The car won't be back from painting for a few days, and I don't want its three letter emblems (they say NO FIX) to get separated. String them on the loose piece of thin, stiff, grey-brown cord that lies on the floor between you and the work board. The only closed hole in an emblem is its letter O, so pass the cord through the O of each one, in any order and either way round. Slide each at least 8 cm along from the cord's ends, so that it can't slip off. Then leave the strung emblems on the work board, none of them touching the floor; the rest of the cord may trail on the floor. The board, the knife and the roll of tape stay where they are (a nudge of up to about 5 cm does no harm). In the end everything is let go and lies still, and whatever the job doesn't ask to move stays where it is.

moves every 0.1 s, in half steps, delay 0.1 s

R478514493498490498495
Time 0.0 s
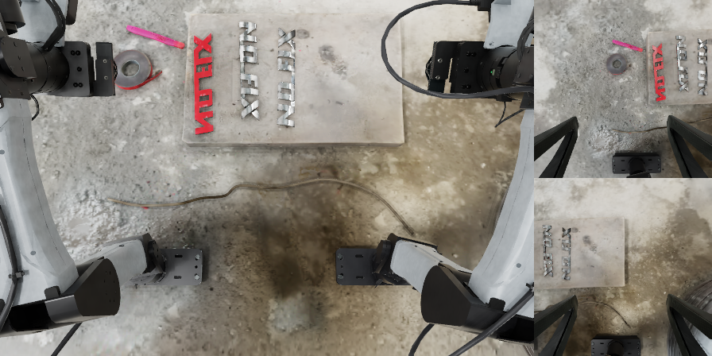C579 R570644316499589546600503498098 L432646318500590543600501498098

R455528485496478494495
R418550473493460488494
R394558464493448484494
R381568459491440480494
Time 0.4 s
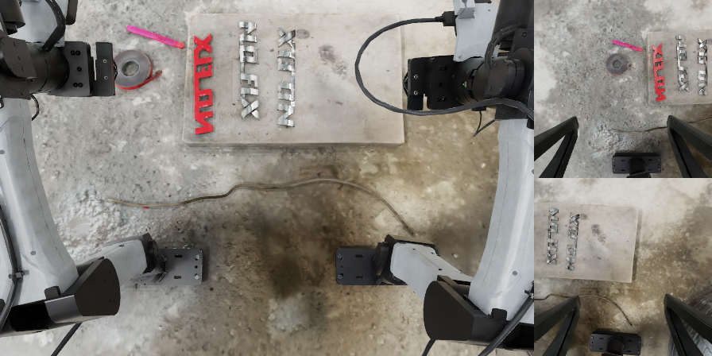C579 R559651313493591541599502512091 L432646318500590543600501498098

R383572459491438478494
R386576461491438478494
R386576461491440478494
R386576461491442478494
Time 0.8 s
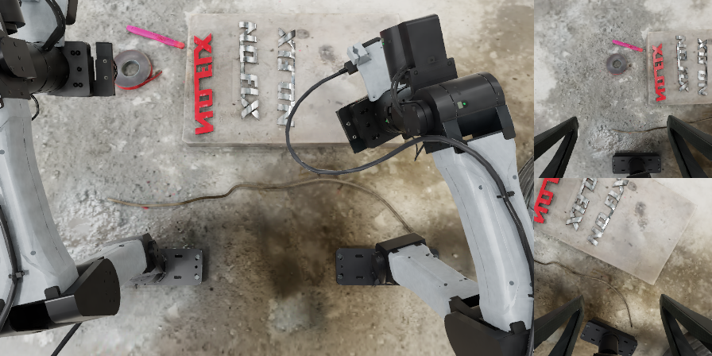C579 R537663305487594531587495550082 L432646318500590543600501498098

R384580461489442479494
R384584463489444479494
R382584463489442481494
R382582461489440481494
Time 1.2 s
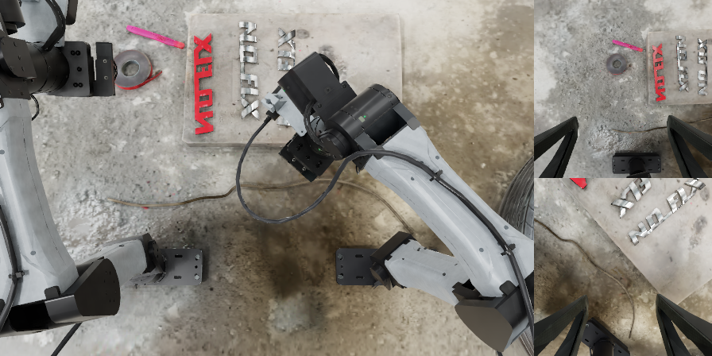C579 R516677298488597519562492578074 L432646318500590543600501498098

R381584459489438481494
R379582459489436481494
R372574463489434485494
R366564468491434490494
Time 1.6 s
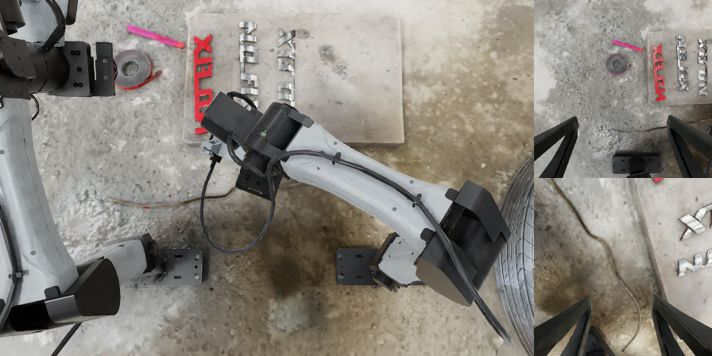C579 R497693290497600507531495595065 L432646318500590543600501498098

R368560468492434492494
R392546472492446494494
R415534477492456498494
R447512487494472502494
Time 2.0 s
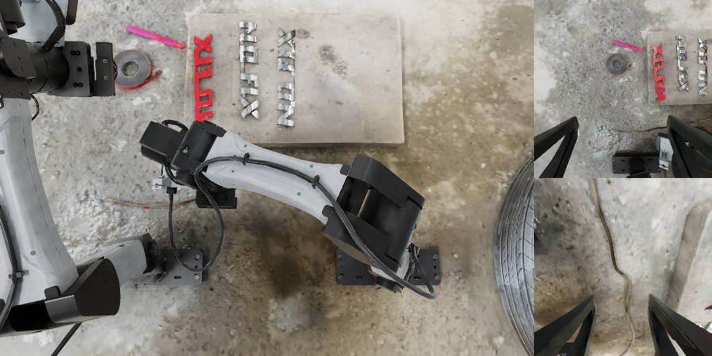C579 R478704286503600501501499600056 L432646318500590543600501498098

R470500494496484504494
R480494497498490504494
R484496497498494504494
R484496497498494504494
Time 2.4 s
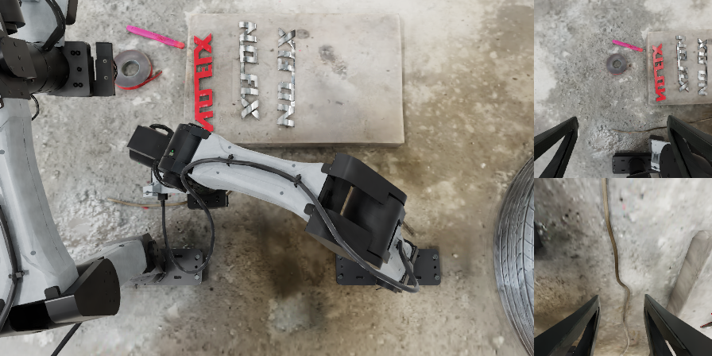C579 R475705285503600500494500600047 L432646318500590543600501498098

R484496497498496504494
R488498497498496502494
R492500496498498500494
R498502496500498500494
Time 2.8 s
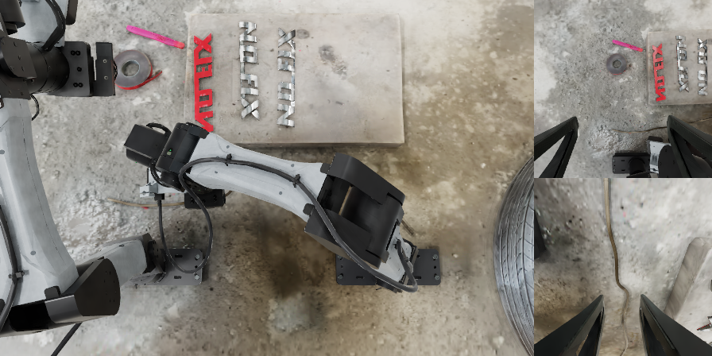C579 R473705285501600500492500600039 L432646318500590543600501498098

R498500498500500500494
R500500500500500500494
R502500500500500500495
hold
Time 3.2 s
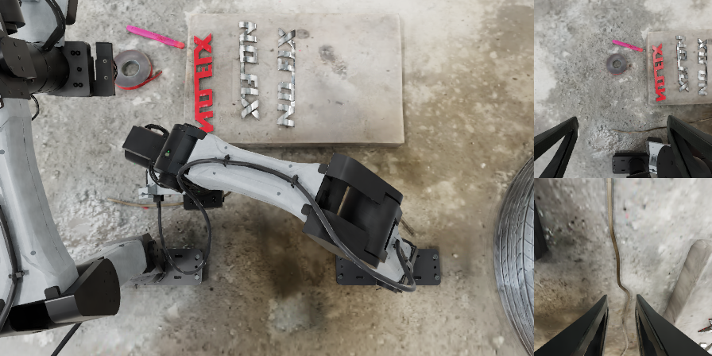C579 R473705284501600500491501600030 L432646318500590543600501498098

hold
hold
R500522496
R498544492
R501568488
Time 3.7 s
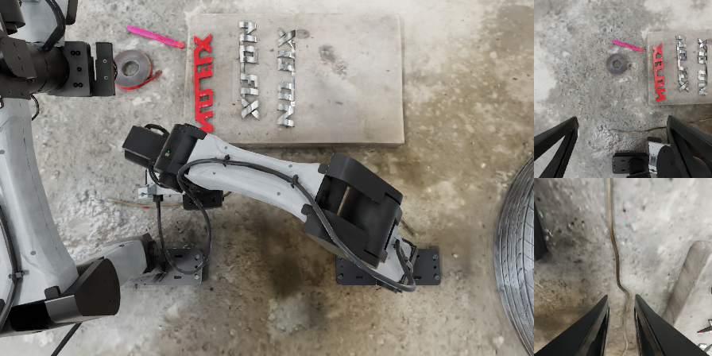C579 R472705285500600500491500600029 L432646318500590543600501498098

R509582481498502492500
R513572485498504492500
R513556489498504494500
R514544495498506496500
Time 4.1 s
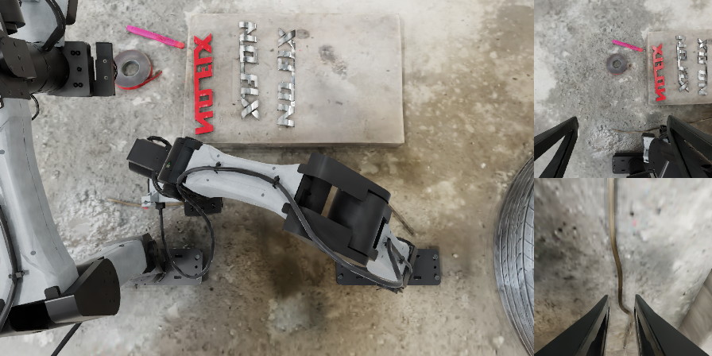C579 R471716283500600500489500599029 L432646318500590543600501498098

R514540495498506496500
R514532495498506494500
R514524495498506494500
R512516495500506496500
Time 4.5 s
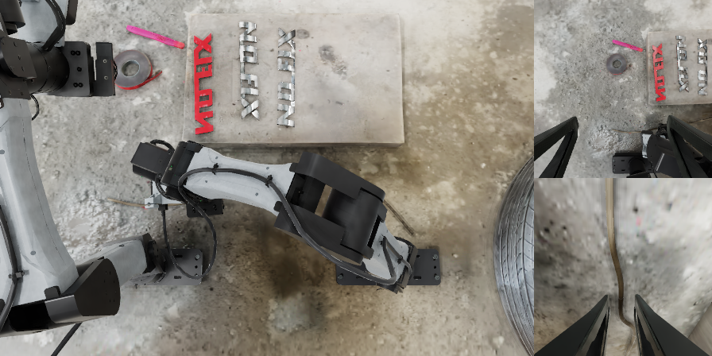C579 R471720283501600500490500599029 L432646318500590543600501498098

R512514495
R512512495
R512512495
R508508498
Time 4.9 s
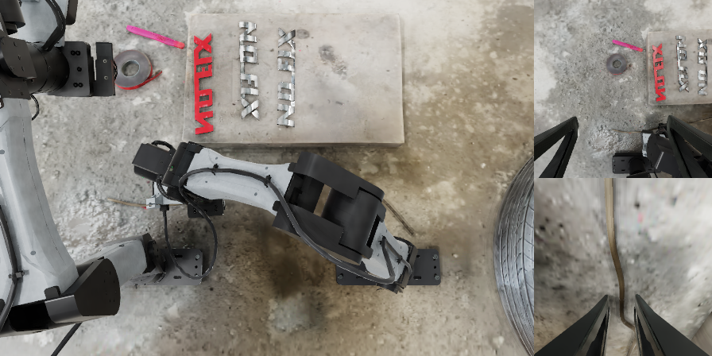C579 R472721283501600500491501600029 L432646318500590543600501498098

R506506498
R506506498
R506506498
R506506500
R506506498
R506506498
R506506498
R506506498
R506506498
R506506500
R506504500
R506502498
R506502498500500498495
R506502500500500498495
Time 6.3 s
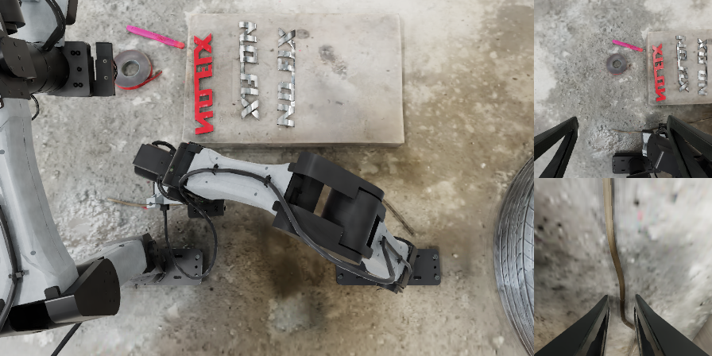C579 R472721283501600499492501600028 L432646318500590543600501498098

R506502500500500498494
R506502500500500498494
R504502500500500498494
R504502500500500498494
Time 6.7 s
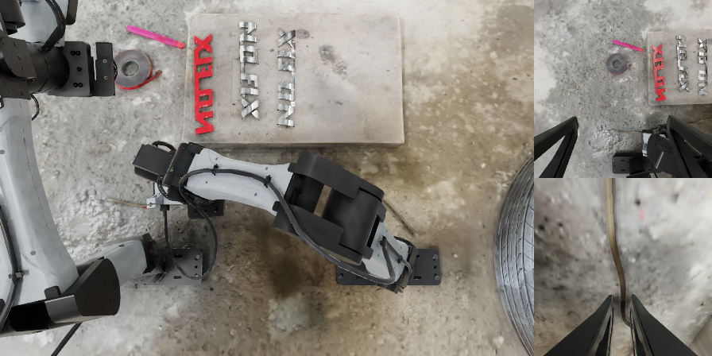C579 R472721282502600499492501600019 L432646318500590543600501498098

R504502500500500498494
R504502500500500500494
R504502500500500500495
R504502500500500500495
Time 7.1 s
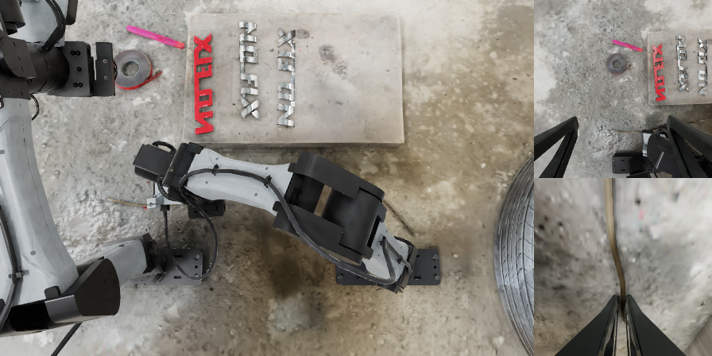C579 R472721282501600499492501600011 L432646318500590543600501498098

R504502500500500498495
R504502500500500498495
hold
hold
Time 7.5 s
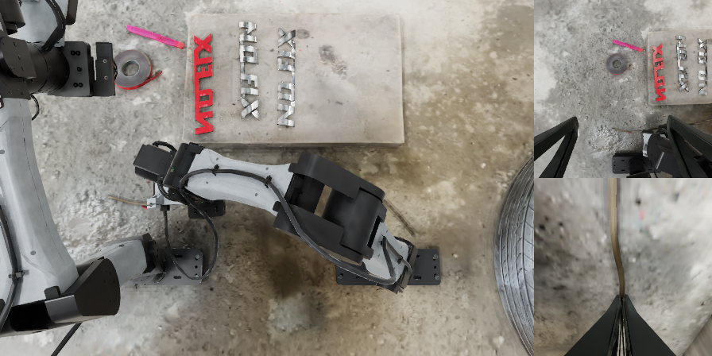C579 R472721282501600499492501600005 L432646318500590543600501498098

hold
R502474500500500504507
R502448500499500510500
R502412506499500520500
R499376512500500532500
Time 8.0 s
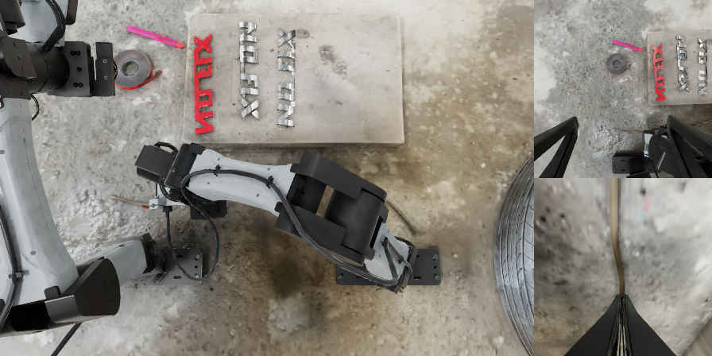C579 R474720282503600499492502600005 L432646318500590543600501498098

R520374539500498538500
R549394559500496536500
R580428573498494530500
R593448577498490528500
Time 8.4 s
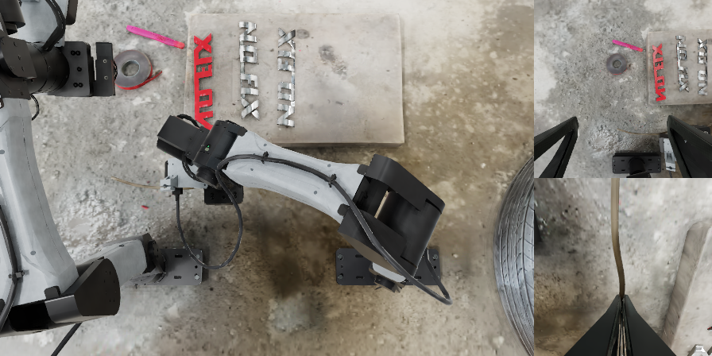C579 R481705288489599499496501600005 L432646318500590543600501498098

R595452577500486528500
R591450577502484530500
R588450575504482530500
R590452575506480530500
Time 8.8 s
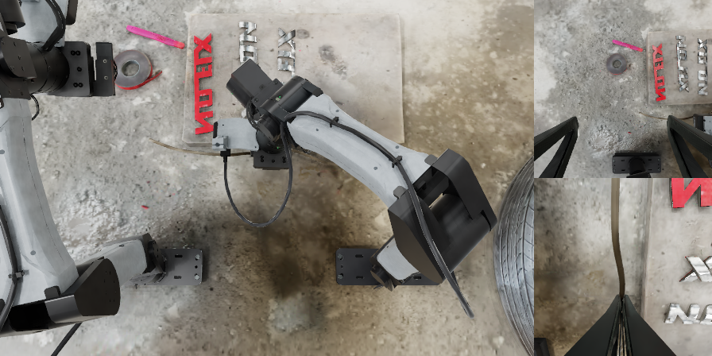C579 R500701302479598496499504600005 L432646318500590543600501498098

R591452577506480530500 L514522499494500500466
R589450579508480532500 L530544498488498499466
R583446589512480533500 L554580499480496499484
R580448598514480533500 L568600498476492501500
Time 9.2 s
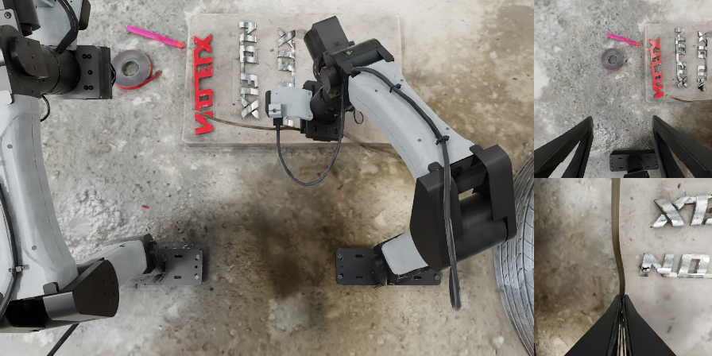C579 R520698313470595492499508600005 L436651318502593538600499496065

R582458597516480529500 L576616494472490502500
R584464597517480525500 L576618494470486504500
R584472597519482521500 L574622496468484504500
R586480595519484517500 L576626498468482504500
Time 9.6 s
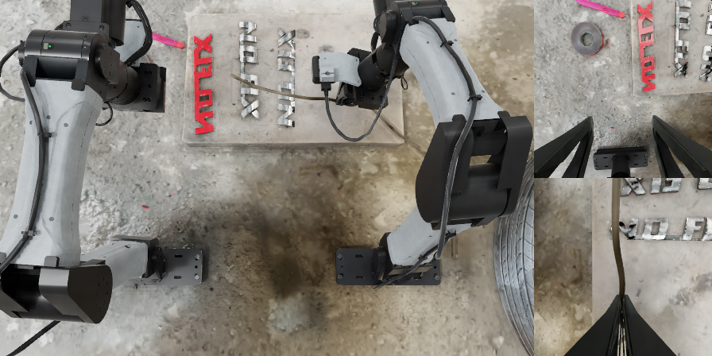C579 R537695326461591490497509599005 L451671317503598521600498495065

R588486593519486513500 L572620498470482504500
R590492593519486509500 L572616496472484504500
R591494593518488507500 L556588497478486501500
R593498593518488505500 L544566495484488501500
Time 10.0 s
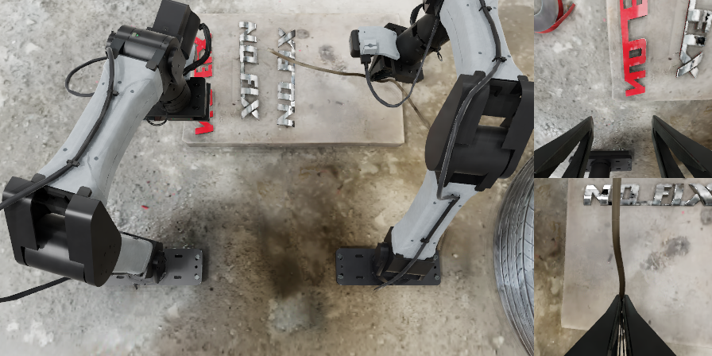C579 R552697339457590490494509599005 L463692317500600502600500499065

R583508581516490505500 L526532499492490498500
R572518570516490503500 L514516497498494498500
R545526546514492501500 L508506500
R524530529514492501500 L506502500
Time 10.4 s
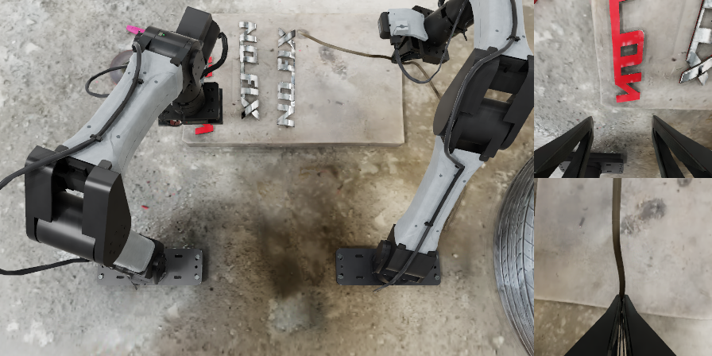C579 R565702349455589490492507599005 L466698316498600497600502503065

R511514521514494499500 L508500500
R507504512508496500500 L508500500
R506496508506498502500 L506500500
R507496510506498502500
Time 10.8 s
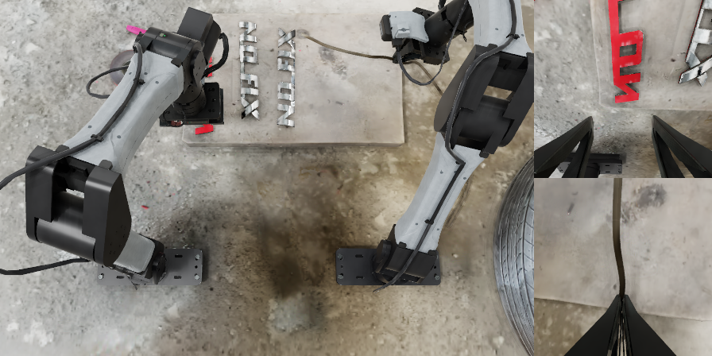C579 R566706351455589492491505599005 L467698316499600498600501504065

R507496510506498502500
R507496510508498502500
R507496510506498500500
R504494506
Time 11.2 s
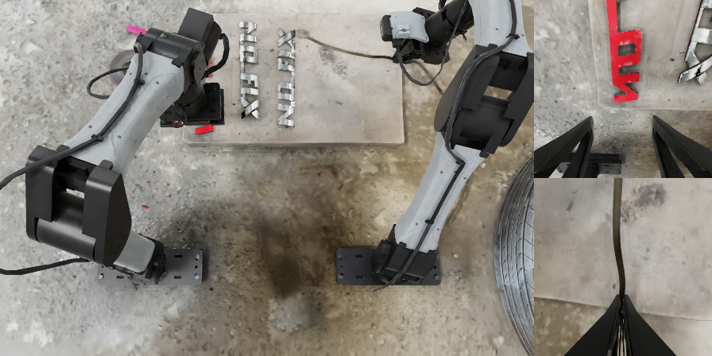C579 R567706351455589492490504599005 L467698316499600497600501504065

R502494506
R502494508
R502494508
R500496506
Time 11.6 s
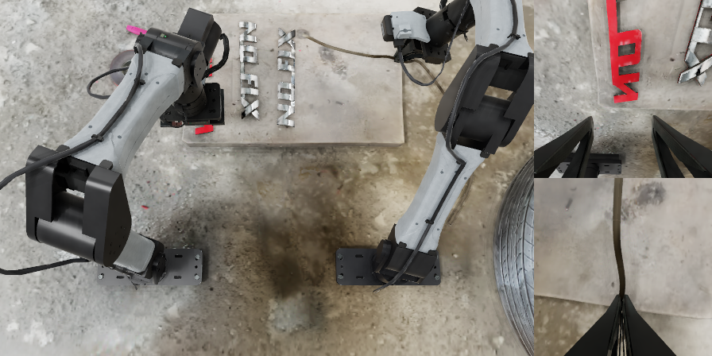C579 R567706352455589493489503599005 L467698316499600497600501504065

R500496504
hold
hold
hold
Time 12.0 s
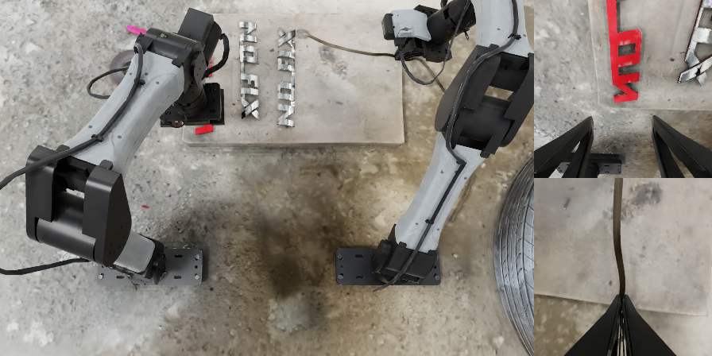C579 R567705353455589494489502599005 L467698316499600497600501504065

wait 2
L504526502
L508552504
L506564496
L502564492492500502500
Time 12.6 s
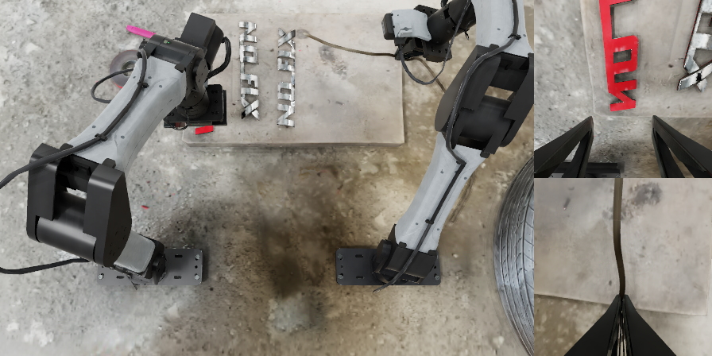C579 R567705353455589494489502599005 L468702317501600501600499503065

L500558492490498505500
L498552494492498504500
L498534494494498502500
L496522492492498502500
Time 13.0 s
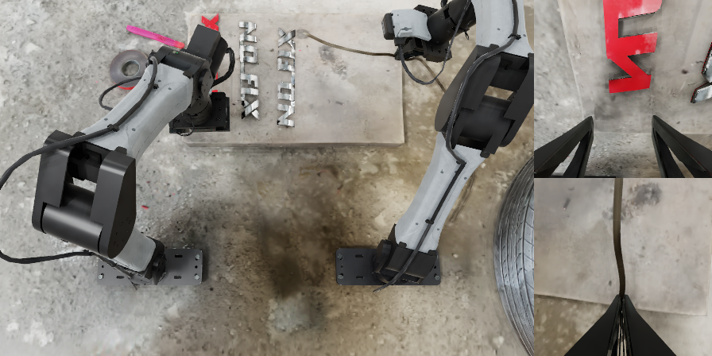C579 R567705353455589494489501599005 L469710317500600500600500503065

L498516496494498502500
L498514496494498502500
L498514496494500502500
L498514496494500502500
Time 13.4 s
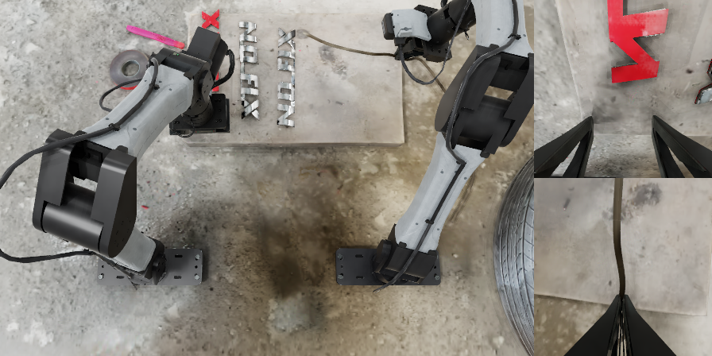C579 R567705353455589494489501599005 L469710317500600500600500503065

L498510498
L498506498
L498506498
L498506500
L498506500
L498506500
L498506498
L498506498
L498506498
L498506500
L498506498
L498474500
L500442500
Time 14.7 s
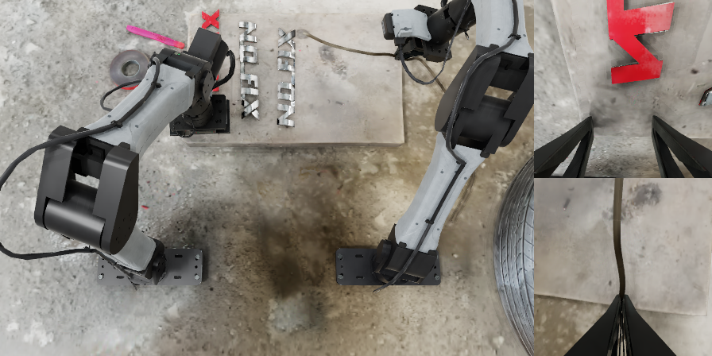C579 R567705353455589494489501599005 L469711316500600498600501504064

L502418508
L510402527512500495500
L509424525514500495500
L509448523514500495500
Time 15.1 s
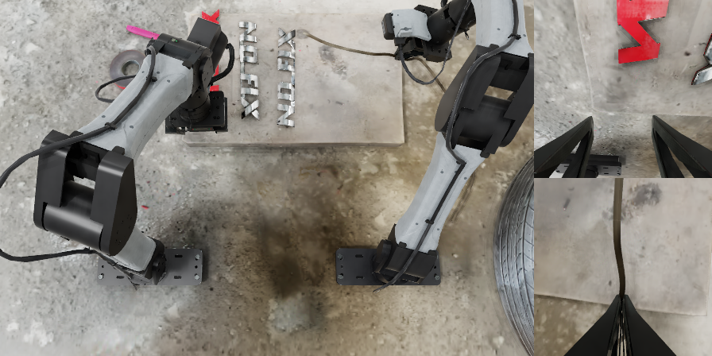C579 R567705353455589494489501599005 L468703314498600493600503503064

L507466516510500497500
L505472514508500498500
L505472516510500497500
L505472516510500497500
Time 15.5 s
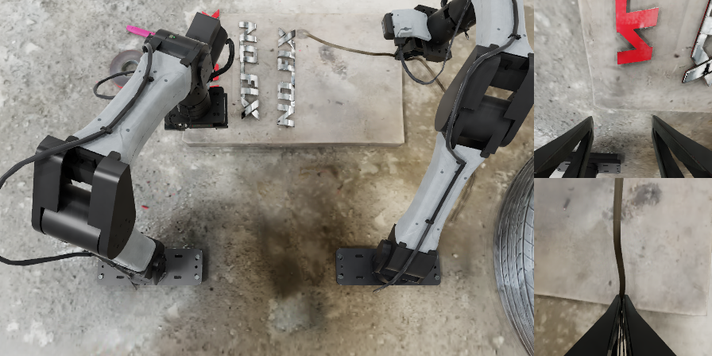C579 R567705353455589494489501599005 L468701315498600494600502503064

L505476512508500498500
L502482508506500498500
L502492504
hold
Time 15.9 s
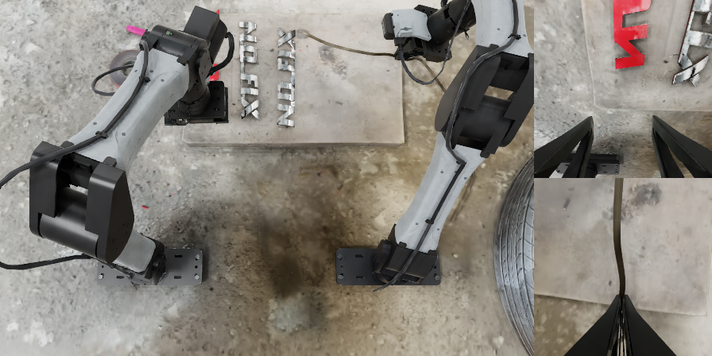C579 R567705353455589494489501599005 L469698317499600498600501504064

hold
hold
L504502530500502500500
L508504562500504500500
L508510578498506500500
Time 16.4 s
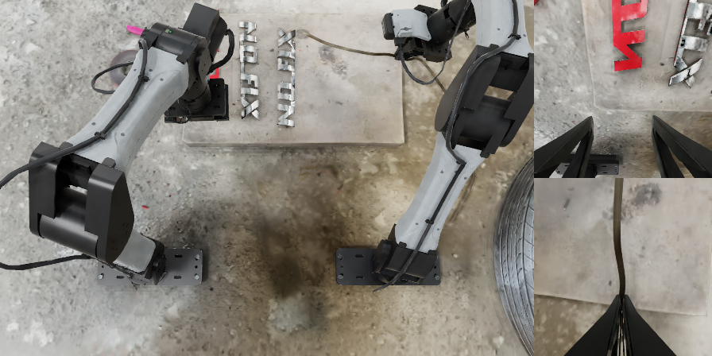C579 R567705353455589494489501599005 L470696320500600500600500503064

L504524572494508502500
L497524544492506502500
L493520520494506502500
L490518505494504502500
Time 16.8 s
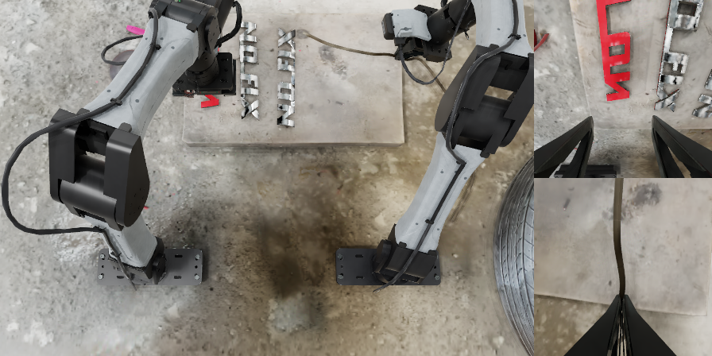C579 R567705353455589494489501599005 L473696330501600501600499501064

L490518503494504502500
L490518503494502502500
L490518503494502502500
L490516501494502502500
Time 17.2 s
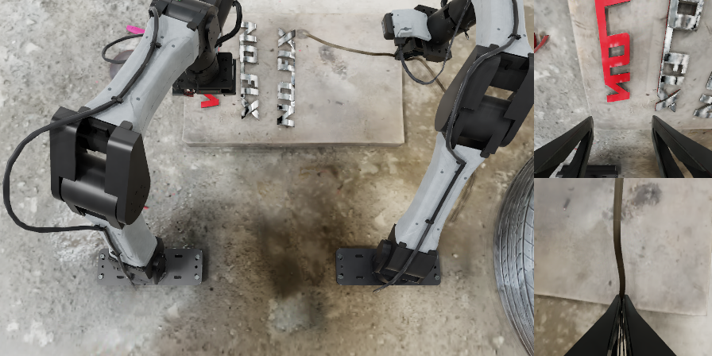C579 R567705353455589494489501599005 L472697331500600500600500500064

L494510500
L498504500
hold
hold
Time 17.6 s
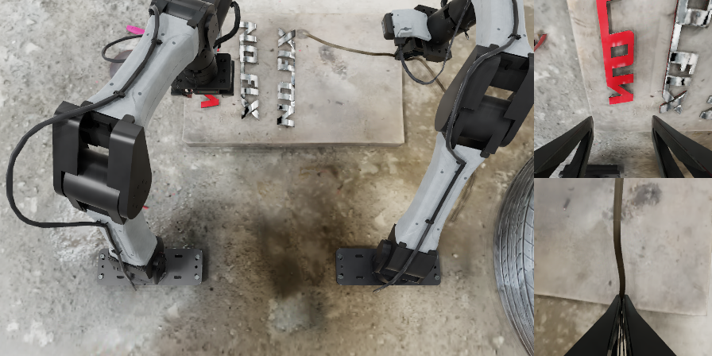C579 R567705353455589494489501599005 L472699331500600498600500499064

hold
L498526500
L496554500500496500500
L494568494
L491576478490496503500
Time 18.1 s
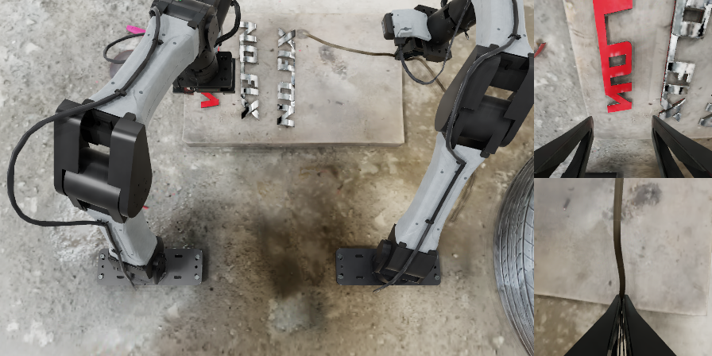C579 R567705353455589494489501599005 L472701333501600501600499499064

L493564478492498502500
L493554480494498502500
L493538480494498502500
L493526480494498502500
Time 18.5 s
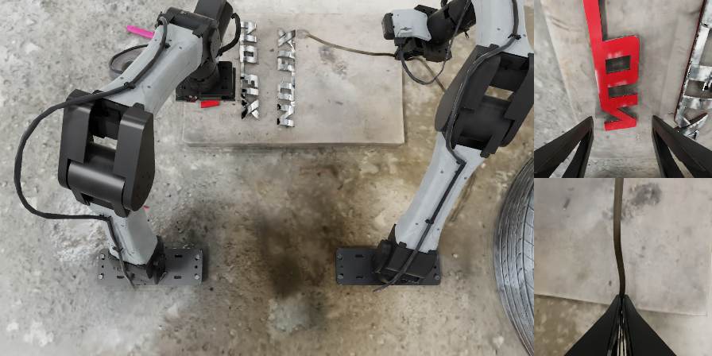C579 R567705353455589494489501599005 L472709332500600500600500500064

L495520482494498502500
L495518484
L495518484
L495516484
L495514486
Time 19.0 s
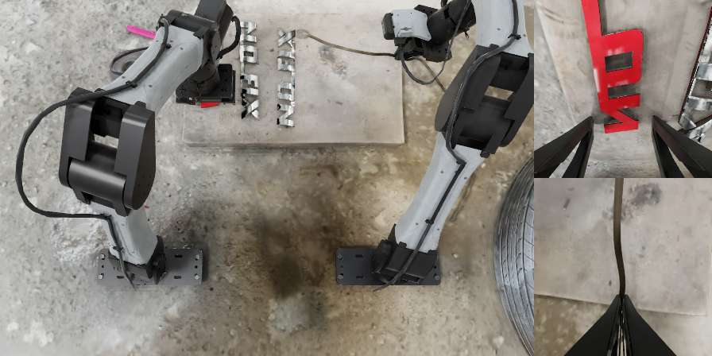C579 R567705353455589494489501599005 L471711331500600498600500500064

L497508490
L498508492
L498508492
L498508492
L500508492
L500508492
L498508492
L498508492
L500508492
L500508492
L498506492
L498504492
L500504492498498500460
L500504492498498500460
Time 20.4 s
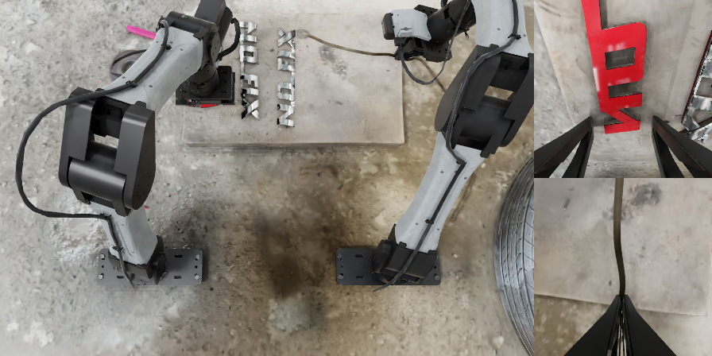C579 R567705353455589494489501599005 L471711331500600498600500500054

L498504492498498502460
L498504492498498502465
L498504492498498502465
L498504492498500502465
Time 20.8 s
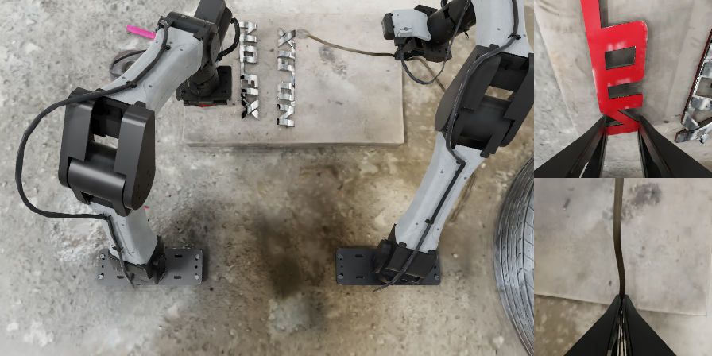C579 R567705353455589494489501599005 L471711331500600498600500500035

L498478492
L498452492
L528418502497506482490
L562386526502510464490
L607370550506516436490
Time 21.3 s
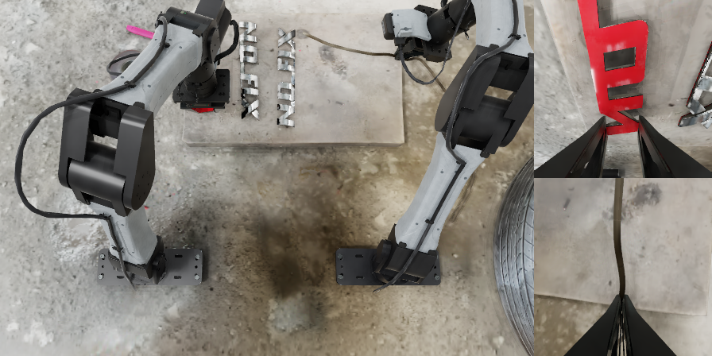C579 R567705353455589494489501599005 L471707327500600490600500500036

L633372552505524418490
L647384544499530408490
L652388537492532404490
L650384533492532404490
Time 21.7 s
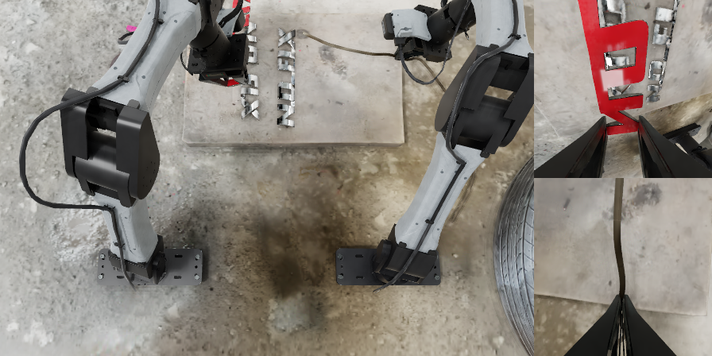C579 R567705353455589494489501599005 L489691334534593487593465493036

L646380532496532404490
L622392523501526418490
L597406516504522430490
L566426504505516452490
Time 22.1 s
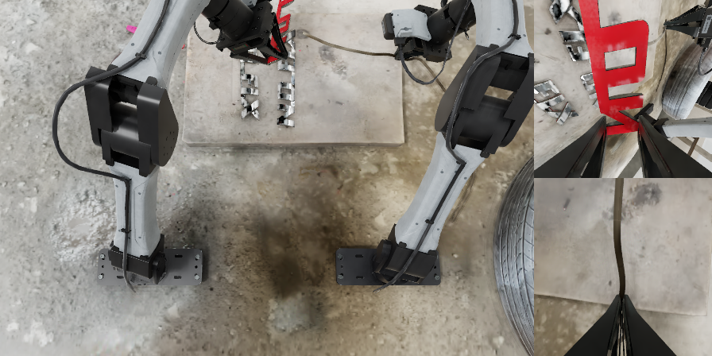C579 R567705353455589494489501599005 L506679340565572477572431489036

L546444499508512467490
L530456498509510479490
L522462499509508483490
L520466501509506485490
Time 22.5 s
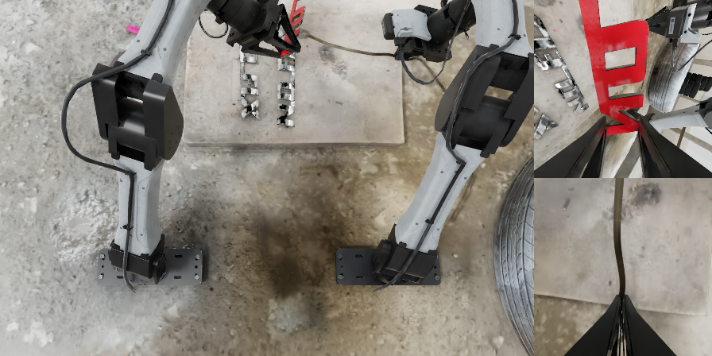C579 R567705353455589494489501599005 L511675341573564474563423488036

L518470499509506487490
L514474499508506492490
L510482497506504494490
L506490502
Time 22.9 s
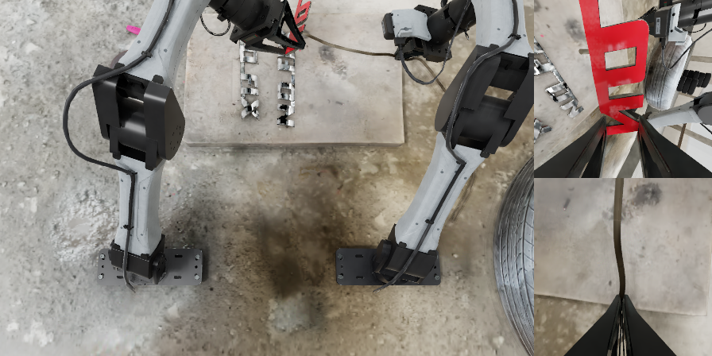C579 R567705353455589494489501599005 L513672341575561474559421484036

hold
hold
hold
L484516507
L469530516500500502490
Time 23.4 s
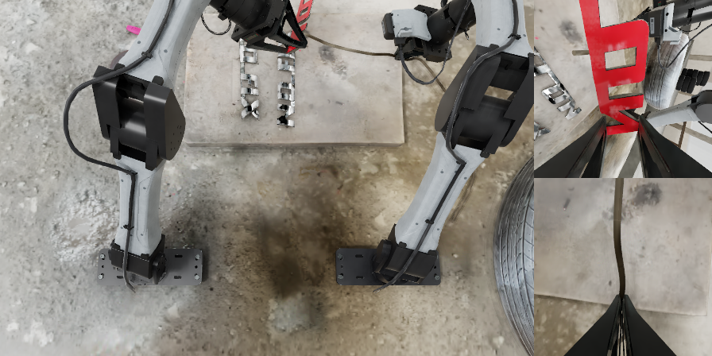C579 R567705353455589494489501599005 L513671340576560474558420483036

L459548520500498504490
L449564525498496506490
L467562512496496506490
L488558503496498506490
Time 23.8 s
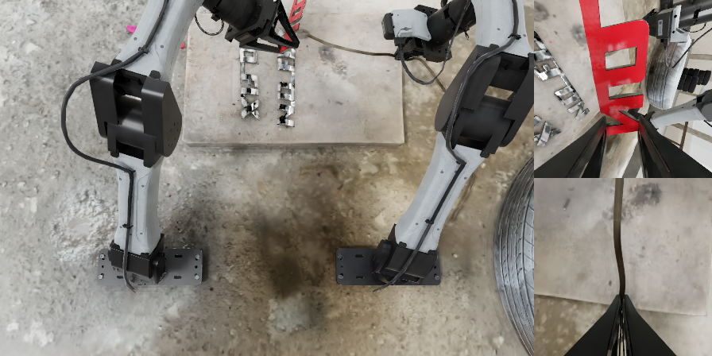C579 R567705353455589494489501599005 L510675343576560475557420481035

L498544494496500506490
L494528494494498506490
L494520494496498506490
L494518494496498506490
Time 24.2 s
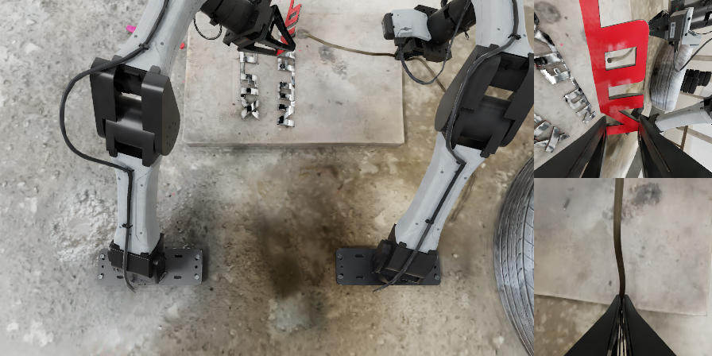C579 R567705353455589494489501599005 L509680344576560475557420482035

L494518492496498506490
L494516492496498506490
L494508494496498506490
L496500498
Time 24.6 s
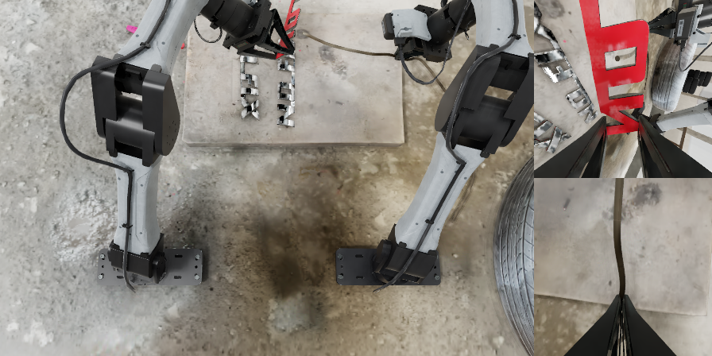C579 R567705353455589494489501599005 L509682343575561474558421483035

L498496498
L498496498
L500494498
L500494498
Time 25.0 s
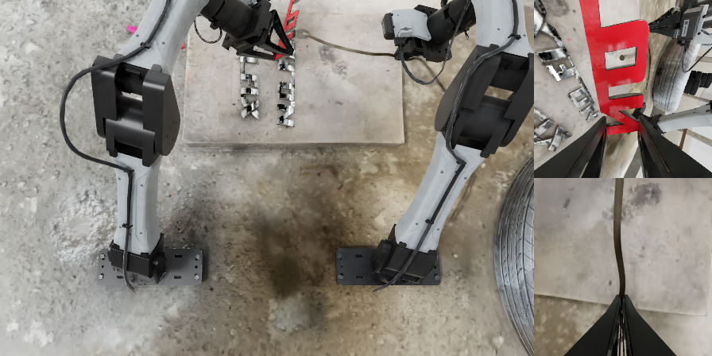C579 R567705353455589494489501599005 L508683343574562474560421484035

L500494498
L500494498
L500494498
L500494500
L500494500
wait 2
L510504495
L518512491
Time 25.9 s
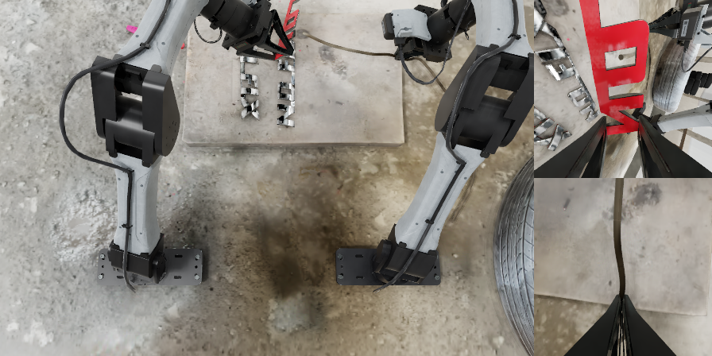C579 R567705353455589494489501599005 L508682343574562474560422484035

L515512489
L510510491
L504510498
L506510500
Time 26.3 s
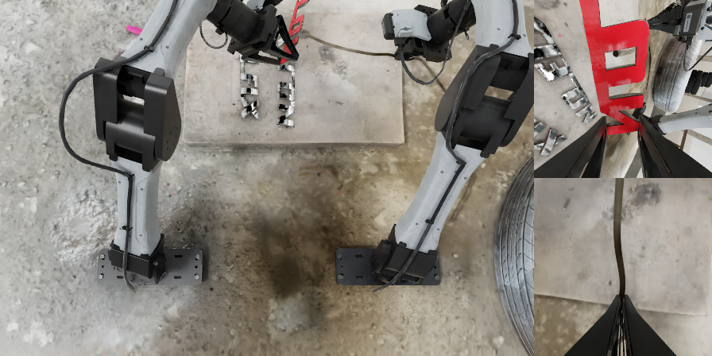C579 R567705353455589494489501599005 L511684341574562474560422483035

L510512497
L512512495
L512514493
L512514495
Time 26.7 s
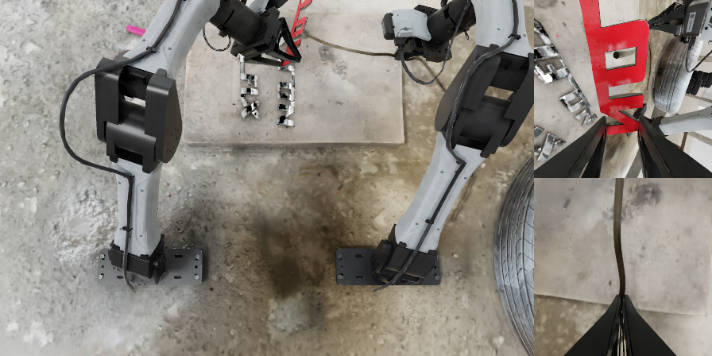C579 R567705353455589494489501599005 L512685341574562474560422483035

L516514495
L520516493
L527518488
L531518486
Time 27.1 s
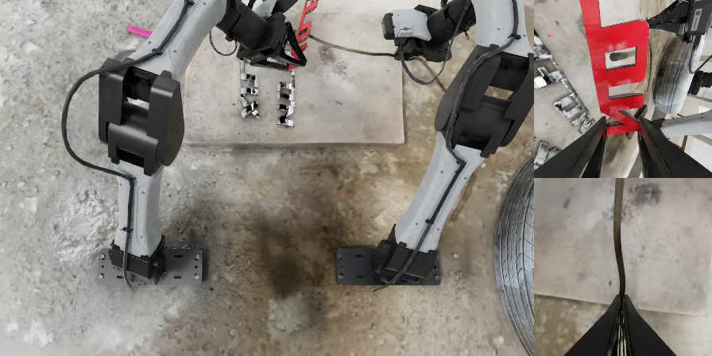C579 R567705353455589494489501599005 L515687340574562475559421482035

L537516486
L539514486
L525510491
L510508495
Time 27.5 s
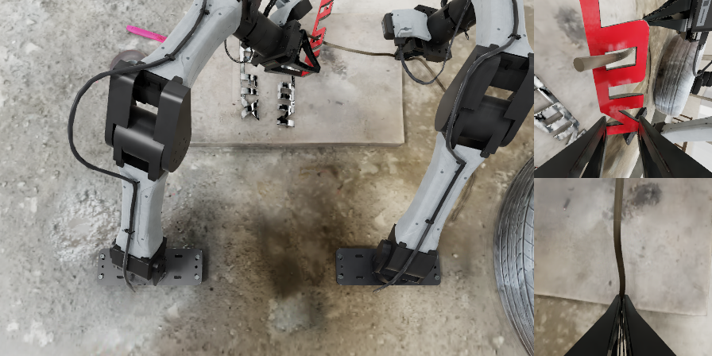C579 R567705353455589494489501599005 L522689337574562474559421482035

L498506502
L496504504
L496504502
L496502502
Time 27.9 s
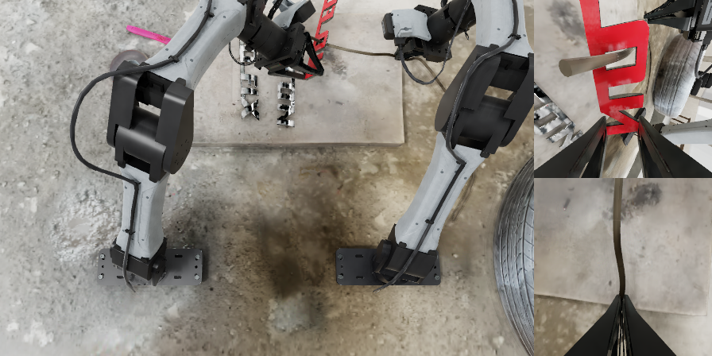C579 R567705353455589494489501599005 L523690337574562474560422484035

hold
hold
hold
L520506497505492512490
L540514492507484526490
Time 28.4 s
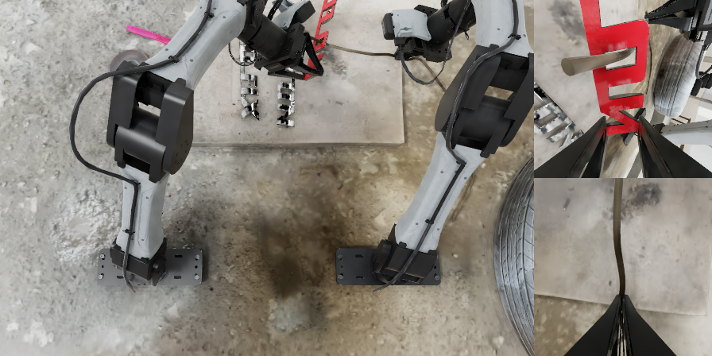C579 R567705353455589494489501599005 L523690337574563475560422483035

L563522482504472538490
L579530477503464544490
L583540485496458540490
L582548495494452532490
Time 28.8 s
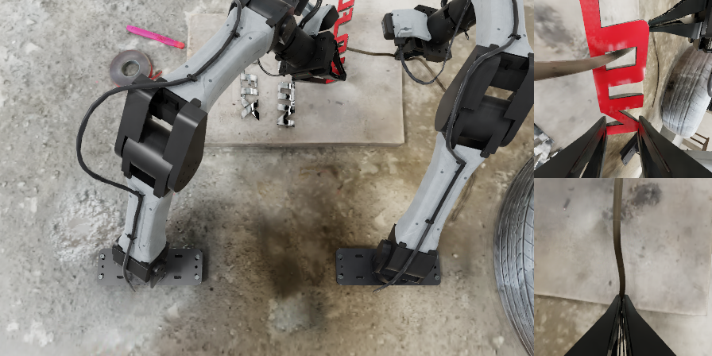C579 R567705353455589494489501599005 L535691334566574486572433484035

L579548509495452518490
L577554516495454510490
L567564514490458507490
L559572509486462505490
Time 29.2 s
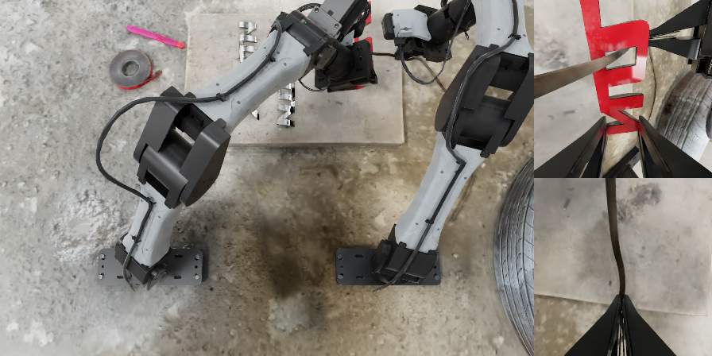C579 R567705353455589494489501599005 L549693334564577501577436496035

L536562504486474507490
L516556499488484509490
L504548502492492508519
L504542502494496506519
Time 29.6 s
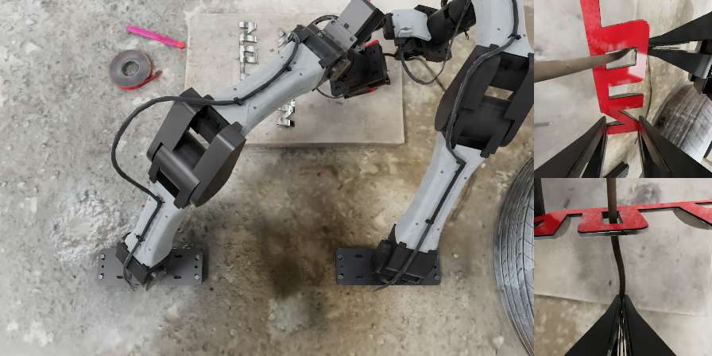C579 R567705353455589494489501599005 L554696334564577506576436508036

L504544500494498508517
L502544500494498508500
L502538500496498506500
L502520500
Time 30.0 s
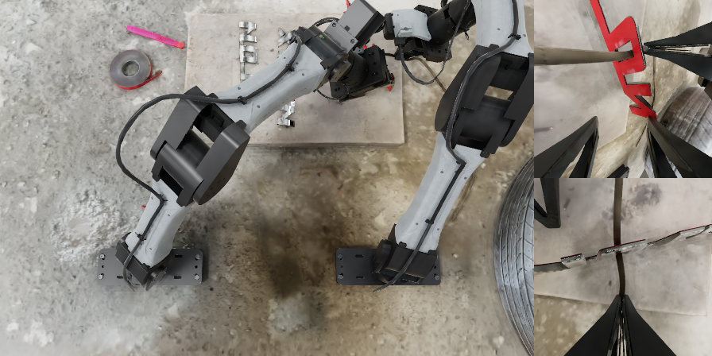C579 R567705353455589494489501599005 L554700334562578506577437510054

L486480499
L468452496
L424442500499502512511
L390426508503504518511
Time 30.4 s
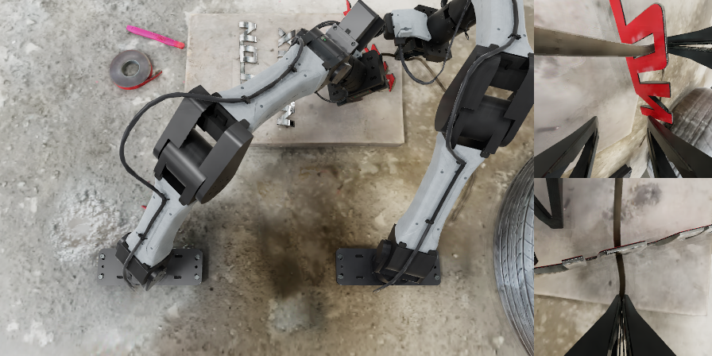C579 R567705353455589494489501599005 L552702332558581502580442513057

L358432534510508529505
L341448551514512537500
L335466556517516543500
L333476556519520547500
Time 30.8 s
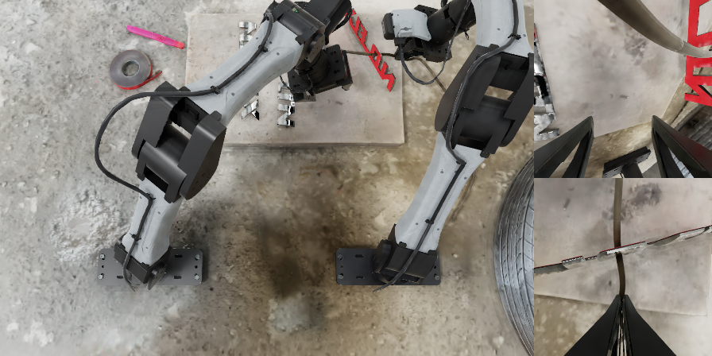C579 R567705353455589494489501599005 L528700332538592494592463516064

L333484554517520549500
L333488554515520551500
L362492546513518543500
L390494540512516535500
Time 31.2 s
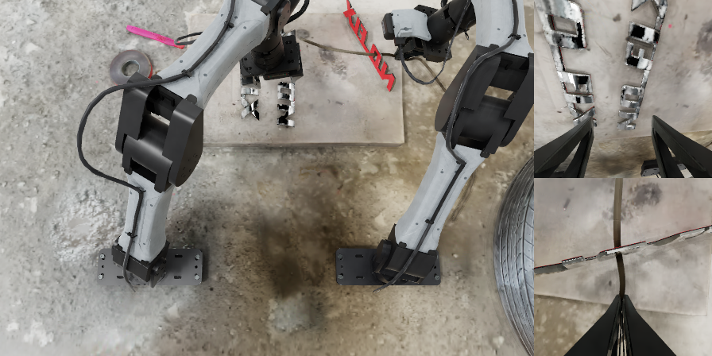C579 R567705353455589494489501599005 L502700338512599494599488509064

L435496528509514523500
L463494518507510514500
L479494513504506506500
L485492511
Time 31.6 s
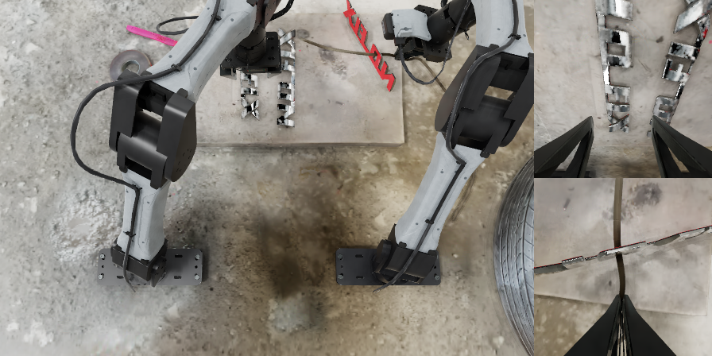C579 R567705353455589494489501599005 L493700341501600497600499504064

L486492509
L488492509
L490492507
L494494506
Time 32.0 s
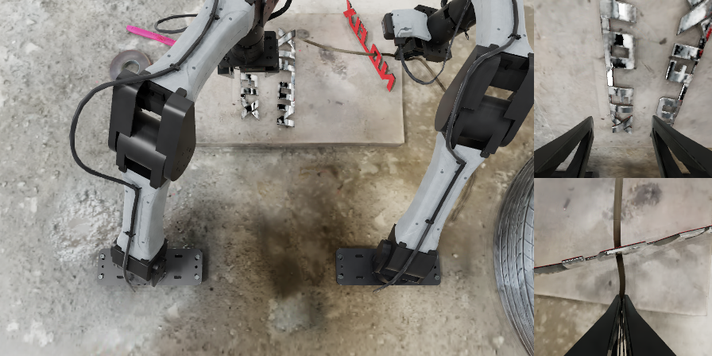C579 R567705353455589494489501599005 L491700342500600497600500502064

L498496504
L500496502
hold
hold
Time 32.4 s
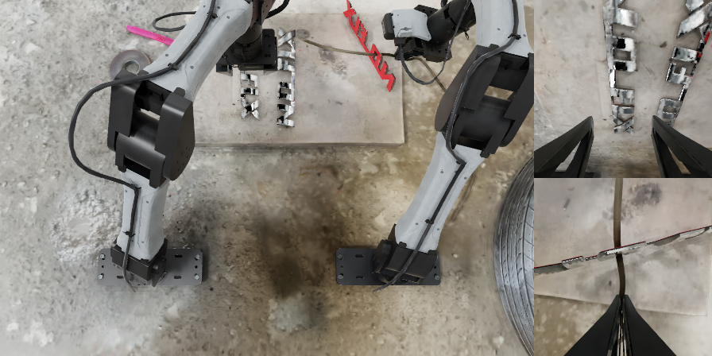C579 R567705353455589494489501599005 L491699342500600498600500502064

hold
L500524500
L502548500500498500500
L498562494
L493568484492498504500
L493562484492498504500
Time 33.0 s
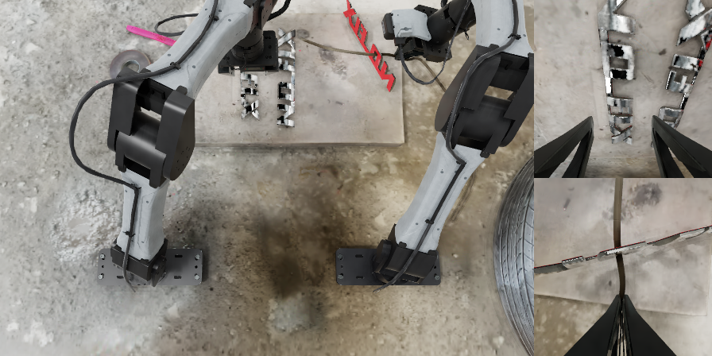C579 R567705353455589494489501599005 L492703344501600501600499502064

L493558484492498504500
L493544482492498504500
L493534484492498502500
L493526486494498502500
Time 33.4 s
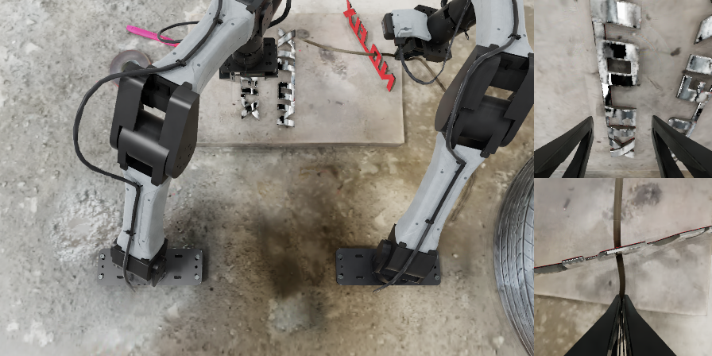C579 R567705353455589494489501599005 L491708343500600500600500502064

L495524486494498502500
L493524484494498502500
L493524484494498502500
L495518488494498502500
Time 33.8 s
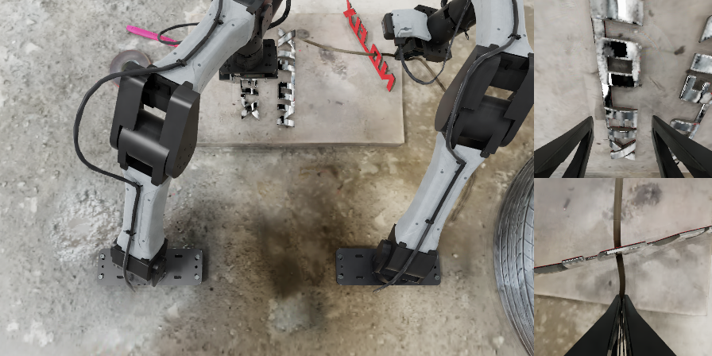C579 R567705353455589494489501599005 L491710343500600499600500502064

L500510494
L500504498
hold
hold
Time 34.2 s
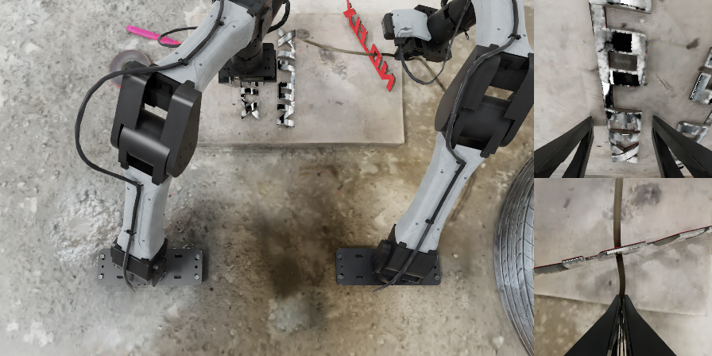C579 R567705353455589494489502599005 L491711342499600497600501502064

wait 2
L500498498
L500498498500498500460
L500498498500498500460
L500498498500500500460
L500498498500500500465
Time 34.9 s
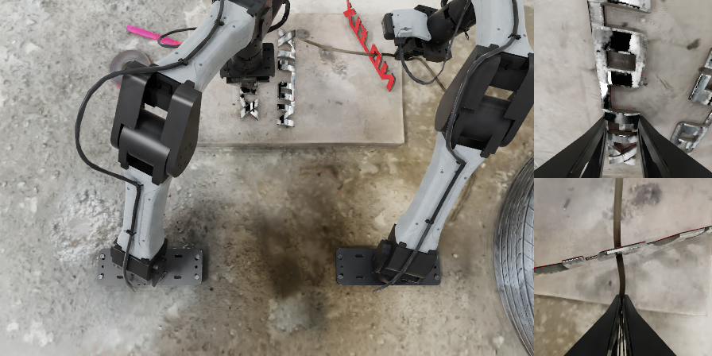C579 R567705353455589494489502599005 L491711342499600497600501503035

L500498500500502500465
L500498500500502500465
L500468500
L500436500500502498490
L491402521498512468490
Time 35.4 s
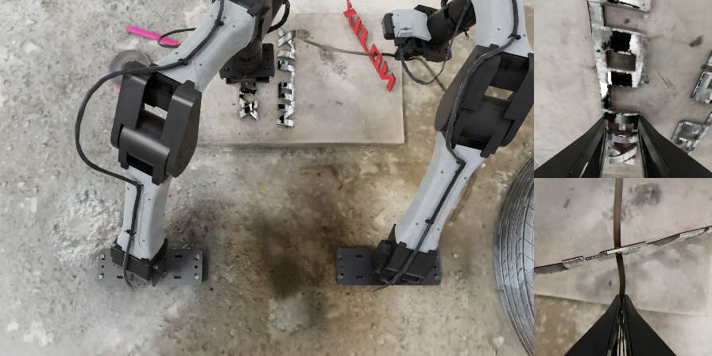C579 R567705353455589494489502599005 L490710340498600494600502503035

L489376551502520438490
L491374557501528412490
L509376550502538396490
L560400529500546388490
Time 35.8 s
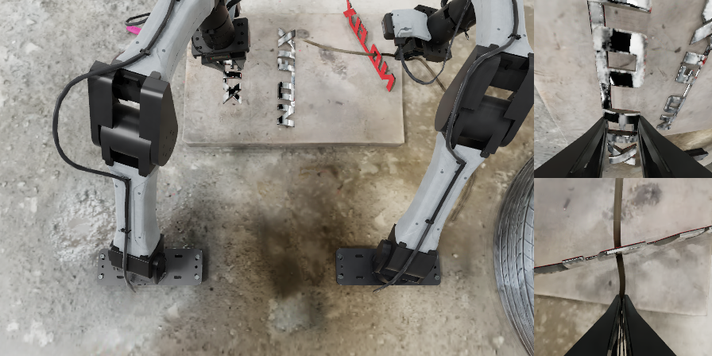C579 R567705353455589494489502599005 L483697346521597488598479503036

L599424516501550384490
L624446503501546386490
L634448494504540390490
L616454491509526415490
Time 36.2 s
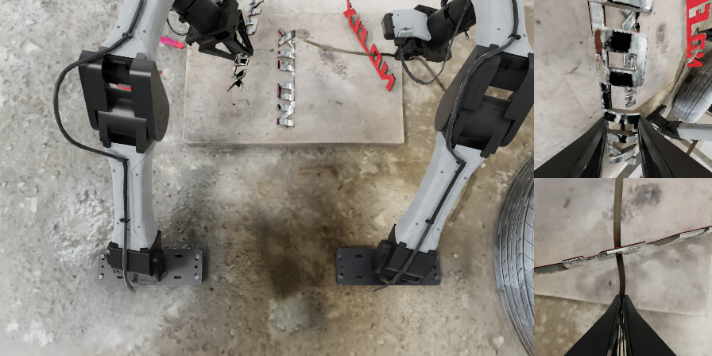C579 R567705353455589494489502599005 L491691347562574472575434493036

L599464488515516441490
L571464488514510461490
L543462485509506475490
L526452497513504481490
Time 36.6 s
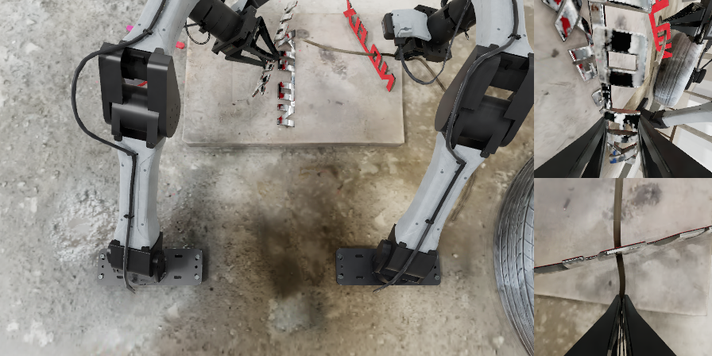C579 R567705353455589494489502599005 L503693345575557467557418489036

L518454499513502483490
L518452499513504485490
L518452499513504485490
L516454499513502487490
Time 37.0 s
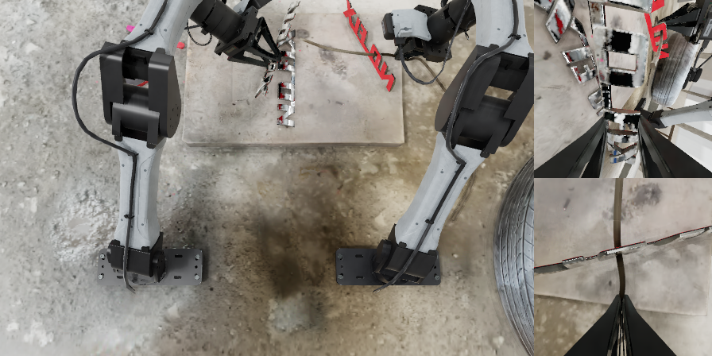C579 R567705353455589494489502599005 L504692345577555467554417489036

L512462501511502489490
L508478500506502494490
hold
L500508502
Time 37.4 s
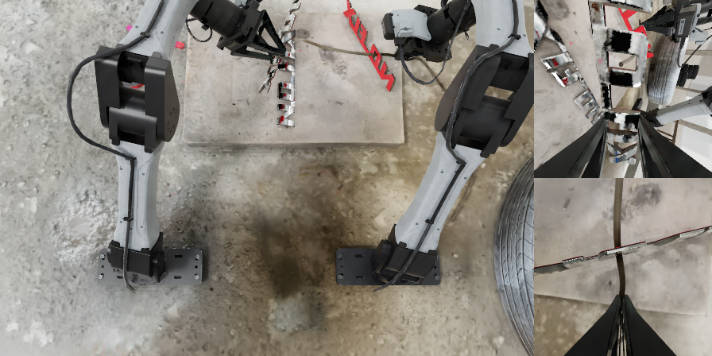C579 R567705353455589494489502599005 L506686345580552469549415483036

L500508502
L500508502
L500508502
L500506502
L500506502
L500508502
L498508500
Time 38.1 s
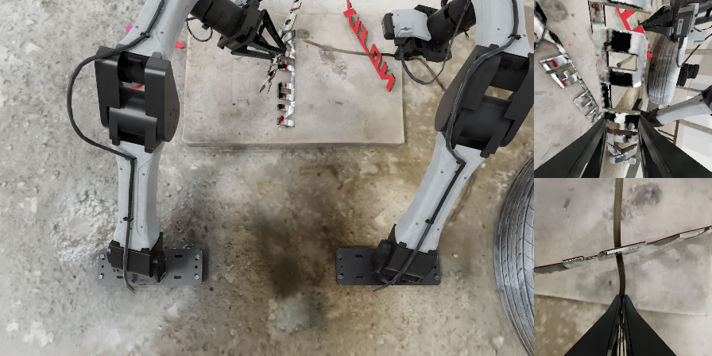C579 R567705353455589494489502599005 L506686345580552470549415482036

L498508500
L504514496
L508518492
L511522483
L513526475492498502490
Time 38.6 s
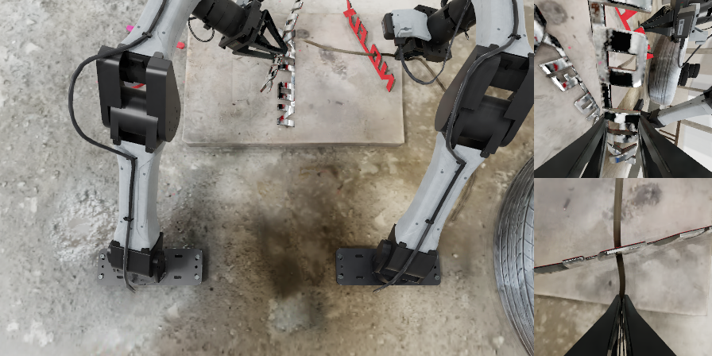C579 R567705353455589494489502599005 L507687345580552470549415481036

L513516475494498502490
L511504475
L505488482
L501478484
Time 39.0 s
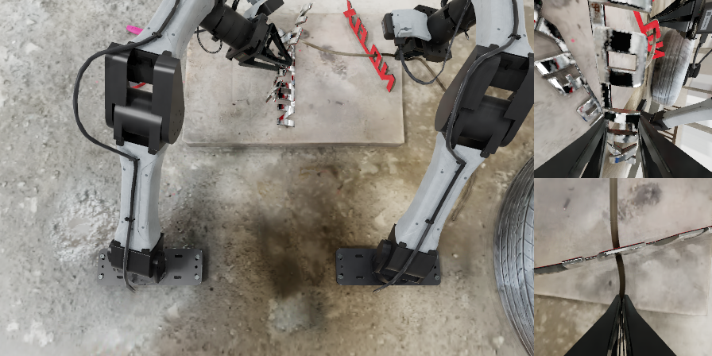C579 R567705353455589494489502599005 L509694343579552468550415483036

L505478486
L507482484
L511484481
L511486479
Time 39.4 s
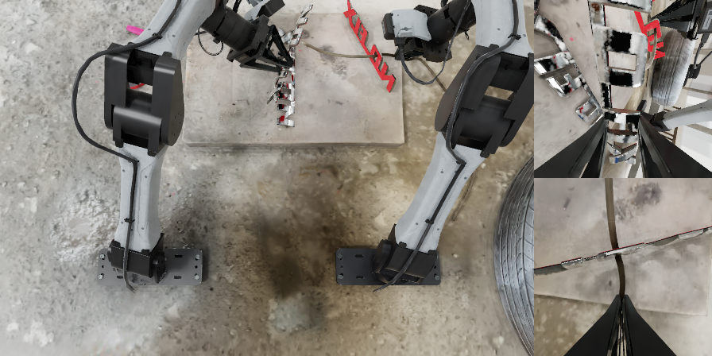C579 R567705353455589494489502599005 L510694343579553468550415483036

L513486479
L513486479
L519486479
L523488479
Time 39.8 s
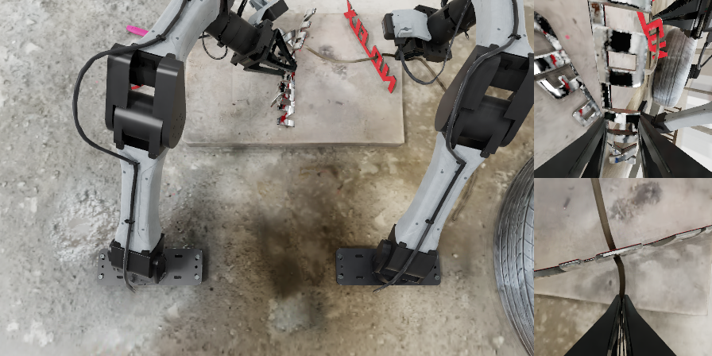C579 R567705353456589494489502599005 L512696342579553469550415483036

L531488474
L534486472
L540484472
L544482471
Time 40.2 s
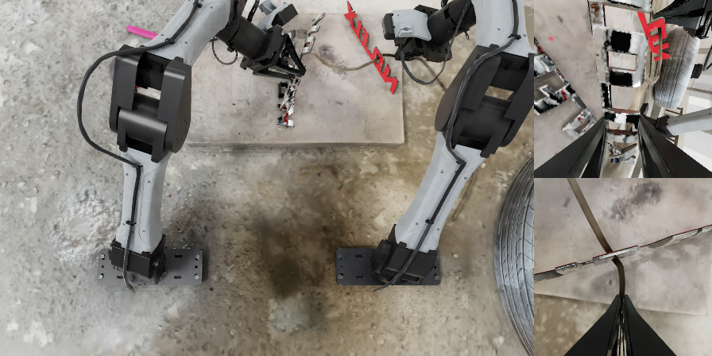C579 R567705353456589494489502599005 L516698340579553469550415482036

L531480474
L515478477494496500490
L503476484
L499476488
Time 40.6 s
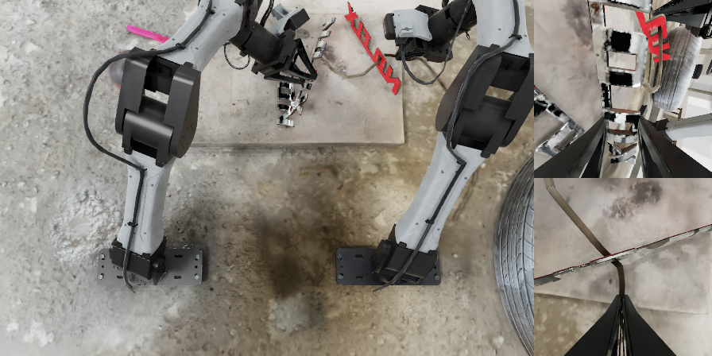C579 R568705352456589494490502599005 L521699338579553468551415483036

L499476488
L499476488
L502478492
L502486494
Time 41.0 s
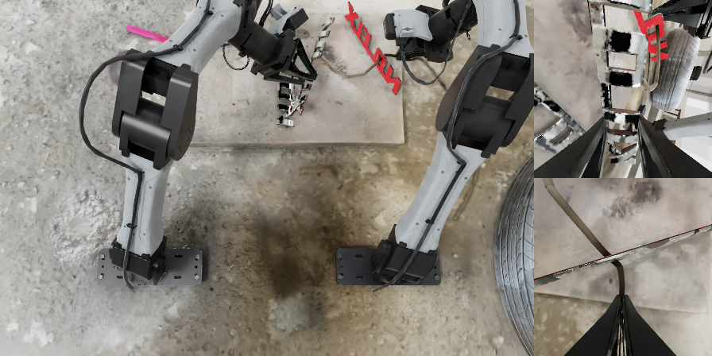C579 R568705352456589494490502599005 L521696338579553469551415484036

L502498496
L502504496
L502502498
hold
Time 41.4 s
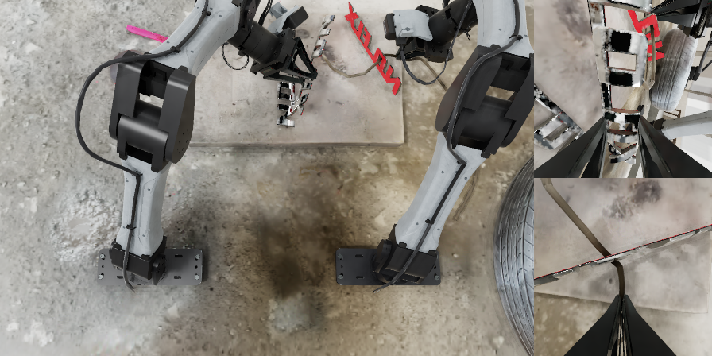C579 R568705352456589494490502599005 L521695337579553470550415484036

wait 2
L482496503
L464492508
L451482519
L446472535510500497490
L443466549514500495490
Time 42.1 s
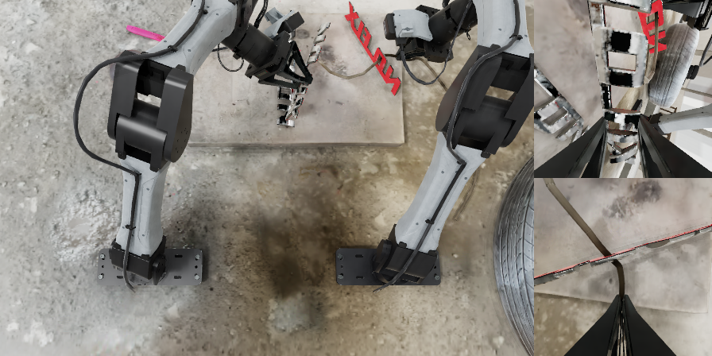C579 R568705352456589494490502599005 L517694335578552466552415488036

L445472549514502497490
L449484547512502497490
L449496547510502497490
L466512534508502500490
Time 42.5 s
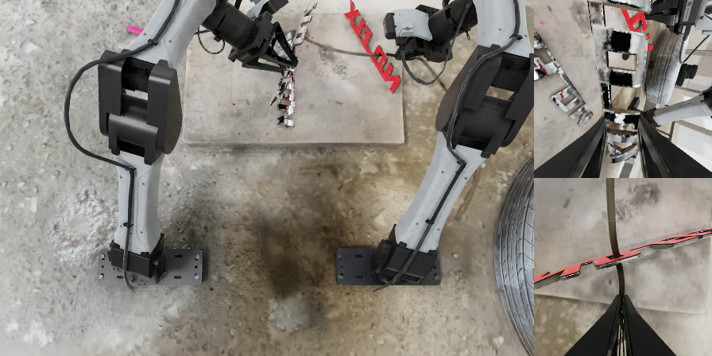C579 R568705353455589494490501600005 L510686339579552467550415486036

L483522525510500499490
L491524517
L489522513
L486518509
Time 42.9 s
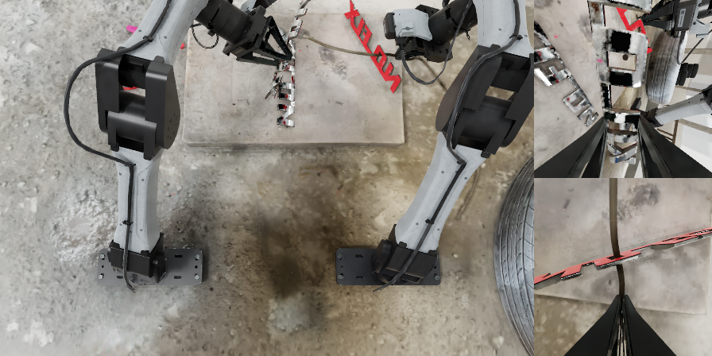C579 R567705353454589494490501600005 L508686342580552469549414483036

L486518509
L486518509
L486518509
L488518507
L490518505
L490518505
L490514505
L494510502
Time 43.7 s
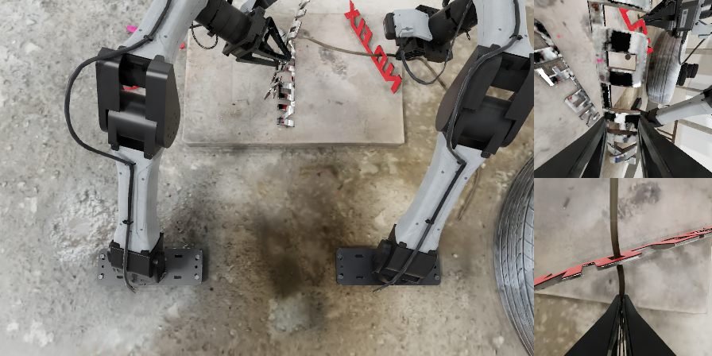C579 R568705353455589494490501599005 L508687342580552469549414483036

L496506500
hold
hold
hold
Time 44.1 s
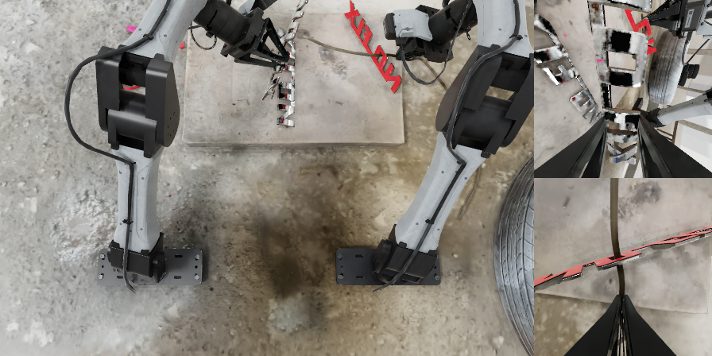C579 R568705353455589494490502599005 L507688342579552469550415483036

hold
L516470493
L529444486500498502490
L539422484500496504490
L549402481504494504490
L539406488510496499490
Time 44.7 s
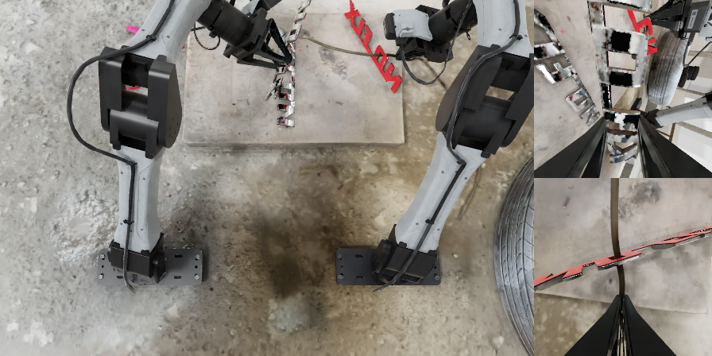C579 R568705353455589494490502599005 L509687341578553468552416487035

L524418493510496497490
L512440499510496497490
L508452500508498498490
L508452500510498497490
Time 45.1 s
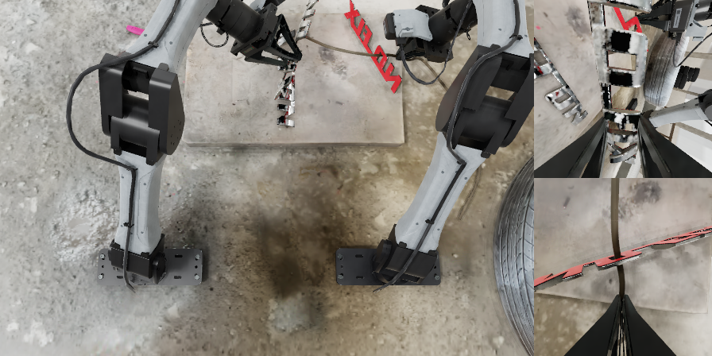C579 R568705353455589494490502599005 L512682340578554469553416488035

L508452500510500497490
L508456500510500497490
L508468498508500498490
L506486496
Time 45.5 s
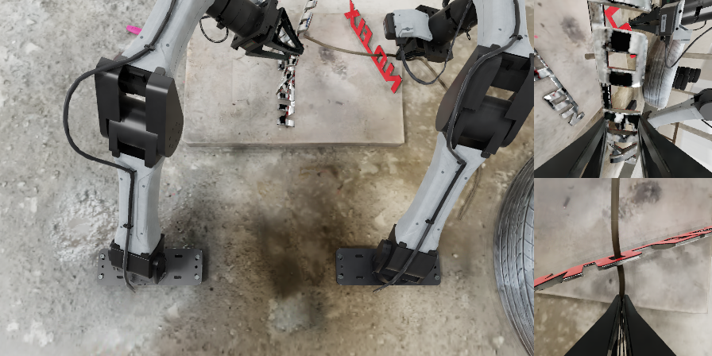C579 R568705353455589494490502599005 L513677341579555472552416484035

L502498496
L500506500
L500506500
L500506500
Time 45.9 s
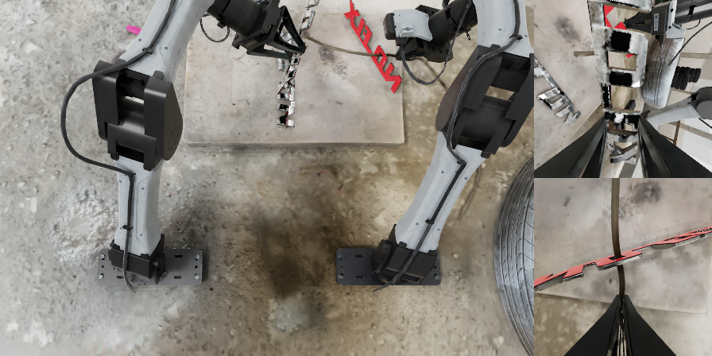C579 R568705353455589494490502599005 L513675340579555472552416484036

L500506500
L500506500
L500506500
L500506500
L500504500
L500504500
L485516511498500504490
L469530522500502508490
L460544534505502510490
L452560543507502512490
L470560530505502510490
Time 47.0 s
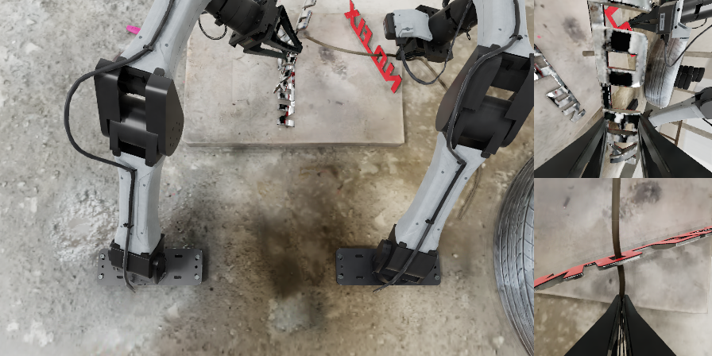C579 R568705353455589494490502599005 L511678342577557471555418483036

L493552512504502506490
L502534502
L498528494
L498516494
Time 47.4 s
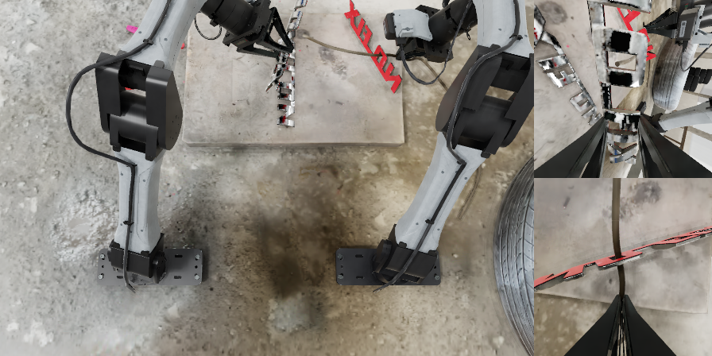C579 R568705353455589494490502599005 L508683345575560473557420481036

L500512494
L500512496
L500512494
L500510496
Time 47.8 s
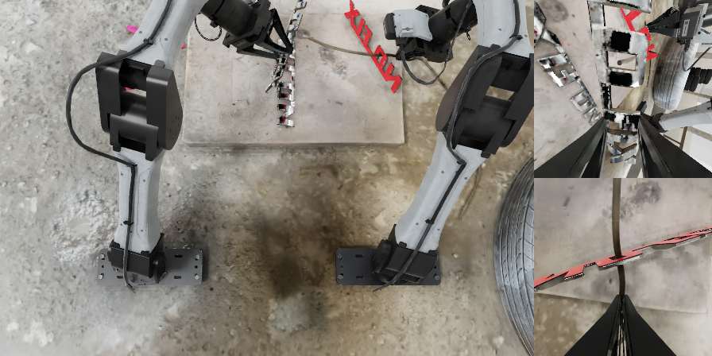C579 R568705353455589494490502599005 L508684344575560473557420482036

L500506498
hold
hold
L508510496
L516516491
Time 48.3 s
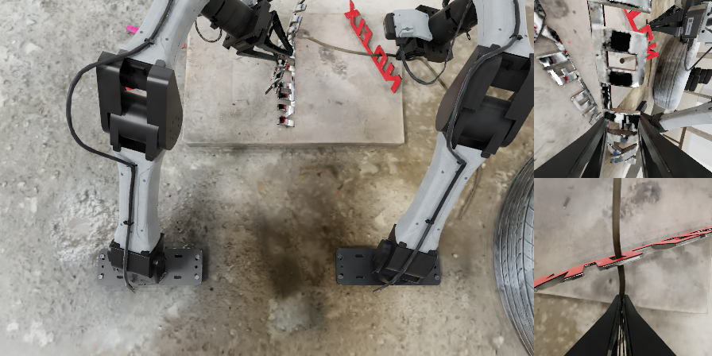C579 R568705353455589494490502599005 L509685344575560472558420482036

L513512487
L507496490
L500486498
L498482500
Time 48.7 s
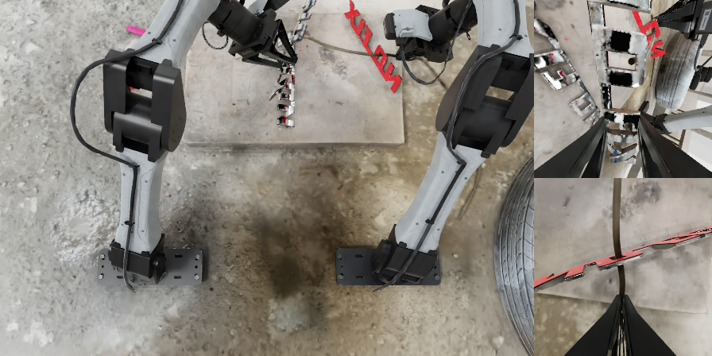C579 R568705353455589494490502599005 L511689342574560470558420482036

L498482500
L498484500
L498488502
L498494502
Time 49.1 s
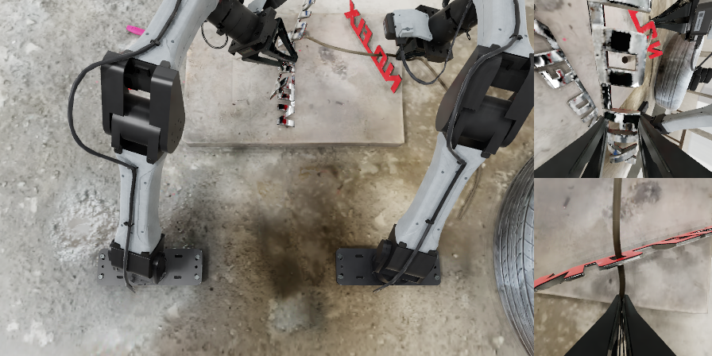C579 R568705353455589494490502599005 L511688342574560471558420482036

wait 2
L502502500
L504506498
L506508496
L508508494
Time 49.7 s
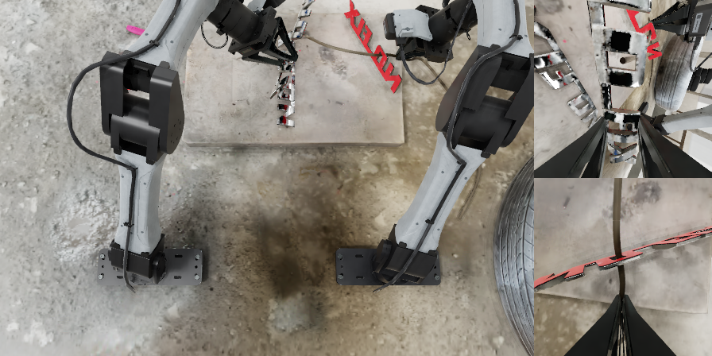C579 R568705353455589494490502599005 L511688343575560472558420482036

L512506491
L513506489
L517506487
L517508487
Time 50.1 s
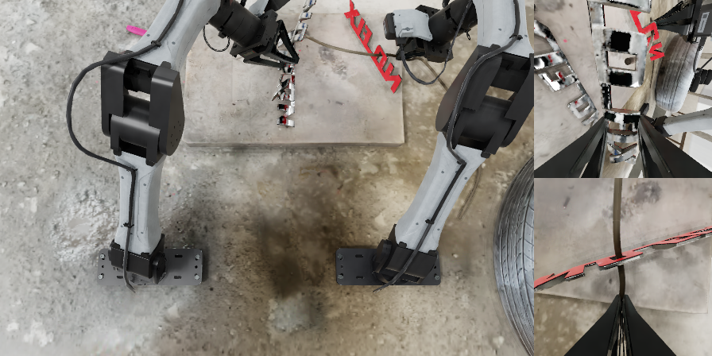C579 R568705353455589494490502599005 L512689342575561473558420482036

L521510487
L525510487
L533510484
L537510480
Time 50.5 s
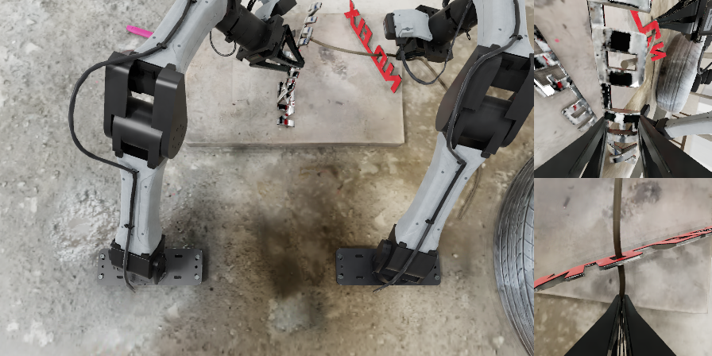C579 R568705353455589494490502599005 L515691341575561473558420481036

L541508478
L541506478
L527502484
L513500489
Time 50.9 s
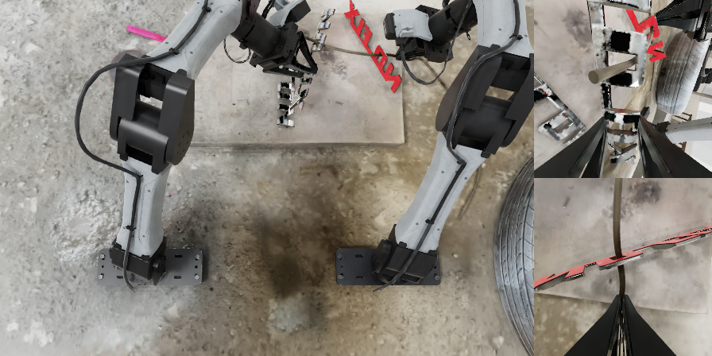C579 R568705353455589494490502599005 L521693339575560472557420481036

L504500496
hold
L502500498
hold
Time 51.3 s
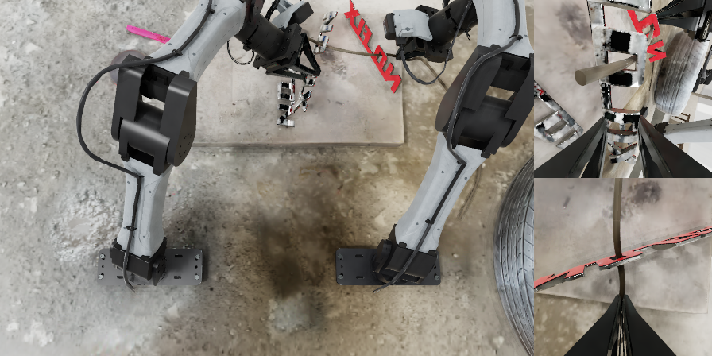C579 R568705353455589494490502599005 L522693338575560472558420482036

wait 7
L516504495503492510490
L532508492505484518490
L549512483504474530490
L557520483500464538490
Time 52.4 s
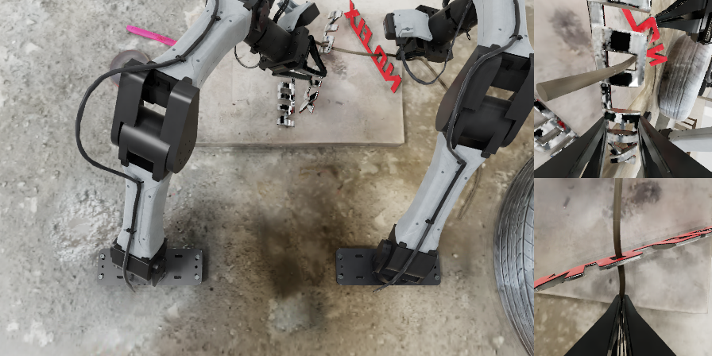C579 R568705353455589494490502599005 L526693337573565478561424479036

L561530488496456536490
L562538494492452533490
L556542503489454521490
L554542507491458511490
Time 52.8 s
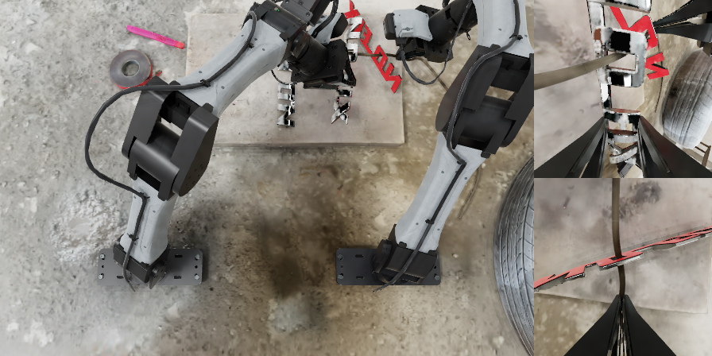C579 R568705353455589494490502599005 L540695334566574491573433486036

L543544508488464503490
L536548506488470501490
L516546503486480503490
L502542504488486507490
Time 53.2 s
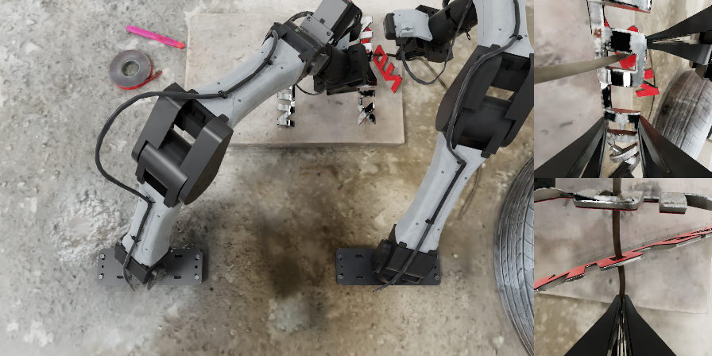C579 R568705353455589494490502599005 L549697334569572500572431497036

L494542504490490509519
L494540506492494508519
L496538504494496506517
L496538504494496506500
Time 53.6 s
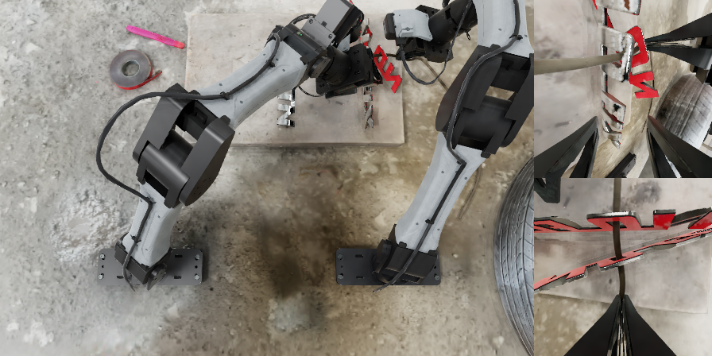C579 R568705353455589494490502599005 L549697334569572501572431501053

L496536504494496506500
L496532502494498506500
L480496501
L464462500
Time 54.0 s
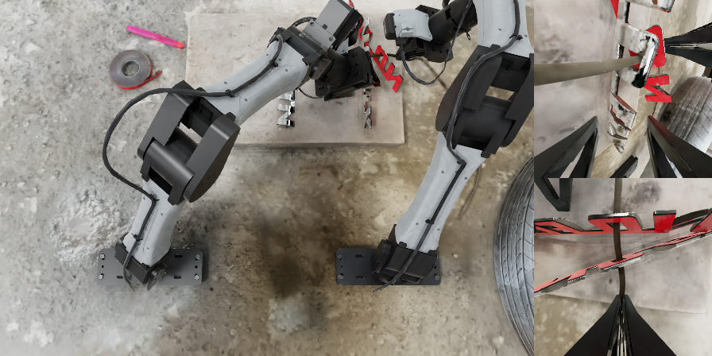C579 R568705353455589494490502599005 L549701334567574500574433504054

L433446492503502514510
L407430487507504526510
L387438482515508547505
L379458481522512563500
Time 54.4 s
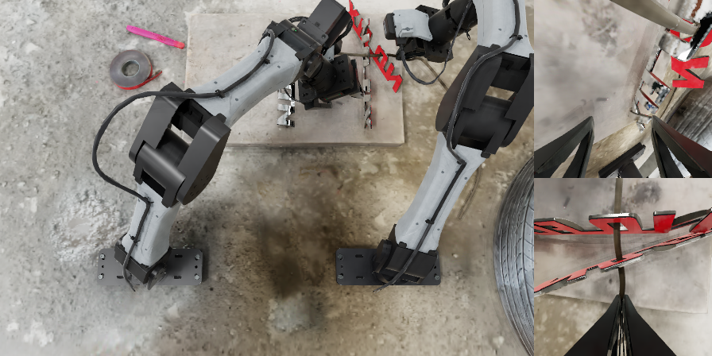C579 R568705353455589494490502599005 L536702328553584492585448510063

L381476485526516571500
L381484491526516573500
L410476497527516559500
L434470506527514545500
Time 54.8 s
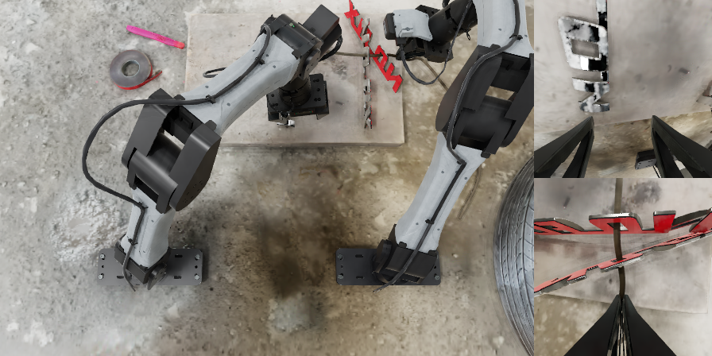C579 R568705353455589494490502599005 L515704320514598488599486504064

L463464514523510525500
L481462517519508509500
L493462516514506501500
L499462512512506497500
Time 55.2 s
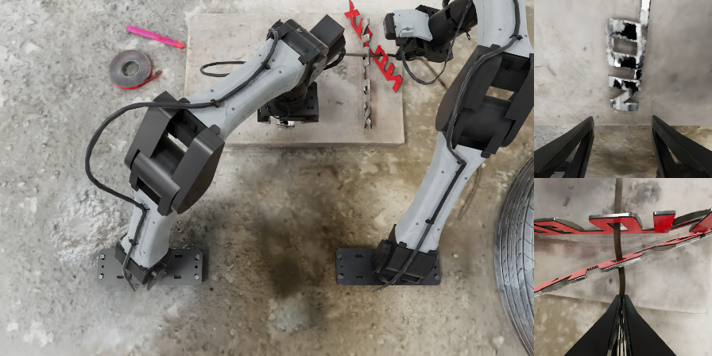C579 R568705353455589494490502599005 L509705320498600493600502500064

L501462510510504495500
L502462508510504495500
L504464508508504496500
L504474508506502496500
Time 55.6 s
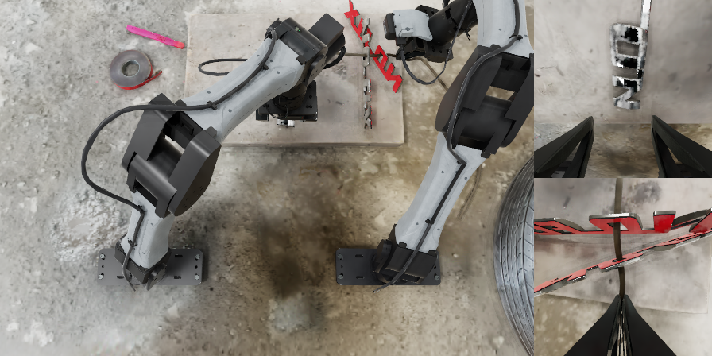C579 R568705353455589494490502599005 L508703320497600496600503498064

L506488506
L502496502
hold
hold
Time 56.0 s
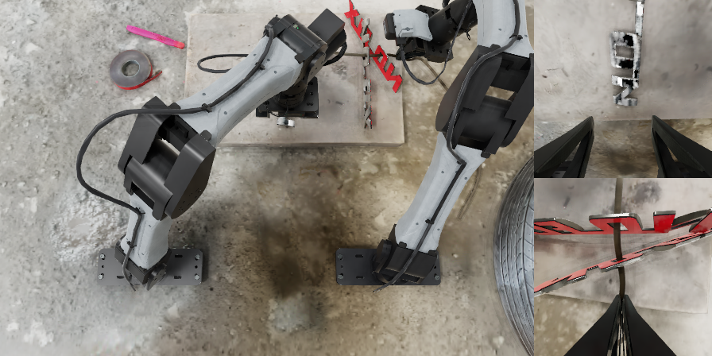C579 R568705353455589494490502599005 L509700321499600498600501498064

hold
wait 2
L504526498
L506550496
L504564492
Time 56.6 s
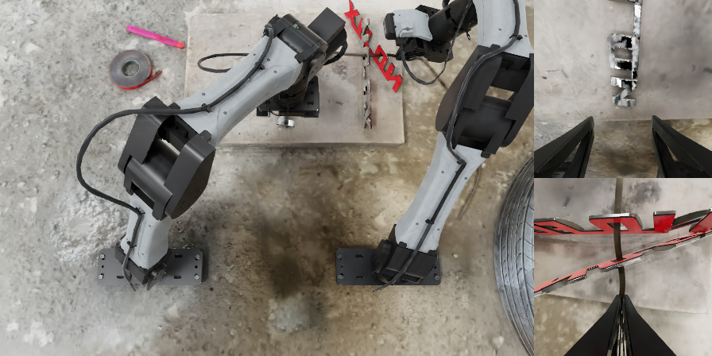C579 R568705353455589494490502599005 L510700322500600499600500497064

L493574480492498506500
L491570480492498506500
L487570481490498509500
L487560481490498509500
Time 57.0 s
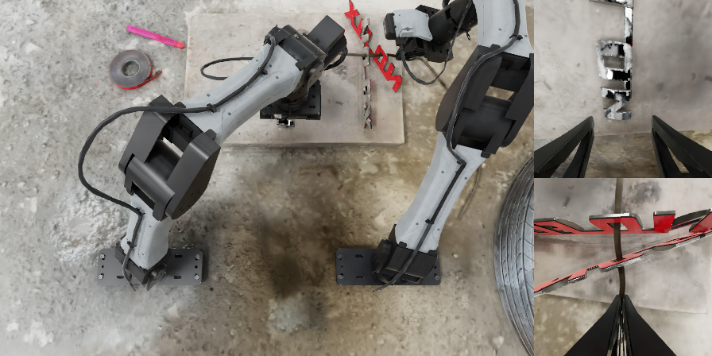C579 R568705353455589494490502599005 L511706322502600502600498497064

L487552481490498509500
L487548481490498509500
L487546481490498509500
L487544483490498509500
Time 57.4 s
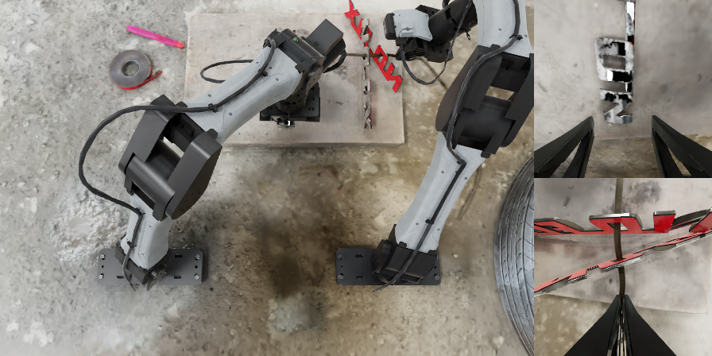C579 R568705353455589494490502599005 L511707322502600502600498497064

L487544483490496509500
L491536484490498509500
L493522490494498504500
L498510496
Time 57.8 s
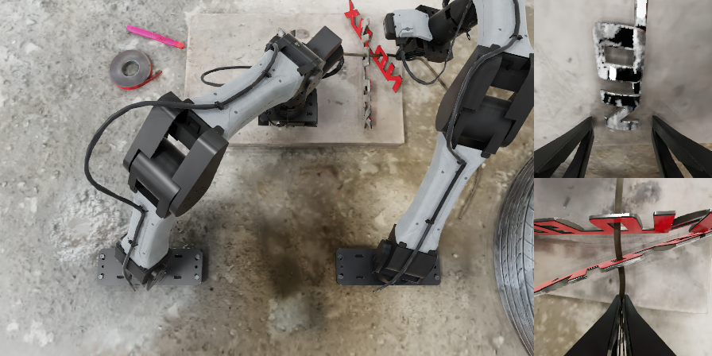C579 R568705353455589494490502599005 L510711321500600499600500497064

L498510494
L498510494
L498512494
L498512496
L498510494
L498510494
L498510494
L498512494
L498510494
L498508494
L498506494
L498504496498498502460
L498504496498498502460
L496504496498498502460
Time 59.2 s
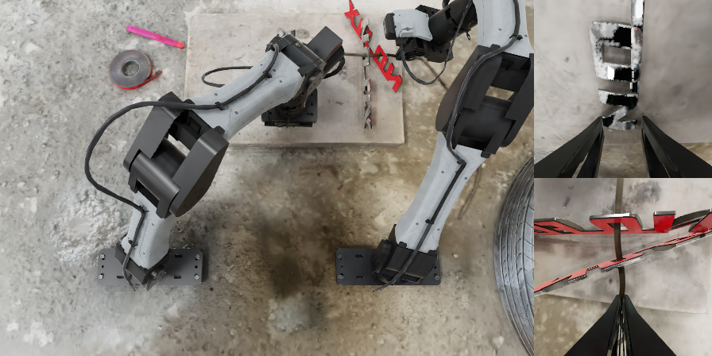C579 R568705353455589494490502599005 L510711320500600499600500497039

L494504498498498502465
L494504496498498502465
L494504496498498502465
L480480497
L468454500
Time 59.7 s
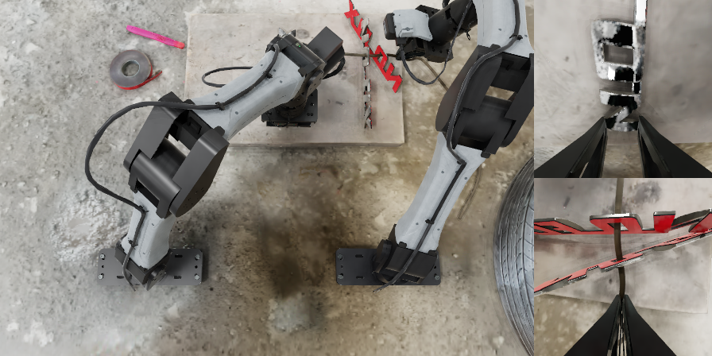C579 R568705353455589494490502599005 L510711320500600499600500497035

L469404514495506480490
L482356539495512454490
L512322569497520420490
L539308580500530398490
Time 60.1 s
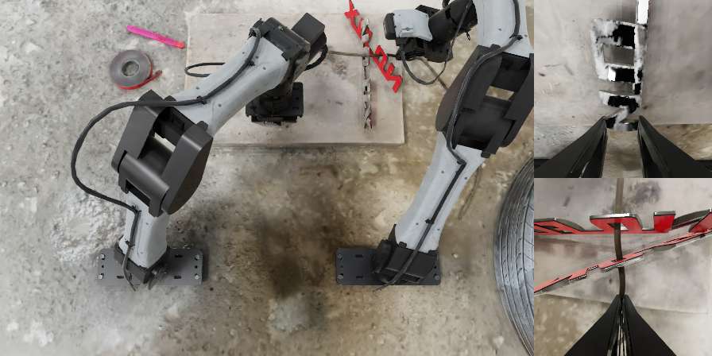C579 R568705353455589494490502599005 L503703321503599489600497499036

L550340569496538390490
L556376561495542386490
L557434555491544386490
L553466551492542388490
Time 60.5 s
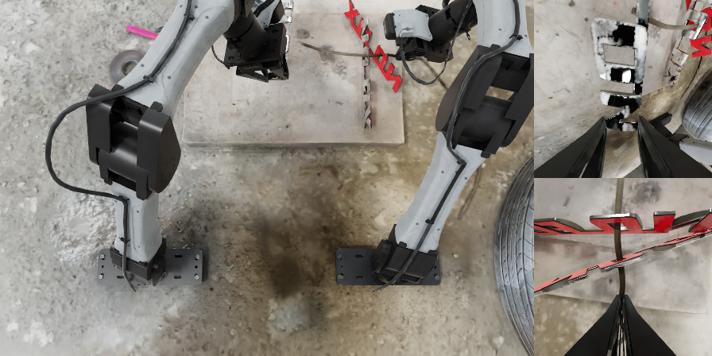C579 R568705353455589494490502599005 L505684334547586481587451492036

L549468543498534402490
L542454540507526413490
L534440530516518437490
L526438527521510453490
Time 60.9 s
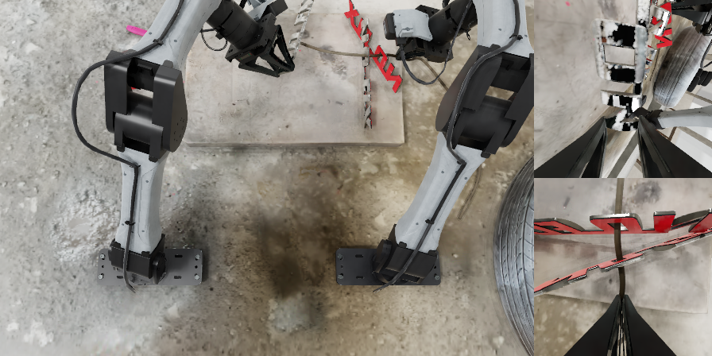C579 R568705353455589494490502599005 L509688338571560463562422492036

L517444521520504467490
L511452519517502475490
L507458518515500479490
L505460518513500481490
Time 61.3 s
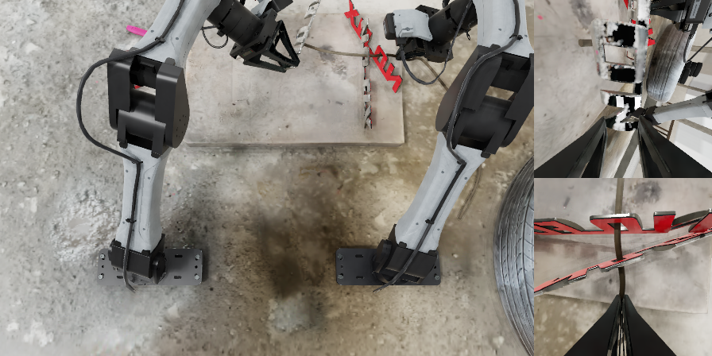C579 R568705353455589494490502599005 L512685339576554463553416487036

L505468514511500485490
L503476510507500490490
L502488502
L500492500
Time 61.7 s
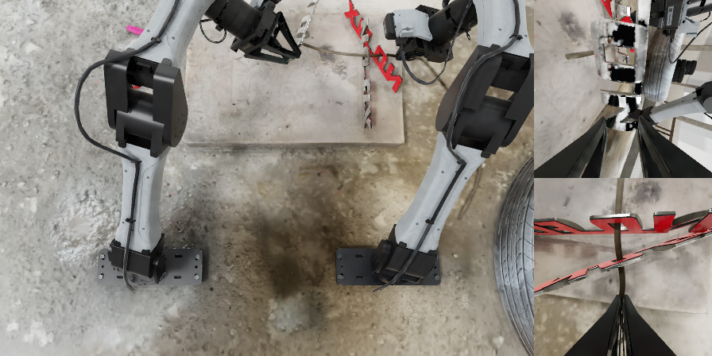C579 R568705353455589494490502599005 L512682341579550466547414483036

hold
hold
hold
hold
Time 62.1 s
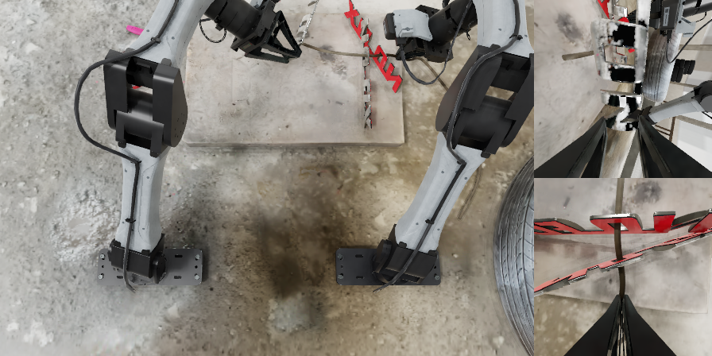C579 R568705353455589494490502599005 L512681341580549466546413483036

L484518505
L469536510500498502490
L455560515
L449582511496496502490
L474584498494500504490
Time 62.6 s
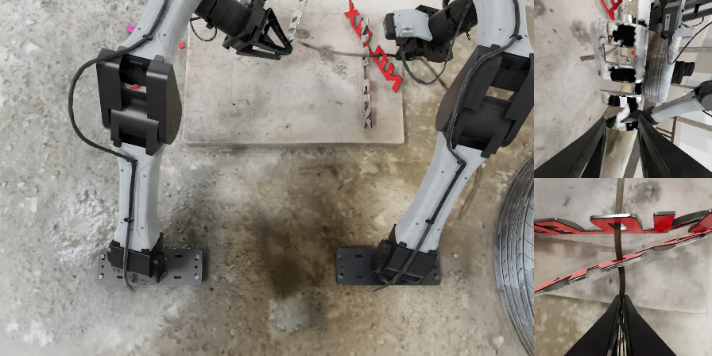C579 R568705353455589494490502599005 L507683344581549469546413482036

L503578482492502504490
L511554479492502504490
L511536477490502507490
L509522479492502504490
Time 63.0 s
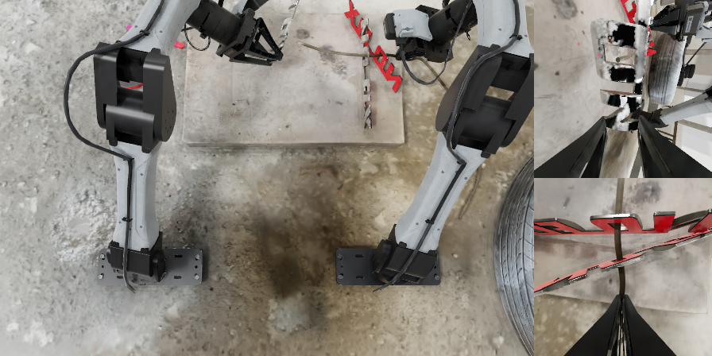C579 R568705353455589494490502599005 L505691345582549470546413482036

L509518481492502504490
L507518482492502504490
L509516481492502504490
L507512486494502504490
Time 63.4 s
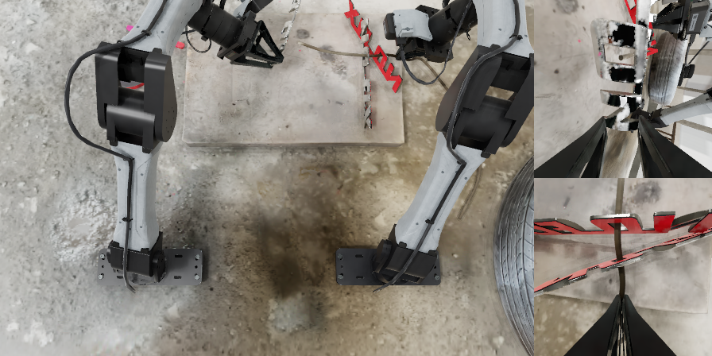C579 R568705353455589494490502599005 L505693344582549469546413483036

L504506492
L500504498
L498502498
hold
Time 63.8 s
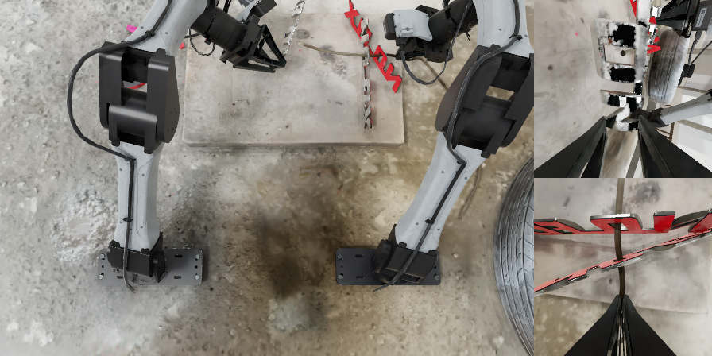C579 R568705353455589494490502599005 L506694342581549468547413485036

hold
hold
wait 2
L508498500
L518500497
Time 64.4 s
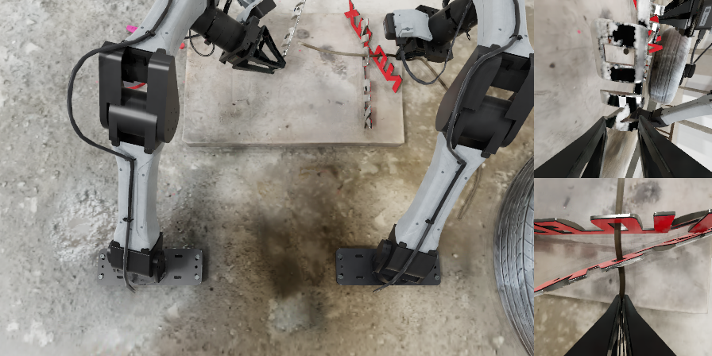C579 R568705353455589494490502599005 L506694342580550468548413485036

L516498493
L510494493
L504490498
L500488500
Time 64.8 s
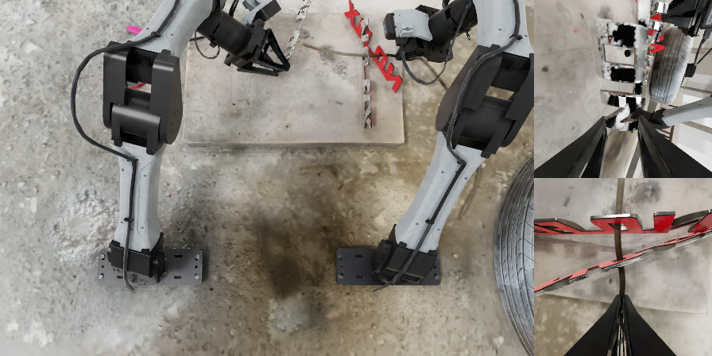C579 R568705353455589494490502599005 L508696342580550467548414485036

L500488500
L500488500
L500488502
L500492502
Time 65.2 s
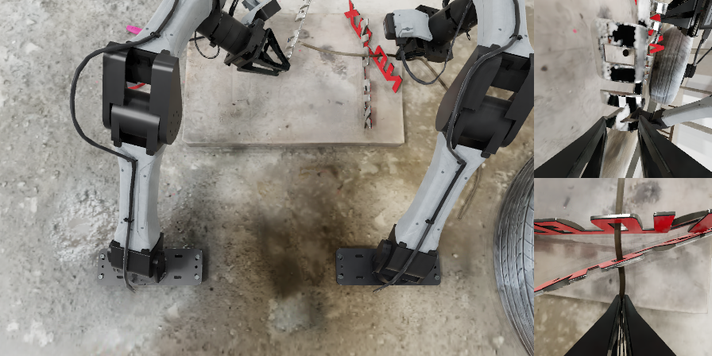C579 R568705353455589494490502599005 L508695342580550467548414485036

L500496502
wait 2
L504498500
L506500498
L510504495
L512506491
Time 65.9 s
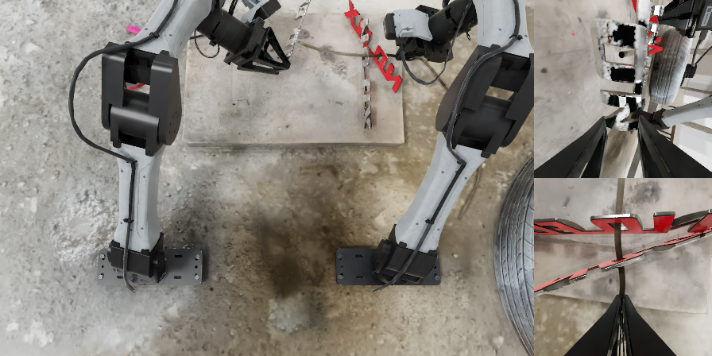C579 R568705353455589494490502599005 L508695342580550468548414484036

L513508489
L515508489
L515508489
L517508489
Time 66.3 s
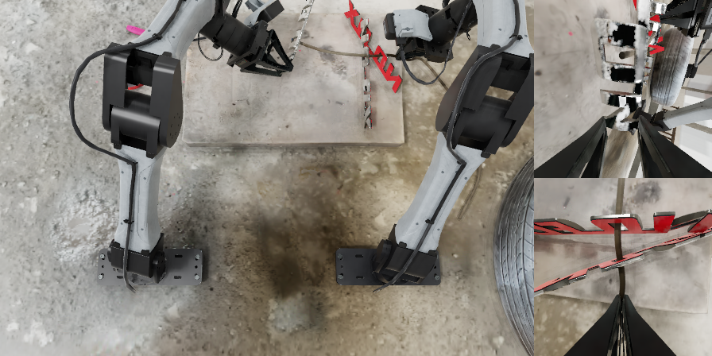C579 R568705353455589494490502599005 L510696341580551468548414484036

L521506487
L527508484
L533506482
L537504480
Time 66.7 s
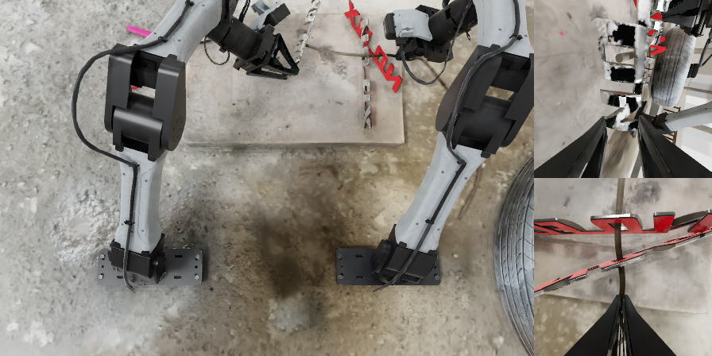C579 R568705353455589494490502599005 L513697340580551469548414482036

L539500480
L541498480494498500490
L527498486494498500490
L513498489492498500490
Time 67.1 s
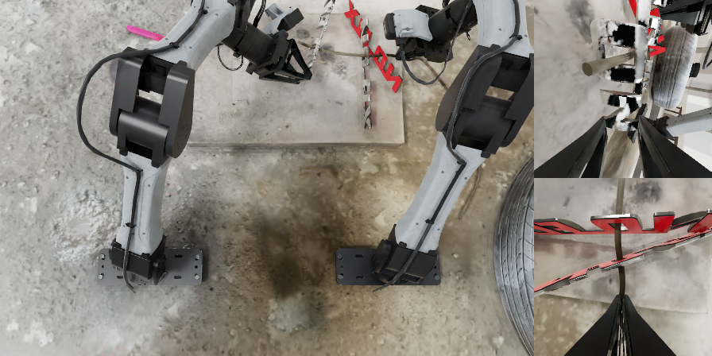C579 R568705353455589494490502599005 L519698338580551469548414481036

L504502494494498500490
L502502496
hold
hold
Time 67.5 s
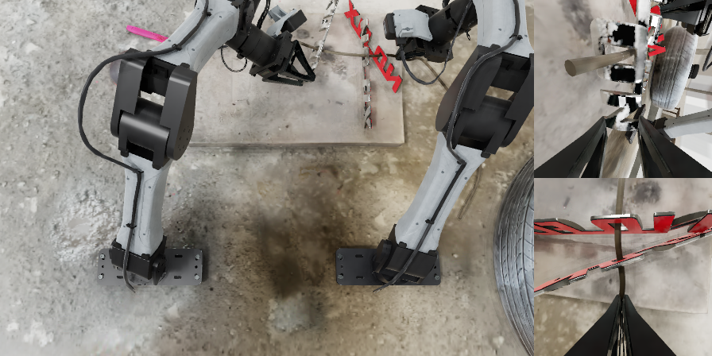C579 R568705353455589494490502599005 L520698337580551469549414484036

hold
hold
hold
hold
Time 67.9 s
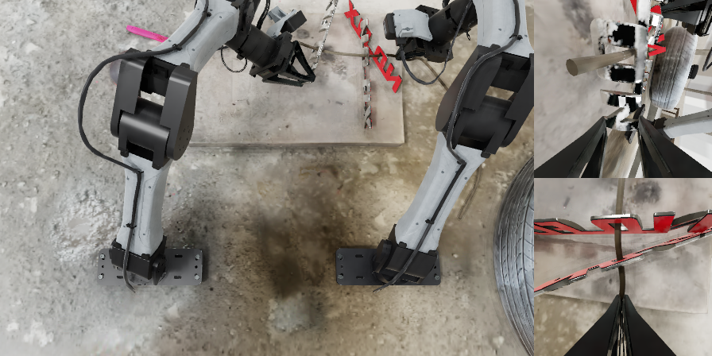C579 R568705353455589494490502599005 L520698337580551468549414484036

L520502495502490508490
L539506490505480516490
L559508481500468530490
L569516478492456539490
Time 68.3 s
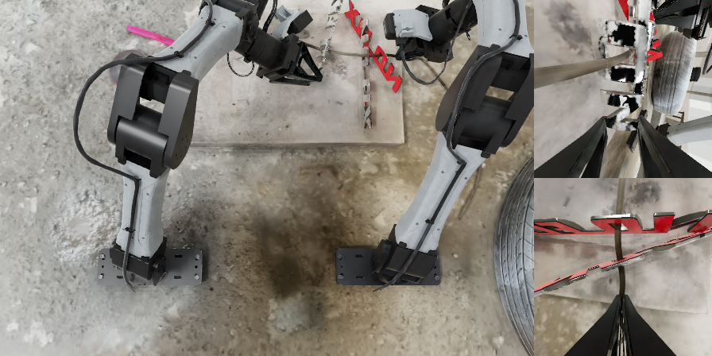C579 R568705353455589494490502599005 L525697337581553475549415479036

L569530486488450535490
L568542496484448529490
L554546505483454517490
L545544511484462507490
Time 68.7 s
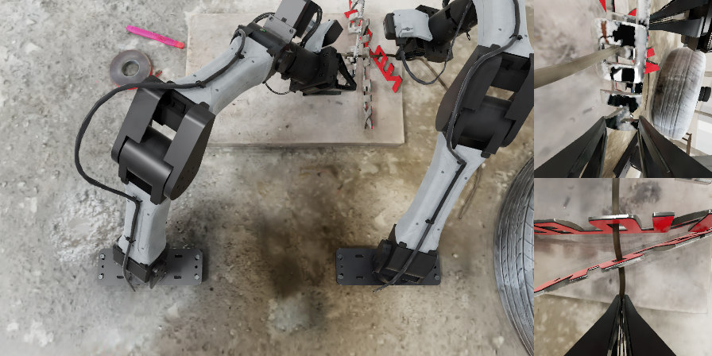C579 R568705353455589494490502599005 L541697332579560489558420487036

L519538513486472507490
L501534512486480509490
L493536512491486511519
L493532512497490510519
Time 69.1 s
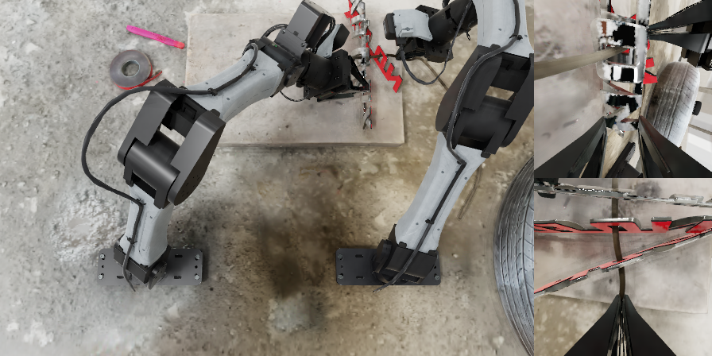C579 R568705353455589494490502599005 L545698332581559495559419497036

L493532510499492510517
L493532510499492510500
L494530508498494508500
L496528506498496506500
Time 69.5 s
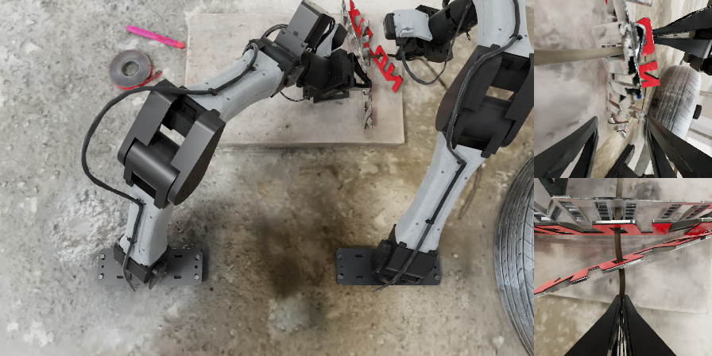C579 R568705353455589494490502599005 L545699333580560497560420499054

L478506503
L458484500
L422456499498496508500
L392426504505494510500
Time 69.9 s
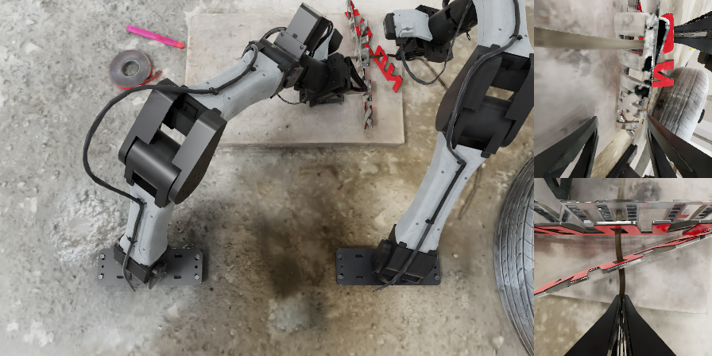C579 R568705353455589494490502599005 L541703332576564495565424504054

R486502497502500496500 L368406510511488515500
R474504494502500492500 L356410508515486521500
R459502486501500490500 L348430503516484529500
R455488487503500486500 L342446501514482533500
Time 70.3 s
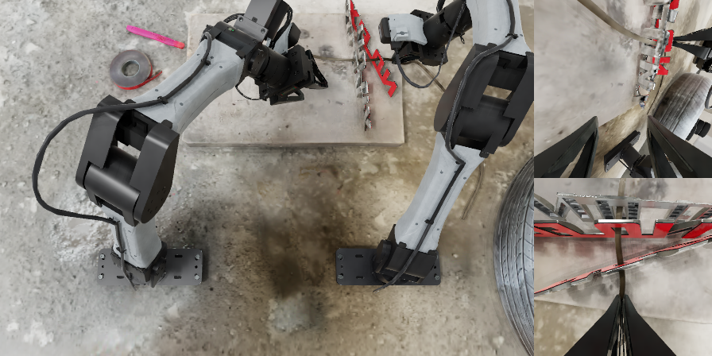C579 R566709352457590493490503599005 L519693330567574498573433514054

R449482487503502486500 L346452501512482535500
R447490485501502486500 L348452501512484535500
R447494485501502486500 L380458505514488529500
R447496483499502486500 L408462509515492523500
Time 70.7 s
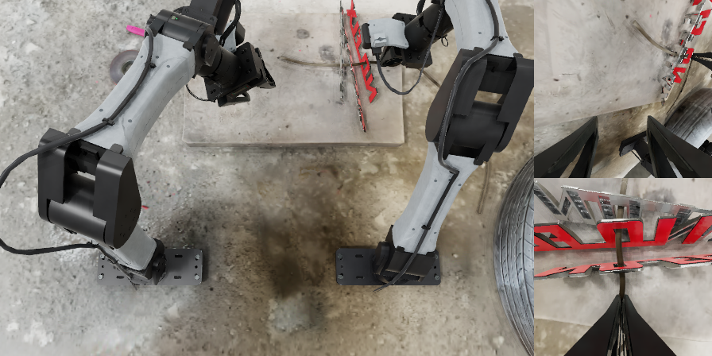C579 R559708350464593495489501599005 L495688328551586503583450524054

R449496483499504486500 L448466509515498513500
R453496485501504484500 L473468510514502505500
R457494484501504484500 L487468511512502501500
R459494484501504486500 L490468509512502499500
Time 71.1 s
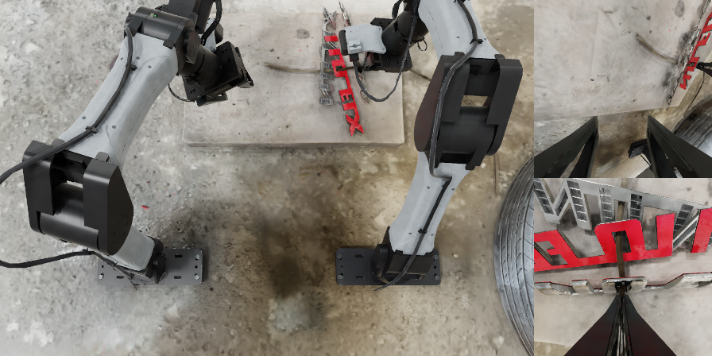C579 R551709348471595494488502599005 L487688328544590505586456526054

R475492489501506490500 L492468508510502497500
R488492493502506494500 L492466508510502497500
R494492494 L494470508510502497500
R496492496 L501476510510502497500
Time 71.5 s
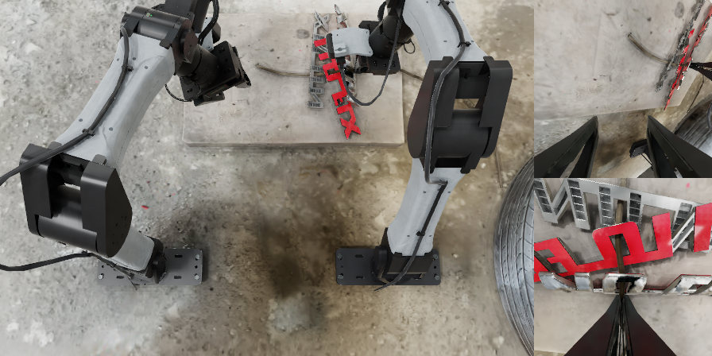C579 R547709347475597495489503599005 L486686328544590507586456525054

R496492496502500498526 L500484506
R496492496502500498526 L500494504
R498494498502500498513
R500494500
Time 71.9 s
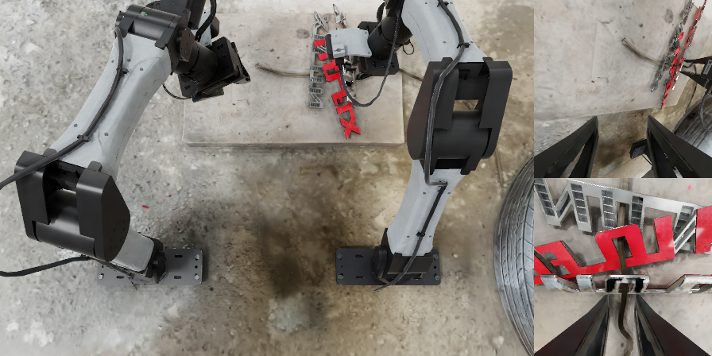C579 R547709347475597494490503599030 L486684329544589509586455522054

R502496502
R504496502
R510478501
R518458501
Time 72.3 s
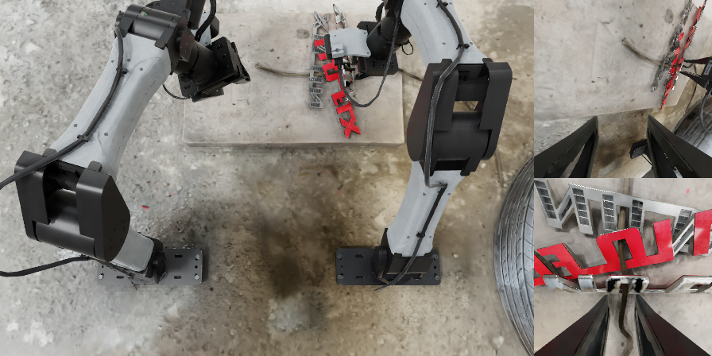C579 R546709346475597495490503599030 L486684329544589509586455522054

R530418500504504498500
R540384504508508498500
R550372495512518495500
R551380485512526493500
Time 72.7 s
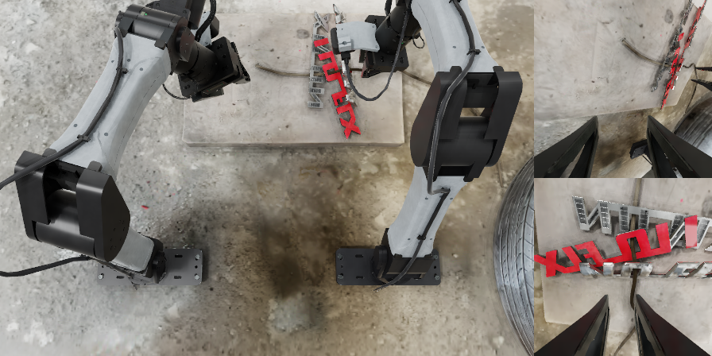C579 R549697343476597493492505600030 L486684329544589509586455522054

R541410480508524494500
R533436486504522494500
R524466497502514496500
R518484505502510498500
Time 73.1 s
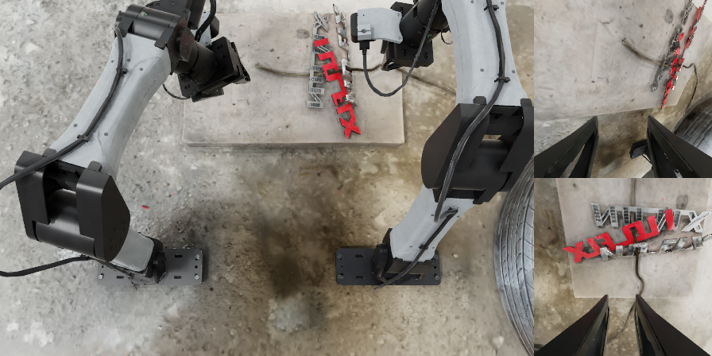C579 R554683339479598499503502600030 L486684329544589509586455522054

R512490507502506498500
R510490505
R510490505
R510490507
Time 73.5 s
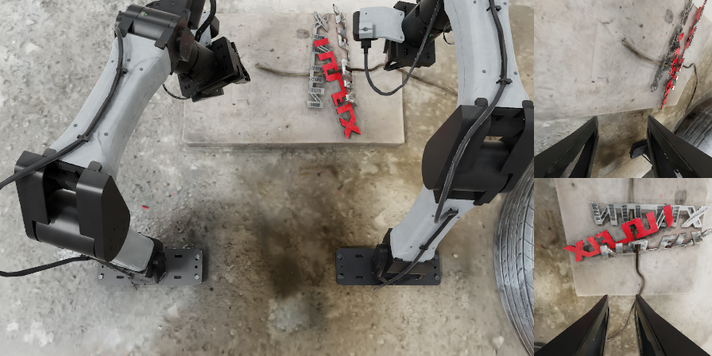C579 R555682339479598499505502600030 L486684329544589509586455522054

R508492506
R506496504
hold
hold
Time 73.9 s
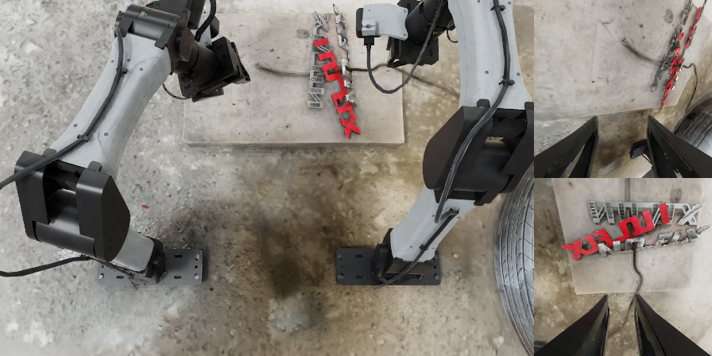C579 R556681340480598501506501600030 L486684329544589509586455522054

hold
hold
hold
hold
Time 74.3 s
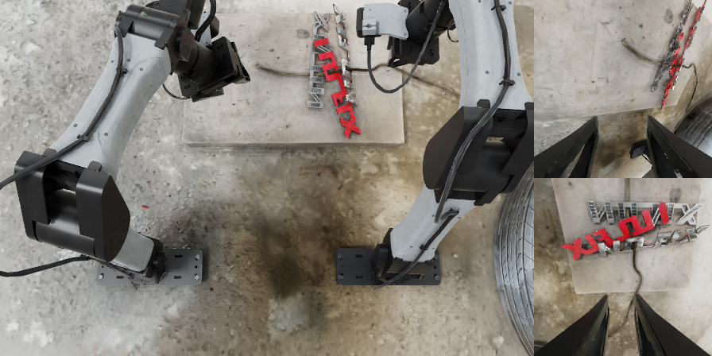C579 R556681340480598501506501600030 L486684329544589509586455522054

hold
hold
hold
hold
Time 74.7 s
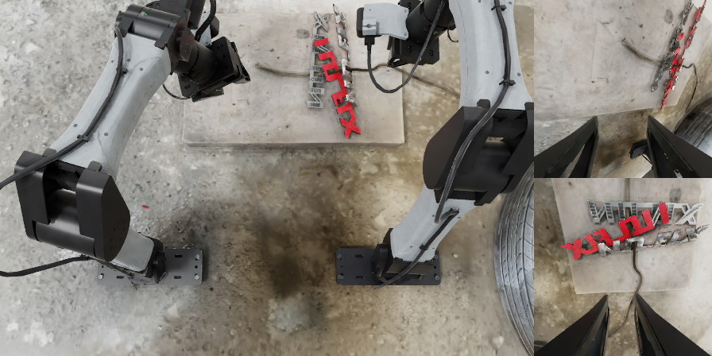C579 R556681340480598501506501600030 L486684329544589509586455522054

hold
hold
hold
hold
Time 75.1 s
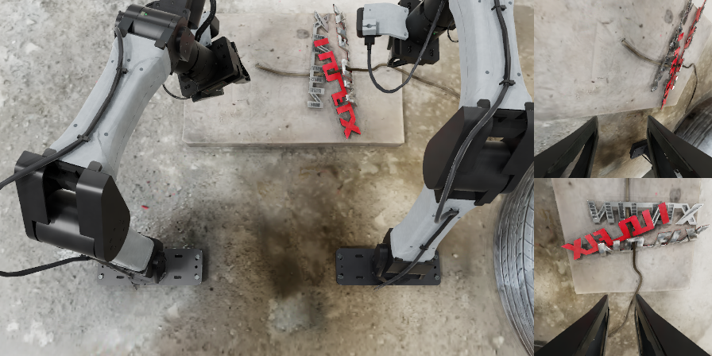C579 R556681340480598501506501600030 L486684329544589509586455522054

done
